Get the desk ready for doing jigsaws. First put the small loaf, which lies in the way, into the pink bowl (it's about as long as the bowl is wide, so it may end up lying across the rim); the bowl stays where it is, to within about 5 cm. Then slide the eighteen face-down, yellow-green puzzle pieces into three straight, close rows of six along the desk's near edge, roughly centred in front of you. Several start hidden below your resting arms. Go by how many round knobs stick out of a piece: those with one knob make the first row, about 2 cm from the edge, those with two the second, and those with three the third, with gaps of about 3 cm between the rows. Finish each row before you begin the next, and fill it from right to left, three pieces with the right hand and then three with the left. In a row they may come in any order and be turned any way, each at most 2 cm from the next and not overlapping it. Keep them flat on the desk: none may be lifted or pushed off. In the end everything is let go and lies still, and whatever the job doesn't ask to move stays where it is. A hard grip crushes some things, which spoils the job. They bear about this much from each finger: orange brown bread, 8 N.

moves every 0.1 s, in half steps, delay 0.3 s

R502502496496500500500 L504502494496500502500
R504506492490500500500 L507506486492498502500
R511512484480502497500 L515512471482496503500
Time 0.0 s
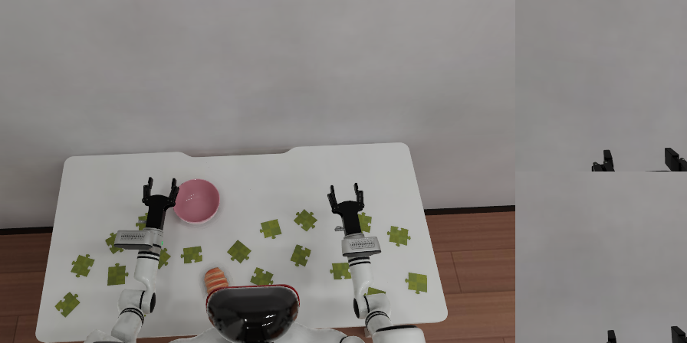C563 R562787383490495599599499510062e574751266 L433782386508494599599491492062e424749266

R515518477472502497500 L524518459472496503500
R520522467460502498500 L537522440462494500500
R524526461452502496500 L541528428456490502500
R526526457448502496500 L544528422452494498500
R519514475470502499500 L522512455470492497500
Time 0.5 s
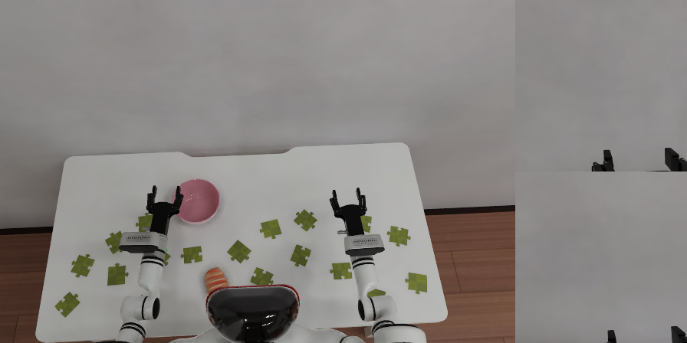C563 R565791380491513599600499509062e577750255 L437786379505511599600494496062e426750252

R519514475470502497500 L520516453470488503500
R526532463452502496500 L541530432456488506500
R532530457446502496500 L546530418448488506500
R528530459446502496500 L548530418448490500500
R528532459446502496500e539492578 L552532420448492496500
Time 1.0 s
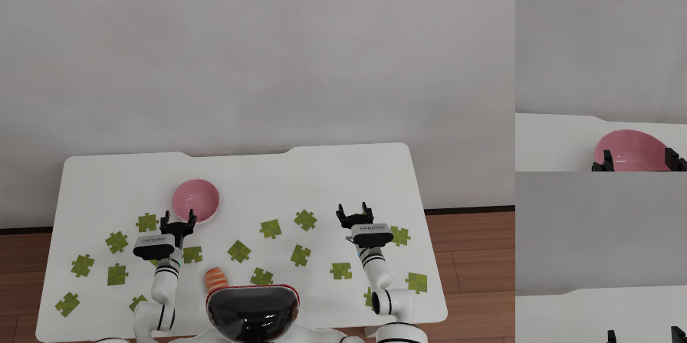C563 R570798371493550586600499508062e582746247 L446794363499547588600492505062e439749238

R528532459446500496500 L552534420448490494500e471514601
R530532459446502496500 L552534422448490494500e477508615
R532534461446502496500 L546534422450494496500
R530534461448502496500 L542536422450492494500
R525528467456502498500 L542538422450490492500e502488584
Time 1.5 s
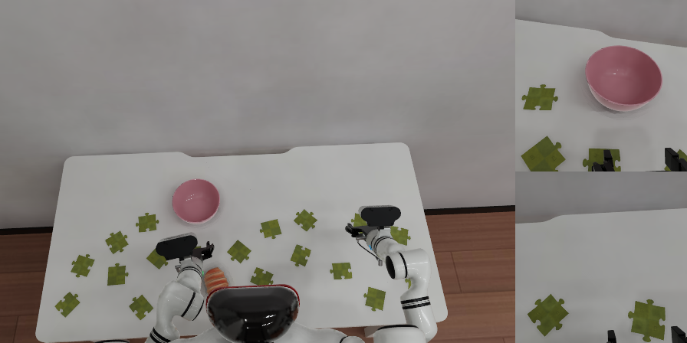C563 R577808359497586551600500506062e590744264 L458804341493583555598495520062e436752252

R519522473464502498500 L539536426452490492500e503486570
R513514483478502499500 L529530439462492494500
R509510488486500499500 L522524451470492495500
R504506492492500500500 L518516467480494495500
L509510480488498497500
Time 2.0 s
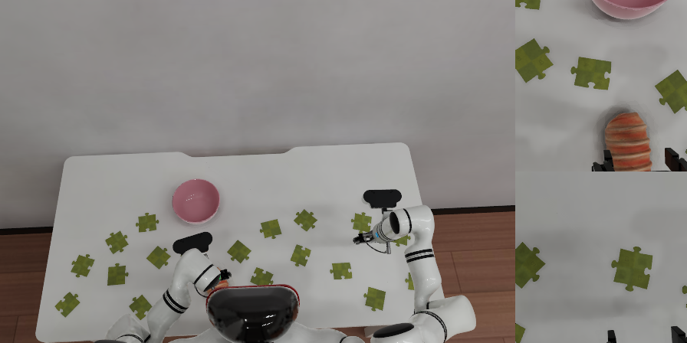C563 R583815350499599515600500505062e594737285 L470814320498599514596498530062e436750274

L504504490494498500500e487492519
L502502496e487492517
L496500504
L498500500
hold
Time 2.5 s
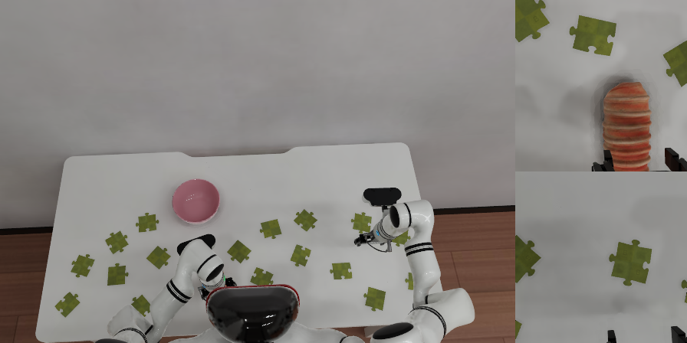C563 R584816349500599511600500505062e594736288 L473817314501600500594499534062e437749278

hold
L496506504
L494510506
L492510508
L494510508e471486525
L494508506e465482530
L492510508
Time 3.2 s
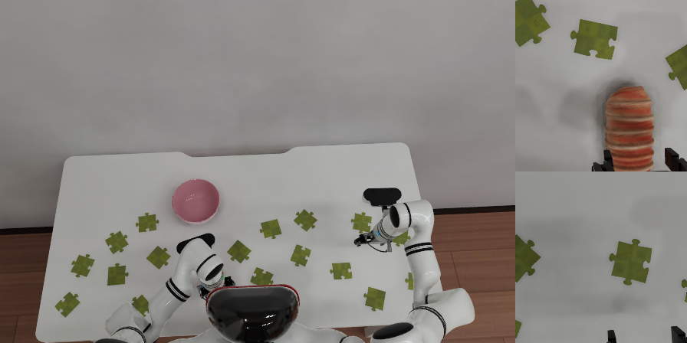C563 R584816349500599510600500505062e594736288 L472818315500600500594500533062e435748279

L494512506
L496510504e481488519
L496510502e477484523
L494512506
L498510502
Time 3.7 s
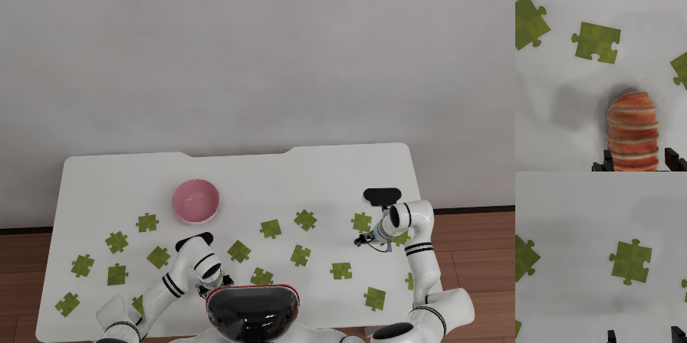C563 R584816349500599510600500505062e594736288 L471821316500600500594500534062e430746283

L500510500
L500514500e487488515
L500510500e485484519
L496508504
L500512502
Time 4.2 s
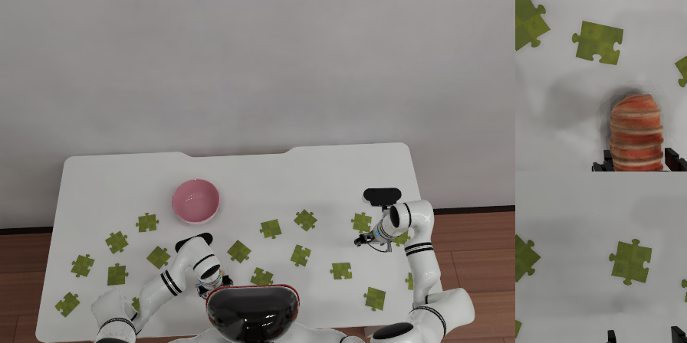C563 R584816349500599510600500505062e594736288 L471823316500600500594500534062e427744285

L500514498
L500514498e493492512
L500516498e491490514
L496516502
L496510500
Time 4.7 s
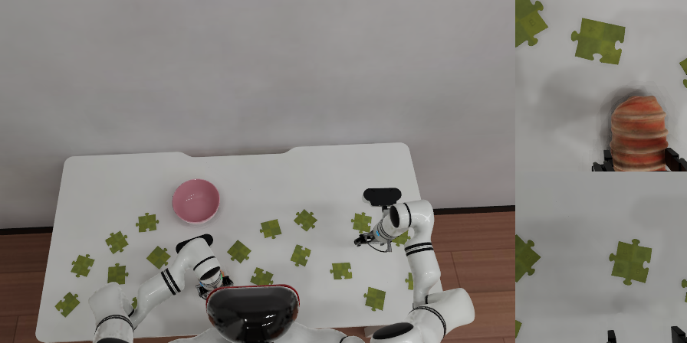C563 R584816349500599510600500505062e594736288 L471826316500600500594500534062e426742287

L500510500
L500514500
L500514498e495492512
L500506498500502500495e495490514
L498500502500502500495
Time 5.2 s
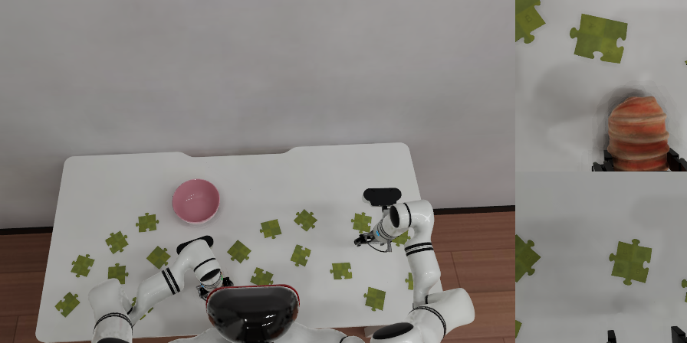C563 R584816349500599510600500505062e594736288 L471829317500600500594500534062e425741289

L500500502500500500495
L502500502500502500495
L502500500500502500495
hold
hold
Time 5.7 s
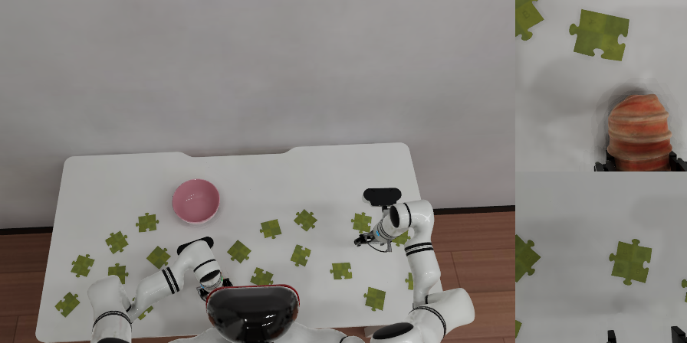C563 R584816349500599510600500505062e594736288 L471831316500600500594500533057e424740290

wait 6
L500492502
L500482502
L498460508
L493444514504500502500
L490428534508502502500
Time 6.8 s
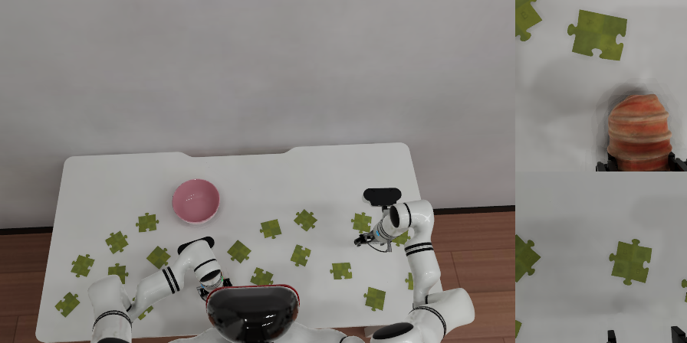C563 R584816349500599510600500505062e594736288 L471830316500600500595500532054e424740291

L488418546510504502500e484462541
L481420565516504505500e486456543
L477428573518506505500
L483450559514504505500
L488470542510502504500
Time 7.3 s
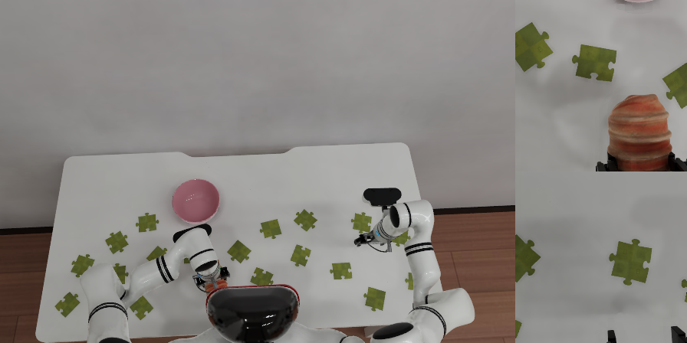C563 R584816349500599510600500505062e594736288 L469814323498600505595500531054e422734297

L493486520
L494494508
L496498502
hold
hold
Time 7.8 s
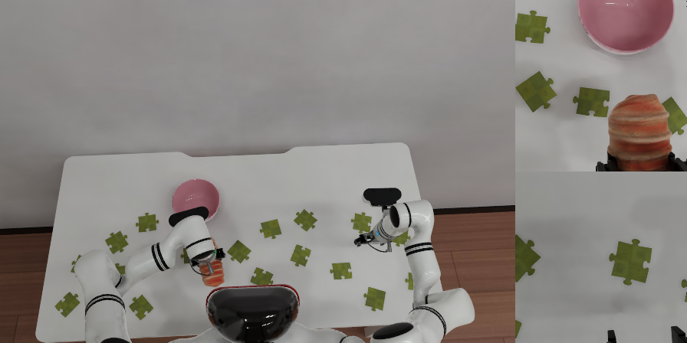C563 R584816349500599510600500505062e594736288 L466805333496599514596500528054e421728302

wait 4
L495494514502502500500
L493488528506502500500
L485478559514504503500
L478470583520506505500
L473468601524506507500
L471470603524508507500
L471478607524508505500
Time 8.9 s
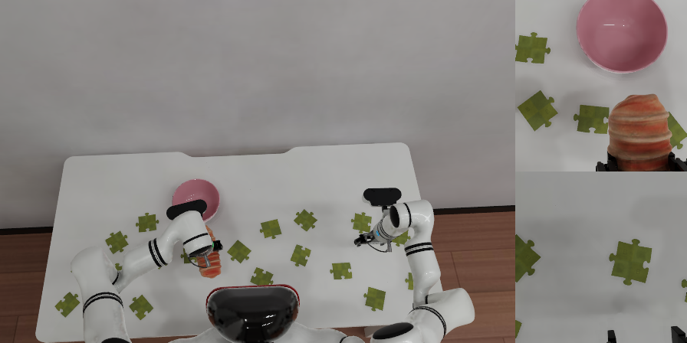C563 R584816349500599510600500505062e594736288 L464801342495598520597500525054e419726303

L469484609524506505500
L469494607524506503500
L469502607524508503500
L470522593520506503500
L474538579516504503500
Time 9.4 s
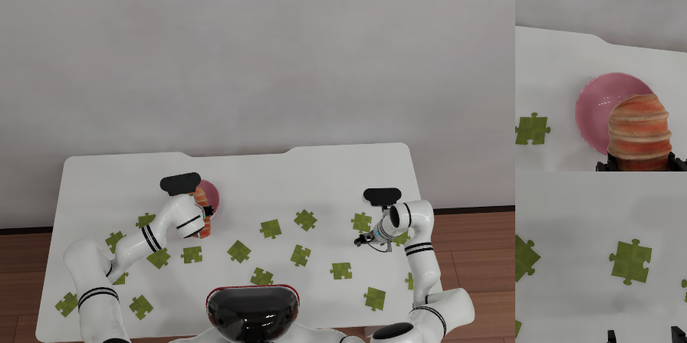C563 R584816349500599510600500505062e594736288 L457795369493591542598500518054e418721306

L486562545506502502500
L493576522
L500574508
L500566502
L500552500
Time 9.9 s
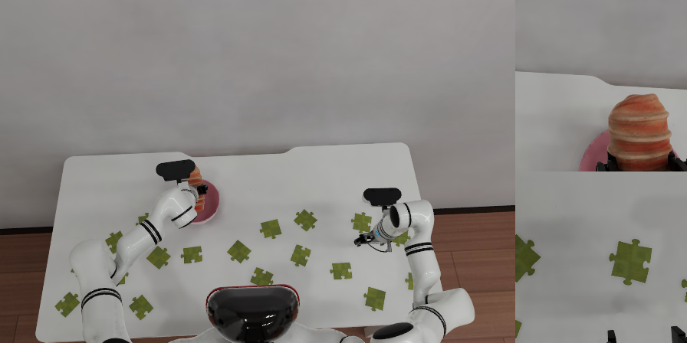C563 R584816349500599510600500505062e594736288 L451803389493584554599500513054e420723306

L498544498
L498530498
L500520498
L500510498
hold
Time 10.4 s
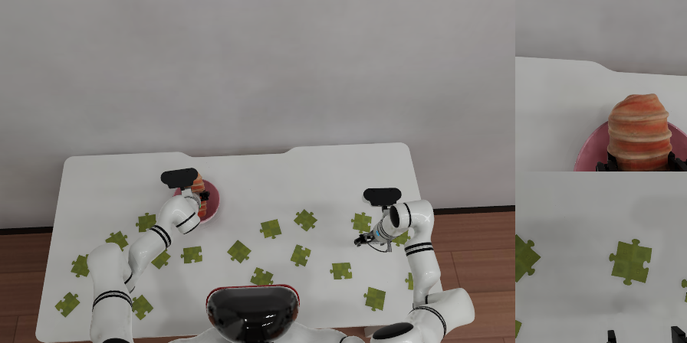C563 R584816349500599510600500505062e594736288 L451817390493584554599500513054e426728305

hold
hold
L502502500500500500508
L502502500500500500508
L500500500500500500505
hold
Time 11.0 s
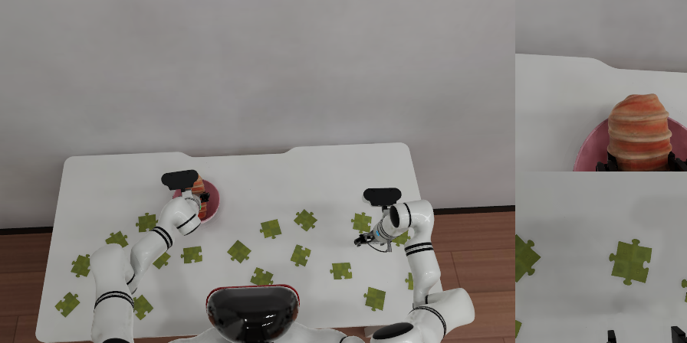C563 R584816349500599510600500505062e594736288 L451819390493584554599500513055e427729304

hold
hold
R490508490502500500500 L500492496
R481514479504500500500 L502486490
R454534456508500500500 L501470478
R437546441514500501500 L499456470
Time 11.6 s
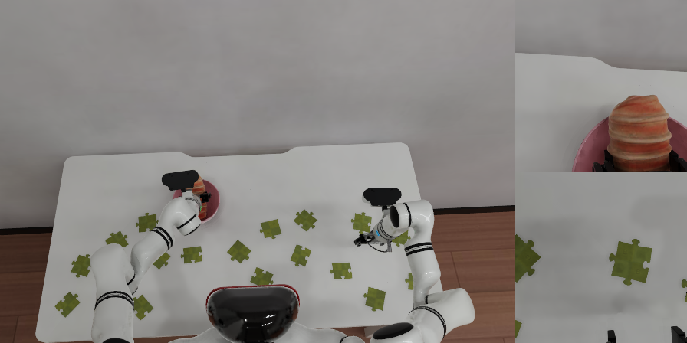C563 R584816349500599511600500505062e593737286 L451818389493584554599500513061e427728304

R421548428514498503500 L498442454498514500500
R423542430514500503500 L495434440494528500500
R446532454510500502500 L483452437488544501500
R471524475 L477470441484558501500
R490510496 L470484447484560501500
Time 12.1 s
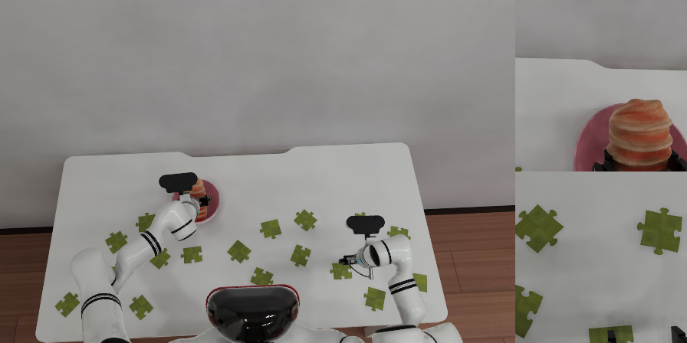C563 R571826336500598520600499504062e588745270 L452808381497585553600500506061e416725302

R494504498 L470488453486558503500
Re514494503 L472492451486556505500
Re516492503 L470494453488556507500
L472496455488558509500
L472500451487558511500
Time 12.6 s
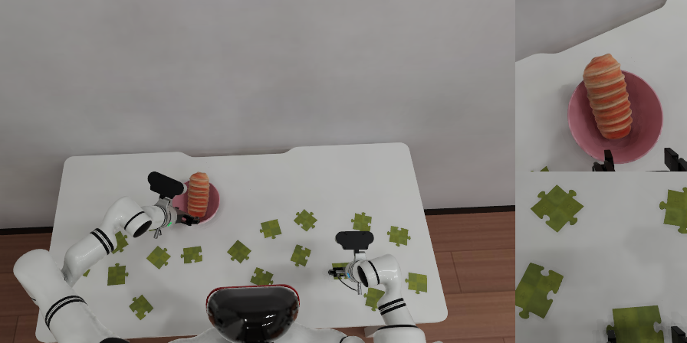C563 R565830331499597523600500504062e584747262 L448802365519591535587500451061e398711297

L472506451489556514500
L474514449489558514500
L476540451491556514500
L478562451493552514500
L486574463496534510500
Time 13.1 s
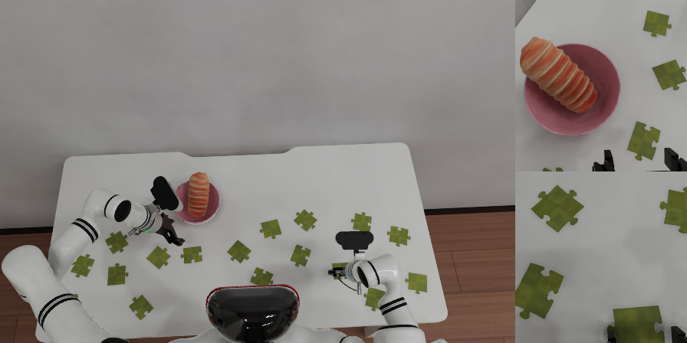C563 R565830331499597523600500504062e586747262 L441803352523596513547501411061e396706298

L491578480498516504500
L496558490498506502500
L498536494
L500514502
Re510496500 L500504500
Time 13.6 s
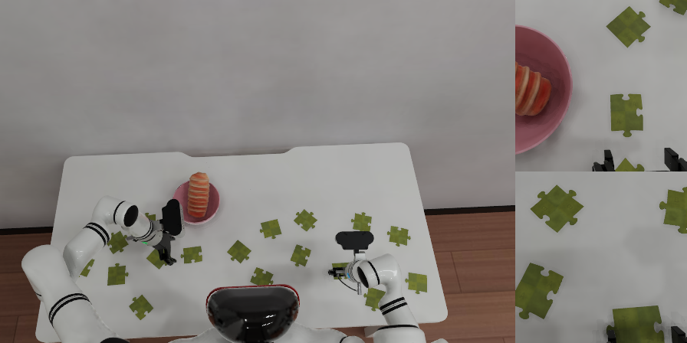C563 R565830331499597523600500504062e586747262 L437818344518598503514500401061e401713299

Re510496500
hold
hold
hold
R500502498500498500500
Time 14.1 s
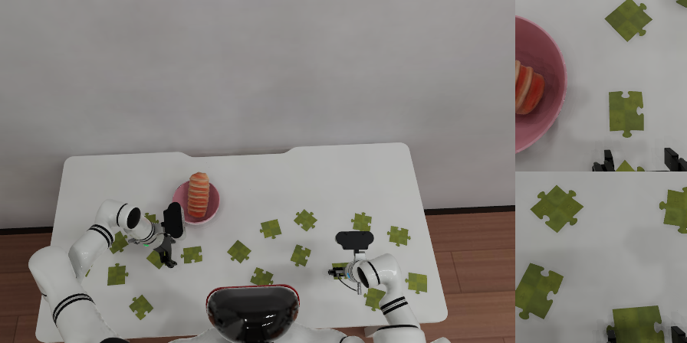C563 R565830331499597523600500504062e587746262 L437821343517598502514500401061e402715300

R498504496
R498506496
R500506498
hold
R500502498
R500504500
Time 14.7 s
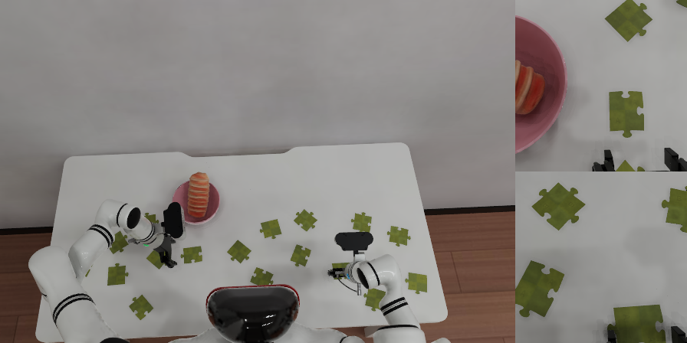C563 R565831331499597523600500505062e587746262 L437821343517598502514500401061e402715299

R500504500
R500504500
hold
R498504500
hold
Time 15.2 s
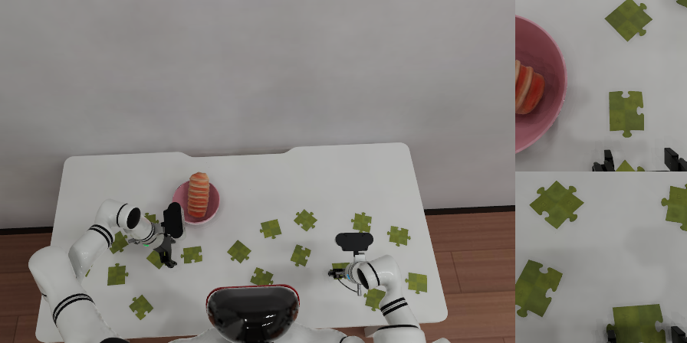C563 R565831331499597523600500505062e587746262 L437821343517598502514500401061e402715299

R500504500
hold
R500504500
hold
R498504500
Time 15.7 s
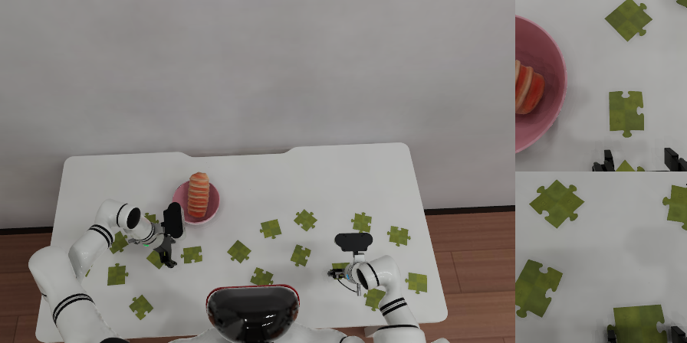C563 R565832331499597523600500505062e587746262 L437821343517598502514500401061e402715299

hold
R500502500
R500504500
hold
R500500500
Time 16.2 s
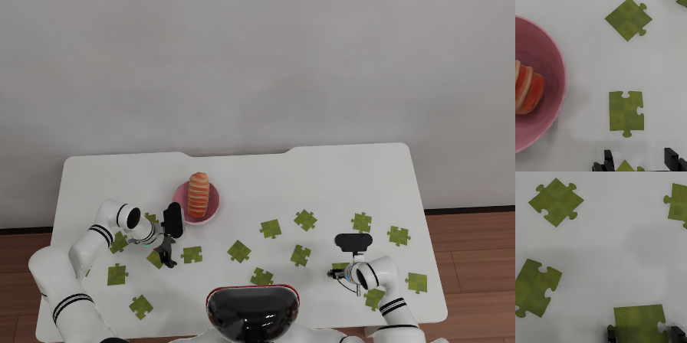C563 R565833331499597523600500505062e586746262 L437821343517598502514500401061e402715299

hold
R500498500
hold
R500500500
R500502500
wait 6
R500500498500498500495
R500500498500498500495
R502502498500500500495
R504502498500500500495
R504500498500500500495
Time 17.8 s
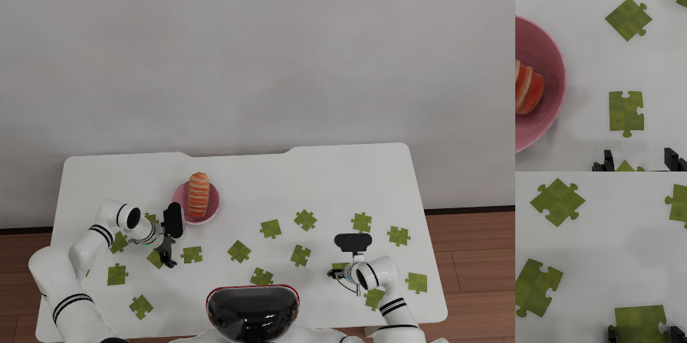C563 R565833331499597523600500506060e587746262 L437821343517598502514500401061e402715299

R504502498500500500495
R504502498500500500495
R504502498500500498495
R502502498500500498495
R502502498498500500509
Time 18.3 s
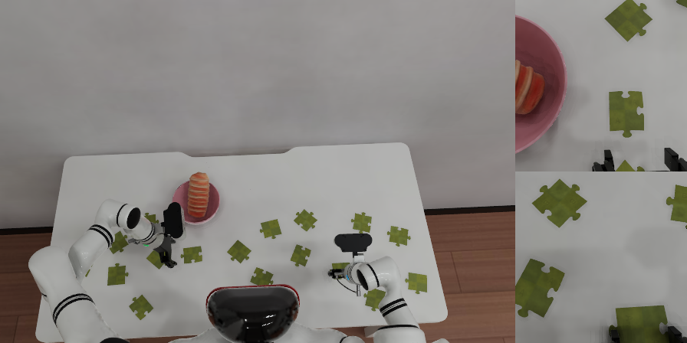C563 R565833331498597524600501506055e587746262 L437821343517598502514500401061e402715299

hold
hold
hold
hold
hold
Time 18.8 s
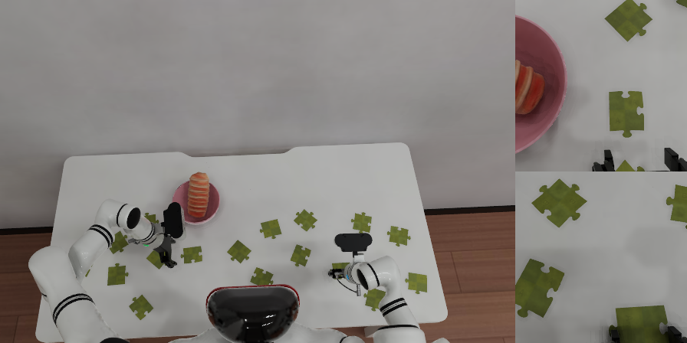C563 R565833331498597523600500506055e587746262 L437821343517598502514500401061e402715299

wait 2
R500498496
R496496496496500500500
R490498490
R485498487496500500500
R477498477
R471498475496500500500
R465498466
R462498464496500502500e495502488
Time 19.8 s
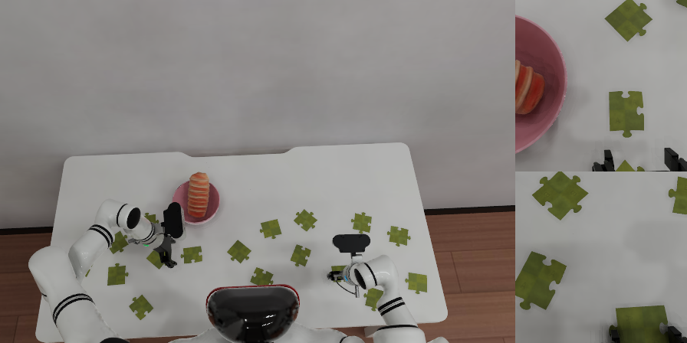C563 R564833328499598520600500506055e586747262 L437821343517598502514500401061e402715299

R460500458e496500490
R460498460496498500500
R460498456
R456498458496498502500
R458500456e494502490
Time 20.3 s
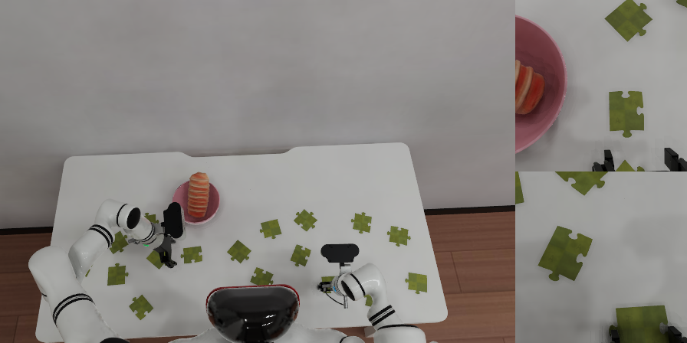C563 R555832319500599517600500505055e584748259 L437821343517598502514500401061e402715299

R458498458e498500494
R462498460498498500500
R466500462496498500500
R469500469
R475500475e502500504
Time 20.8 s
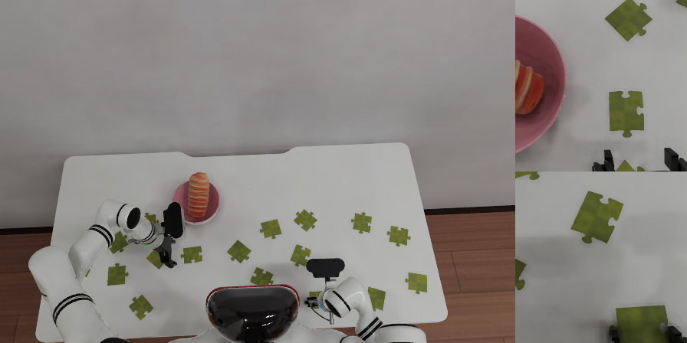C563 R545832308500599514600500505055e581748256 L437821343517598502514500401061e402715299

R483498483e509498514
R488498489
R494500494498500500514
R496500498498500500507
R496498500500500500505
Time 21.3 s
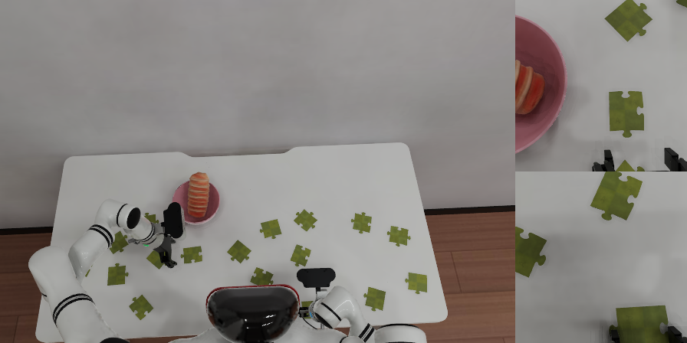C563 R540833302500599513600500506055e580749255 L437821343517598502514500401061e402715299

R496498500
hold
hold
hold
hold
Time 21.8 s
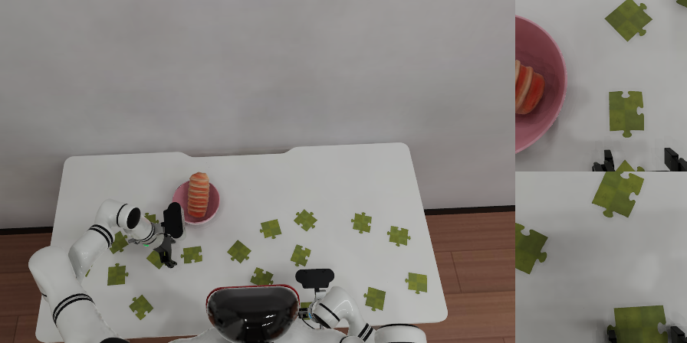C563 R540832302500599512600499506061e580749256 L437821343517598502514500401061e402715299

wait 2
R500494500
R500488500
R499486514500490502500
R499488528502482502500e526492543
R501486560506462500500e539486574
R498484580508442500500
R498488598510438500500
R500496600508436502500
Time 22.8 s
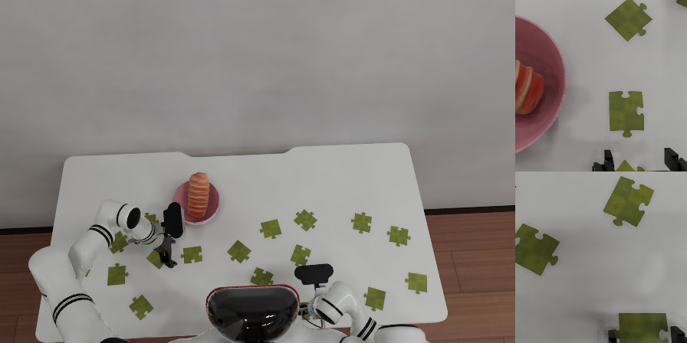C563 R538830305497599512599501517061e583748261 L437821343517598502514500401061e402715299

R501498602508434504500
R503498602508436504500
R502502598508440504500
R502506594506442504500
R505516566504464502500
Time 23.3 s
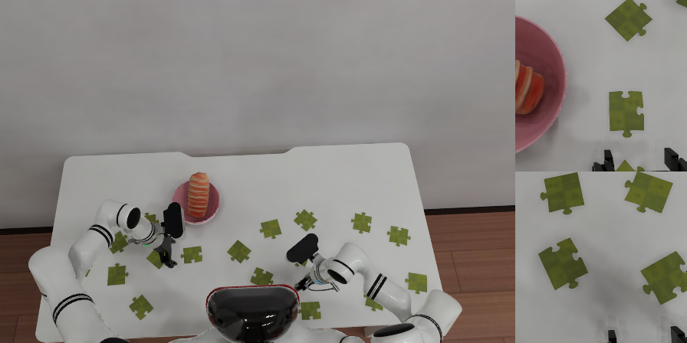C563 R536828328484598513570502571061e591739284 L437821343517598502514500401061e402715299

R508522540502486500500
R503516512
R500504506
hold
hold
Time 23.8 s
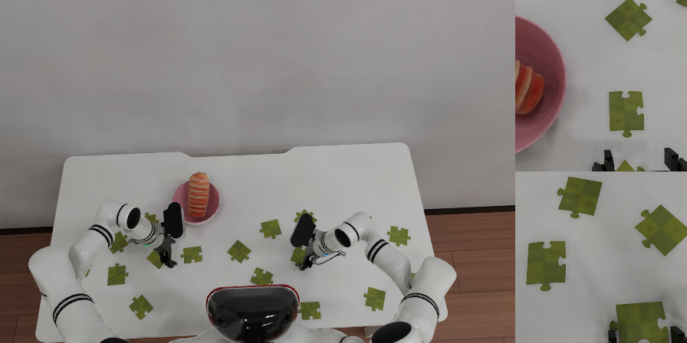C563 R536831344477597510540500592061e589732298 L437821343517598502514500401061e402715299

hold
R502502500
R502506500
R502508498
R500508498
R500506498500500500495
R502502498500500500495
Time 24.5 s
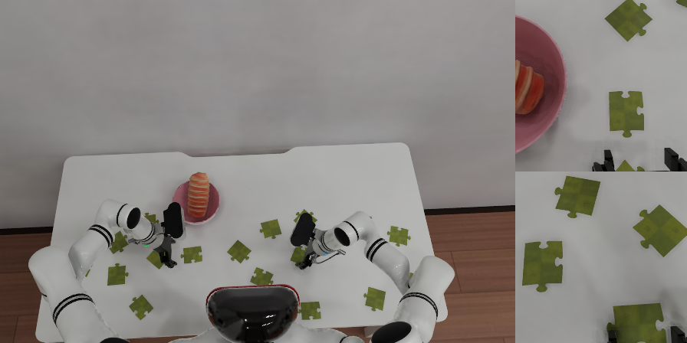C563 R536832344477597510540500592061e588733299 L437821343517598502514500401061e402715299

R502502500500500500495
R502500500500500500495
R502500500500500500495
R502500500500500500495
R502500500500500500495
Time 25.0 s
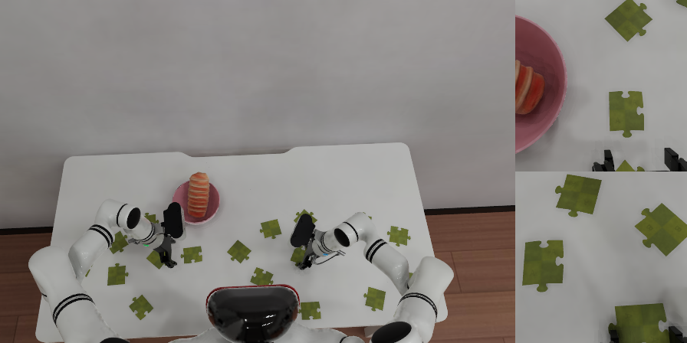C563 R536833344477597510540500592056e588733298 L437821343517598502514500401061e402715299

R502500500500500500495
R502500500500500500509
hold
hold
hold
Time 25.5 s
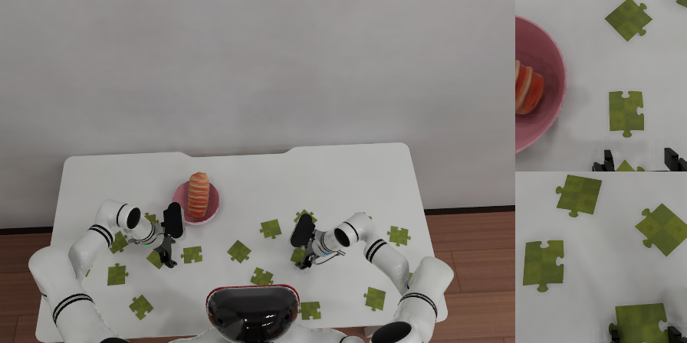C563 R536833344477597510540501592054e588733298 L437821343517598502514500401061e402715299

R500500496500500498500
R496498494500498496500
R493498486498496496500
R489500477498494496500
R483500469498490498500
R480500461498488498500
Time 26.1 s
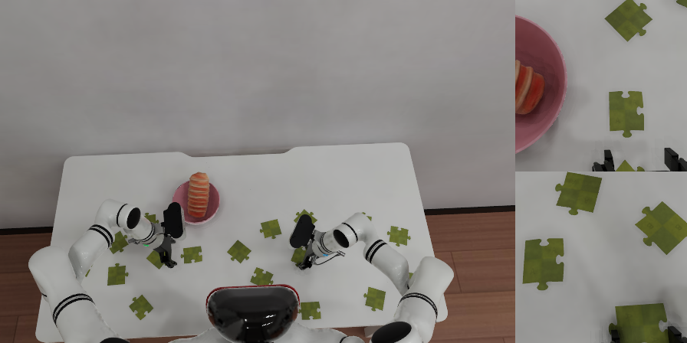C563 R536833343479597509540500592055e588733298 L437821343517598502514500401061e402715299

R478500453498488496500
R474498445498486496500
R473498441498484498500
R473500443498484498500
R473500443498484498500
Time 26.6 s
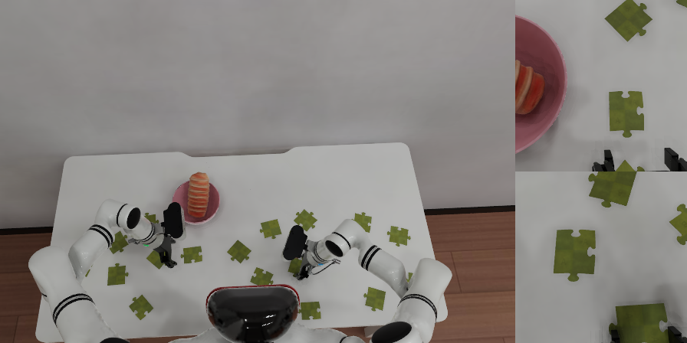C563 R533832335482598507531499595055e588734297 L437821343517598502514500401061e402715299

R473500441498484498500
R477500439498482498500
R477500439500480498500
R481500441500480498500
R483500443498478498500
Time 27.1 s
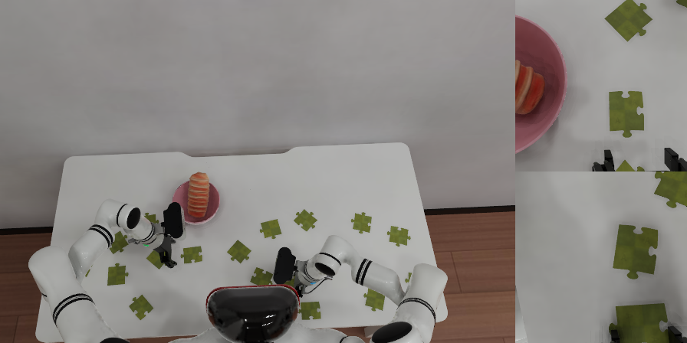C563 R527833320484599503518500598055e587736295 L437821343517598502514500401061e402715299

R488500453498480498500
R492500462500482498500
R495500472500488498500
R497500480498492500500
R497500488498496500514
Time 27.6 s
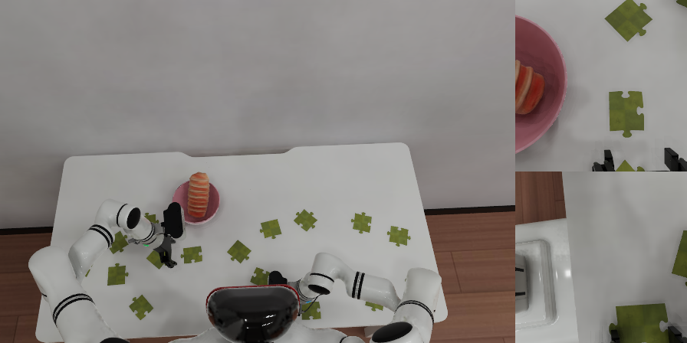C563 R524833308486599501500499600055e586738293 L437821343517598502514500401061e402715299

R498500492498500500507
R498500496500500500505
R498500496
R498500496
hold
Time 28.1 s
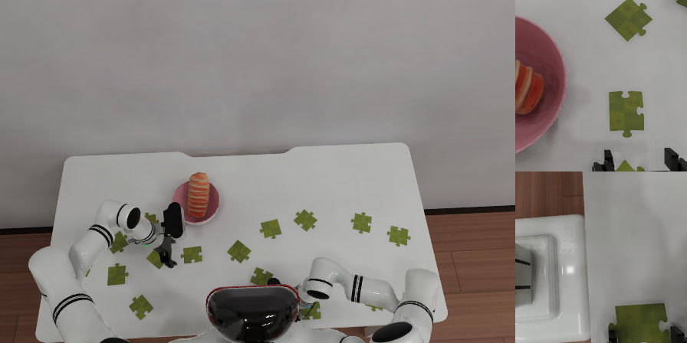C563 R524833305486599500495500600060e586738293 L437821343517598502514500401061e402715299

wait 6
R500492500
R500486502
R491482516500508500500
R483480527500516502500
R455484556500532506500
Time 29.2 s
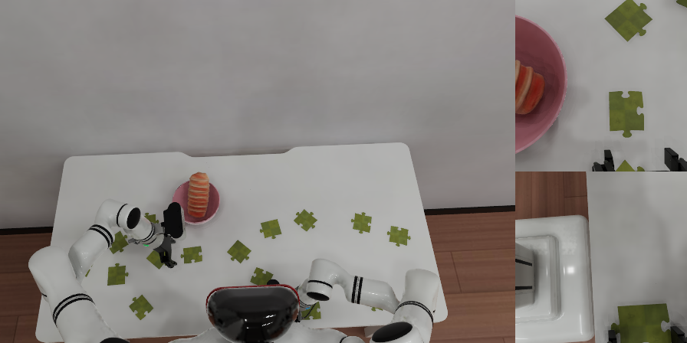C563 R523832304486599499495500600061e585739293 L437821343517598502514500401061e402715299

R438488581500546506500
R432494591504550506500
R434502585504550506500
R458516554502530504500
R479526527500512502500e477496513
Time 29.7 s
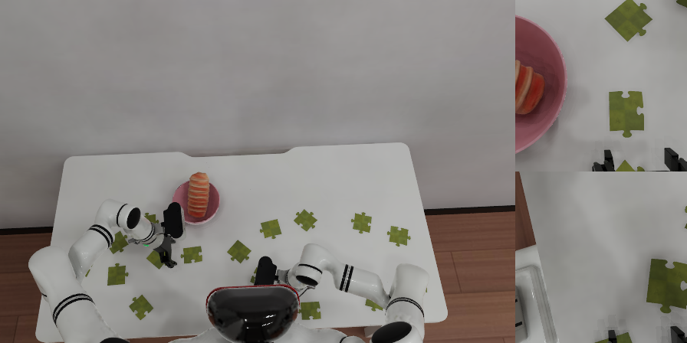C563 R514828317483599504523500597061e578740296 L437821343517598502514500401061e402715299

R498520508e493494512
R500504504
hold
R502500504
hold
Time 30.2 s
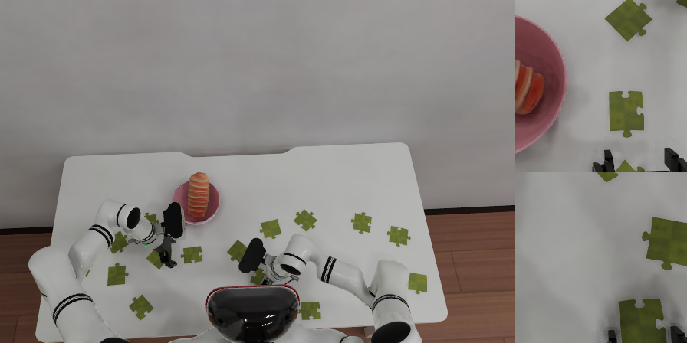C563 R506832326482598508541500591061e569741299 L437821343517598502514500401061e402715299

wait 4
R500502500
R502504502500498500500
R502506500
R502508500
R500506500500500500495e502494508
R500502498500500500495e504492508
R500502498500500500495
R502502500502500500495
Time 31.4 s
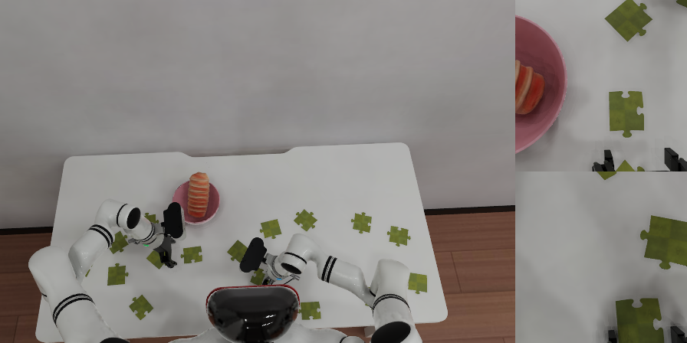C563 R506833327482598508541500591060e570741299 L437821343517598502514500401061e402715299

R502502500502500500495
R502502502500500498495
R502502502500500498495
R504502502502500498495
R504502502502500500495
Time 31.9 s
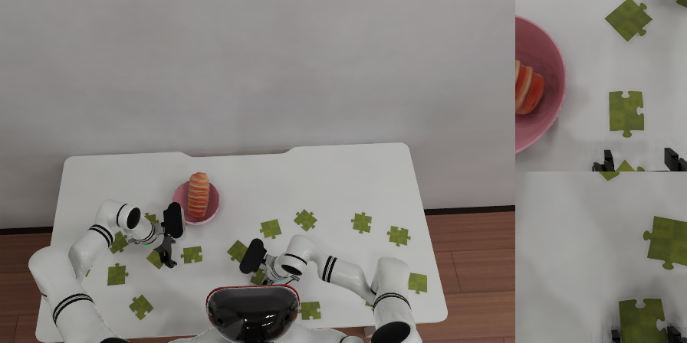C563 R506833326481598508540501592053e570740300 L437821343517598502514500401061e402715299

R504502500500500500495
R504502502500500498495
R504502502500500498495
R504502502500500498495
R504502500500502500509
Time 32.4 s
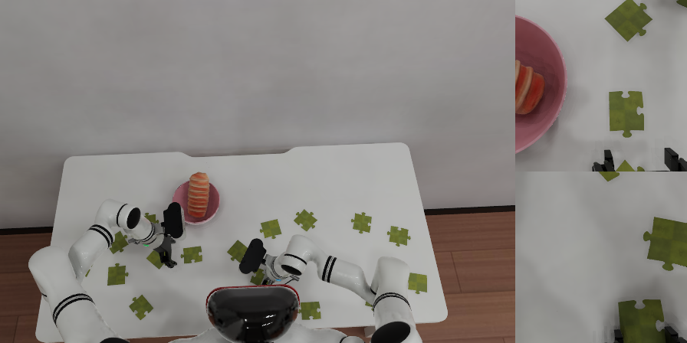C563 R506833326481598508540500592048e570740300 L437821343517598502514500401061e402715299

R504502500
R504502500
R504502500
R504502500
R504502500
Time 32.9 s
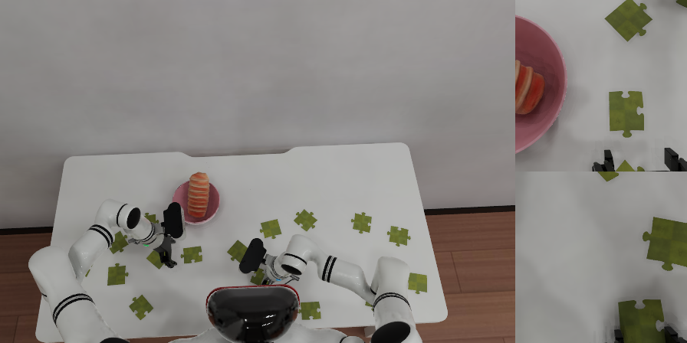C563 R506833326481598508540500592047e570740300 L437821343517598502514500401061e402715299

R504502500
R504502500
R502500498500498496500
R500498494498496494500
R499498482498492494500
R495500474498488496500
R494500464498482496500e495490516
R496498456498478496500e495486518
R498498448498472494500
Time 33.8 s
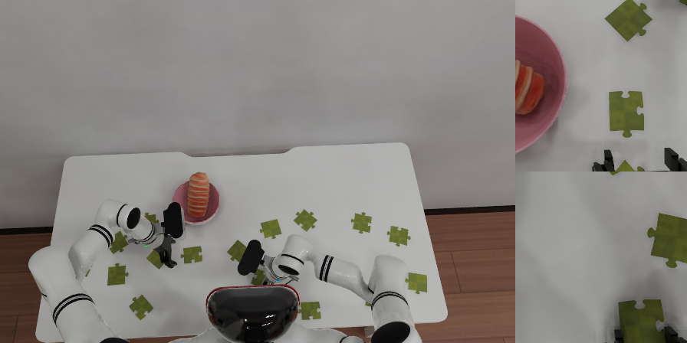C563 R506833324484599507537499593047e569739301 L437821343517598502514500401061e402715299

R499500442498468494500
R497500438498468494500
R497500440498470494500
R498500450498474496500
R500500460498478498500e491492512
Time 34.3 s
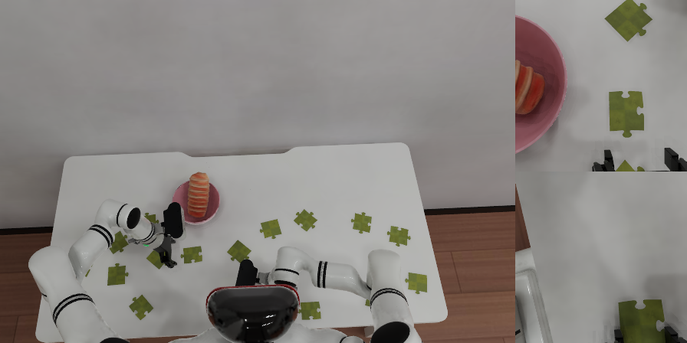C563 R506833312488599502515499599048e567738303 L437821343517598502514500401061e402715299

R501500472500486498500e493490512
R501498482500492498500
R500498492500496498514
R500500496500498500507
R498500496
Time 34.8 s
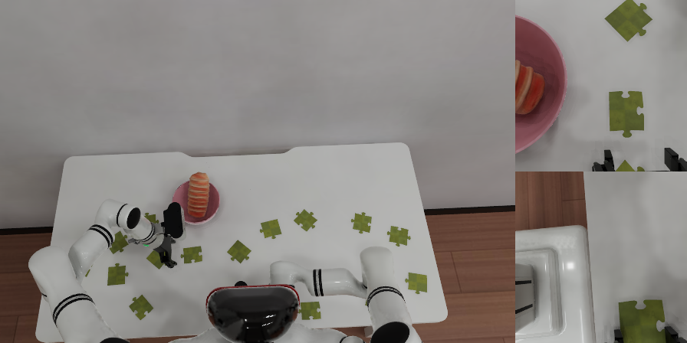C563 R506833303491600500496500600048e565737305 L437821343517598502514500401061e402715299

hold
hold
hold
hold
hold
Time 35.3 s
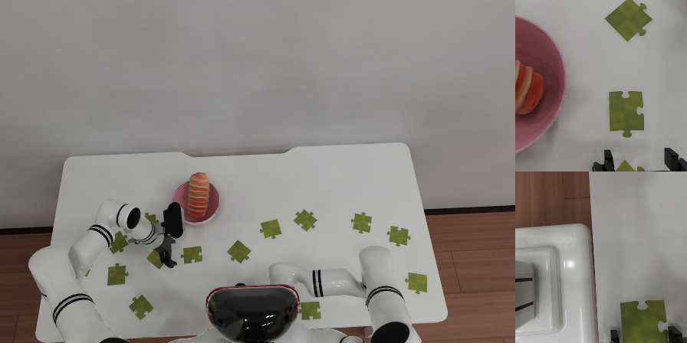C563 R506833302491600500495500600056e565737305 L437821343517598502514500401061e403716300

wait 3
R500492500 L510512502
R500486500 L520522503500502498500
R514482501500510500506 L544534506502502496500
R526480501500520500506 L558540511502500496500
R556472501500540502505 L544536506
R578462499500556502500 L518528503
R598470498500564502500 L500516502
R598478498502566504500 L500506500
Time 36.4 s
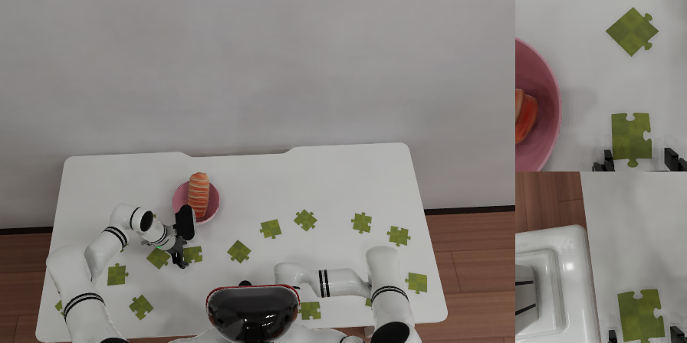C563 R510828302491600501507500600060e571736303 L446828345520598503513500401061e408720301

R602490497502568502500
R600498496502568502500
R600500494502568502500
R602500495502568502500
R602500495502568502500
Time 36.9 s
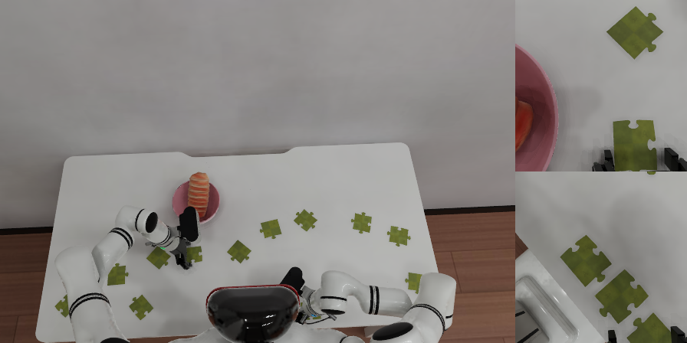C563 R534823302491599508562500578061e594735287 L447831345520598503514500401061e411722302

R604500497502570500500
R604498497502570500500
R604496495504568500500
R600494492504566500500
R596494492502564500500
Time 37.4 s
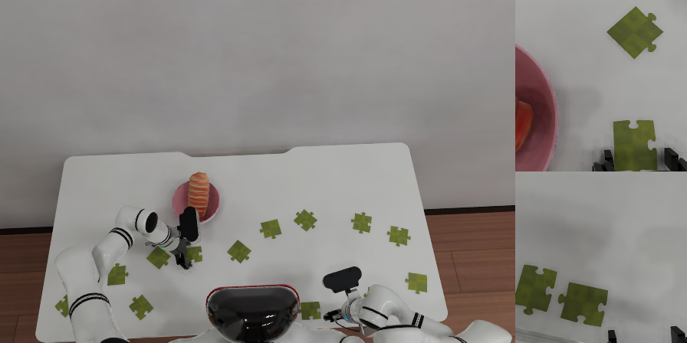C563 R560823301496599514597500526061e608728263 L447831345520598503514500401061e411722302

R570496495502546500500
R548496496502530498500
R520498499500514500500
R508500500
hold
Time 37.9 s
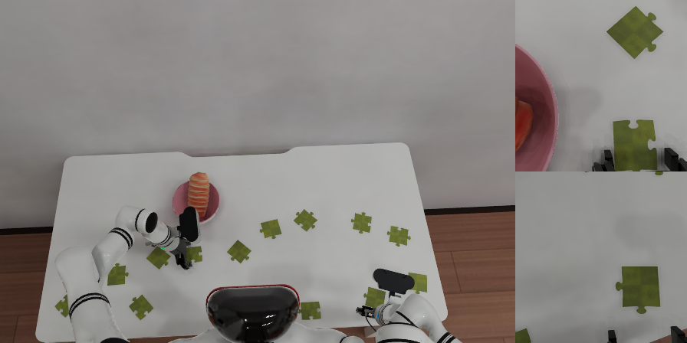C563 R582822299504598517597500475061e612720247 L447831345520598503514500401061e411722302

hold
hold
L500502500
L500504500
L500504500
L500504500
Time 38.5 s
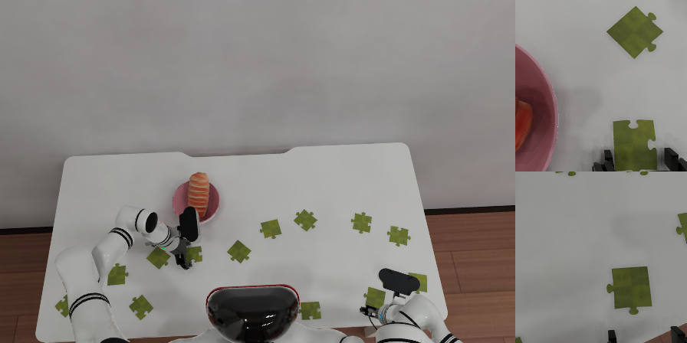C563 R584822299505599516596500471061e612719246 L447831345520598503513500401061e411722302

hold
L502502500
hold
L502502500
L502504500
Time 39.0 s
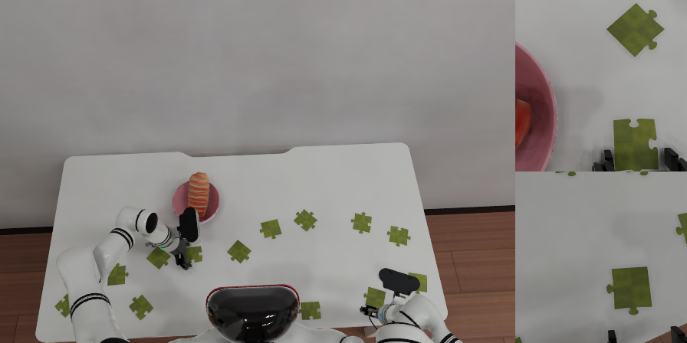C563 R584822299505599516596500471061e612719246 L447832345519598503513500401061e412723301

hold
hold
L500502500
L500504500
L500500500
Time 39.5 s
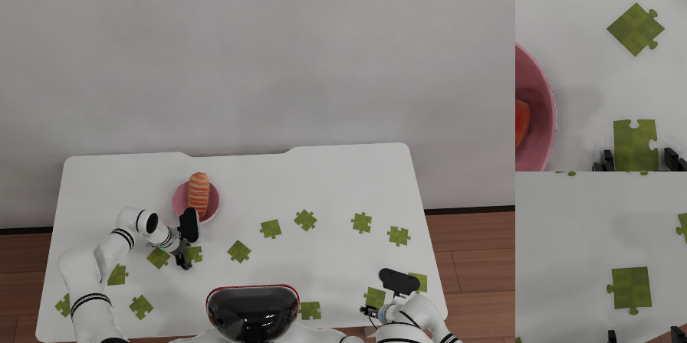C563 R584822299505599516596500471061e612719246 L447833345519598503513500401061e412723301

hold
hold
hold
L500502500
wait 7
L500500500500500500495
L500500500500500500495
L500500500500500500495
L500502500500500500495
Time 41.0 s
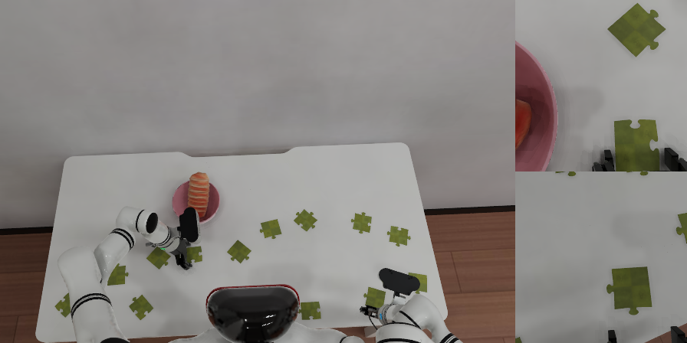C563 R584822299505599516596500471061e612719246 L447833345520598503514500401061e412723301

L500502500500500500495
L500502500500500500495
L500502498498500500495
L500502498498500500495
L500502498500500500495
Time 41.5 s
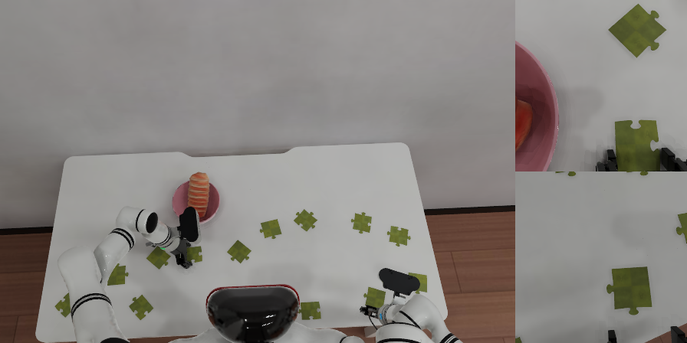C563 R584822299505599516596500471061e612719246 L447833345520598503514500401054e412723302

L500502496500500500495
L500502494498500500495
L498502496498500500495
L500502496500500500495
L500502496500500500509
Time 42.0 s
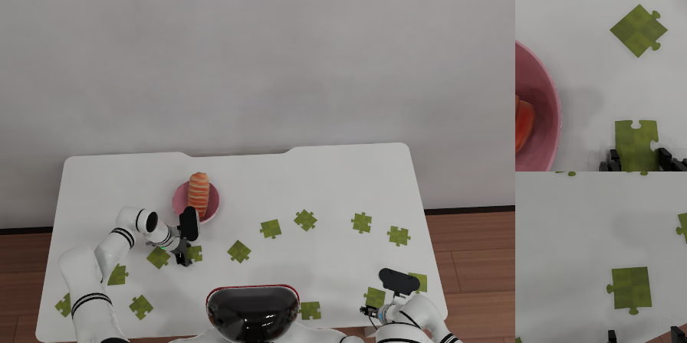C563 R584822299505599516596500471061e612719246 L447833346520598503514501401048e413723302

L500502496
L498502496
L500502496
L500502496
L498502496
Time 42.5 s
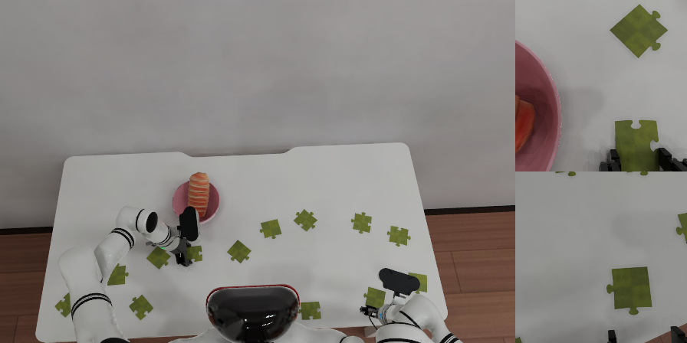C563 R584822299505599516596500471061e612719246 L447833346520598504514501401048e412723302

L498502496
L500502496
L502500494498500502500
L504498494498500504500
L511498488
L517498483500502504500
L521498477
L523498471500504502500
L528498465500504502500
L532498461500504504500
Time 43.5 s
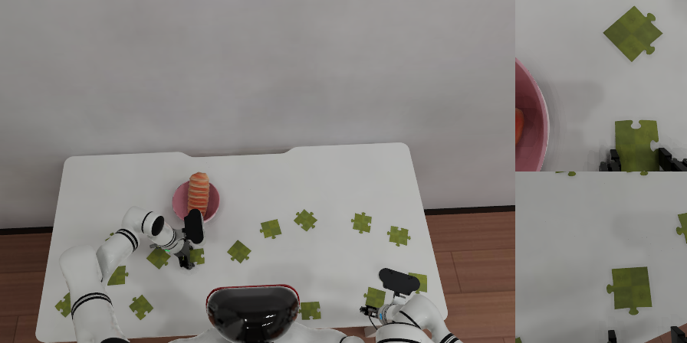C563 R584822299505599516596500471061e612719246 L450832343517599503514500401048e412723302

L536498458
L538498454500506502500
L538500452498506502500
L538500452
L538500454500504502500
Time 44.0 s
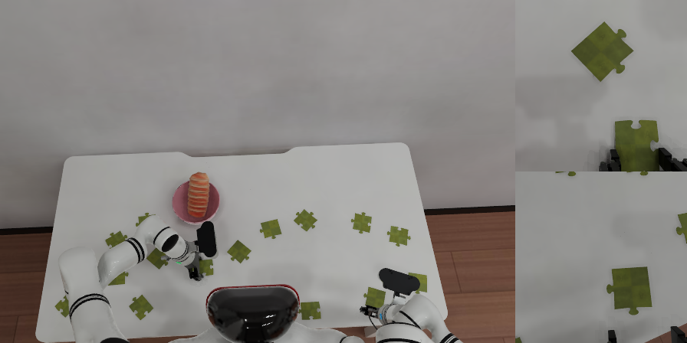C563 R584822299505599516596500471061e612719246 L457832334514599503513501401048e411723301

L538500452
L540498452498506502500
L538498452
L540498454500504502500
L538500454
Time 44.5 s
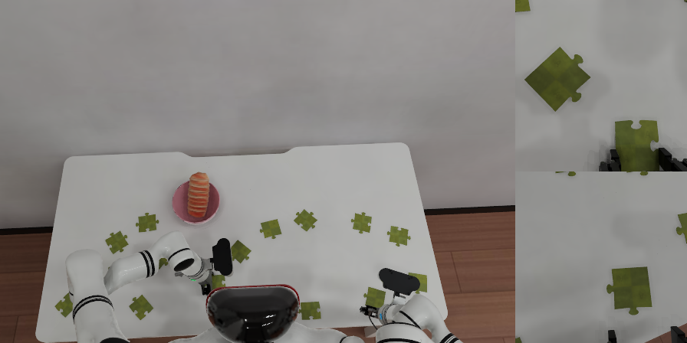C563 R584822299505599516596500471061e612719246 L467832322513599501511500401048e413726300

L538500454500504502500
L536498454500504504500
L536498456
L536500460
L527500467500504502500
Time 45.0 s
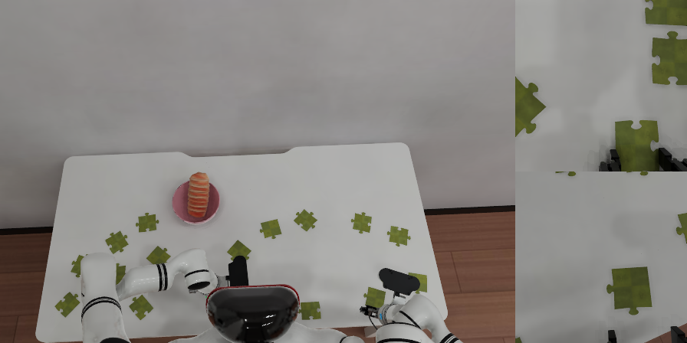C563 R584822299505599516596500471061e612719246 L476832310510599501509500400048e419730300

L521500471
L513500483e511514488
L508498490e507512488
L504498494498500500514
L502500498500500500507
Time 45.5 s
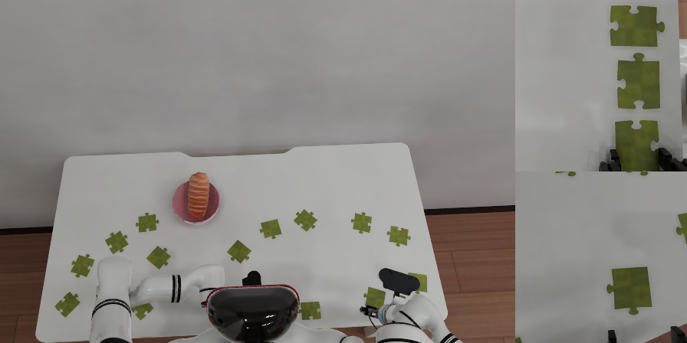C563 R584822299505599516596500471061e612719246 L483833302509600501507500400048e425734299

hold
hold
hold
hold
hold
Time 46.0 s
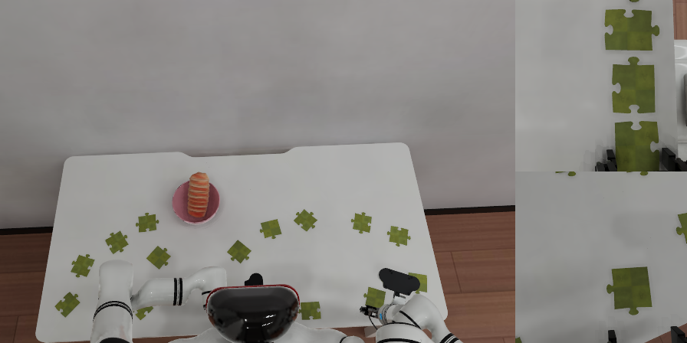C563 R584822299505599516596500471061e612719246 L484832301509600501506500400055e425735297

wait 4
L500492500
L500486500
L488486503500498498507
L472490505500494498507
L438490505500482496500
L416486504500476494500
L394490507502472496500
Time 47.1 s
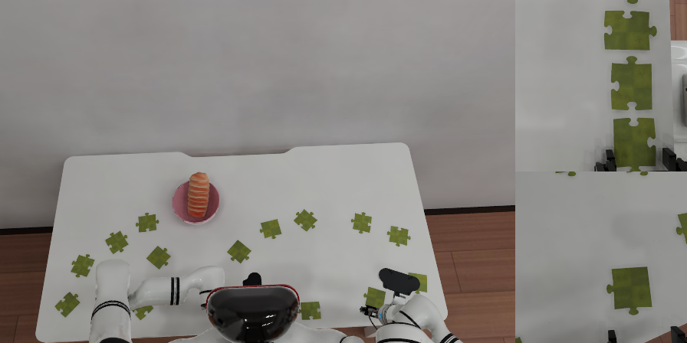C563 R584822299505599516596500471061e612719246 L482830301509600501508500400059e422734296

L394492507502470494500
L388496505502468492500
L388498505502468492500e416452418
L386498503502468494500
L388498507504468494500
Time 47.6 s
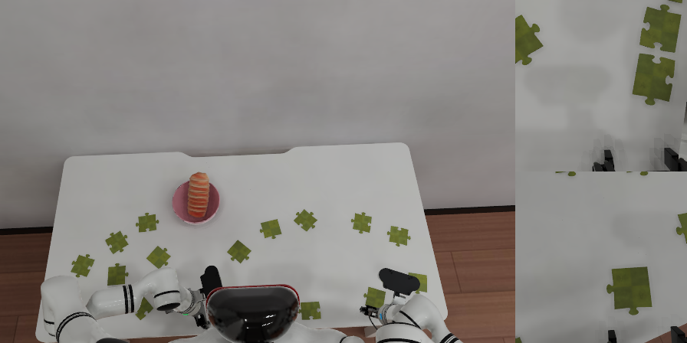C563 R584822299505599516596500471061e612719246 L459828302514599505530500405061e400727285

L384500507504468494500
L382500507504468496500
L385506509504470496500
L396510507504472496500
L424516505502478500500
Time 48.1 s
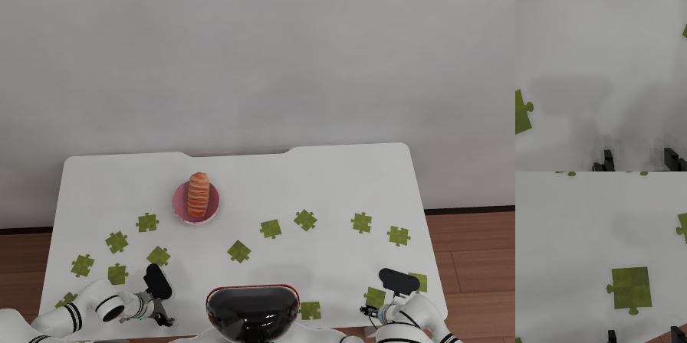C563 R584822299505599516596500471061e612719246 L432828303519598512555499417061e384713268

L454522502502488500500
L484514503
L492504502
hold
hold
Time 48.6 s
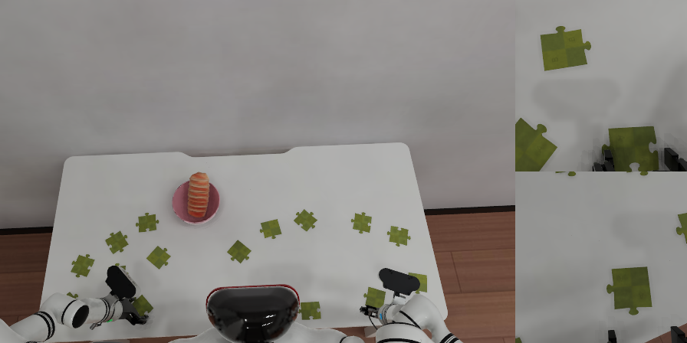C563 R584822299505599516596500471061e612719246 L413831304519597517569500427061e381707264

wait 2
L502502502
L502506500500498500500
L502508500
L500510500
L498506500
L500500500
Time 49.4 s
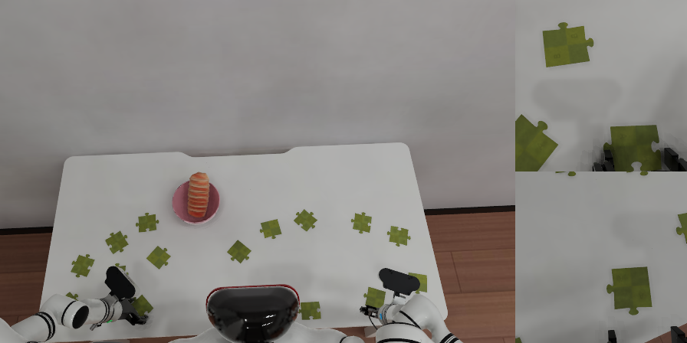C563 R584822299505599516596500471061e612719246 L413832304518597517569500428061e381707264

hold
L500490500
L500490500
L498496500
hold
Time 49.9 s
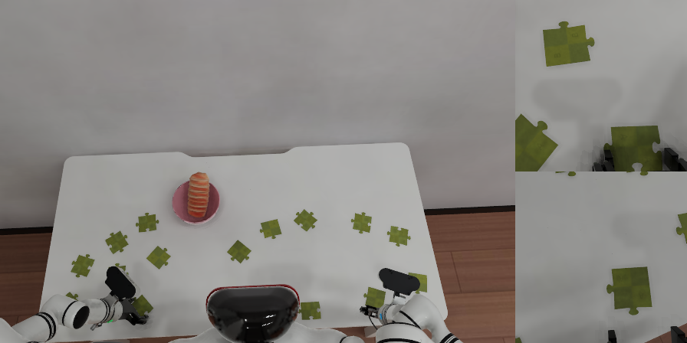C563 R584822299505599516596500471061e612719246 L413832304518597518570500428061e381708264

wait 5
L500502500
L500504500
hold
hold
hold
hold
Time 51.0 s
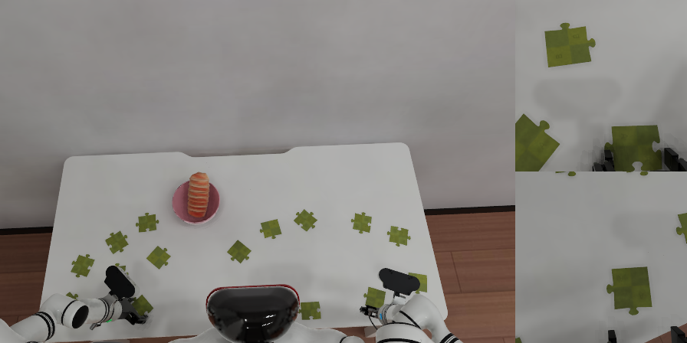C563 R584822299505599516596500471061e612719246 L413831304518597518570500428061e381707264

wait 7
L500502500
hold
hold
hold
hold
hold
L500502500
L498504498
L498504498
L500504498
L500504500500500500495
L500502500500500500495
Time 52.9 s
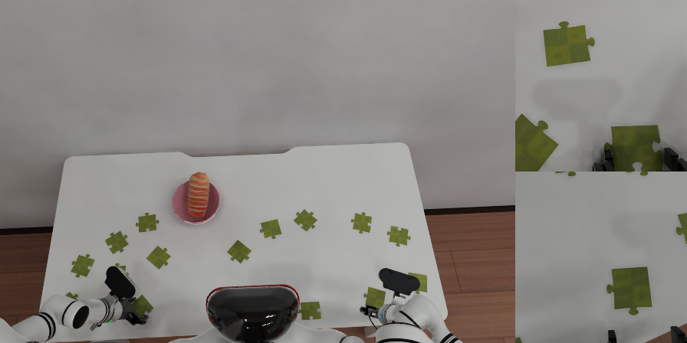C563 R584822299505599516596500471061e612719246 L413832304518597518570500428061e381708264

L500500498500500500495
L500500496500500500495
L502500496500500500495
L502500496500500500495
L502500496498500500495
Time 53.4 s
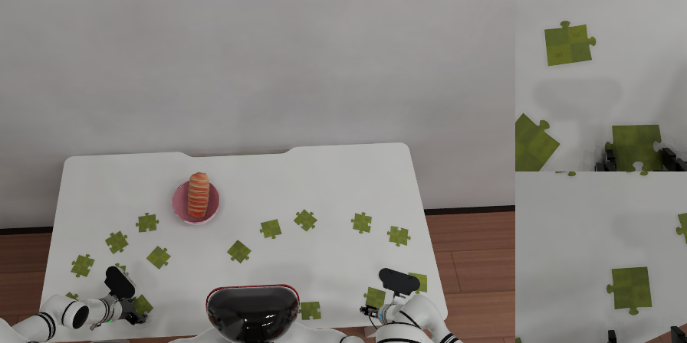C563 R584822299505599516596500471061e612719246 L413832305518597518570500428056e381708264

L502500496498500500495
L500500498500500500509
hold
hold
hold
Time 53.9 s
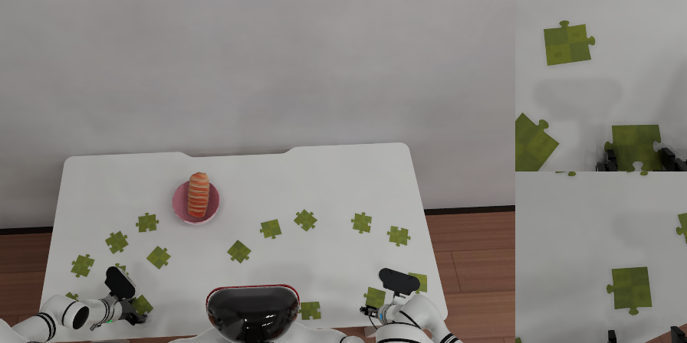C563 R584822299505599516596500471061e612719246 L413832304518597518569500428055e381708264

hold
L504498498498502502500
L506496498496504504500
L516496501496508504500
L524496503498510502500
L536498502500512502500
L542500502500514502500
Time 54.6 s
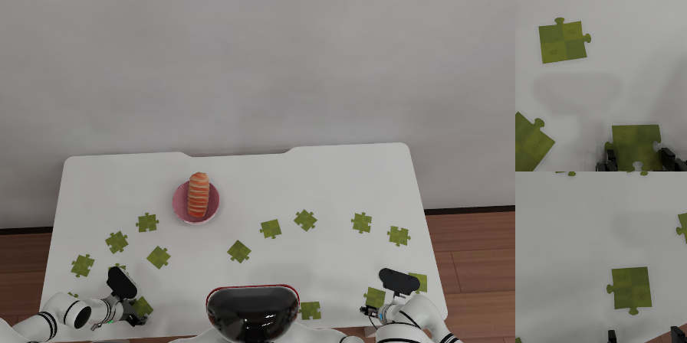C563 R584822299505599516596500471061e612719246 L413832303516597515568500427055e381708264

L554498500498520502500
L556498501498522502500
L562498501500524500500
L562500497500522502500
L564500495500522502500
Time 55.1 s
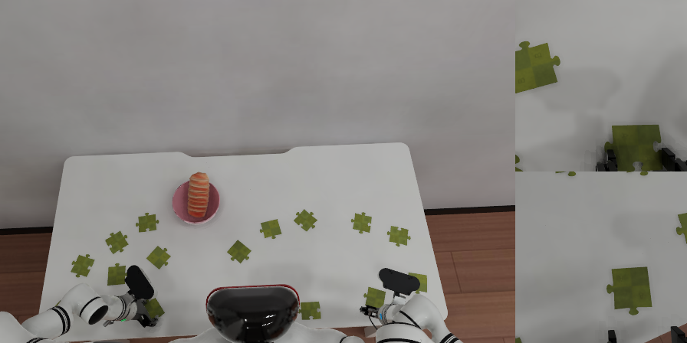C563 R584822299505599516596500471061e612719246 L423832303515598511558500419055e383712267

L566498497500524500500
L562498499498524502500
L562500499498522502500
L562500499500522500500
L560500495500524502500
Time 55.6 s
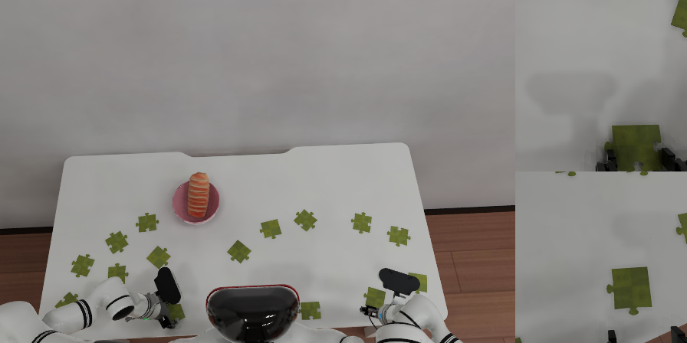C563 R584822299505599516596500471061e612719246 L438832302516599507541500409055e388718273

L562498497500524502500
L564498497500522500500
L558500499500522502500e539530524
L554502496500520502500e541530520
L544502500500516500500
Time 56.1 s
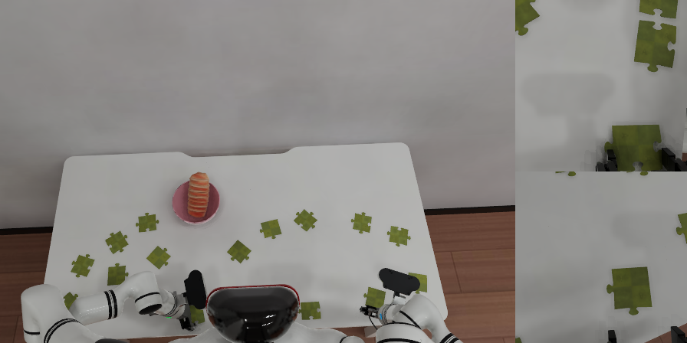C563 R584822299505599516596500471061e612719246 L454832301515599503522500402055e396725282

L534502502502514502500
L520502501502508502500
L516500501
L504502502500502500514
L502502502500502500507
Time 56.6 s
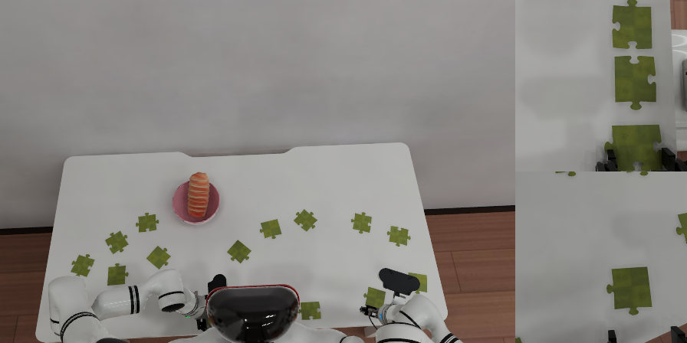C563 R584822299505599516596500471061e612719246 L465832300514599501507500400055e404730288

L498500502500502500505
hold
Le502506494
Le502506494
hold
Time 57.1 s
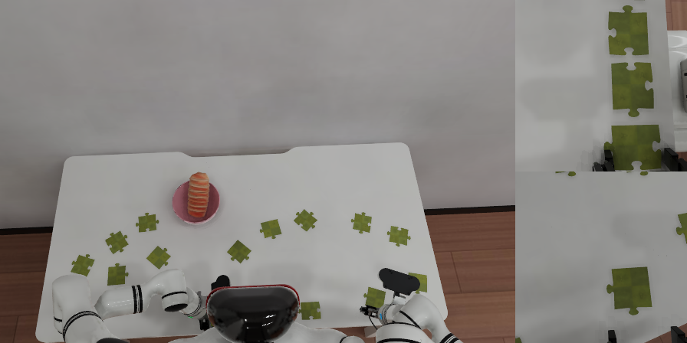C563 R584822299505599516596500471061e612719246 L467832299514599501506500400061e406731288

hold
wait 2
L500494500
L500488500
L488488501500490500500
L472492505500480500500
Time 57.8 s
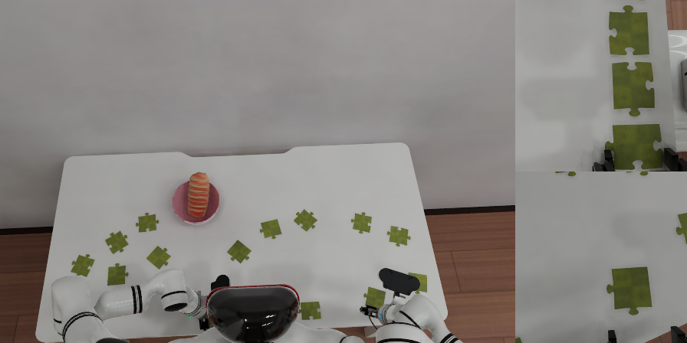C563 R584822299505599516596500471061e612719246 L466832300514599501505500400061e405731287

L438490505500462500500
L416486508500446498500
L397490509502436498500
L395490509502432496500
L394494507502432496500
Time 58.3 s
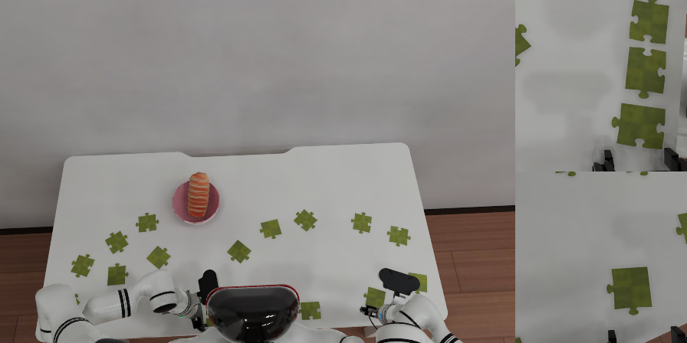C563 R584822299505599516596500471061e612719246 L458829301514599504526500404061e399728281

L391496509502432498500
L392498507502432498500
L388500507504432500500
L388500505504432500500
L388500505502432500500
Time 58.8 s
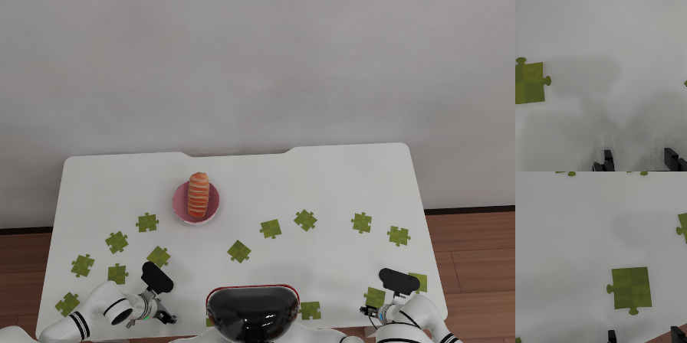C563 R584822299505599516596500471061e612719246 L431827303512598514578500437061e387721260

L388500505502432500500
L388500505504434500500
L388500503504434502500
L386498503504432502500
L390498503504432502500
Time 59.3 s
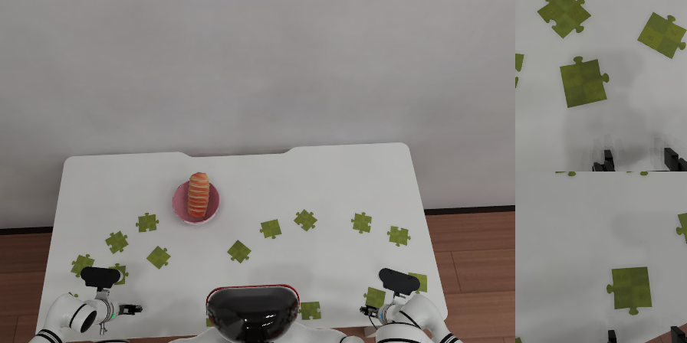C563 R584822299505599516596500471061e612719246 L403827305502598521600500495061e385716247

L392500501502432502500
L398506501502436500500
L402510504502438502500
L430516503502456502500
L460520502502476502500
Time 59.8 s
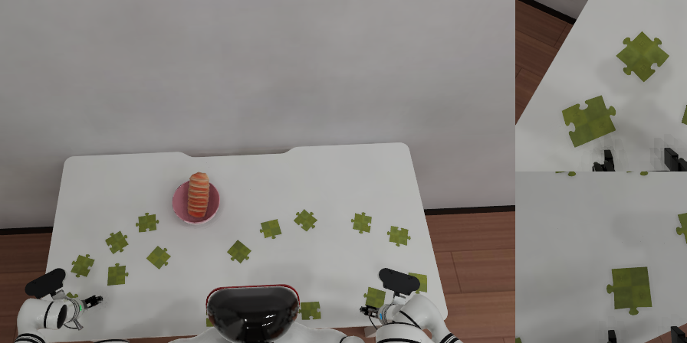C563 R584822299505599516596500471061e612719246 L375828306487597520584500554061e386717244

L484512501500488500500
L496502504
L500498504
hold
hold
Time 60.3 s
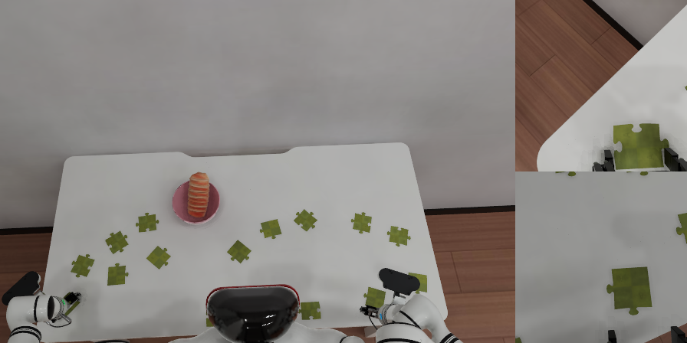C563 R584822299505599516596500471061e612719246 L362831306481597516565500576061e387721248

L500502500
L502506498
L502510500
L502512502
L500508502
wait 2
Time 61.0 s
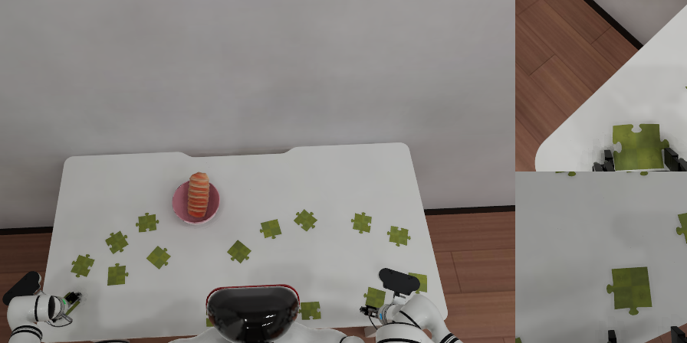C563 R584822299505599516596500471061e612719246 L362832306481597516565500576061e388722249

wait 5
L502500500
L502498500
L502498500500498500495
L502498500500498500495
L500500498500500500495
L500500500500500500495
L500500500500500500495
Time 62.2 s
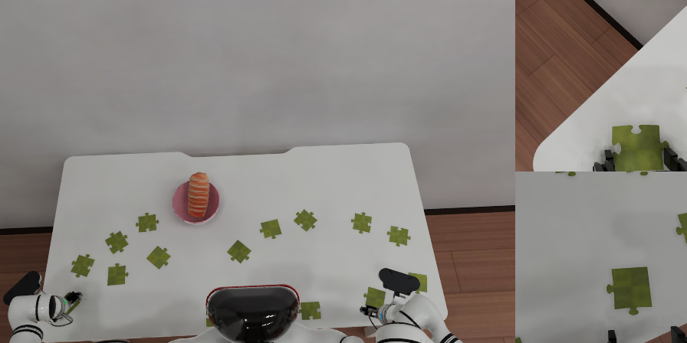C563 R584822299505599516596500471061e612719246 L362832306481597516564500576059e388722249

L502500500500500500495
L500500500500500500495
L500500500500500500495
L500500500500500500509
hold
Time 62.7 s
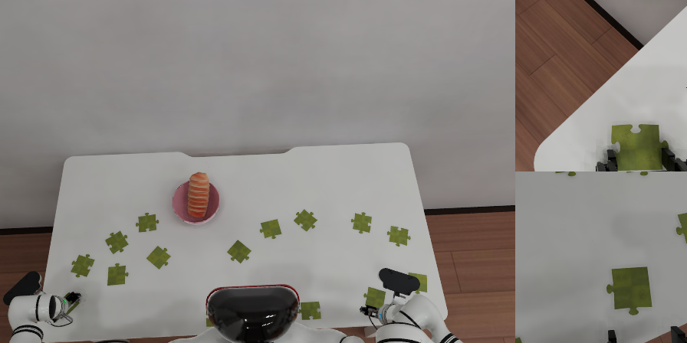C563 R584822299505599516596500471061e612719246 L362832306480597516564501576055e388722249

hold
hold
L502498498500502498500
L506496498498502496500
L512496497498502498500
L518496499498506500500
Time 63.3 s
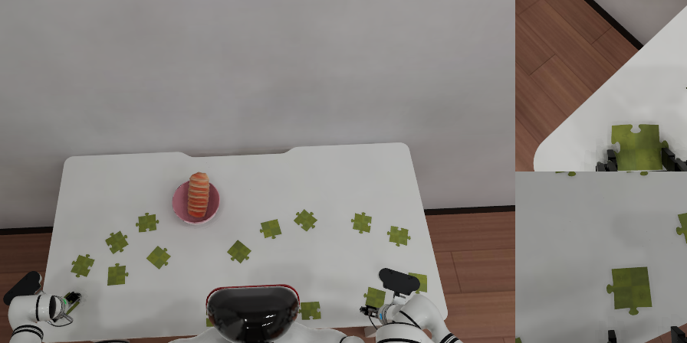C563 R584822299505599516596500471061e612719246 L362832306481597516565500576055e388722249

L530498497498510498500
L536500494498510498500
L544500492498510498500
L552500492498514498500
L560502493498516498500
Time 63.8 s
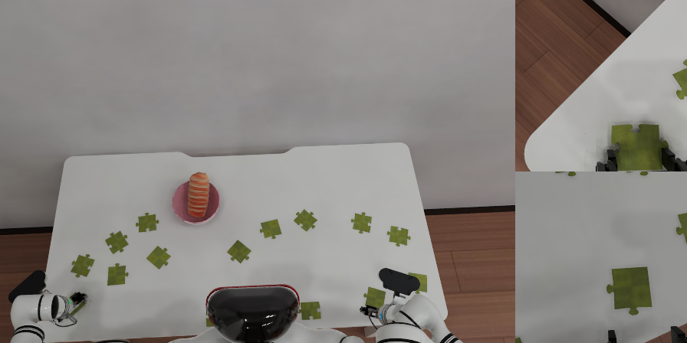C563 R584822299505599516596500471061e612719246 L367831306484597515569500573055e388721248

L562502493498514498500
L562500493498514498500
L560500493498516498500
L562502493498516498500
L562502493500514498500
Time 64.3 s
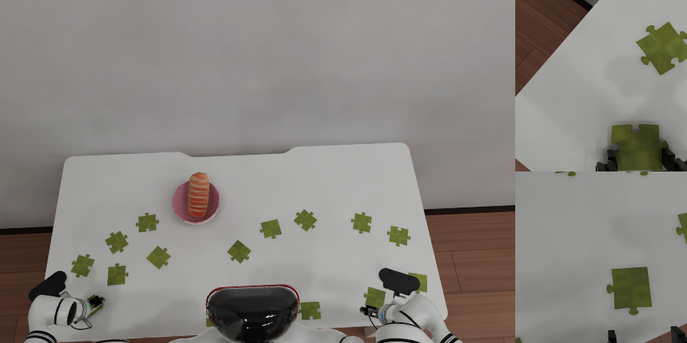C563 R584822299505599516596500471061e612719246 L381831304487598516577500564055e389722245

L562500493500516498500
L560500491498516500500
L562500493498514500500
L564500493498514498500
L562500493498516498500
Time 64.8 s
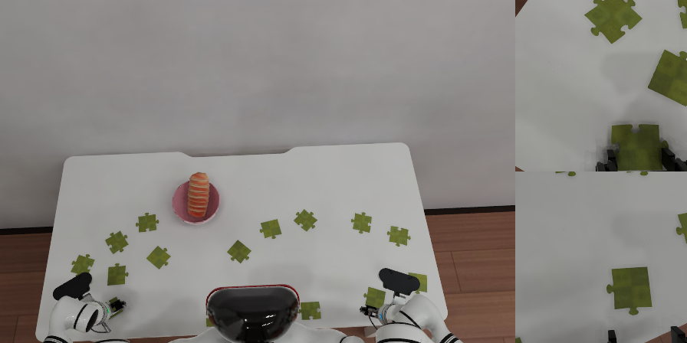C563 R584822299505599516596500471061e612719246 L396832302489598516585500553055e391725243

L560500493498516498500
L562500495498514498500
L562500495500514498500
L564500495500516498500
L562500493498516498500
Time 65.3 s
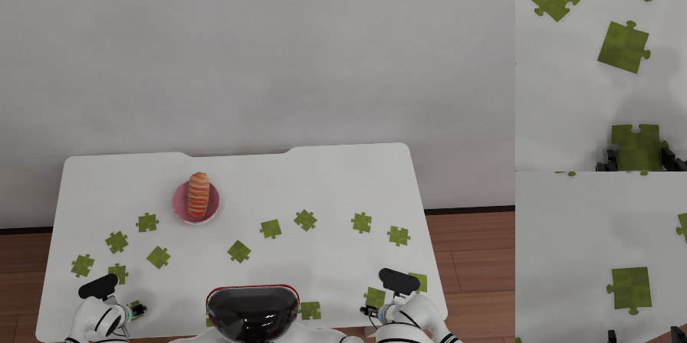C563 R584822299505599516596500471061e612719246 L411832300492598516591501541055e394729243

L562500495498516500500
L562500497498514500500
L564500497498514498500
L562498497500516498500
L562498495500516498500
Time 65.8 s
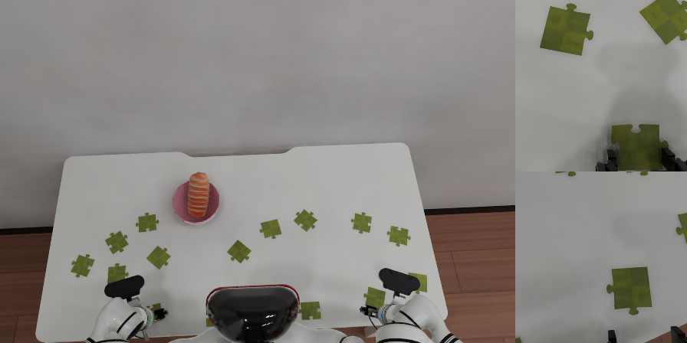C563 R584822299505599516596500471061e612719246 L426832299495599515596501528055e399734245

L562500495498516498500
L558500497498514500500
L556500499500514500500
L546500496500512500500
L534500496500508500500
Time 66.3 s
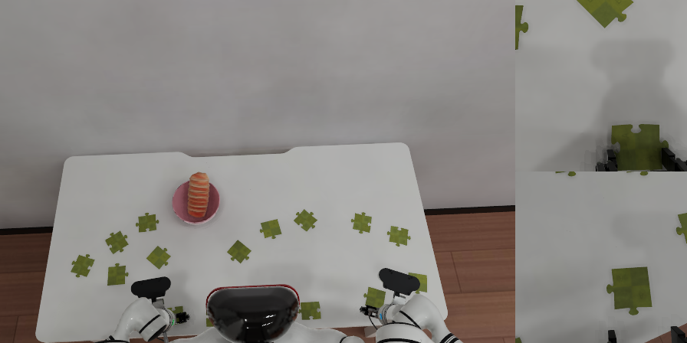C563 R584822299505599516596500471061e612719246 L441832297498599514599500515055e405740249

L520502499498506500500
L514502499
L506500500500502500514
L502500500500500500507
L500500500500500500505
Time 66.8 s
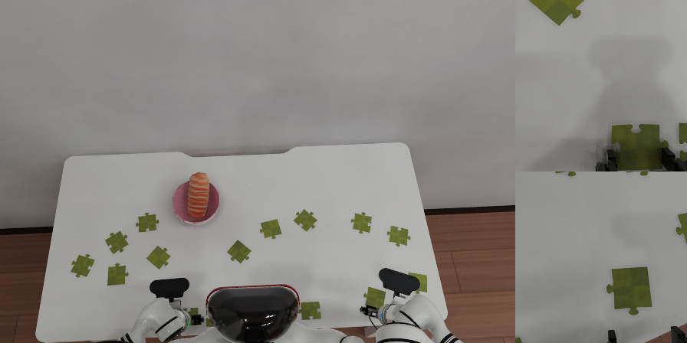C563 R584822299505599516596500471061e612719246 L451832297499599514600500507055e409743252

hold
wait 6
R502510510502500498500 L500494502
R505520520504500498500 L500486502
R510532540510500498500 L496480510502496500500
R516540555512500497500 L491478516502490500500
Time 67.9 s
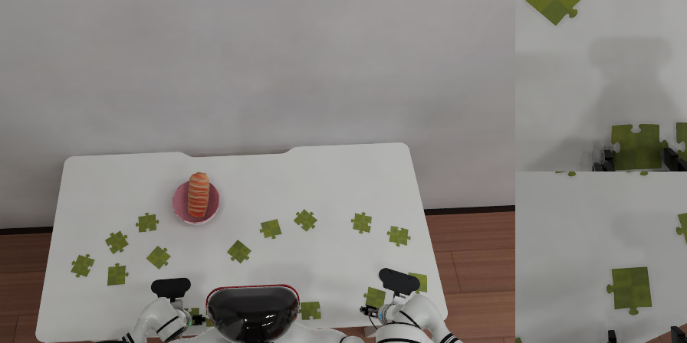C563 R584822299505598517596500471061e611720247 L451832296499599514600500506061e410744252

R510538538508500498500 L482466539502476500500
R503530518 L475456559502466500500
R500518502 L470468581502456500500
R498506502 L464486590502446500500
L460496594502444502500
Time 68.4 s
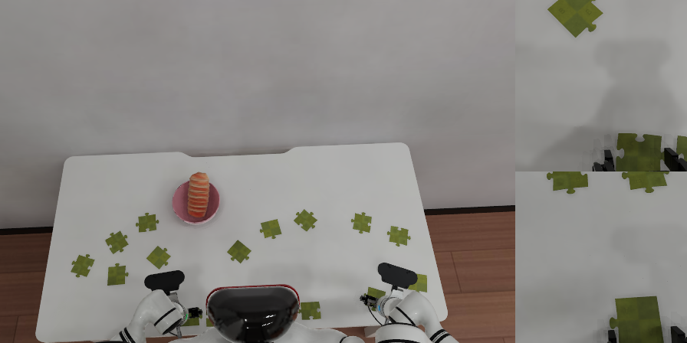C563 R587830308507597524596500471061e609725249 L448826302497599514598500519061e411744255

L460498592502444502500
L466496585502448502500
L466492579502452502500e515486575
L478494555500466500500e501482558
L482494537500482502500
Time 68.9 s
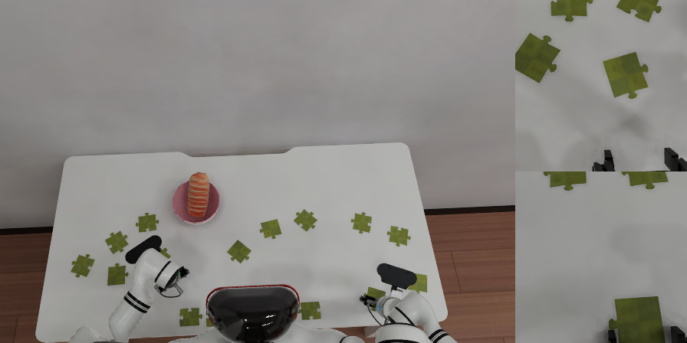C563 R587831309507597524596500471061e608726249 L438822325489599513578500563061e418746269

L491498516500492500500
L498500506
hold
hold
hold
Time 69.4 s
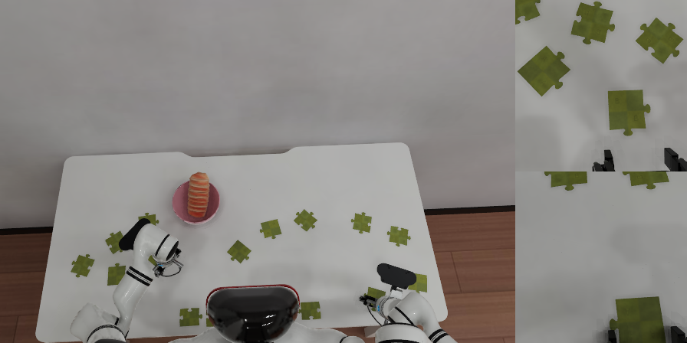C563 R587831309507597524596500471061e608726249 L434821335486598511563500578061e420744280

R500502500
R500504500
R500506500
R500508500
R500504500500500498495
R500502500500500498495
R498500498500502500495
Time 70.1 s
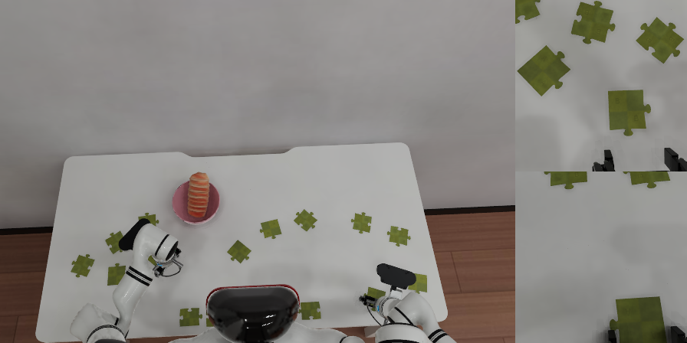C563 R587832309507597524596500471061e608727249 L434821335487598511563500578061e420744280

R500500498500502500495
R502500498500500500495
R502500496500500500495
R502500496500502500495
R502500498500500500495
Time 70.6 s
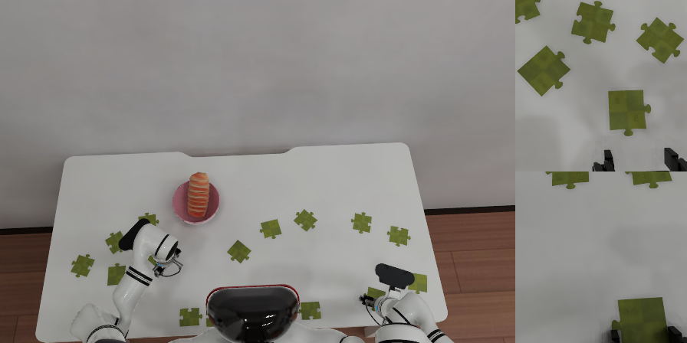C563 R586833309507597524596500471054e607727249 L434821335487598511563500578061e420744279

R502500498500500500495
R500500500500500500495
R500500500500500500509
hold
hold
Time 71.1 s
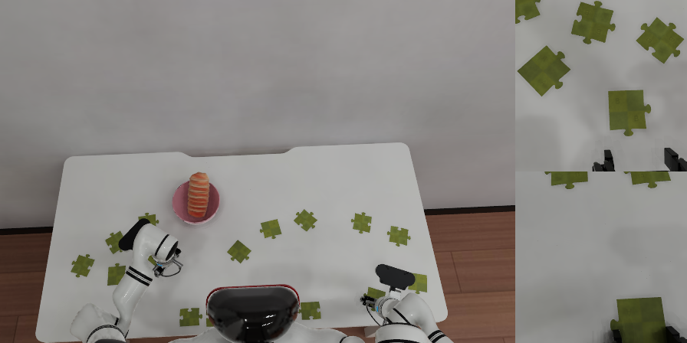C563 R587833309507597524596500471051e607727248 L434821335487598511563500578061e420744279

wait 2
R498500502498500500500
R494498504496498502500
R486498507
R481498511498496500500
R469498513496492502500
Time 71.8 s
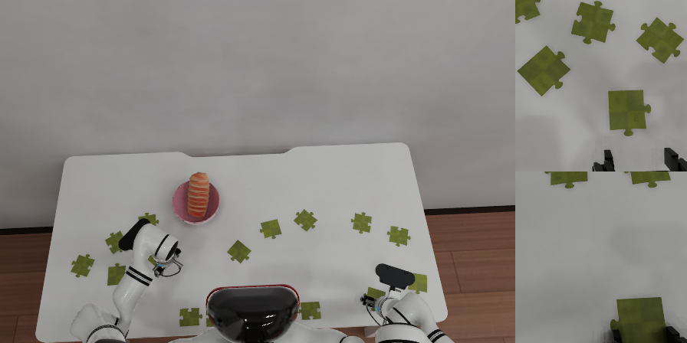C563 R586833309507597523596500471051e607727249 L434821335487598511563500578061e420744279

R461498516498490502500
R453498520498490502500
R449500522496488502500
R443498525498486502500
R443500523498486502500
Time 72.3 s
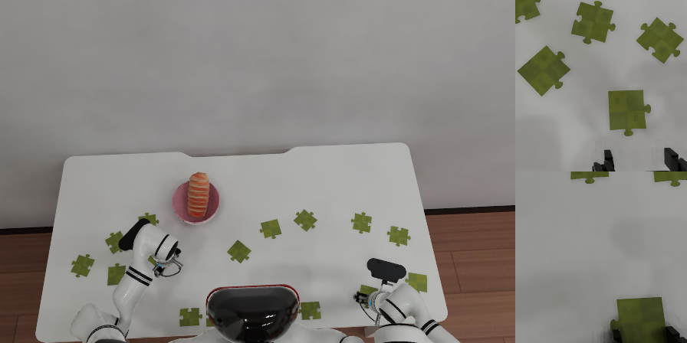C563 R581832311506598520597499476051e607730255 L434821335487598511563500578061e420744279

R443500523496486502500
R443498523496488500500
R443498523498486500500
R443500523498486502500
R445500524496486502500
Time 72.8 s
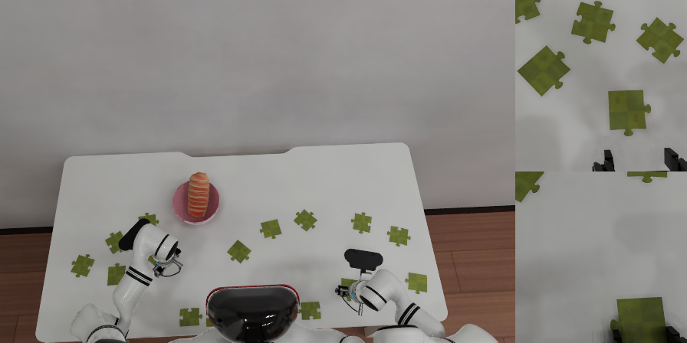C563 R567832317503598518599500487051e602735266 L434821335487598511563500578061e420744279

R443500523496486500500
R447500522498488500500
R449500520498488502500
R459500516498490500500
R465500514498492500500
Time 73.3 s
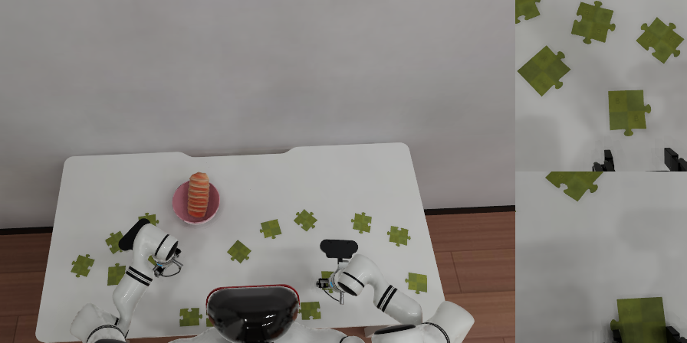C563 R554832322501599515600500499051e595739277 L434821335487598511563500578061e420744279

R478500507
R486500505
R492500502500498500514
R494500502500498500505
R496498502
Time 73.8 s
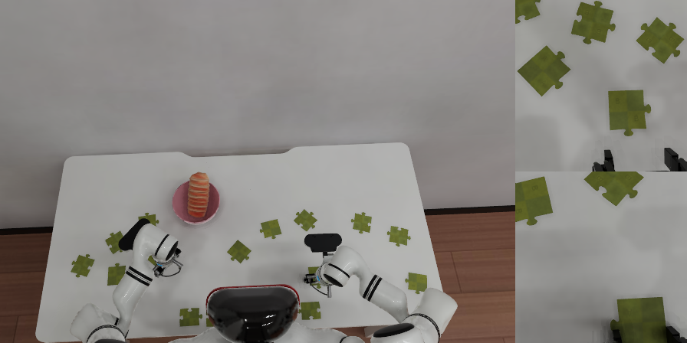C563 R546833326500599514600500506051e590741283 L434821335487598511563500578061e420744279

R496498502
hold
hold
hold
hold
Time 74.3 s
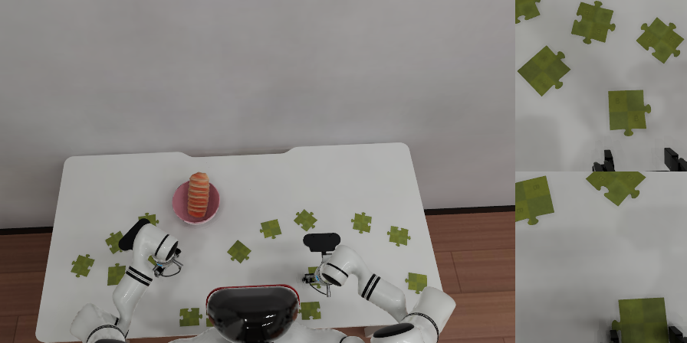C563 R545833326500599514600499506057e589741284 L434821335487598511563500578061e420744279

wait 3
R500492500
R500486500
R518486501502502500505
R534490502502504500505
R570490497502508500500
R594484496504510500500
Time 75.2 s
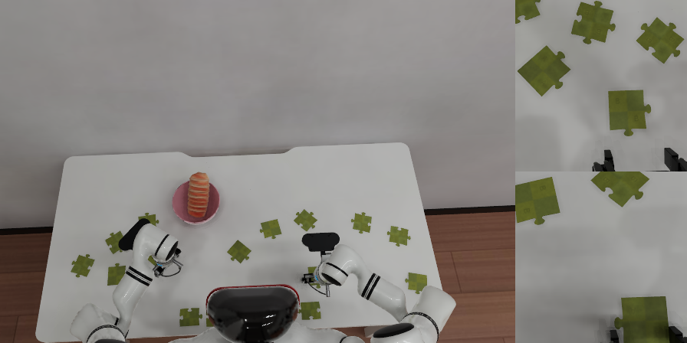C563 R545831326499599514600500507057e590740283 L434821335487598511563500578061e420744279

R616488493506512498500
R616494493506510500500
R621498491504512500500
R622498493506514498500
R622500493506514498500
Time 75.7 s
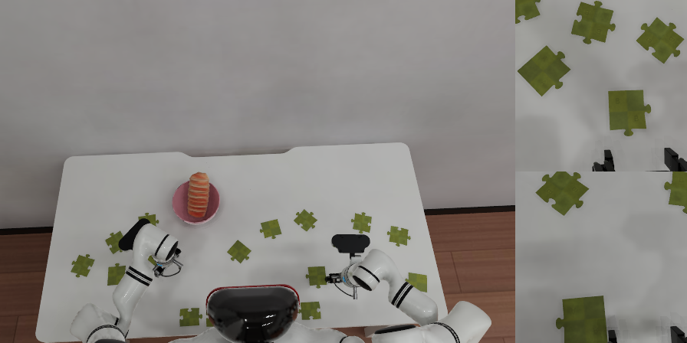C563 R565828325500599517600500501061e603733274 L434821335487598511563500578061e420744279

R623500491504512498500
R624498494504512498500
R624498494506514498500
R620504493506514498500
R615510491504512498500
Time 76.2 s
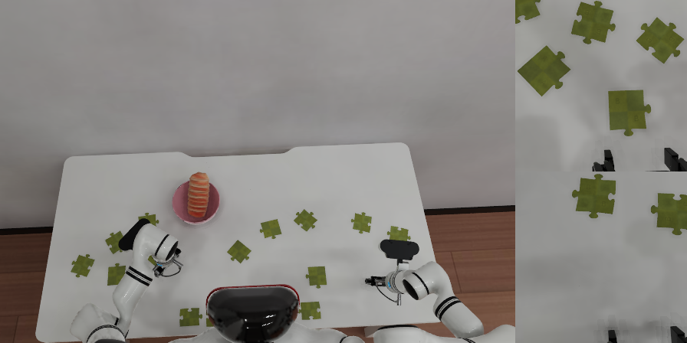C563 R594828323501598521600501492061e613721263 L434821335487598511563500578061e420744279

R582516494502510498500
R552520494502508498500
R518514499
R506504500
hold
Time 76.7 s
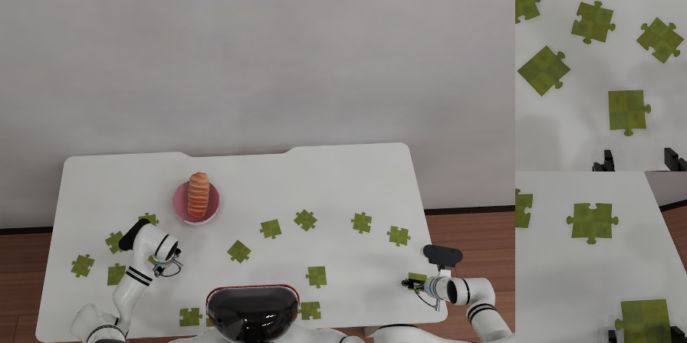C563 R619830321504597524599500484061e616715260 L434821335487598511563500578061e420744279

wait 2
R502502500
R502506500
R502508500
R500508500
R500504500500498500495
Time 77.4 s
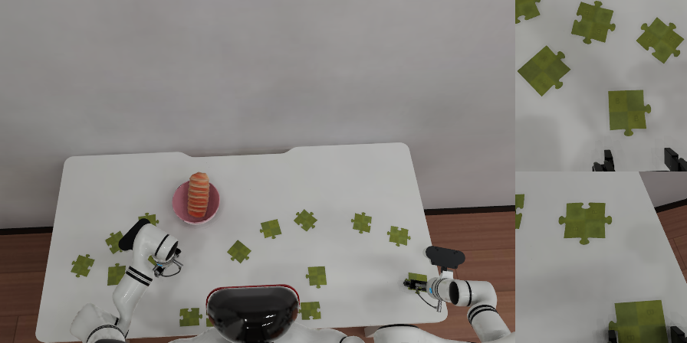C563 R621832321504597525599500483061e616716260 L434821335487598511563500578061e420744279

R500502500500498500495
R500500500500500500495
R500500500500500500495
R500500500500500500495
R500500500500500500495
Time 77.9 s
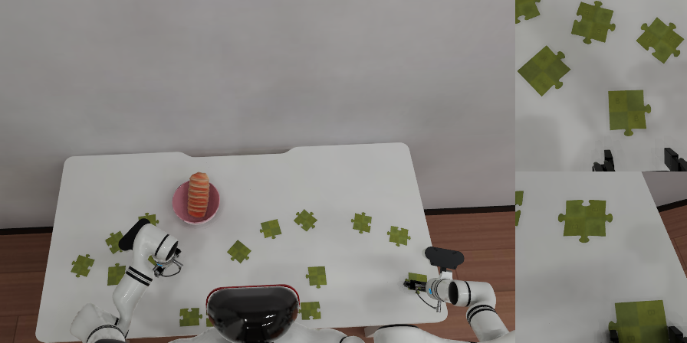C563 R621833321504597525599500484057e615716260 L434821335487598511563500578061e420744279

R500500500500500500495
R502500498500500500495
R500500498500500500509
R500500500
hold
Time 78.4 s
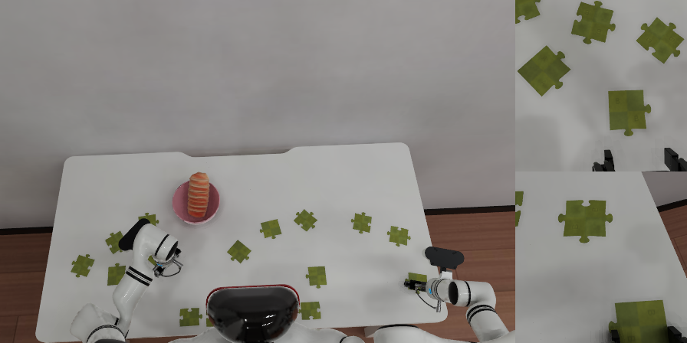C563 R621833321504597525599500484054e615716260 L434821335487598511563500578061e420744279

hold
R498500502
R494498504496500500500
R484498505496498500500
R476498509498494500500
R467500513498494500500
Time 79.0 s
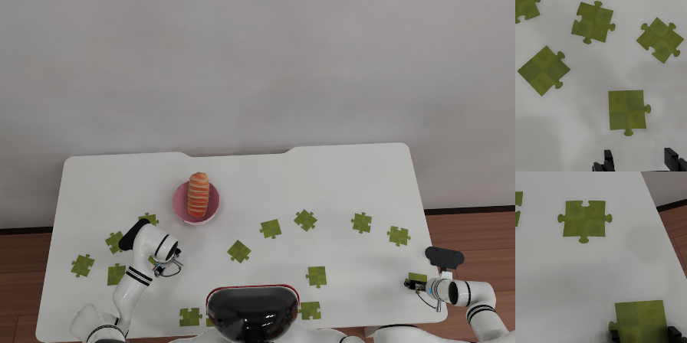C563 R621833321504597524599500483055e615717260 L434821335487598511563500578061e420744279

R459500516498494500500
R447500520498490502500
R443500519496490502500
R441500523498490500500
R439500523498490500500
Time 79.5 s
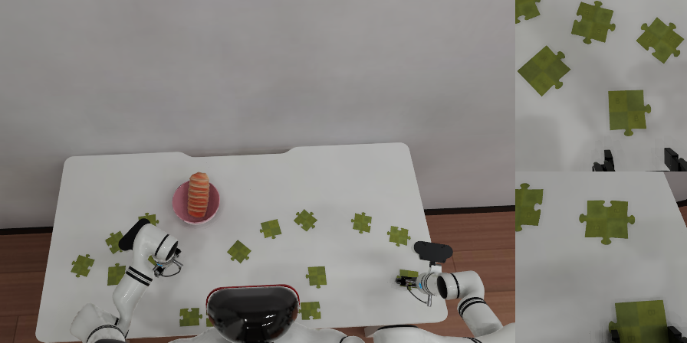C563 R613832324503597522599499487055e615718264 L434821335487598511563500578061e420744279

R439500521498490502500
R439498523500490502500
R441500521500490500500
R439500521498490500500
R439500523498490500500
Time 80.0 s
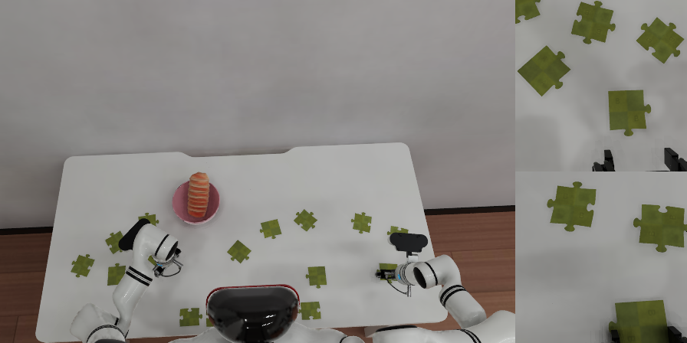C563 R599832329501598520600500495055e612721270 L434821335487598511563500578061e420744279

R439500523498490500500
R439500521498492500500
R439498521498492500500
R439498521500490500500
R441500523500490500500
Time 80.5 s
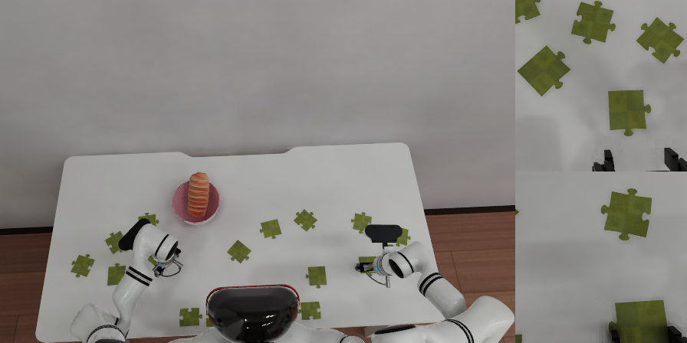C563 R584832335500598519600500503055e608726277 L434821335487598511563500578061e420744279

R441500521498490500500
R441500521498490500500
R441500519498492500500
R441500517498492500500
R441500517500490500500
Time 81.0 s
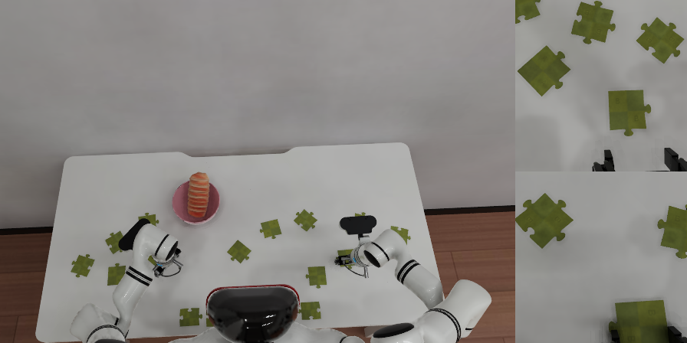C563 R569832340498598518599500511055e601730286 L434821335487598511563500578061e420744279

R441500513500492500500
R442500509498494500500
R440500507498494500500
R440502503
R438502497498496500500
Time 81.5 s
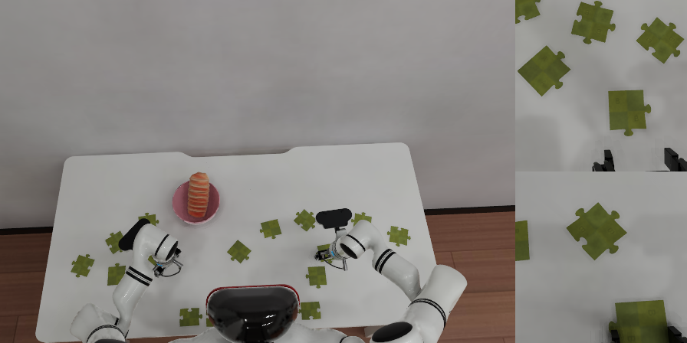C563 R554832344497599517598500518055e592733294 L434821335487598511563500578061e420744279

R440500489
R441500487
R445500478
R445500472498502498500
R456500460498508498500
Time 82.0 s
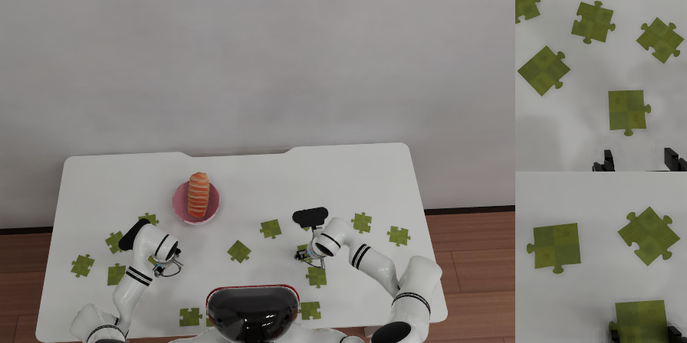C563 R538832344497599515598500520055e583736299 L434821335487598511563500578061e420744279

R460498452500510500500
R478500445498512500500
R489502443498514500500
R500502454498512500500
R504500462498508500500
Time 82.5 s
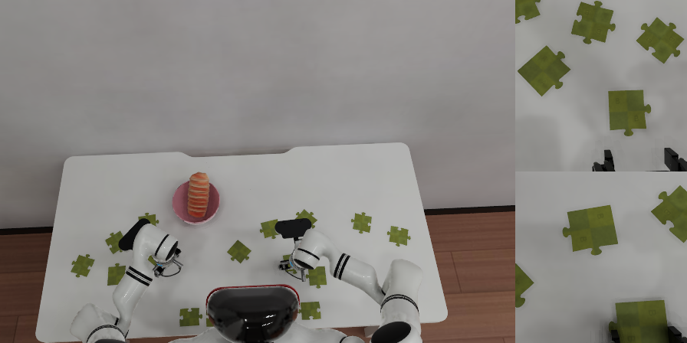C563 R527832335498599515599500513055e576740298 L434821335487598511563500578061e420744279

R507500476
R503500484
R500500492500502500514e508494506
R502500498500502500507e506494508
R502500500500498500505
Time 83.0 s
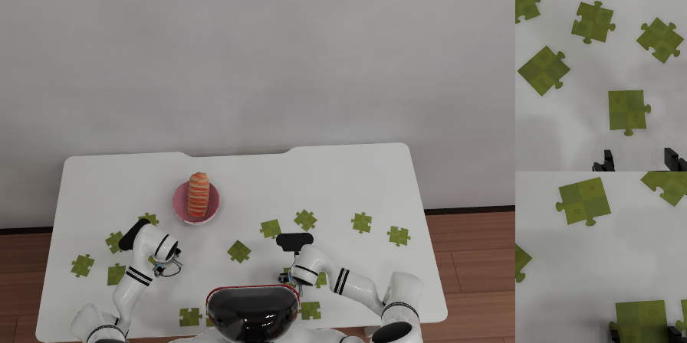C563 R527833326500599514600500505055e576743293 L434821335487598511563500578061e420744279

hold
hold
hold
hold
hold
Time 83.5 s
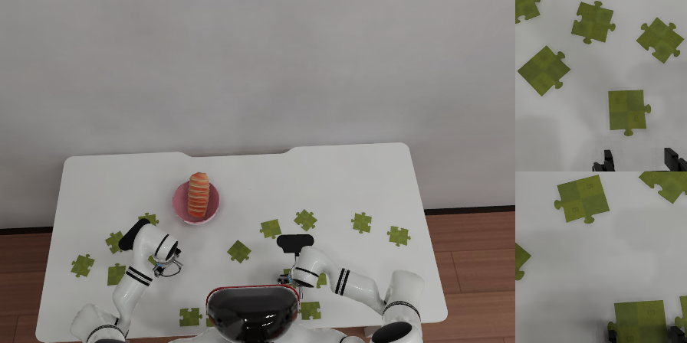C563 R528833325500599514600500505061e577742293 L434821335487598511563500578061e420744279

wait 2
R500494500
R500486500
R496484510
R491486524502498500500
R482486551506494500500
R473484569508490500500
R462488586510488502500
R462494592510488502500
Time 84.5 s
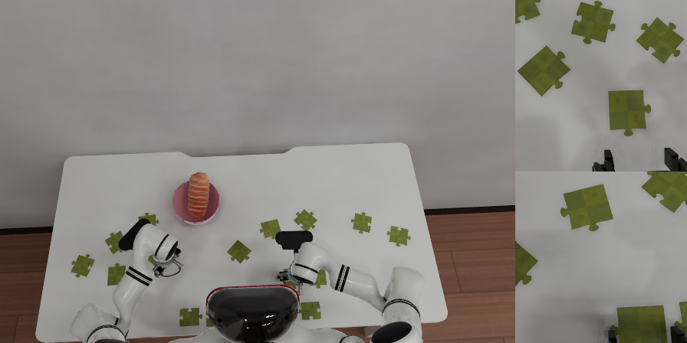C563 R526830328499599515600500507061e576741296 L434821335487598511563500578061e420744279

R462498596510490502500
R462498594510490500500e452468546
R464504586508490500500e450470540
R468508581508490500500
R482518547504496502500
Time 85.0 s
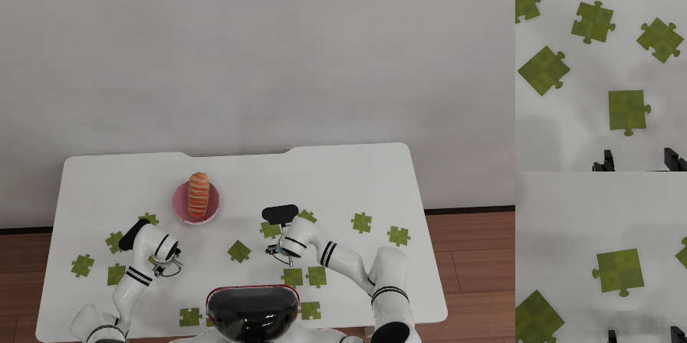C563 R518828350496597522598500518061e567736305 L434821335487598511563500578061e420744279

R491522522
R498514506
R496502504
hold
hold
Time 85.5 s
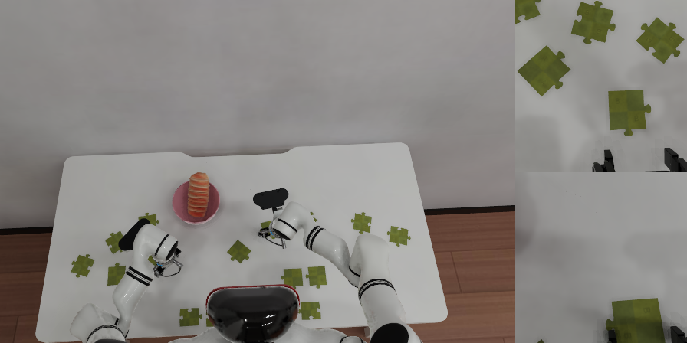C563 R513831364494596526597500524061e558732310 L434821335487598511563500578061e420744279

hold
hold
hold
hold
hold
R498502498502498500500
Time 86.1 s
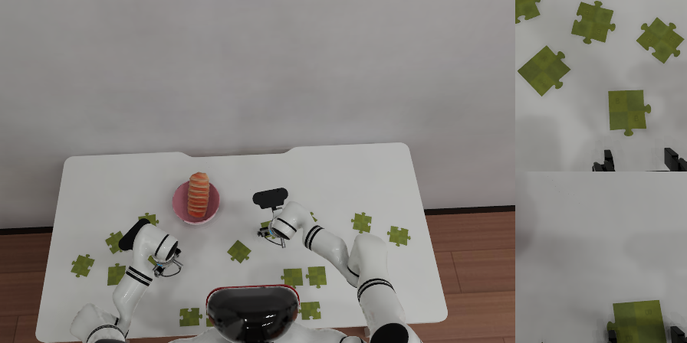C563 R512831364494596526597500524061e557732310 L434821335487598511563500578061e420744279

R498506498
R500508498
R502508500
R504506500500500498495
R502502500500500500495
R502502500500498500495
R504502500500500500495
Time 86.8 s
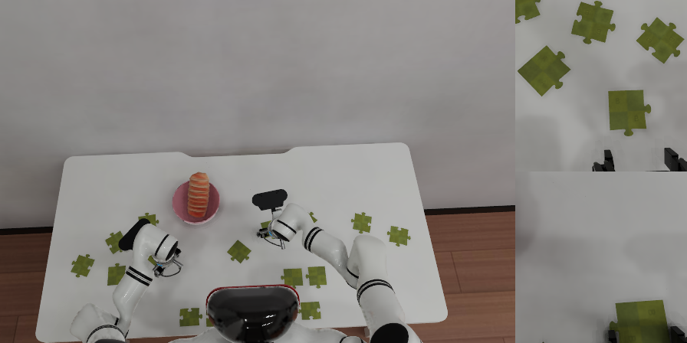C563 R512833364493596527597500524060e557732310 L434821335487598511563500578061e420744279

R504502500500502500495
R506502500500502498495e502494506
R504502498500500498495e502494506
R504502500500498498495
R504502498500500500509
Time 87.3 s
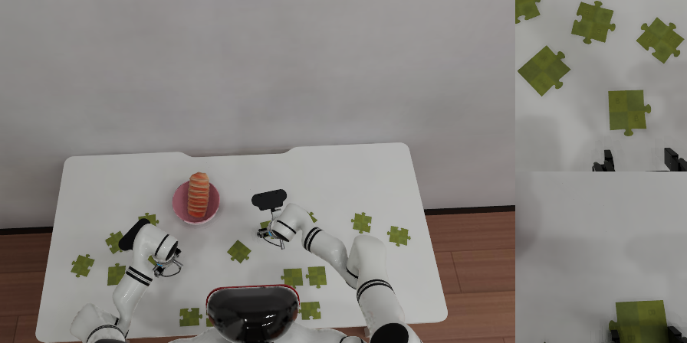C563 R511833364493596527597500525055e556732310 L434821335487598511563500578061e420744279

R506502498
R506502498
R504502498
R504502500
R504500500
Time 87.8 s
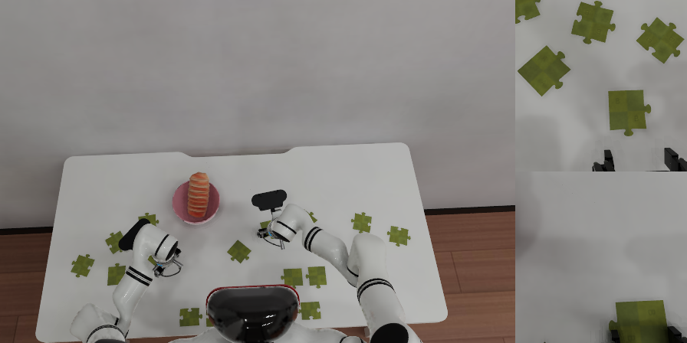C563 R511833364493596527597500525055e557732311 L434821335487598511563500578061e420744279

R504500500
R504502500
R502500496498500498500
R498498492496502498500
R497498484494502498500
R493498478494504500500
R491498470496506500500
R488498461496504502500
R488498453496504500500e512498501
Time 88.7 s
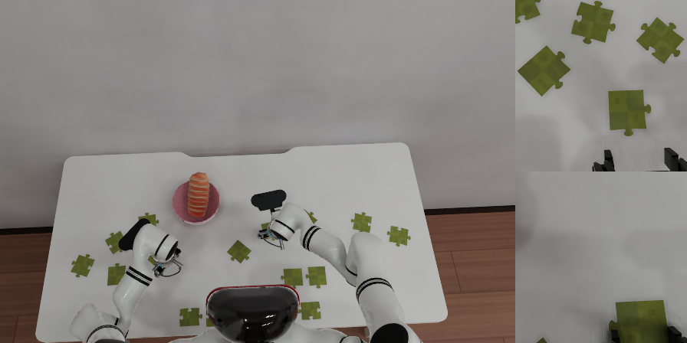C563 R512833362495597525597499523055e556731311 L434821335487598511563500578061e420744279

R488498449496508500500e510498502
R488498447496506500500
R488498445496506500500
R489498443496506500500
R487498439496506502500
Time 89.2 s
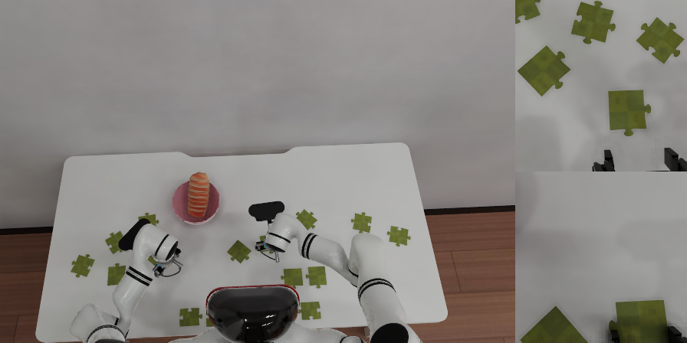C563 R510832351497598521599500516055e557732310 L434821335487598511563500578061e420744279

R489500441496506502500
R491500442496506500500e502500500
R493498444496504500500e502498502
R496498448496500500500
R502500460
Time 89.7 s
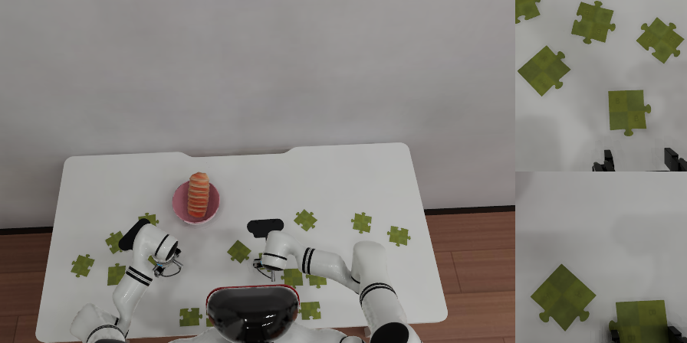C563 R509833336499598517600499508055e559735307 L434821335487598511563500578061e420744279

R502500466498500502500
R499498476
R501498486e504490510
R500500496498500500514e501488512
R498500500498498500507
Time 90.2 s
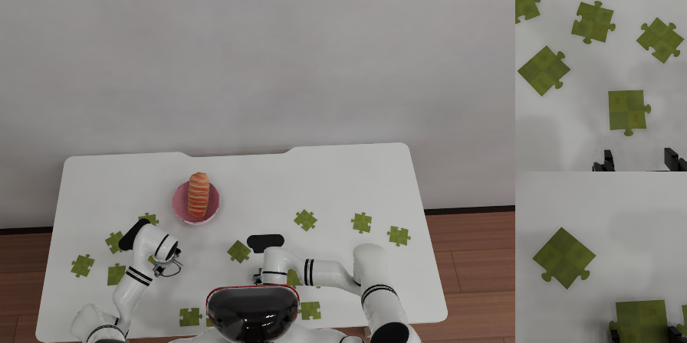C563 R509833325500599515600499507055e561736306 L434821335487598511563500578061e420744279

R498498500500500502505
R496498500
R496498502
R496498502
hold
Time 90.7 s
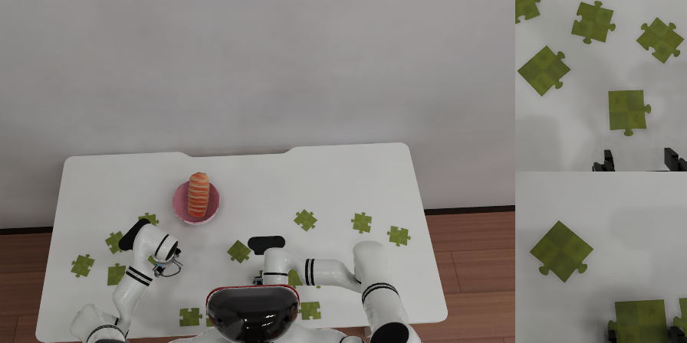C563 R509833324500599514600499507061e561735307 L434821335487598511563500578061e420744279

hold
hold
hold
R500492500 L492510506502500502500
R500486500 L483520511502500504500
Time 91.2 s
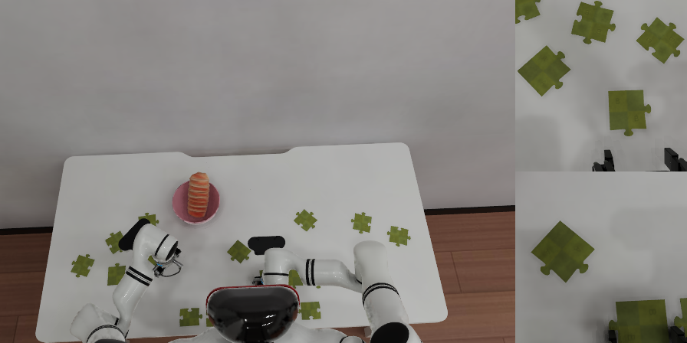C563 R509833324499599514600500507061e561735307 L434821335487598511563500578061e420744280

R510484504 L467534523504500508500
R520484509500502500500 L454540534508500510500
R549474524500506498500 L469536523506500508500e492492508
R571466531500508498500e563468517 L486528509e492492510
R590468542502510498500 L496514504
R594476542502512500500 L498504502
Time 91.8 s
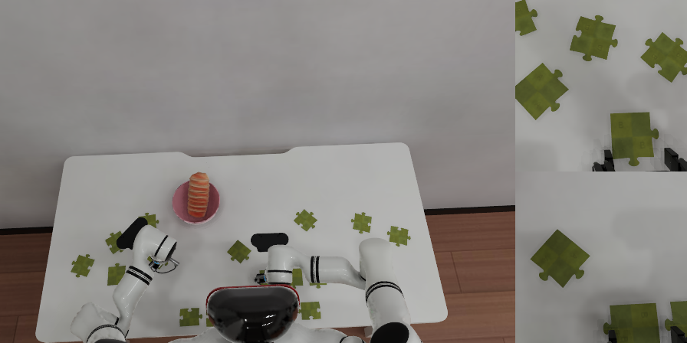C563 R512829326499599514600500506061e565733309 L428828340481597515562500578061e420744280

R596488544502512500500
R596496544500512500500
R598500544500512500500
R602500547502514500500
R600500545502514500500 Le488492505
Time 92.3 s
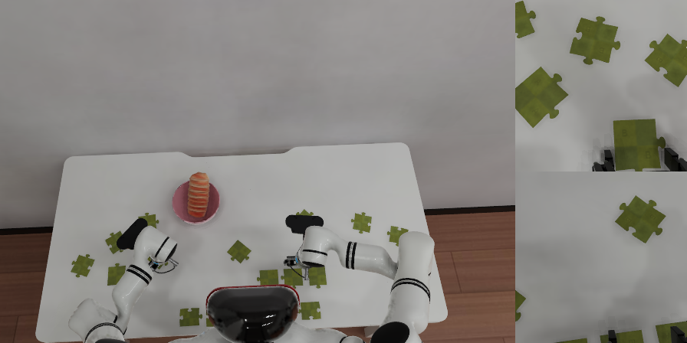C563 R535823336501599515600500497061e583725309 L426831341480597515563500578061e419743281

R600500545500514500500 Le488492505
R600500547500514500500 L496500502
R602498549502514498500
R596496544502514498500
R588494540502514500500
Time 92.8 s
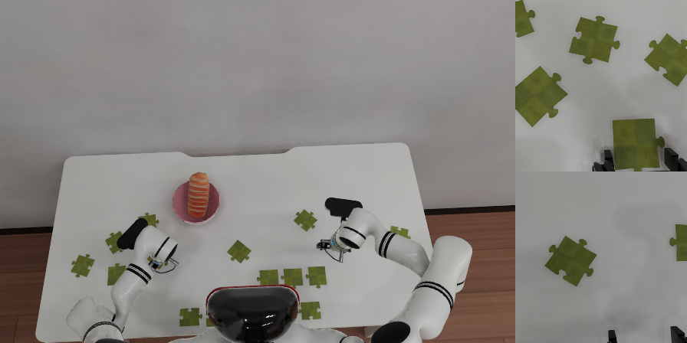C563 R559823348502599516599500486061e596718305 L426831341480597515562500578061e418742282

R563494529500510500500
R541496518500508500500
R516500509
R506500504
hold
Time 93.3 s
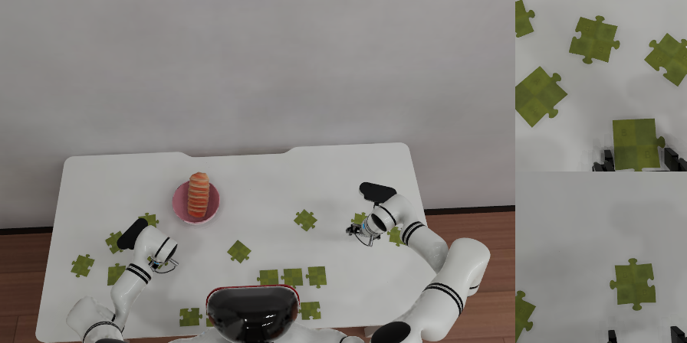C563 R580822358504598517597500477061e601714303 L426831341480597515563500578061e418742282

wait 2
L500502500
L502504500
L502506500
L502508500
L502506500500500500495
L502502498500500500495
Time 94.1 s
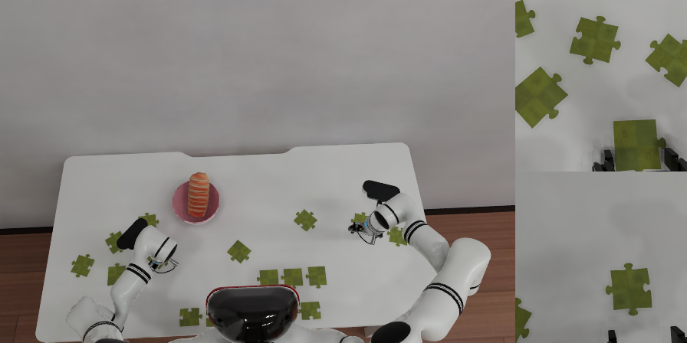C563 R582822359504598517597500476061e601714303 L426831341480597515562500578061e418742282

L502500500500500500495
L502500500500500500495
L502502500500500500495
L502502498500500500495
L502500500500500500495
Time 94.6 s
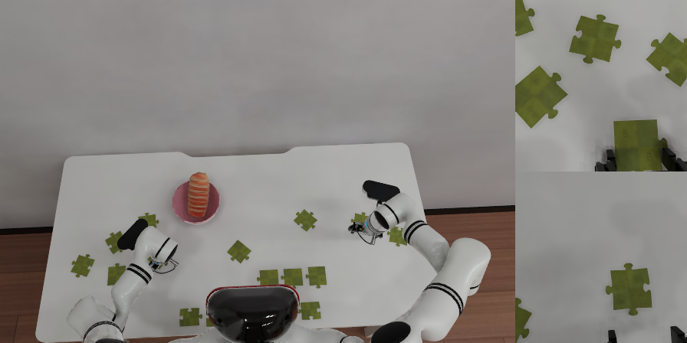C563 R582822359504598517597500476061e601714303 L426832341480597515562500578055e418742282

L502500500500500498495
L502500500500500498495
L500500500500500500495
L500500500500500500509
hold
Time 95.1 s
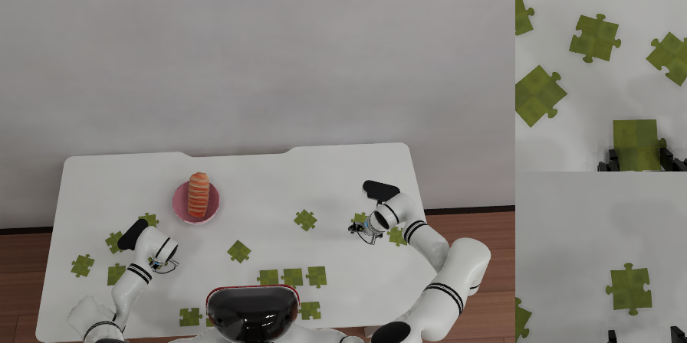C563 R582822359504598517597500476061e601714303 L426832341480597515562500578051e418742282

hold
hold
L502498498500502498500
L506496496498504498500
L510496496498506498500
L516498495498508498500
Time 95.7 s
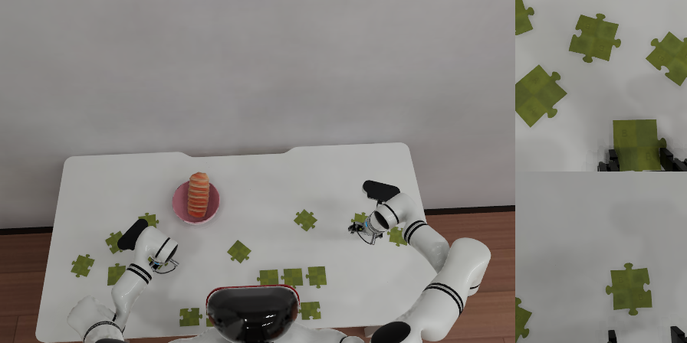C563 R581822359504598517597500476061e601714303 L427832341481597515562500578051e418742282

L526498491498510498500
L535500488498512498500
L547500486498518498500
L551500482496520498500e502498506
L553500482498520500500e504498510
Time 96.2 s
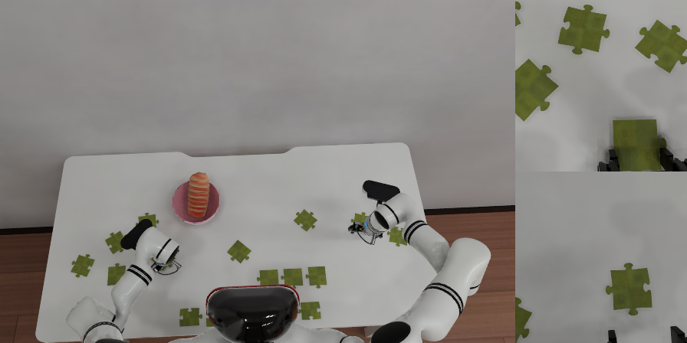C563 R581822359504598517597500476061e601714303 L431832340484597515567500574051e418742282

L553498484498522500500
L555500484498522500500
L559500485498522498500
L559498483498524498500
L557498483498522500500
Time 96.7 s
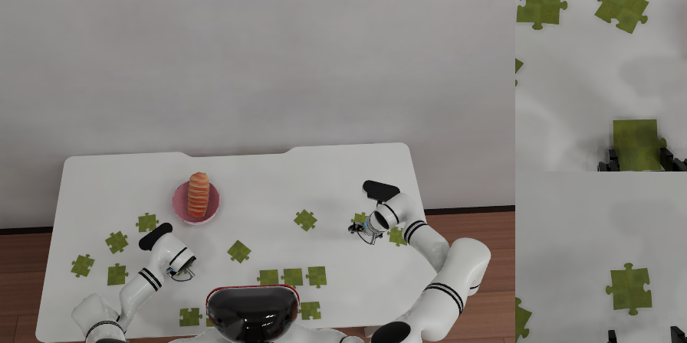C563 R581822359504598517597500476061e601714303 L444832336488598515579500561051e420743283

L557500485498522500500e513494521
L557500485498522500500e513492525
L555498486500522500500
L557500485500522500500
L557500485498524500500
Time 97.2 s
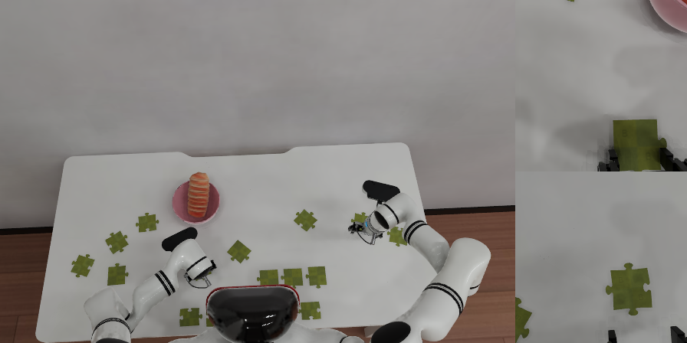C563 R581822359504598517597500476061e601714303 L459832331492599515590500544051e424743285

L555500484498522500500e523488529
L553500484498520500500e523486533
L555500486498524500500
L553500486498522500500
L551500486498520500500
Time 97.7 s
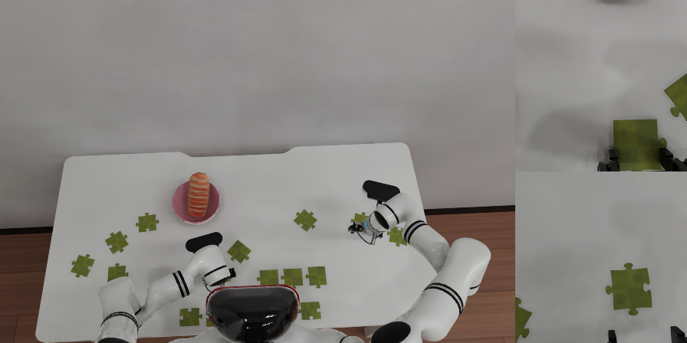C563 R581822359504598517597500476061e601714303 L474832327496599515597500526051e430742290

L538500490500516502500e527484525
L532500491500512500500e521482529
L518500499500510502500
L508502502
L504502500500502500514
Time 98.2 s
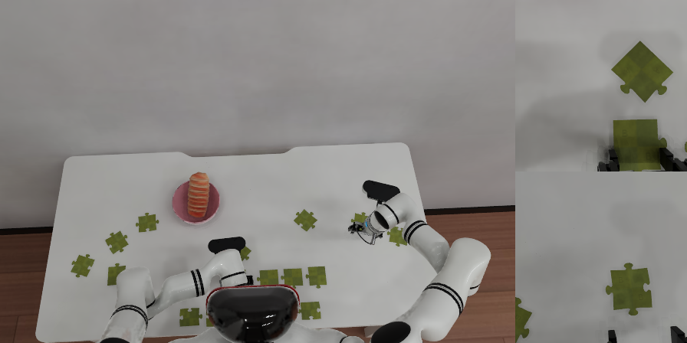C563 R581822359504598517597500476061e601714303 L487832323499599514600499509051e437740295

L502500500500502500505e498492508
Le498492510
hold
L496500502
L496500502
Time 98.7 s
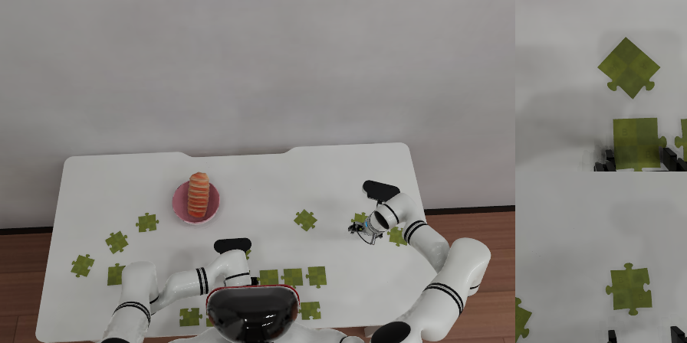C563 R581822359504598517597500476061e601714303 L489832322500599513600500506057e439738297

L496500502
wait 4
L500494500
L500486500
L500484510502508500505
L499484518504516498505e489474528
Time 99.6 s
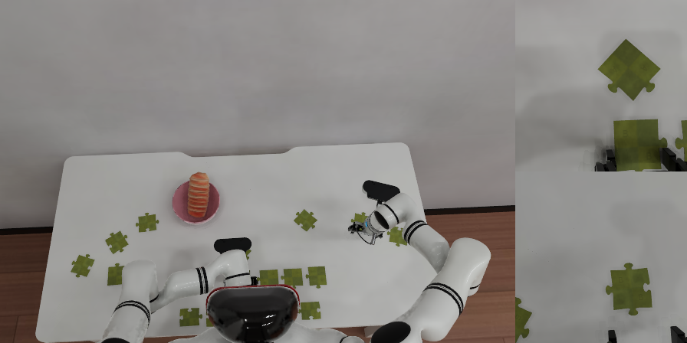C563 R581822359504598517597500476061e601714303 L489832323499599514600500505057e439737298

L494484540506536498500e476462537
L489484560508552500500
L487490569510556498500
L485496571510560496500
L483502567508556494500
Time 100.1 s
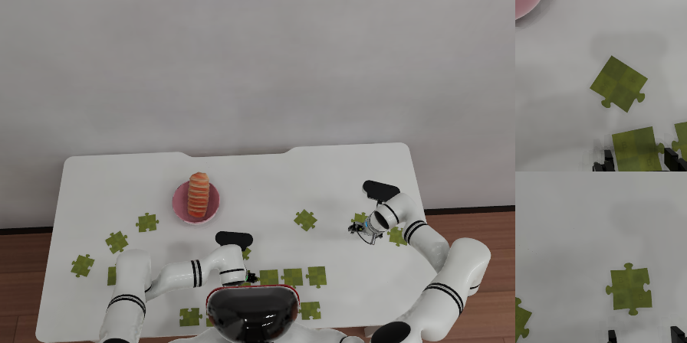C563 R581822359504598517597500476061e601714303 L488828328502599516599500485061e435732303

L483506565508550494500
L488516544506530496500
L493522524502510498500
L502516504
L502506500
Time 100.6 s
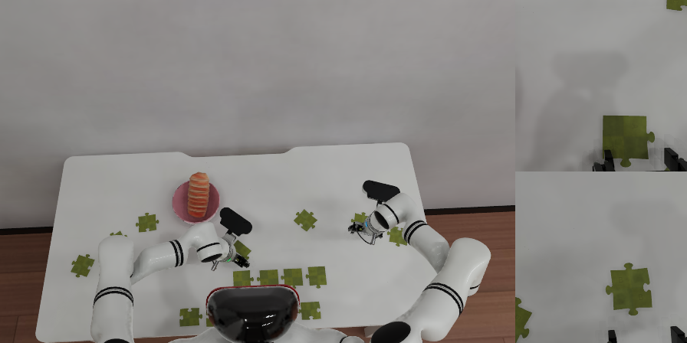C563 R581822359504598517597500476061e601714303 L484829344515597519579500438061e428725307

hold
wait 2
L502504500
L502506500
L502508498
L500510498
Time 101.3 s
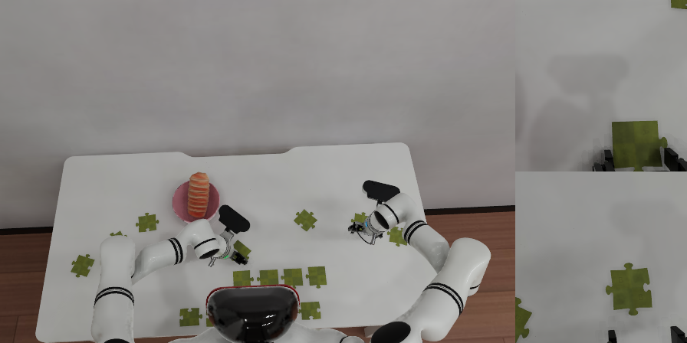C563 R581822359504598517597500476061e601714303 L484831346516597519577500436061e428725307

L500506500500502500495
L500502500500500500495
L500500500500500500495
L502500500500500500495
L502500498500500500495
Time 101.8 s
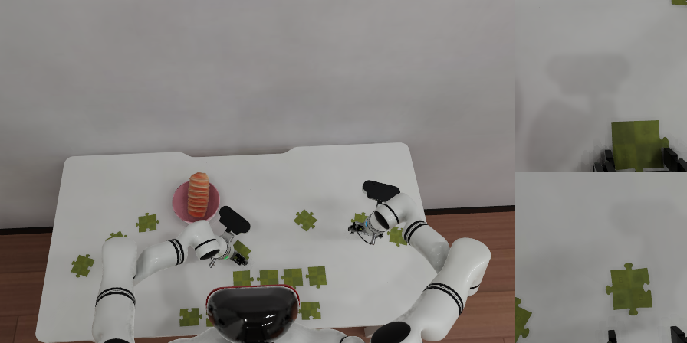C563 R581822359504598517597500476061e601714303 L484833346516597519576500436059e429726307

L502500498500500500495
L502500498500500500495
L502500498500500500509
hold
hold
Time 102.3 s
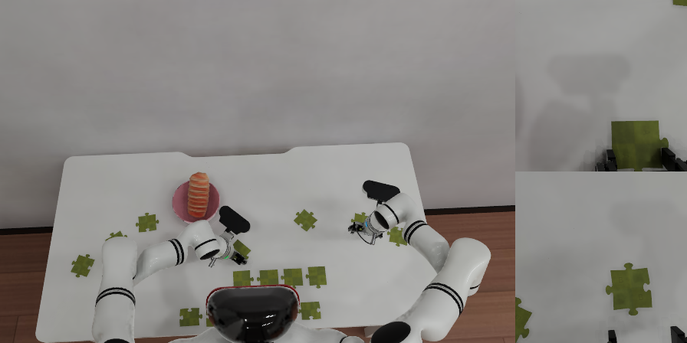C563 R581822359504598517597500476061e601714303 L484833346516597519577500436055e429726307

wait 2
L496498498498498502500
L492496498496498504500
L484496497496492504500
L476498499498488502500
L464498492498482502500
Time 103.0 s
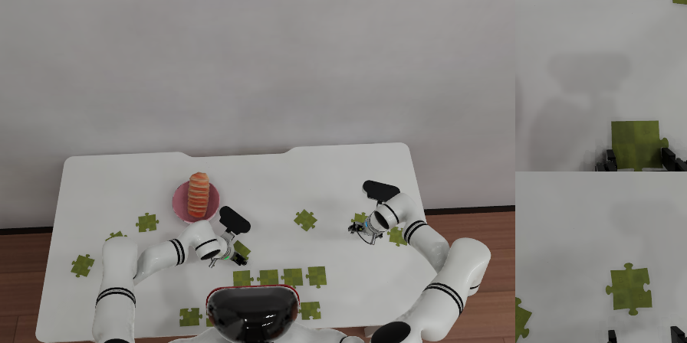C563 R581822359504598517597500476061e601714303 L483832345515597518577500436055e429726307

L456498488498476504500
L457498480498474504500
L459500472498470502500
L466500464496466502500
L474500461496466502500
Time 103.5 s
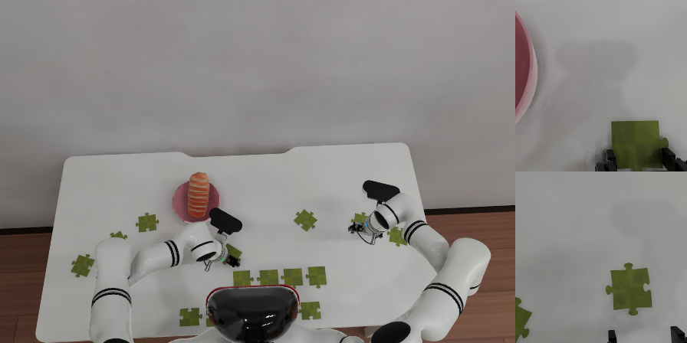C563 R581822359504598517597500476061e601714303 L476832342510598517586500450056e425726306

L484500459498468500500
L490500456498468500500
L498500454496468502500
L504500454496470500500
L506500464498476500500
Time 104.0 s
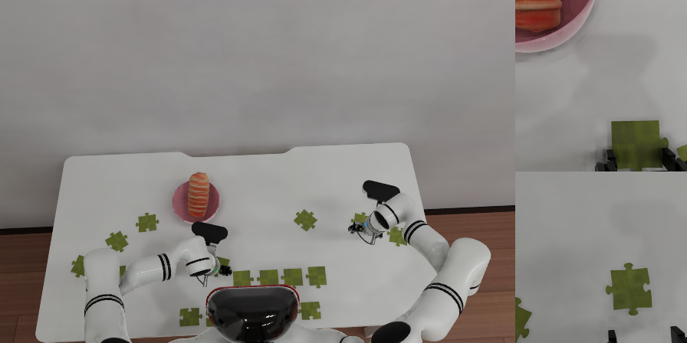C563 R581822359504598517597500476061e601714303 L469832332504599517598500479056e420729301

L503500470498480500500
L505500480498486500500
L501500488498492500500
L500500498500496500514
L498500502500498500506
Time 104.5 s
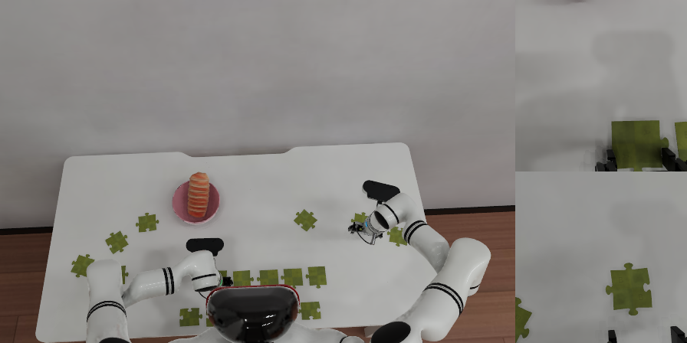C563 R581822359504598517597500476061e601714303 L470832323499599514600500503056e421734297

hold
hold
hold
hold
hold
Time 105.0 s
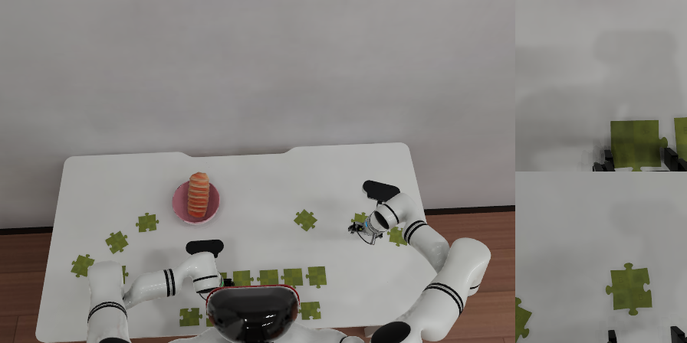C563 R581822359504598517597500476061e601714303 L470832322499599514600500506061e421734296

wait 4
L500492500
L500486500
L486486501
L472488503
L434488503504500500500
L410484504
L386490503504498502500
L386494505506498500500
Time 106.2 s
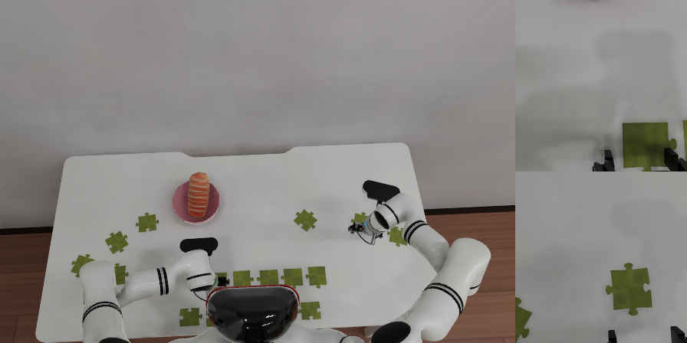C563 R581822359504598517597500476061e601714303 L465829322499599514600500506061e416732295

L386496503506498500500
L384498503
L384500503504498500500
L380500507506496500500e450454448
L380500505506496500500
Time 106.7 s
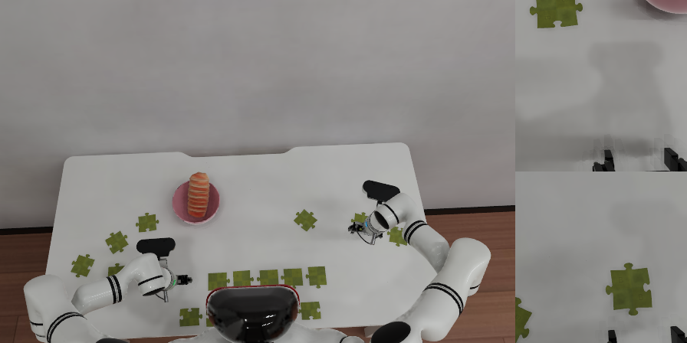C563 R581822359504598517597500476061e601714303 L437828324499598519600500506061e396722285

L382498507506496500500
L386502507504496502500
L388508505504496502500
L422516504
L450522502
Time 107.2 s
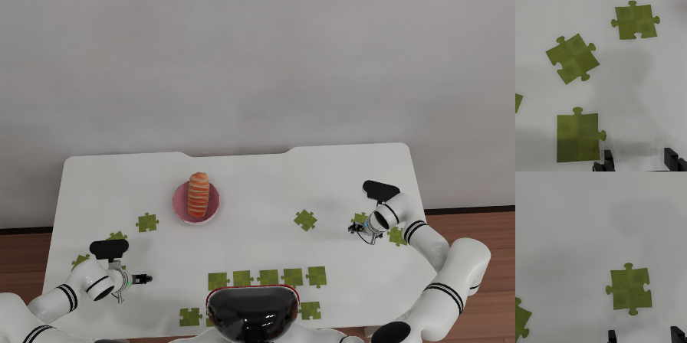C563 R581822359504598517597500476061e601714303 L408828325499597523600500507061e385711275

L486514501
L500504502
L504500502
L504500502
L504500500
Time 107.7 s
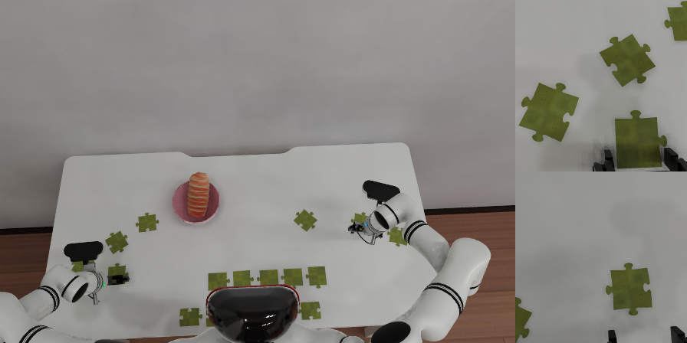C563 R581822359504598517597500476061e601714303 L393831326497597525600500508061e383707275

hold
hold
hold
hold
hold
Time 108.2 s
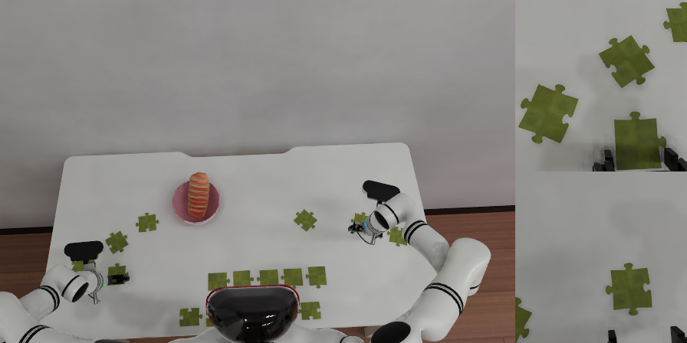C563 R581822359504598517597500476061e601714303 L393831326498597525600500508061e383707275

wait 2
L500504500
L500506500
L498508500
L498508500
L498506500502500500495
L498502500502500500495
L496500500500500500495
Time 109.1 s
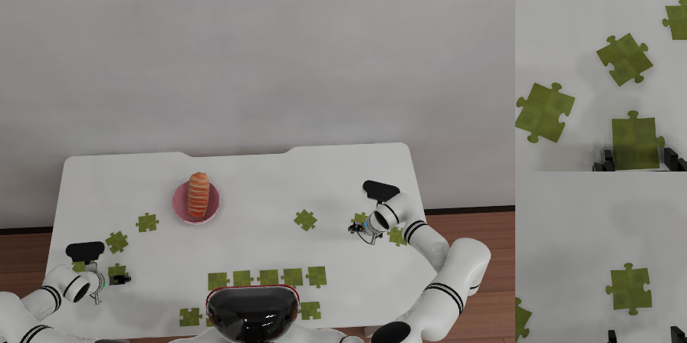C563 R581822359504598517597500476061e601714303 L394832326498597525600500508061e384708275

L498500500500500500495
L498500500500500500495
L500500500500500500495
L500500500500500500495
L500500500500500500495
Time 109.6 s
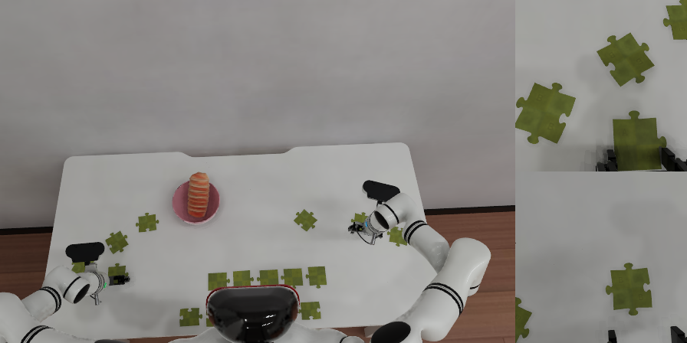C563 R581822359504598517597500476061e601714303 L394832326498597525600500508054e384709275

L500500500500500500495
L500500500500500500495
L500500500500500500509
hold
hold
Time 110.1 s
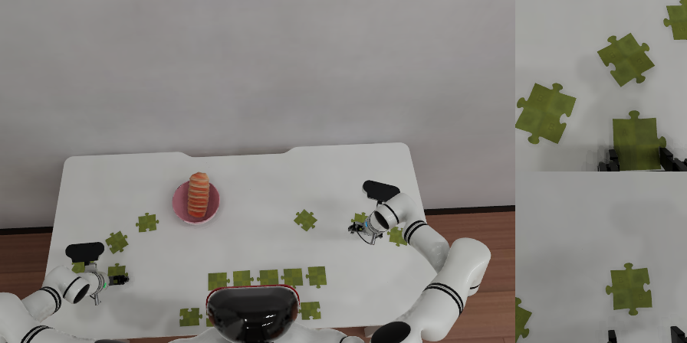C563 R581822359504598517597500476061e601714303 L393832326498597525600500508051e384709275

hold
L504498500498500500500
L506496498496500500500
L514496499
L518498499496502500500
L530498499
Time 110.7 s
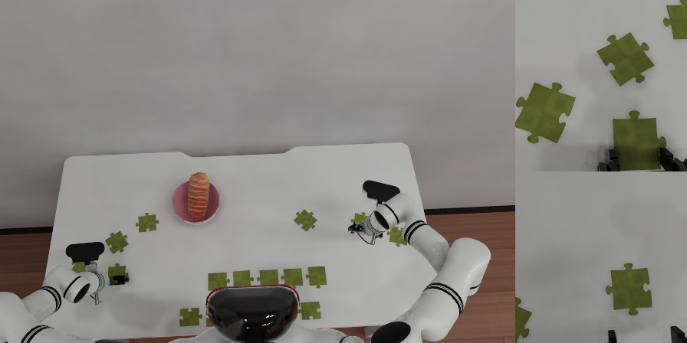C563 R581822359504598517597500476061e601714303 L394832326498597524600500508051e384709275

L538498498e504514498
L548498496498502500500
L552500492496502500500
L558500495
L560498497498502500500
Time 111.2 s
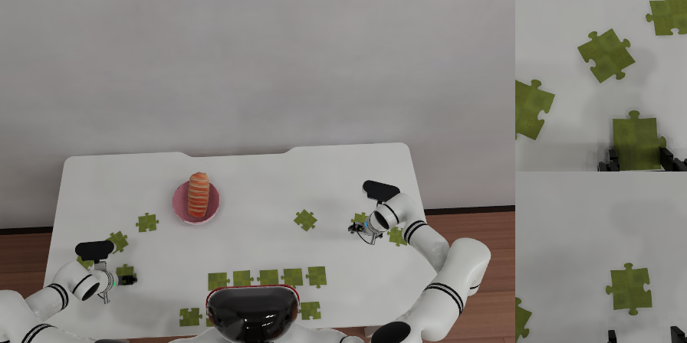C563 R581822359504598517597500476061e601714303 L401832325498598522600500508051e385710276

L562498495
L560498497498502500500
L560498497496504500500
L558498499
L560498497
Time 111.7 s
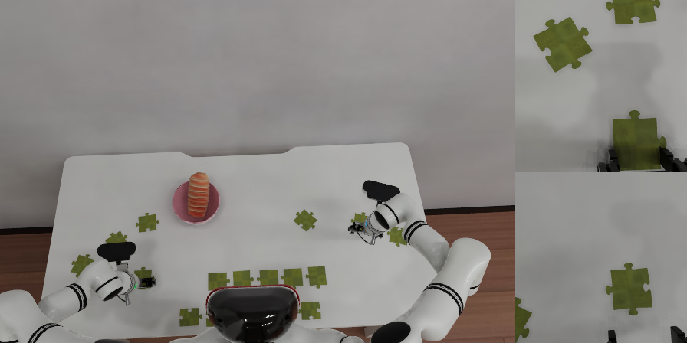C563 R581822359504598517597500476061e601714303 L416832323498598519600500508051e388715277

L560500495498502500500
L560498497
L560498499498502500500
L558498497
L558498497
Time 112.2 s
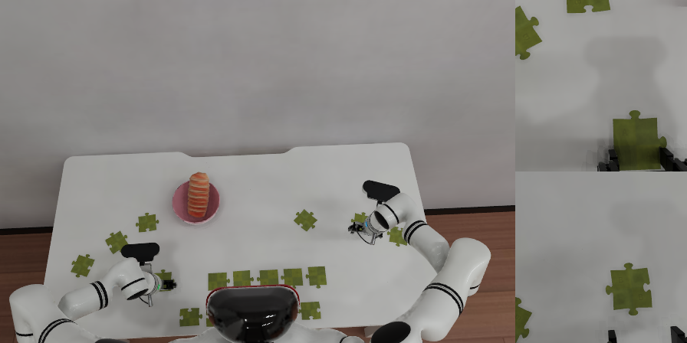C563 R581822359504598517597500476061e601714303 L431832321499599517600500507051e393722282

L556500495498502500500
L554500494
L540500498
L530500499498502502500
L516500501
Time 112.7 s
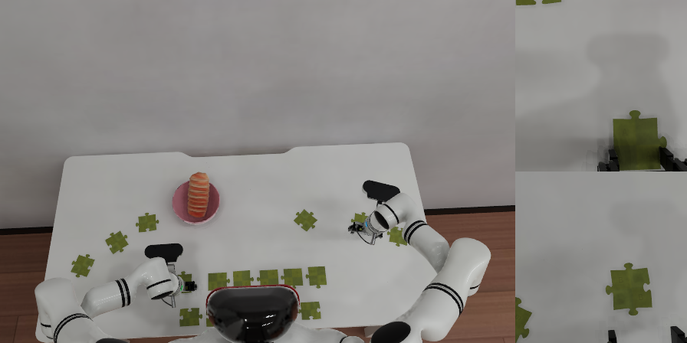C563 R581822359504598517597500476061e601714303 L446832319499599515600500506051e401728286

L512500501e510512496
L502500500500498500514e504508492
L498502500500498500505
L494500502
L496500504
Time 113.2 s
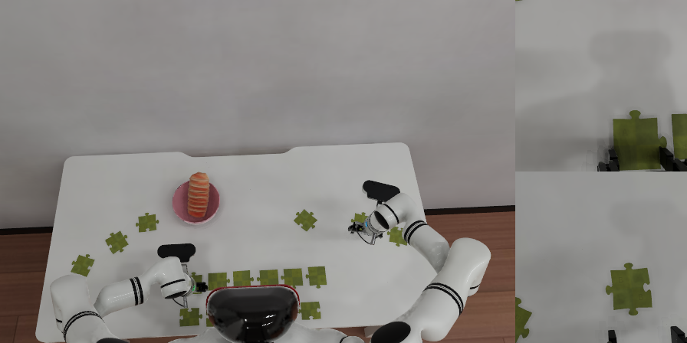C563 R581822359504598517597500476061e601714303 L453832319499599514600500505053e406731288

L496500504
L496500502
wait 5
R504510510502500500500 L498492502
R505520520504500498500 L500486502
R508532540510500498500 L490482502500494500505
R511540557514498497500 L478482503500488498505
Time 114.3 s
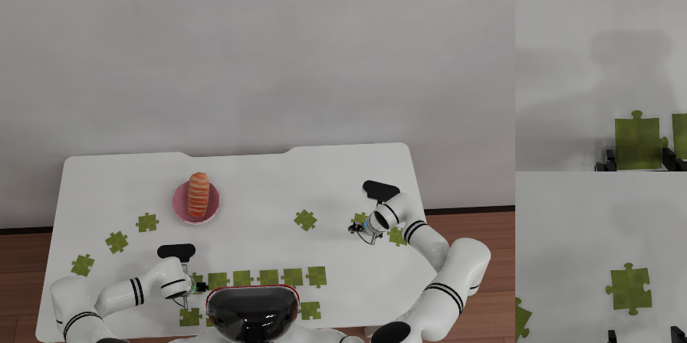C563 R582822359504598517597500476061e600715303 L452832319499599514600500505057e406731288

R510538538508500496500 L444472509500474500500
R505530516 L419462514500462500500
R502516504 L397470519502454500500
R500504502 L391482519502450500500
L387492519500448500500
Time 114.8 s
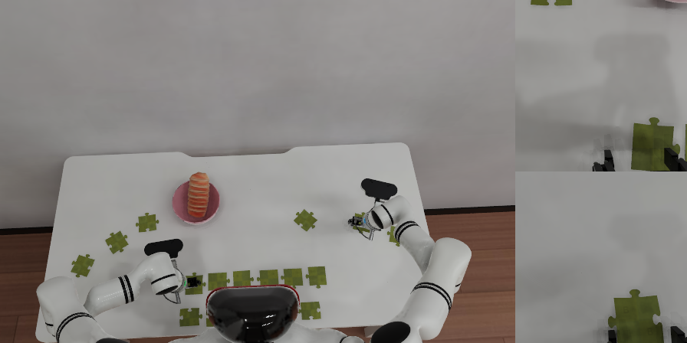C563 R584830368506597524597500477061e595720305 L444826321497599514598500520061e401728286

L387498521500448502500
L385500521502448502500
L387500519502448500500
L385500519500446502500
L385500519500446502500
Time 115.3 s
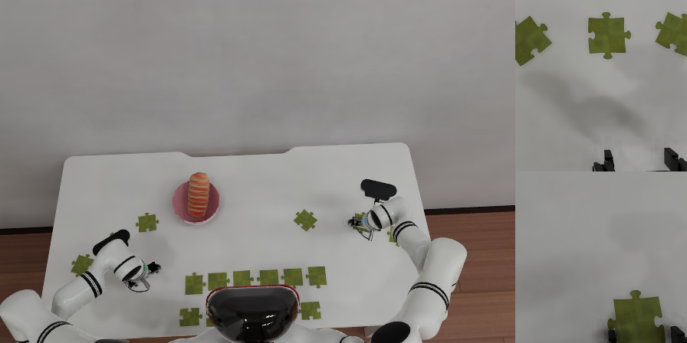C563 R584832368506597524597499476061e593722305 L416823327490599512580500561061e391721279

L393496521502450502500
L397492521502452502500
L427494515502466500500
L454496510502478500500
L482500505500490500500
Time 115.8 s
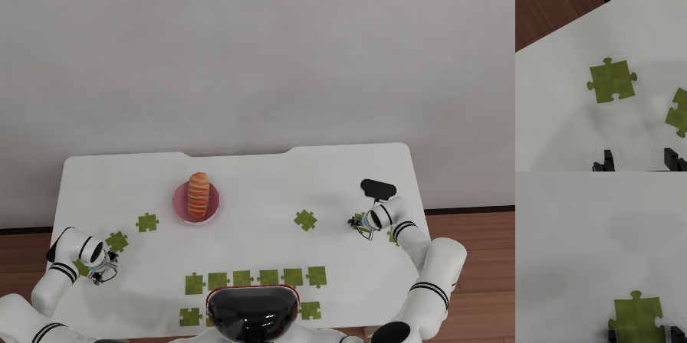C563 R584831368506597524597499477061e593722305 L387822331484599507543501590061e389718278

L496500504
L506502500
L504502498
L504502498
L504502500
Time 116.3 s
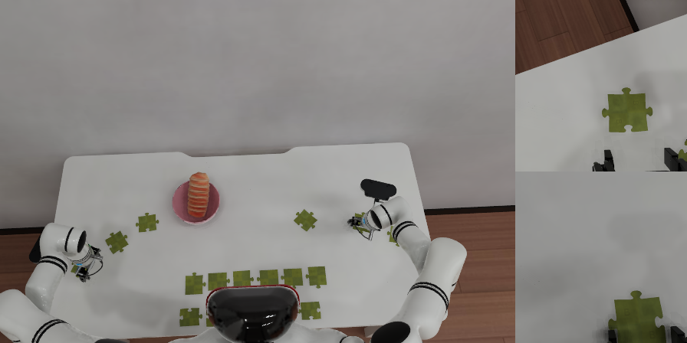C563 R584831368506597524597499477061e593722305 L378821333483598505530500595061e390717280

L504502500
hold
hold
hold
R500504500
R500506500
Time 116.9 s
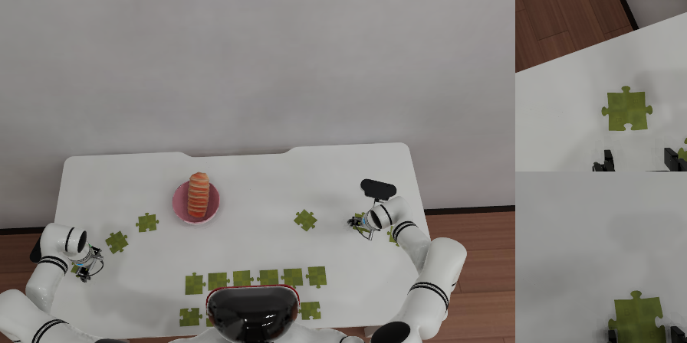C563 R584831368506597524597499477061e593722305 L379821333483598505530500595061e390717280

R500506500
R500506500
R500504500500500500495
R500502500500500500495
R500500500500500500495
R502500498500500500495
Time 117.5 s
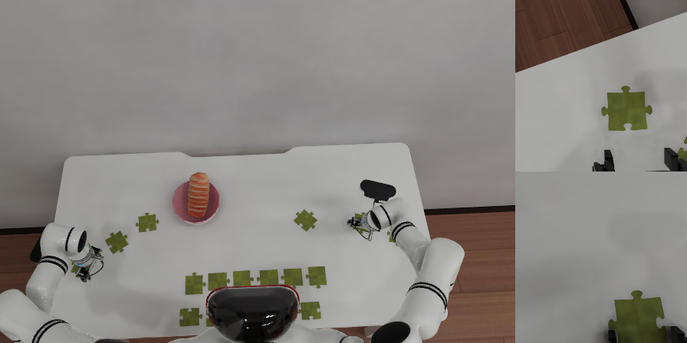C563 R584833368506597524597500476060e592722305 L379821333483598505530500595061e390717280

R502502498500500500495
R502502498500500500495
R502500498500500500495
R502500498500500500495
R502502498500500500495
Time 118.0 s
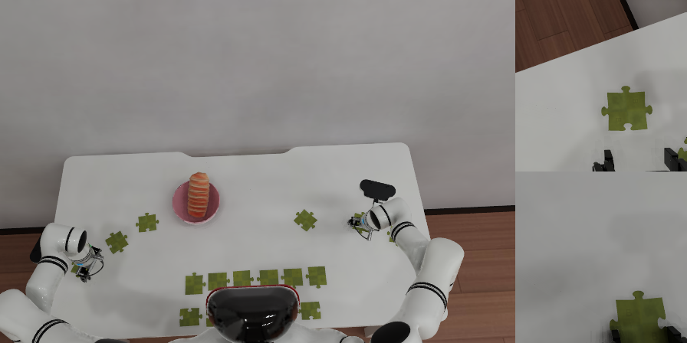C563 R583833369506597524597500476053e592722305 L379821333483598505530500595061e390717280

R502500498500500500509
hold
hold
hold
hold
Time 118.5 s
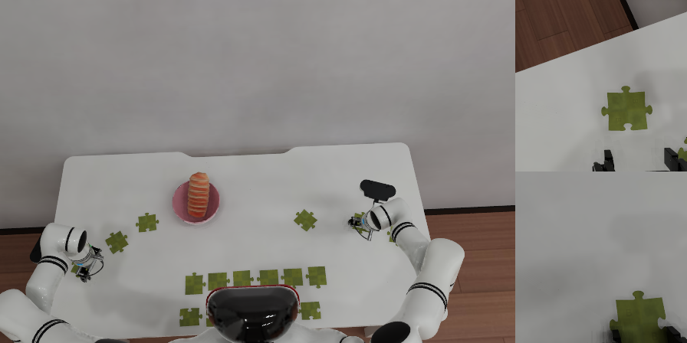C563 R583833369506597525597500476052e592722305 L379821333483598505530500595061e390717280

R498500498
R494498498496498500500
R484498493496496500500
R476498491496496502500
R466498488496492502500
R463498486496492502500
R451498482498490502500
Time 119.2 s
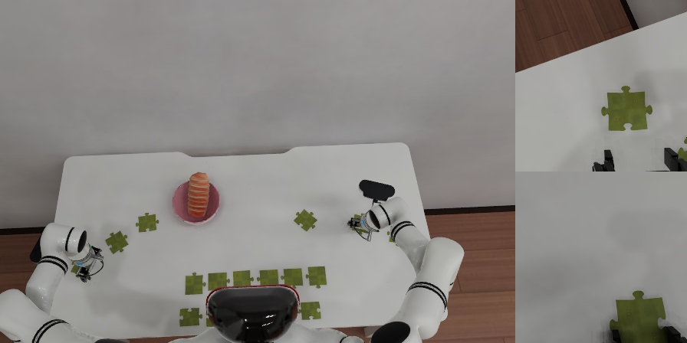C563 R582833367506597523597500478052e592722305 L379821333483598505530500595061e390717280

R447500478496488502500
R443500475496486502500
R443498475496486500500
R439498475498486500500
R441498475498486502500
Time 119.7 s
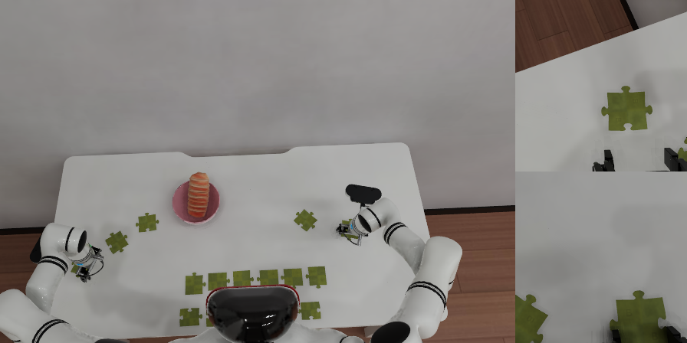C563 R572833362503598519599500485053e592722306 L379821333483598505530500595061e390717280

R441500473496486502500
R441500475496488500500
R443498477498486500500
R447498478498486502500
R457500482498490502500
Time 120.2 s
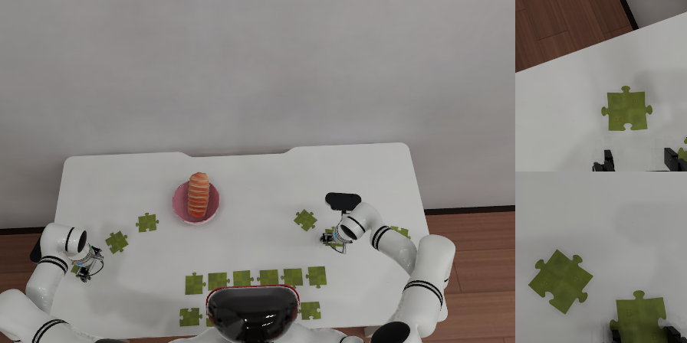C563 R559833355501599516600499496053e589723307 L379821333483598505530500595061e390717280

R463500486498492500500
R472500491
R480500493
R490500496500498502514
R492500498500498502509
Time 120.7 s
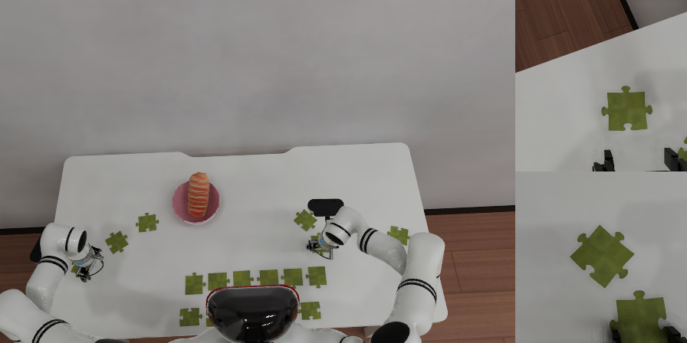C563 R549833351500599514600499504053e586724308 L379821333483598505530500595061e390717280

R494498500500498500506
R496498500
R496498500
hold
hold
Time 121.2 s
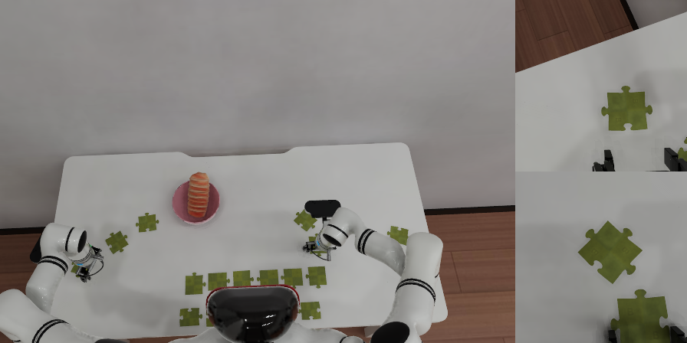C563 R547833350500599514600499506061e585724309 L379821333483598505530500595061e390717280

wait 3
R500494502
R500486502
R500482510502492502500
R495482518506484502500
R490484538512466503500
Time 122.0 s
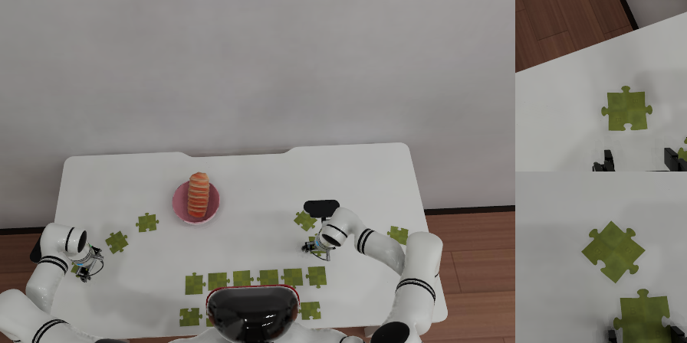C563 R547832350500599514600499506061e585724309 L379821333483598505530500595061e390717280

R486484553518450503500
R489490564520446507500
R491496564520442509500
R495500564518448511500
R495506556513454513500
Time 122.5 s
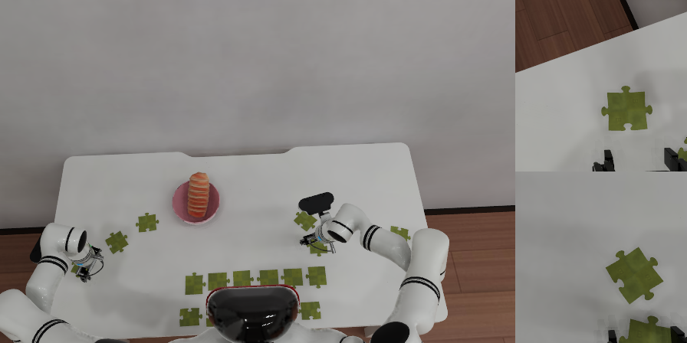C563 R544828358491597522593500537061e587721310 L379821333483598505530500595061e390717280

R500504536508478508500
R501514518502494506500
R499524512502492504500
R500518504
R502508500
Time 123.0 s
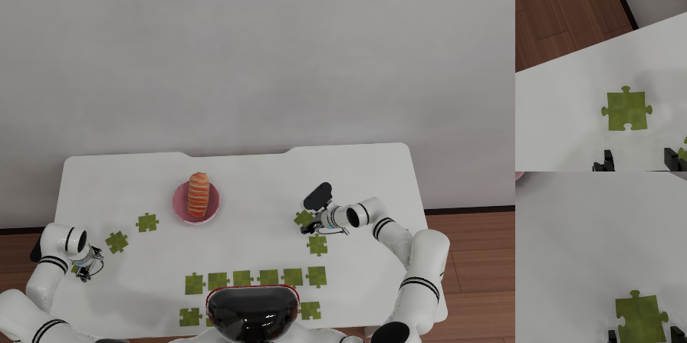C563 R542828371473593527570499572061e587722309 L379821333483598505530500595061e390717280

hold
hold
hold
hold
R500502500
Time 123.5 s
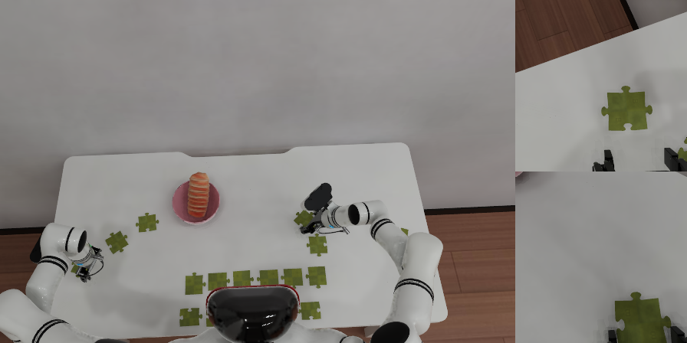C563 R541831372472592527568500573061e584725309 L379821333483598505530500595061e390717280

R500504498
R500506498
R500508500
R500506502500500500495
R500502502500500500495
R500500500500500500495
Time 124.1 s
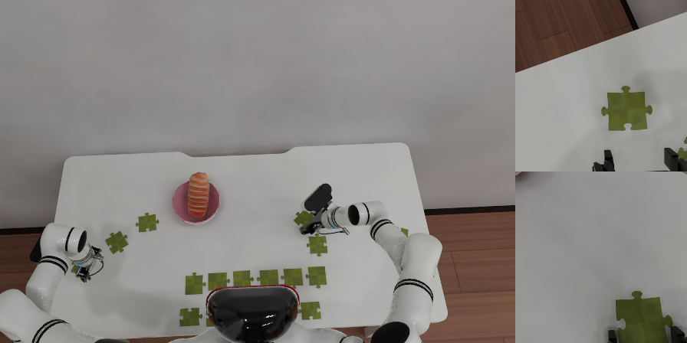C563 R541832371471592527568500573061e584725309 L379821333483598505530500595061e390717280

R502500500500500500495
R502500500500500500495
R502502500500500498495
R502502500500500498495
R502500500500500500495
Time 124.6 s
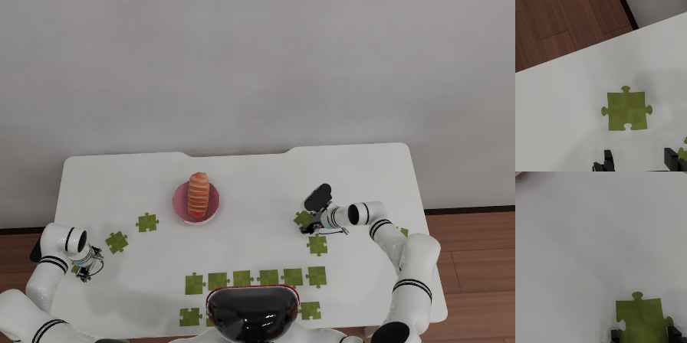C563 R541832371471592527568500573054e583726309 L379821333483598505530500595061e390717280

R502500500500500500495
R502502498500500500509
hold
hold
hold
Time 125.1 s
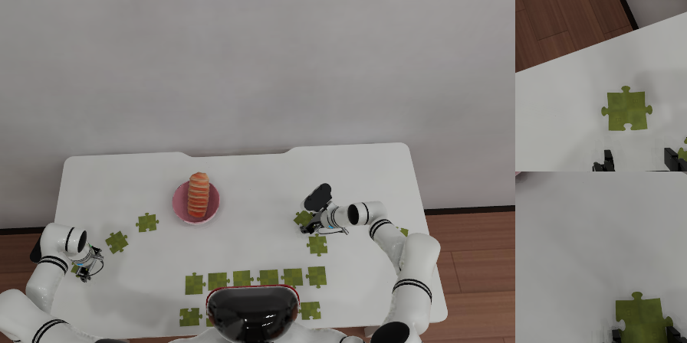C563 R541832372471592527568500573052e583726309 L379821333483598505530500595061e390717280

R500498500498500498500
R498496500498502496500
R496498498498504496500
R492498496
R488498493498504498500
R486498493496508498500
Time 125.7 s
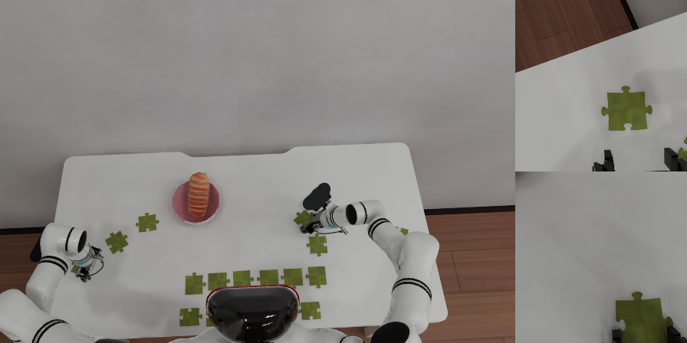C563 R541832371473593526570500572052e582725310 L379821333483598505530500595061e390717280

R484498491498508498500
R482498489498512498500
R481498487496512498500
R479498485496510498500
R477498485496514496500
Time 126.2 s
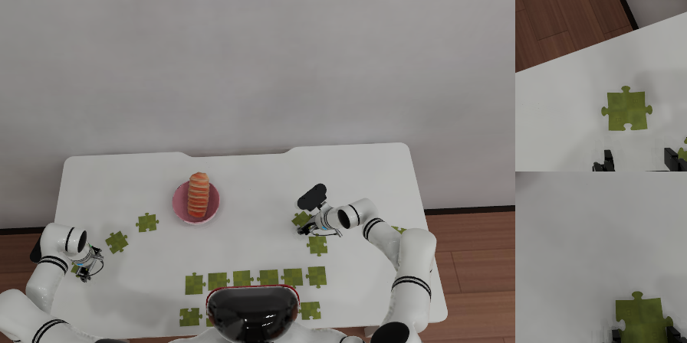C563 R539832370478594526576500565052e582724311 L379821333483598505530500595061e390717280

R475498481494514496500
R471498479494516496500
R473498477494522496500
R471498471492522496500
R471500467490526496500
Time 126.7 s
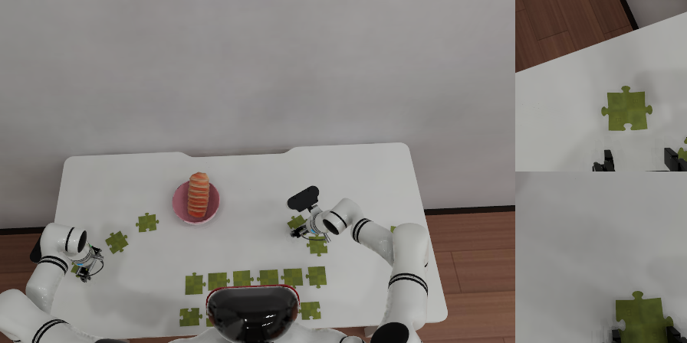C563 R535832366485596525585500552053e579722313 L379821333483598505530500595061e390717280

R476500463490528498500
R478498461490528498500
R486498461490528498500
R486498461492526500500
R493500468492522500500
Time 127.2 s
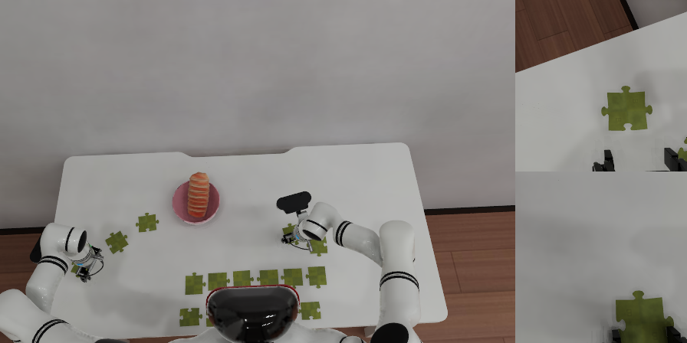C563 R529833358494598521596500528053e573723315 L379821333483598505530500595061e390717280

R495500472494516500500
R497500480496512500500
R497500486496506500500
R496498492498502500514
R496498496498502500510
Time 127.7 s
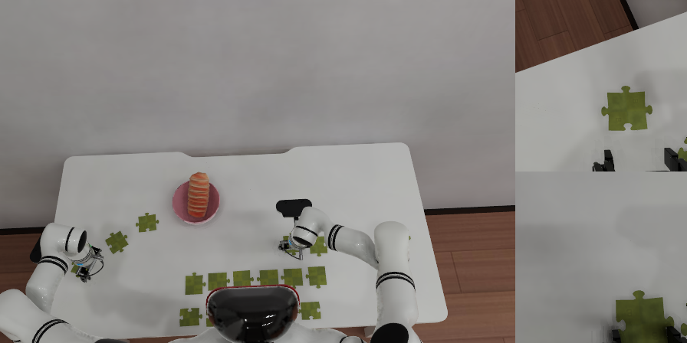C563 R528833350499599515600500508053e570724315 L379821333483598505530500595061e390717280

R496498498500500500507
hold
hold
hold
hold
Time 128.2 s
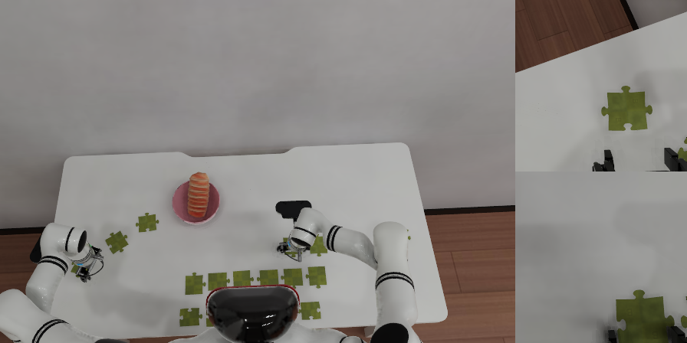C563 R528832349500599514600499506061e570724315 L379821333483598505530500595061e390717280

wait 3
R500494500
R502488500
R516488503500502500500
R528490505
R562490509502506500500
R588486510504510500500
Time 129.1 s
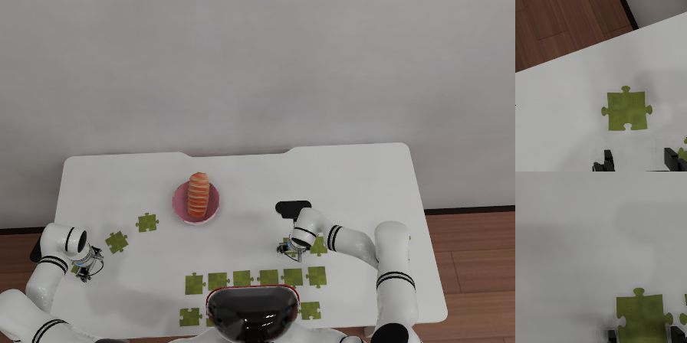C563 R528831349500599514600500506061e572724315 L379821333483598505530500595061e390717280

R610488513506512500500
R610492513506512500500
R614496513504512500500
R612498513504510500500
R614500513506512500500
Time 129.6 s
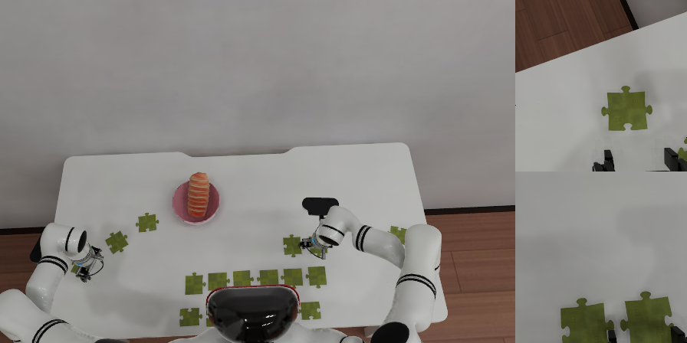C563 R547828351500599517600500499061e586720311 L379821333483598505530500595061e390717280

R614500513506514500500
R616500513504514498500
R615498515504514498500
R615498515506514498500
R618498513506514498500
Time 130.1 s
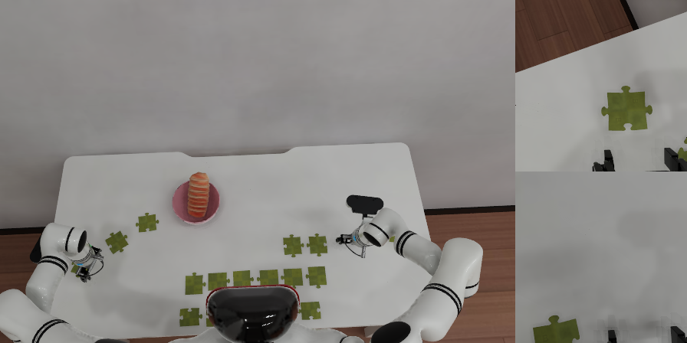C563 R576828354502598520599500489061e601715302 L379821333483598505530500595061e390717280

R610506511506512498500
R606510513506514500500
R572518507502510500500
R542522504502508500500
R512514503
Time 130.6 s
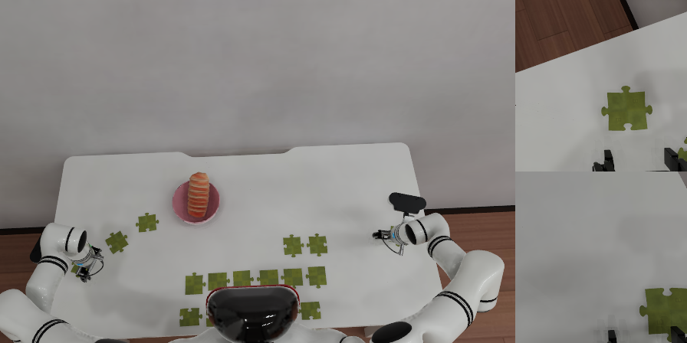C563 R604828357505597524598500480061e607714296 L379821333483598505530500595061e390717280

R506504502
hold
hold
hold
hold
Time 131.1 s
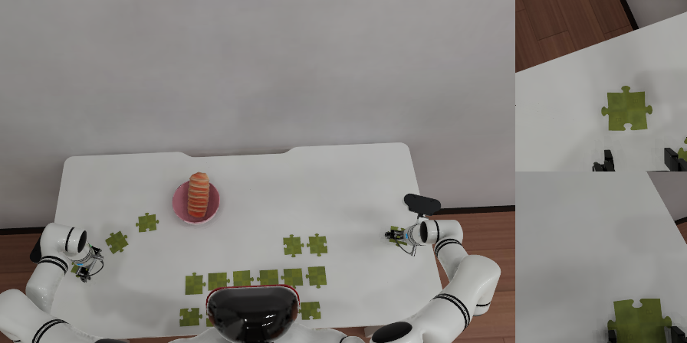C563 R612831358506597525597500476061e606717295 L379821333483598505530500595061e390717280

R500504500
R500506500
R498506500
R500506500
R500504500500500500495
R500502502500502500495
R500500502500500500495
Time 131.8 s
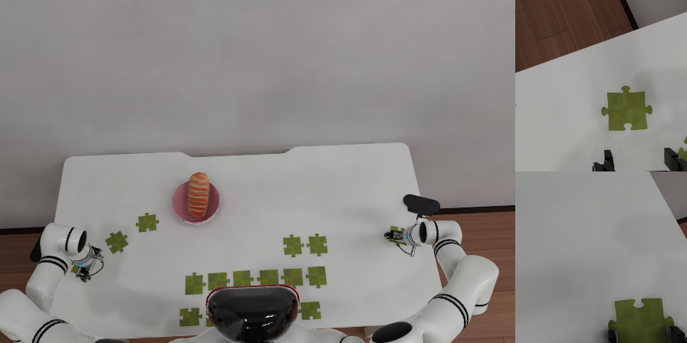C563 R612833358506597525597500476061e605718295 L379821333483598505530500595061e390717280

R500500500500500500495
R500502498500500500495
R500502498500500500495
R500500498500500500495
R500500498500500500495
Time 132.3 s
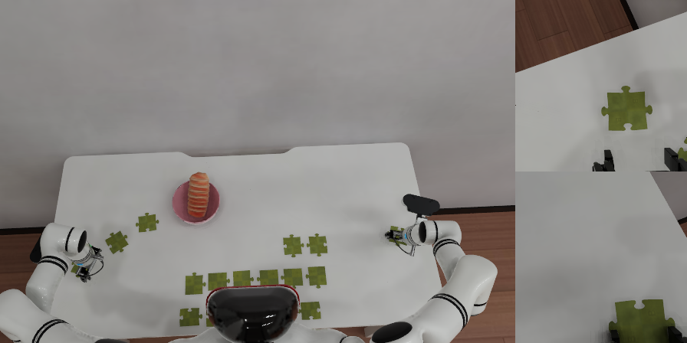C563 R612833358506597525597500476055e605718295 L379821333483598505530500595061e390717280

R500500498500500500509
hold
hold
hold
R498500500498500500500
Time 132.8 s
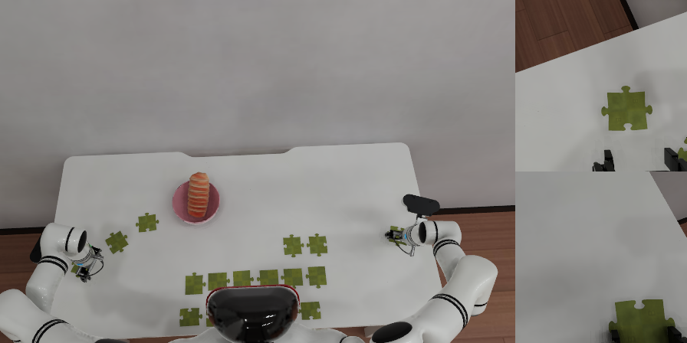C563 R611833358506596526597500476054e605718295 L379821333483598505530500595061e390717280

R494498502496498500500
R484498505
R476500509498496500500
R465500510498492500500
R459498512498492500500
R449498514498490500500
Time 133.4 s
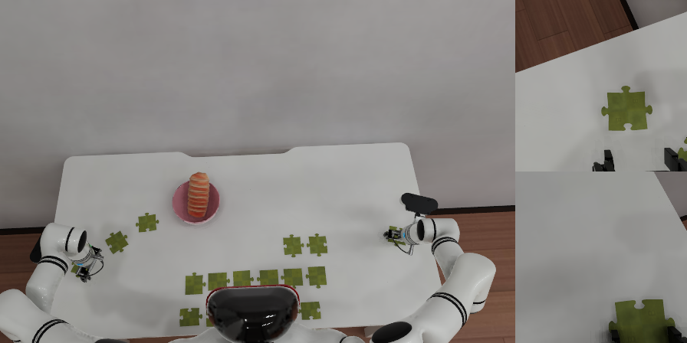C563 R610833358506597524597500477054e604718296 L379821333483598505530500595061e390717280

R443498515500490500500
R439498515500488502500
R439500515500486500500
R439500517500488500500
R437498515500488500500
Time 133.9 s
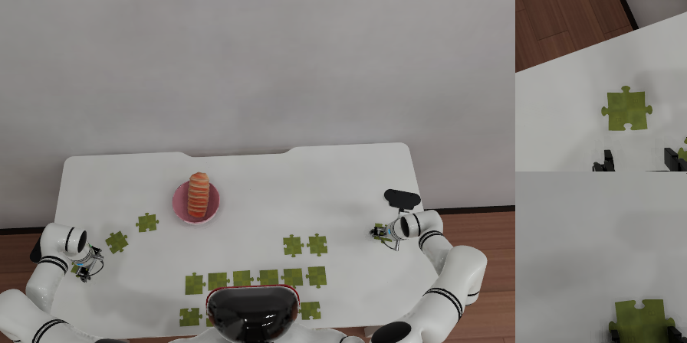C563 R598833361504597523599500483054e601718300 L379821333483598505530500595061e390717280

R439498515500488500500
R439498515500486500500
R439498517500486500500
R439498517500486500500
R439498515500486500500
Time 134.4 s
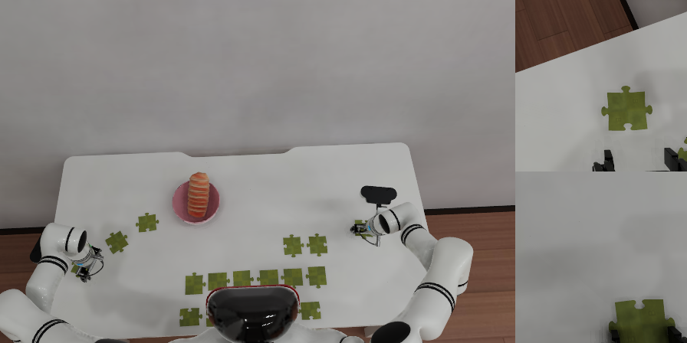C563 R583833364502597523600500494055e596719305 L379821333483598505530500595061e390717280

R443500515498486500500
R441500515498488500500
R439498517500490500500
R439498515500488500500
R443498513500488500500
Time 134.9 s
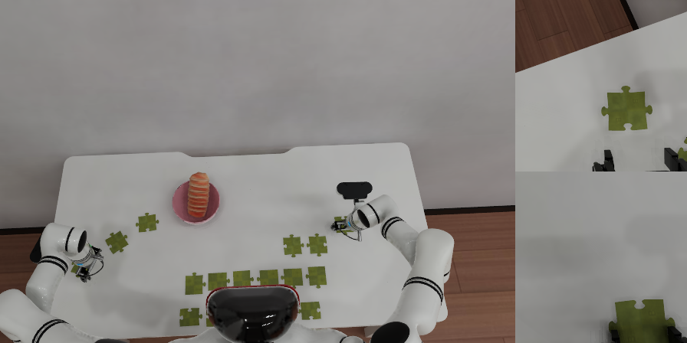C563 R568833368499598522600500506055e588720310 L379821333483598505530500595061e390717280

R441498511500490500500
R438498509500492500500
R438498507500490500500
R442500505500490498500
R442500503498490498500
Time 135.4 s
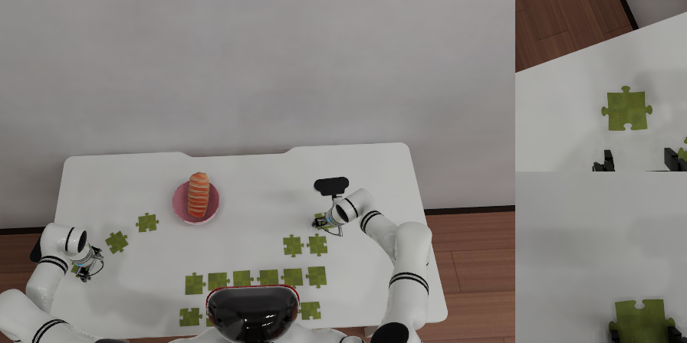C563 R553833371496598521599500515055e579721314 L379821333483598505530500595061e390717280

R438498501498488500500
R438498499498488500500
R438498497500488500500
R438498493500488500500
R440498491498488500500
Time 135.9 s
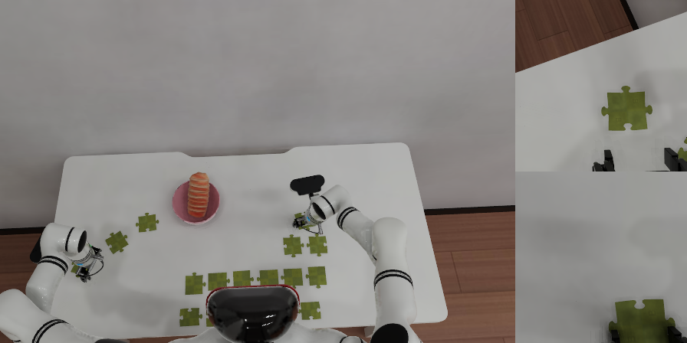C563 R538833371495598520597500525055e567722316 L379821333483598505530500595061e390717280

R442498489498486500500
R441498485498488500500
R443500477498488498500
R443500473498488500500
R453500466498488498500
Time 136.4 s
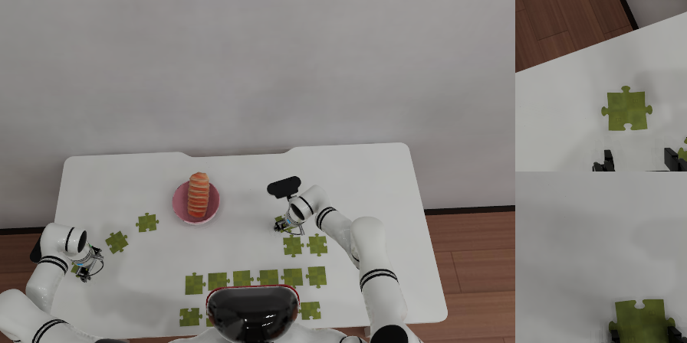C563 R523833369493598518593500536055e557723317 L379821333483598505530500595061e390717280

R458498458498490498500
R464498450498492498500
R472498449
R484500451498504500500
R492500454496514498500
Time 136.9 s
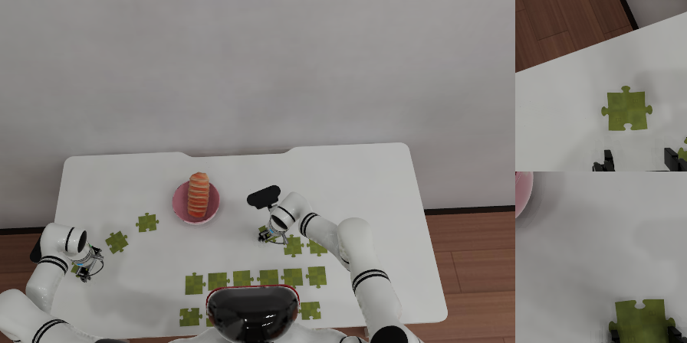C563 R510833360493599515590500543055e552723317 L379821333483598505530500595061e390717280

R501500470498524498500
R505500486500530498500
R506500496500530500500
R506500500498528500500
R506500500498524500500
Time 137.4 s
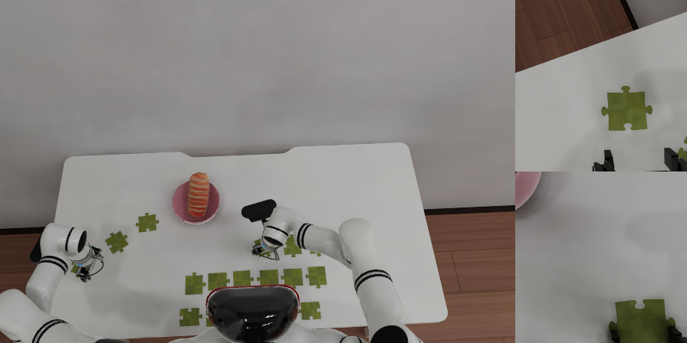C563 R507833349496599514596500529055e553724317 L379821333483598505530500595061e390717280

R508500498500520498500
R506500498500512498500
R502500498500506500500
R500500498500504500514
R500500498500500500507
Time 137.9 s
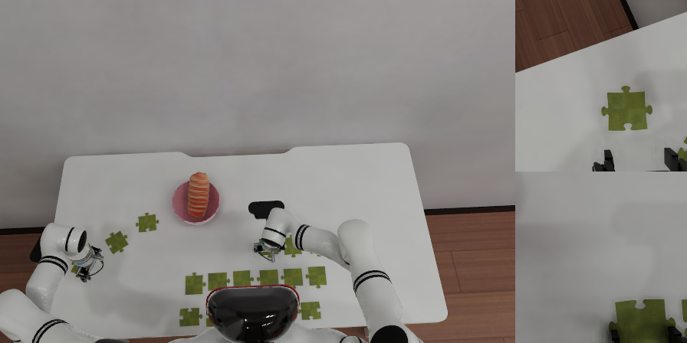C563 R509833349499599514600500507055e553724316 L379821333483598505530500595061e390717280

R500500500498500500505
hold
hold
hold
hold
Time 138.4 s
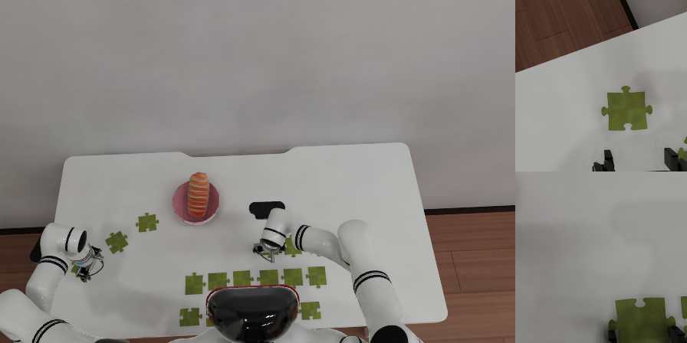C563 R509833349499599514600500505061e553724316 L379821333483598505530500595061e390717280

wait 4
R500492500 L490510502502500502500
R500484500 L480520505502500506500
R512480499 L460534508503500512500
R524480495 L447540518505500516500
R555472488 L463536510504500510500
R577464483 L486528505
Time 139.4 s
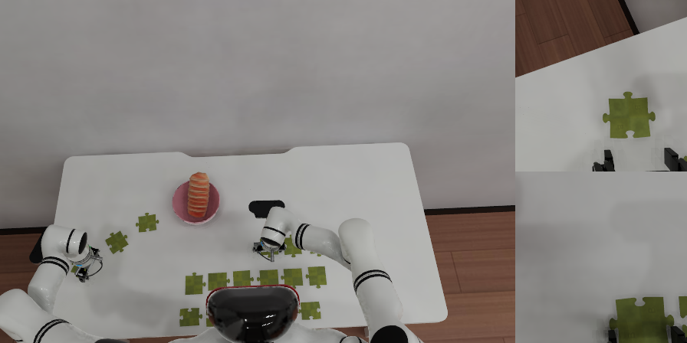C563 R509831348499599513600500505061e555723317 L376824334480598506530500595061e391719280

R599470480 L496514502
R605480477 L500504502
R611492475
R607498475
R607502473
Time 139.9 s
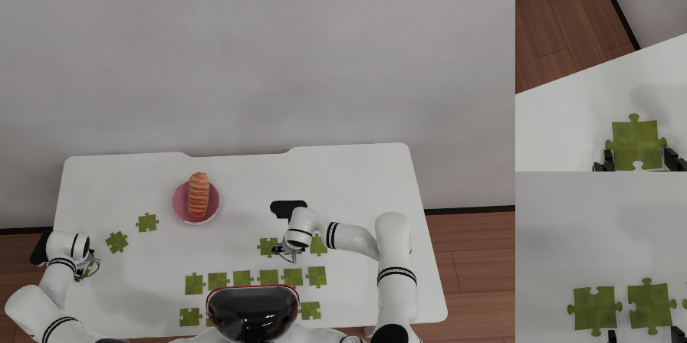C563 R526823345499599514600500505061e573718317 L369831336474596508530500595061e395723283

R609502473
R609500473
R609498473
R603496475
R597494474e557470442
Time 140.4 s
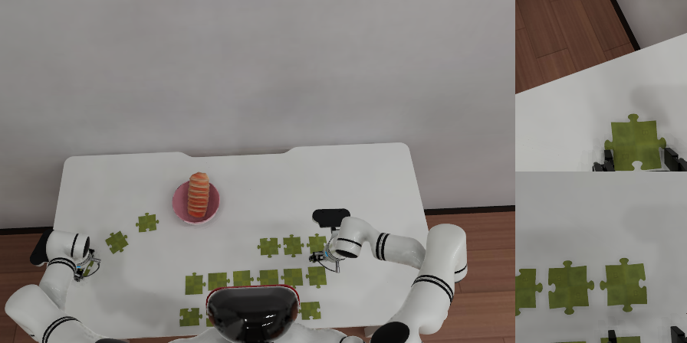C563 R553823338499599514600500506061e596712308 L369831336474596508530500595061e395723283

R569494481e540480456
R545496488
R516498497
R508500498
hold
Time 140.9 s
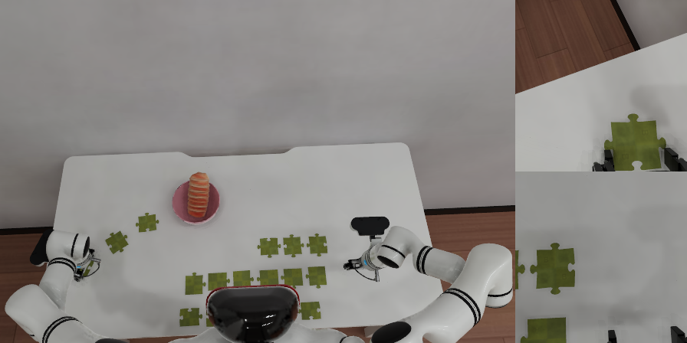C563 R576822333500599513600500505061e609706296 L369831336474596508530500595061e395723283

hold
hold
L500502500500498502500
L500504500
L502508500
L498510500
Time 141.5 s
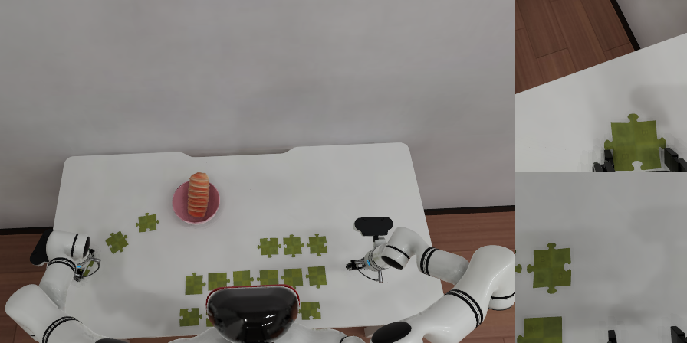C563 R577822333499599514600500505061e610705295 L369831336474596508530500595061e395723283

L498506500500500500495
L498500500500500500495
L500500500500500500495
L500502500500500500495
L500502500500498500495
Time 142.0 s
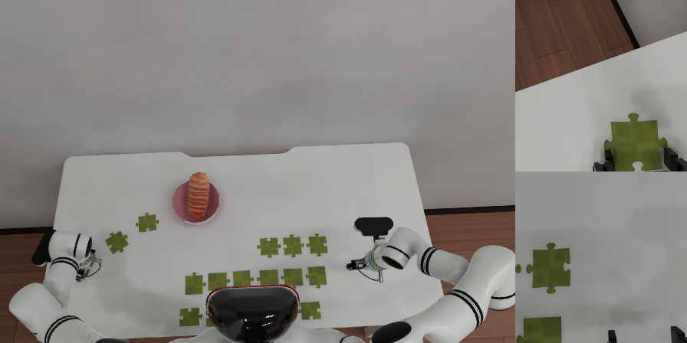C563 R577822333499599514600500505061e610705295 L369832336474596508530500595059e396724284

L500502500500498500495
L502502500500500500495
L502502500500500500495
L502502500500500500509
hold
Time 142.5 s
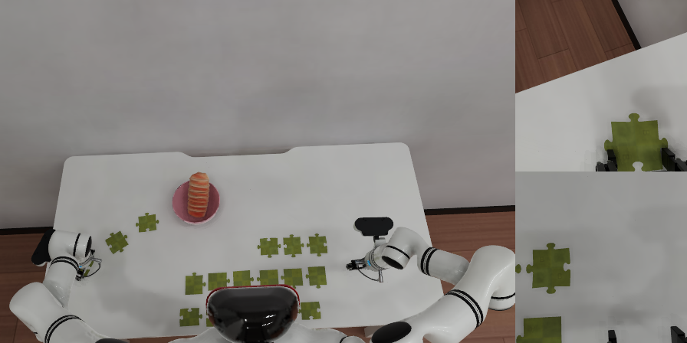C563 R577822333499599514600500505061e610705295 L369832336473596508530501595055e396724284

hold
hold
L504498498500500498500
L506496498500502496500
L514498497500504496500
L516498495498504498500
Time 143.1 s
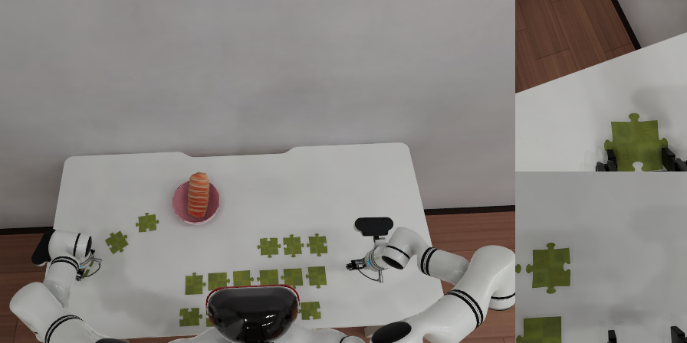C563 R577822333499599514600500505061e610705295 L369832336474596508530501595055e396724284

L526498493498508498500
L532498491500508498500
L543498488500510498500
L549498486498512500500
L553498488498514500500
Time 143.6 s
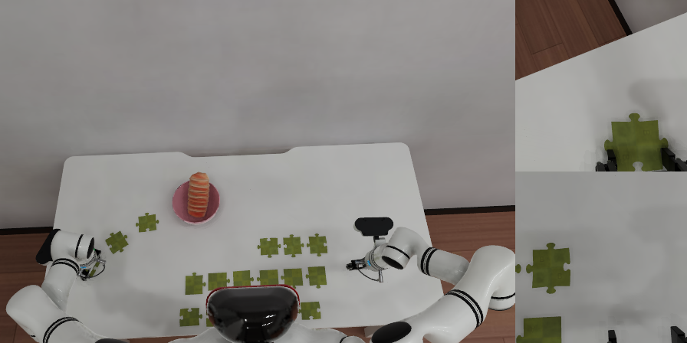C563 R577822333499599514600500505061e611705295 L375832336477597509535500594055e395723282

L554500490498516500500
L556500493498516498500
L560500495500516498500
L558500497500516500500
L560502497498516500500
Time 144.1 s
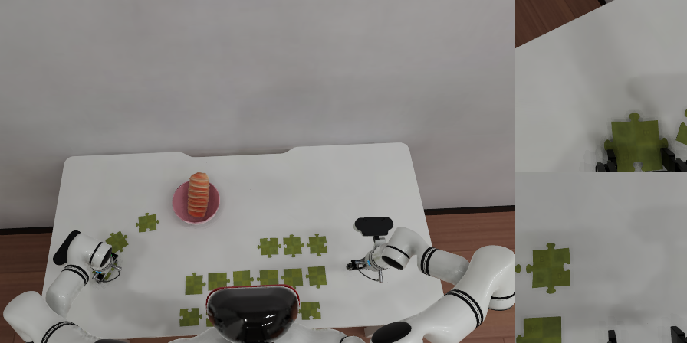C563 R577822333499599514600500505061e611705295 L388832333479597511546500589055e394724280

L558500501498516498500
L560498505500518498500
L558498507500518500500
L562500507500518500500
L560498509500518500500
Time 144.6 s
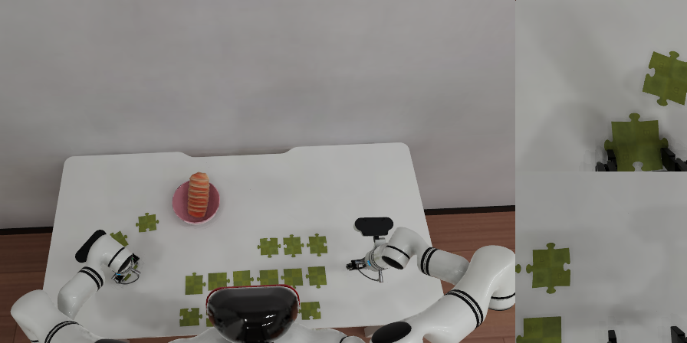C563 R577822333499599514600500505061e611705295 L403832333482598513559500581055e396726281

L558498509498516498500
L558498511500516498500
L558500509500518500500
L560500507498518500500
L560498511500518500500
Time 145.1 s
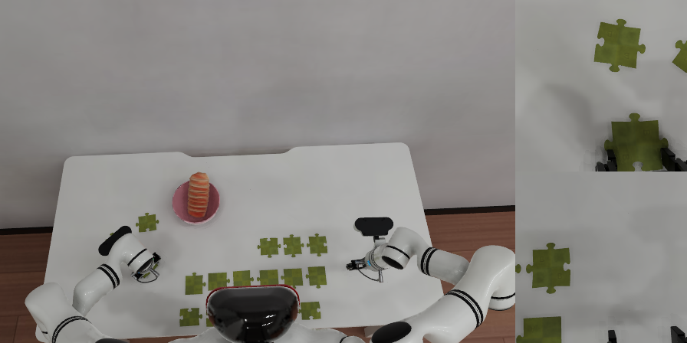C563 R577822333499599514600500505061e611705295 L419832335485598515571500571055e400728285

L558498511500518500500
L558500509498518500500
L558500511500516500500
L556500509500516500500e533512516
L556500509498518500500
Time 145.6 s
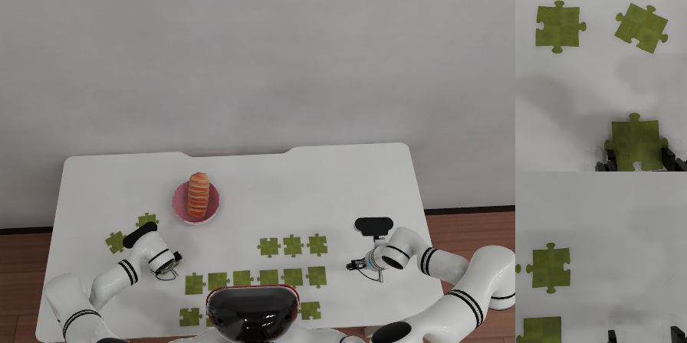C563 R577822333499599514600500505061e611705295 L434832337489598516582500558055e407730290

L556500511498516500500
L556498511500516500500
L556500509500516500500
L556500509500518500500
L556500511498518500500
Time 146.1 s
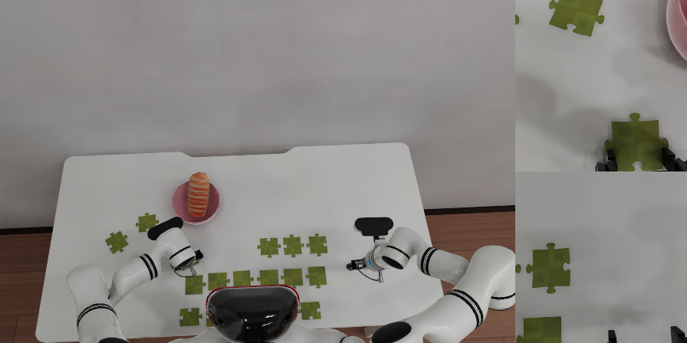C563 R577822333499599514600500505061e611705295 L449832339492598517590500544055e416732295

L558498511498516500500
L557498513500516500500
L558500511500516500500
L558500511498516500500
L558498511498516500500
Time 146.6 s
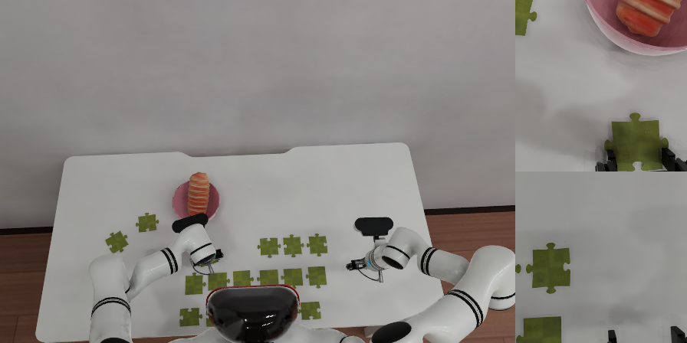C563 R577822333499599514600500505061e611705295 L464832341495598517596500529055e426732300

L557498513500516500500
L553500512500514500500
L552500510500514500500
L542500510500512500500
L534500508500508500500e533482514
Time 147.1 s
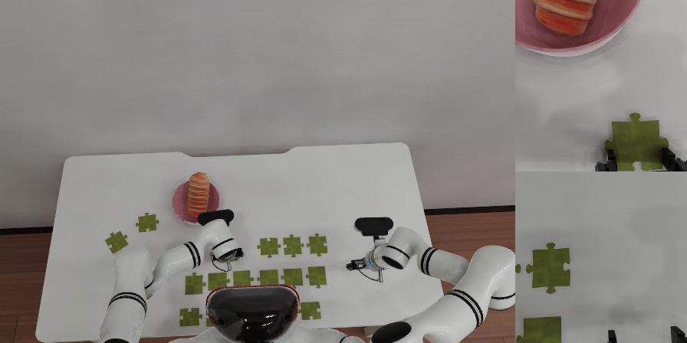C563 R577822333499599514600500505061e611705295 L479832344498599516599500513055e438731304

L520500507e521482513
L510498506502504500500
L502500504500502500514
L500500502500500500507
L498500502500498500505
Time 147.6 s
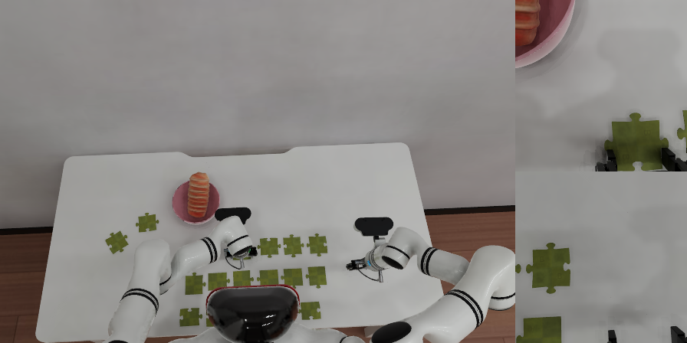C563 R577822333499599514600500505061e611705295 L488832345499599516600500505055e447728307

hold
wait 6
L500492502
L500486500
L488486503
L476490505502500500500
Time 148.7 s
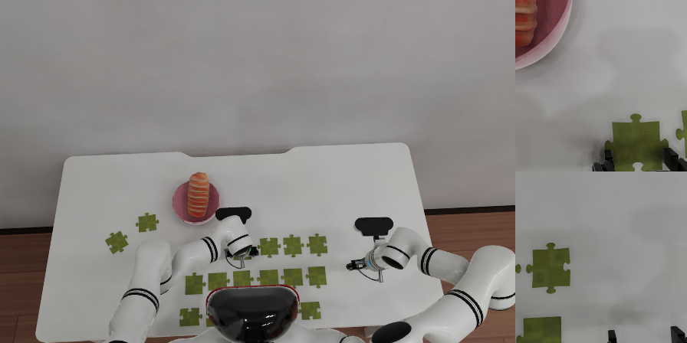C563 R577822333499599514600500505061e611705295 L489832345500599515600500504061e446728307

L439490511504498502500
L417486514506498502500e422484506
L399488521508496502500e410482500
L397492521508498500500
L395496521506496500500
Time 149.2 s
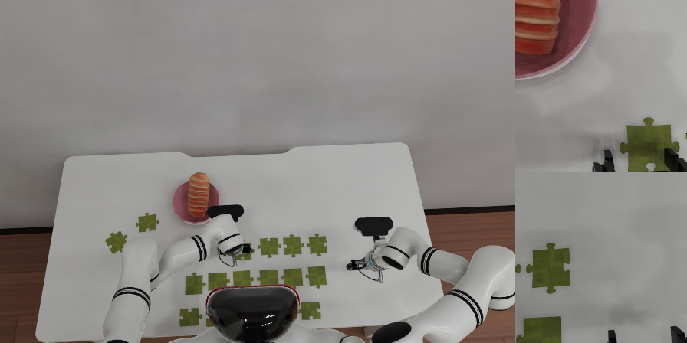C563 R577822333499599514600500505061e611705295 L481829347499598518600500505061e438727307

L395498523506496502500
L397500527508496500500
L397500527508496500500
L395500529506494502500
L396500531506494500500
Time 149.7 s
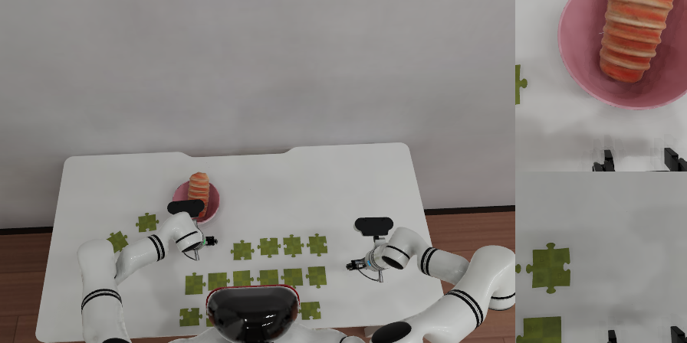C563 R577822333499599514600500505061e611705295 L455827354498597524600500509061e418723305

L394500537508494500500
L392500537508494502500
L404504536508494502500
L410510536506494500500
L437516523504494500500
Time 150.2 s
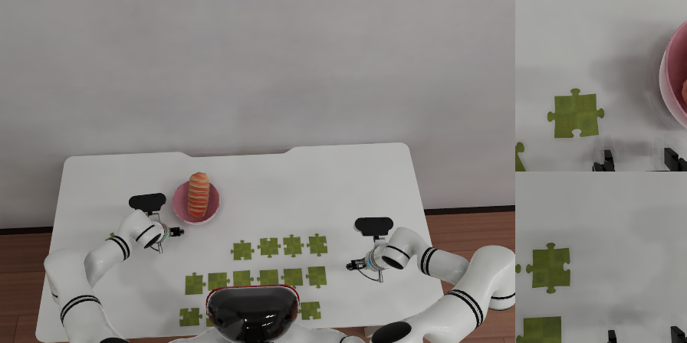C563 R577822333499599514600500505061e611705295 L429828362496595530599500511061e406720299

L459518514504494500500
L492514504
L498504500
hold
hold
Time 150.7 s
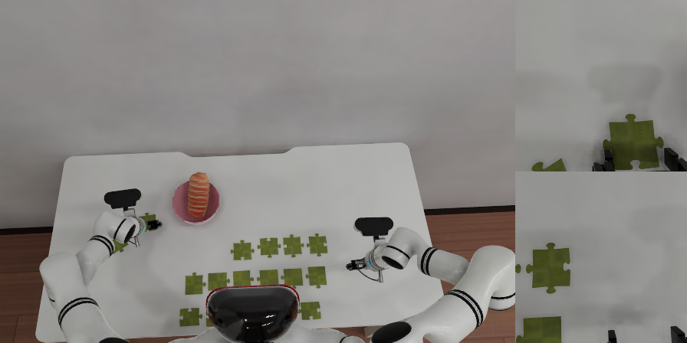C563 R577822333499599514600500505061e611705295 L412830368495594534599500514061e405721298

hold
hold
L500504500
L500506500
L498508500
L500510500
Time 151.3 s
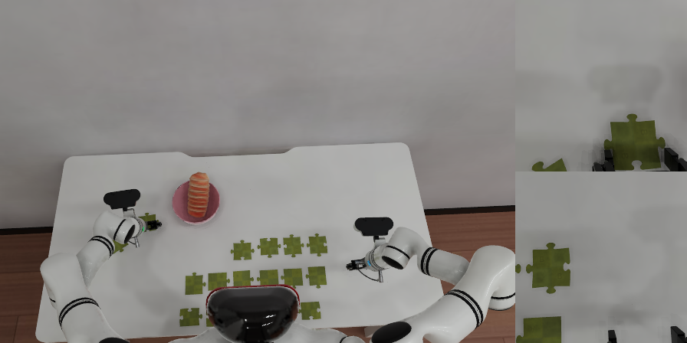C563 R577822333499599514600500505061e611705295 L412831368495594534599500515061e405721297

L500506500500498500495
L502502500500500500495
L502502500500500500495
L502502500500500500495
L502502500498500500495
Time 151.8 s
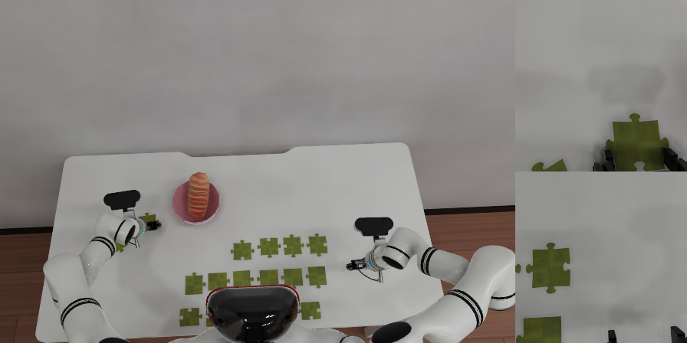C563 R577822333499599514600500505061e611705295 L412832368495594534599500515059e406722298

L504502498498500500495
L504502498500500500495
L502502498500500500495
L502502498500500500509
hold
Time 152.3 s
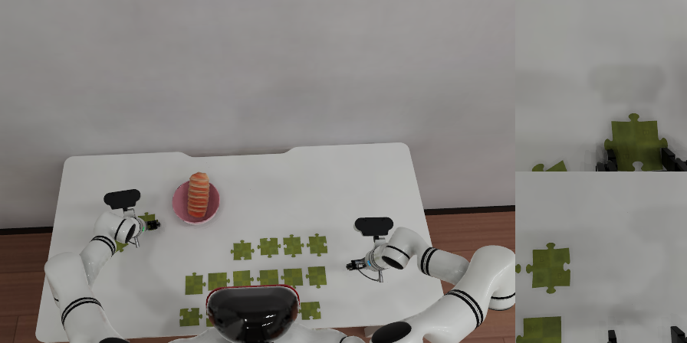C563 R577822333499599514600500505061e611705295 L412832369494594534599501515055e406722298

hold
hold
hold
hold
hold
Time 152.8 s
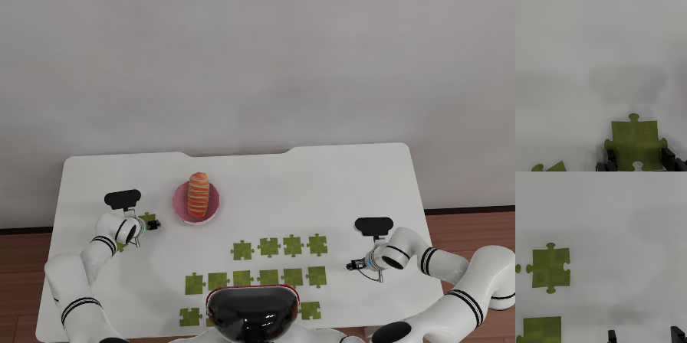C563 R577822333499599514600500505061e611705295 L412832369494594534599501515055e406722298

hold
L504498496496502498500
L504496496
L510498494496500500500
L516498491494502500500
L529498487494506500500
L537498486496506500500
L545496482496508500500
L549496478494508500500
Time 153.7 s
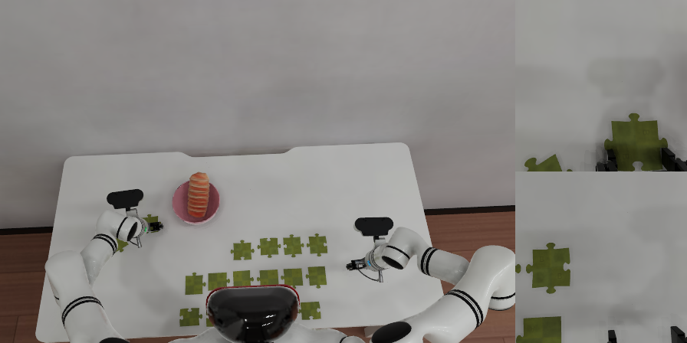C563 R577822333499599514600500505061e611705295 L415832366496595531599500513055e407722299

L551498478494508500500
L553498478496508502500
L557498477496506500500
L559498477494506500500
L555498478
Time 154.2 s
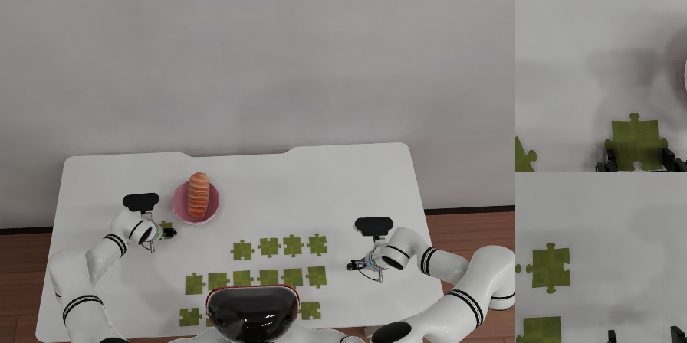C563 R577822333499599514600500505061e611705295 L427832361498596526600500508055e408721300

L557498481496502500500
L557500479494502500500
L557498481
L555498480496502502500
L555498480494502502500
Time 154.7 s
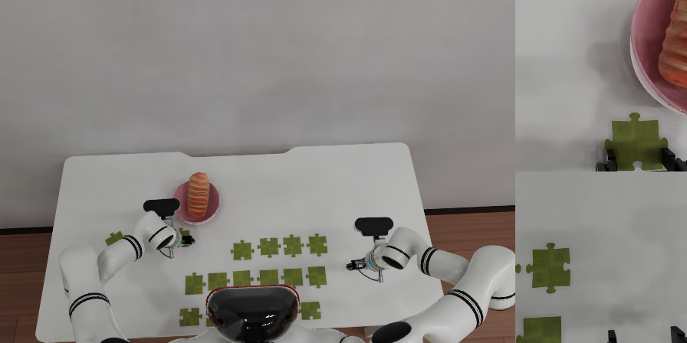C563 R577822333499599514600500505061e611705295 L441832355499598522600500506055e412722302

L557498483
L553500482496500500500
L551500480
L549498482496500500500
L541498486
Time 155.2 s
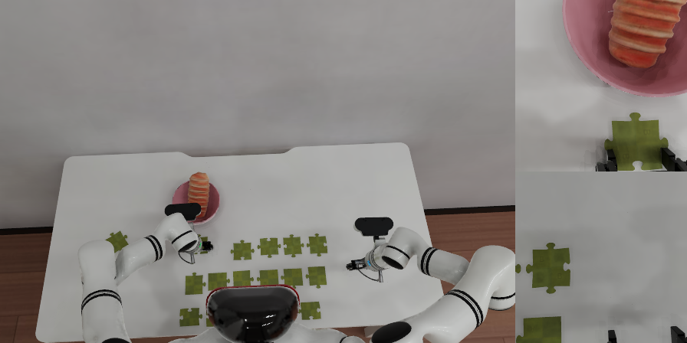C563 R577822333499599514600500505061e611705295 L456832349499598518600500506055e420724305

L533500489496500500500
L518500495
L512498499
L504498500500500502514
L500498504500500502507
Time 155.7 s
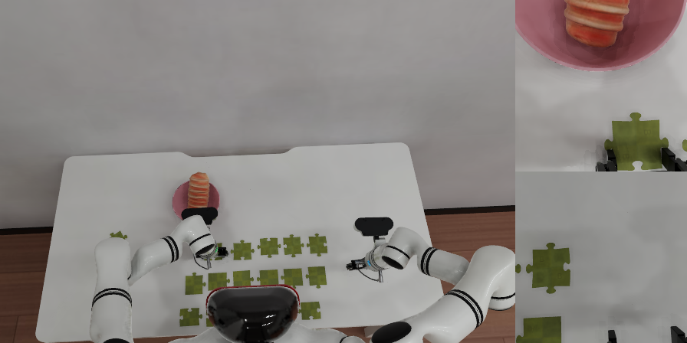C563 R577822333499599514600500505061e611705295 L467832345499599514600500506055e426726307

L498500504500500500505
L496500504
L498498504
L496498504
L496498504
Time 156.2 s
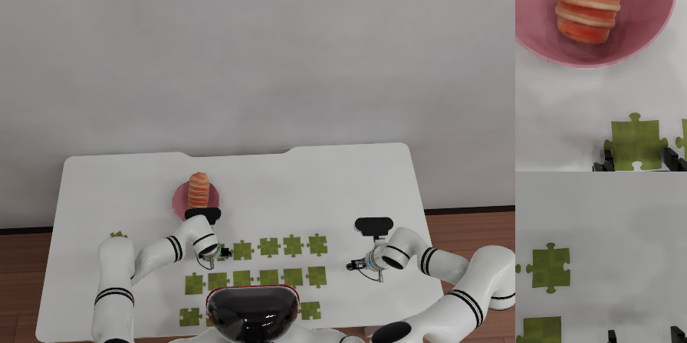C563 R577822333499599514600500505061e611705295 L468833344499599513600500505061e428726307

hold
hold
hold
hold
L500494500
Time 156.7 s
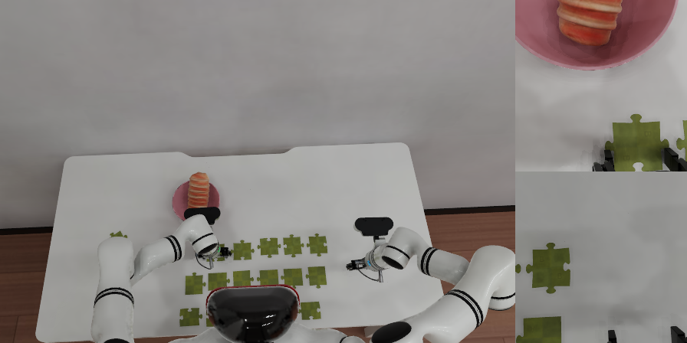C563 R577822333499599514600500505061e611705295 L468832344499599514600500506061e427725307

L500486500
L488486501502496500500
L474490503502494500500
L434490505502488500500
L406486508504480500500
L387490511504476502500
L389494511504478500500
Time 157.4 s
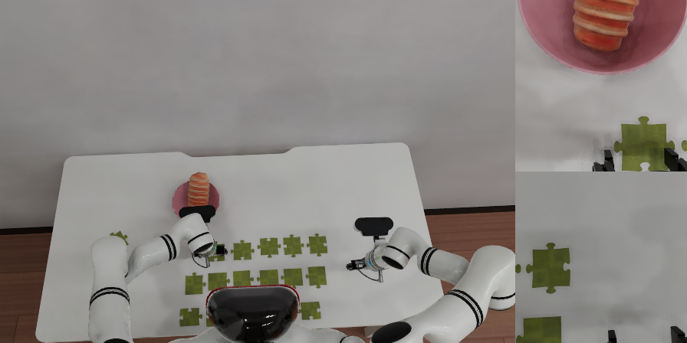C563 R577822333499599514600500505061e611705295 L463830345499599515600500509061e423724306

L387498511506476500500
L383500509506476502500
L385500509504476502500
L383500511504476500500
L381500513504474500500
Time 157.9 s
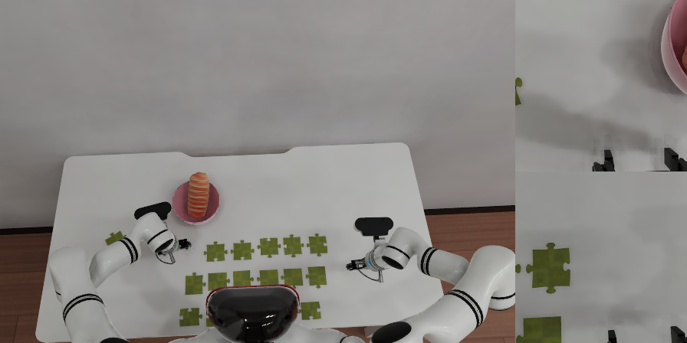C563 R577822333499599514600500505061e611705295 L435828348494598518596500529061e407720300

L379502511504474502500
L387506511506476504500
L391510509504476502500
L428516505502484500500
L456522504502488502500
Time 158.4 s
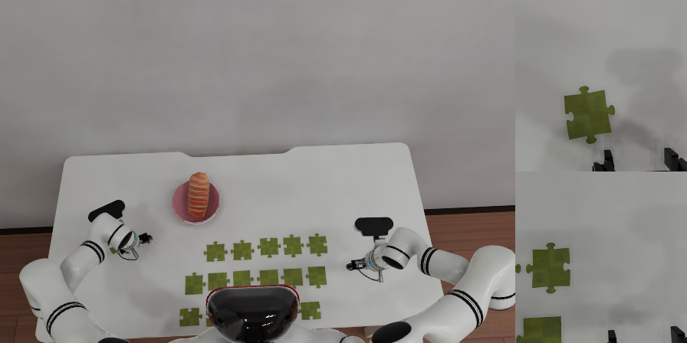C563 R577822333499599514600500505061e611705295 L405828352489597520587500549061e398717293

L490518500
L500506500
hold
hold
L502504502
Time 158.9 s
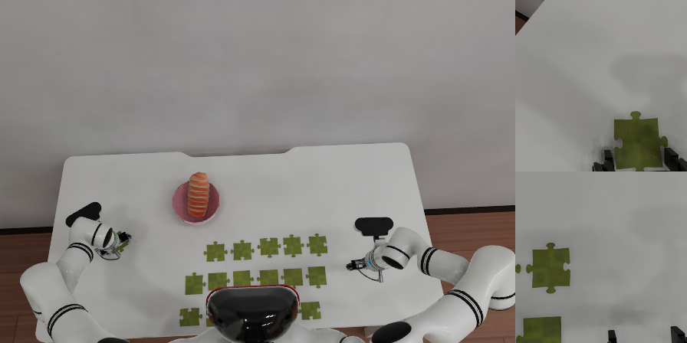C563 R577822333499599514600500505061e611705295 L391831352485597520582501558061e398719292

L502506502
L502508500
L502508500
L504506500500500498495
L504502500500500498495
L502502500500500500495
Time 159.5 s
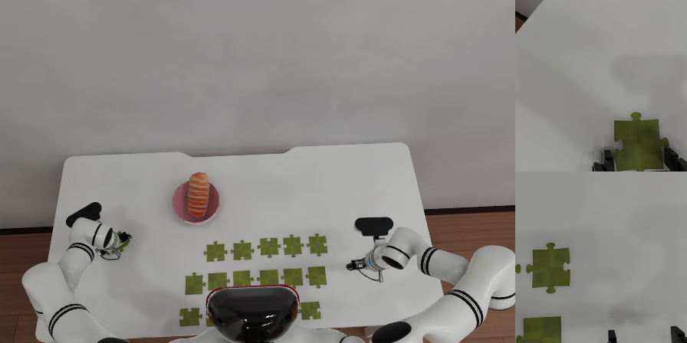C563 R577822333499599514600500505061e611705295 L391832353485597520582501558061e399720292

L500502500500500500495
L502502500500500500495
L502502500500500500495
L502502500500500500495
L504502500500500500495
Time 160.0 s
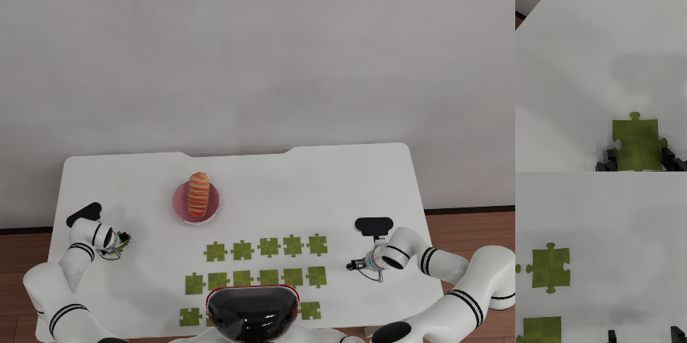C563 R577822333499599514600500505061e611705295 L391832353485597520582501558054e399720292

L504502500500500500495
L502502498500502500509
L502502498
hold
hold
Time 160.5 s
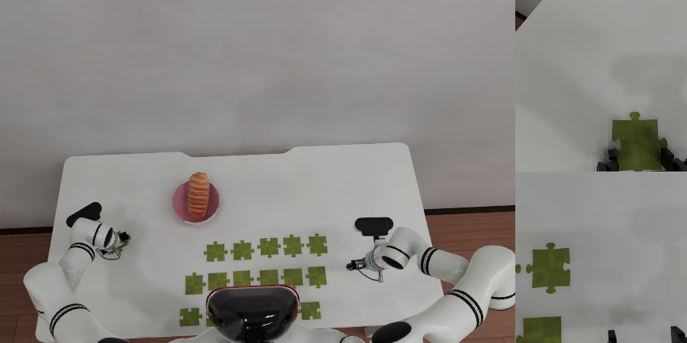C563 R577822333499599514600500505061e611705295 L391832353485597520582501558053e399720292

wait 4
L504500498
L506498498498502498500
L514498497496506496500
L520498495496506498500
L532498495496508498500
L542498494496512498500
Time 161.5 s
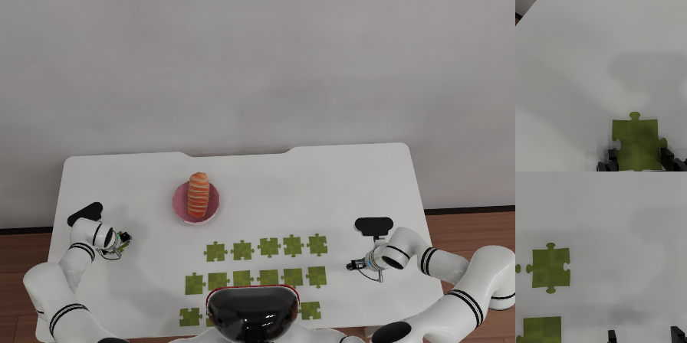C563 R577822333499599514600500505061e611705295 L392832353486597520583500556053e399720292

L550498494498514498500
L556498493498516500500
L558498491496518500500
L560498491496518498500
L562498491498518498500
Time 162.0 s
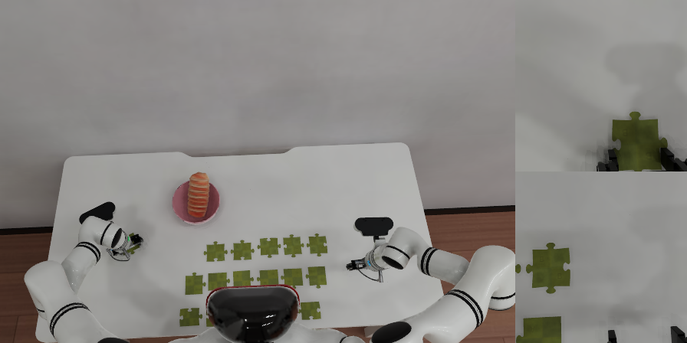C563 R577822333499599514600500505061e611705295 L402832351490598518588500548053e400720293

L562500491498518500500
L562500491498518500500
L562500491498518500500
L562500491496518500500
L564498491496518500500
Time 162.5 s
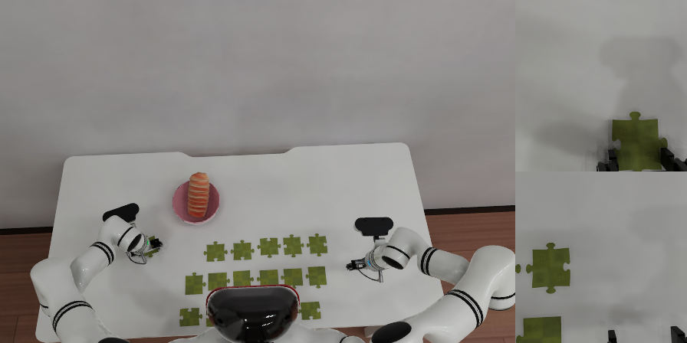C563 R577822333499599514600500505061e611705295 L418832349494598517594500534053e402720295

L562498493498518500500
L560500491498518500500
L558500491498516500500
L556500493498516500500
L546500494498514500500
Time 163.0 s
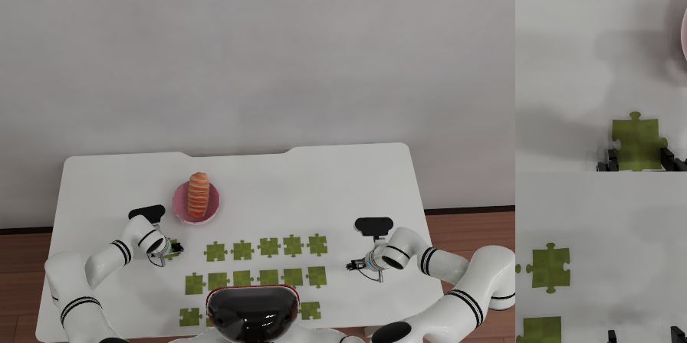C563 R577822333499599514600500505061e611705295 L434832347497599516598500519053e407722299

L538500496498512500500
L524500497498508500500
L514500499
L500500500500500502514
L498500500500500502509
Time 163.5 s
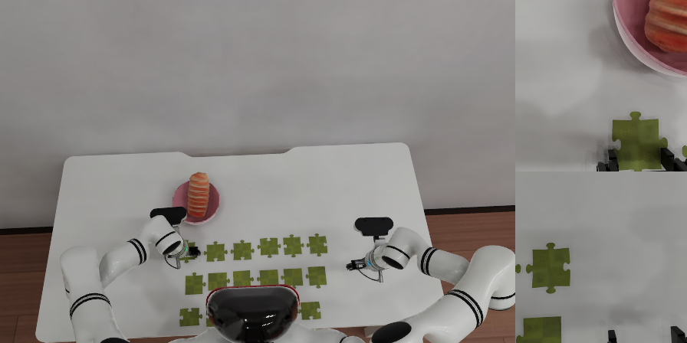C563 R577822333499599514600500505061e611705295 L446832345500599514600499507053e412723302

L496500500500500502506
hold
hold
hold
hold
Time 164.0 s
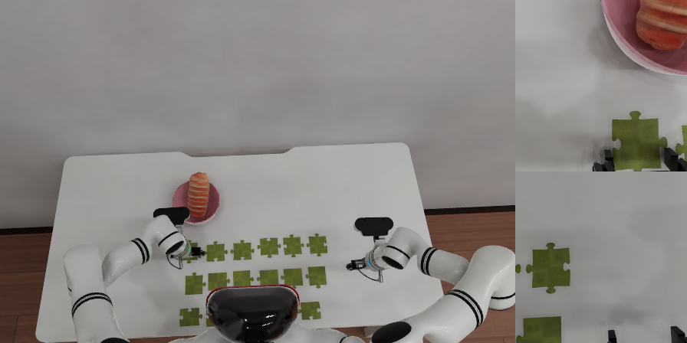C563 R577822333499599514600500505061e611705295 L447832345499599514600500506061e413723302

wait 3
L500492500
L500484500
L498478498
L496474496
L485456483
L475438471
L454458452
L443482437
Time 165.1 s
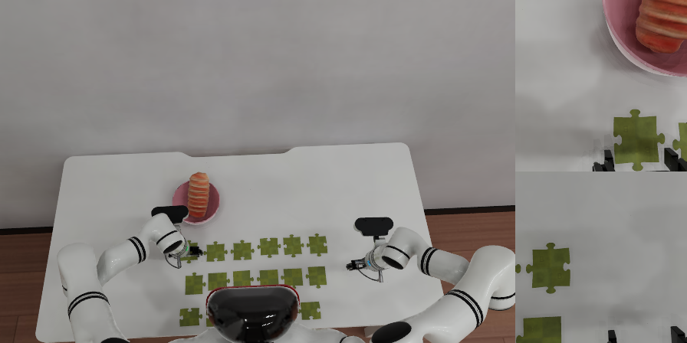C563 R577822333499599514600500505061e611705295 L446827344499599514600501506061e409720302

L441482431
L451468440
L468474463
L481484479
L496492492
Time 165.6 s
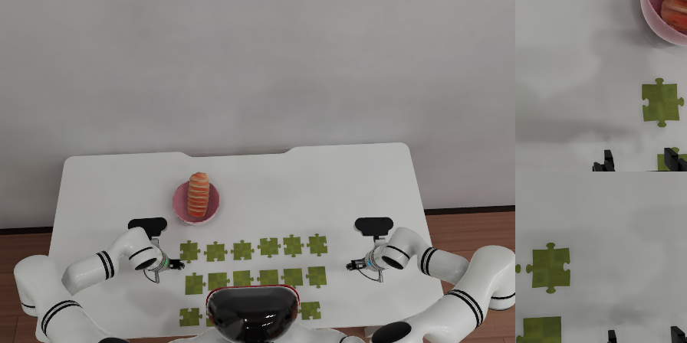C563 R577822333499599514600500505061e611705295 L434818330498599514600501506061e395713293

L500496496
hold
hold
hold
hold
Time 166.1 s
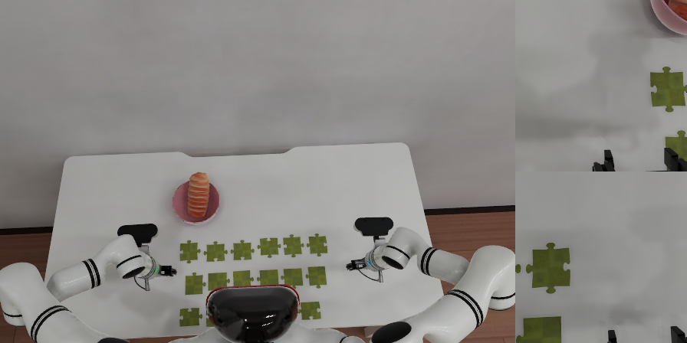C563 R577822333499599514600500505061e611705295 L430815326499599514600501506061e391709289

hold
hold
hold
hold
hold
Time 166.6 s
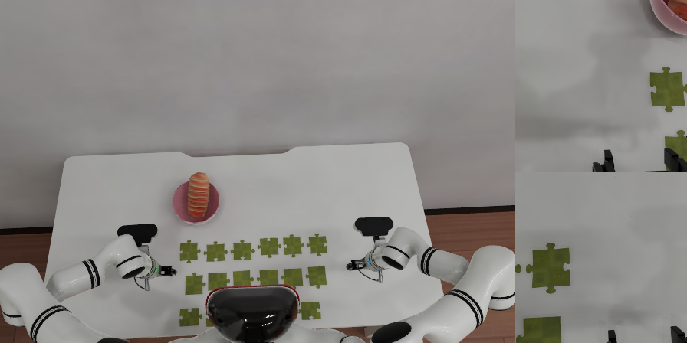C563 R577822333499599514600500505061e611705295 L430815326499599514600500506061e391709289

hold
hold
hold
hold
hold
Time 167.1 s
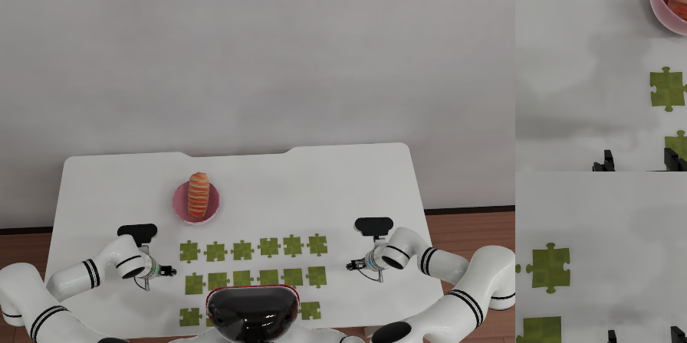C563 R577822333499599514600500505061e611705295 L430815326499599514600500506061e391709289

done
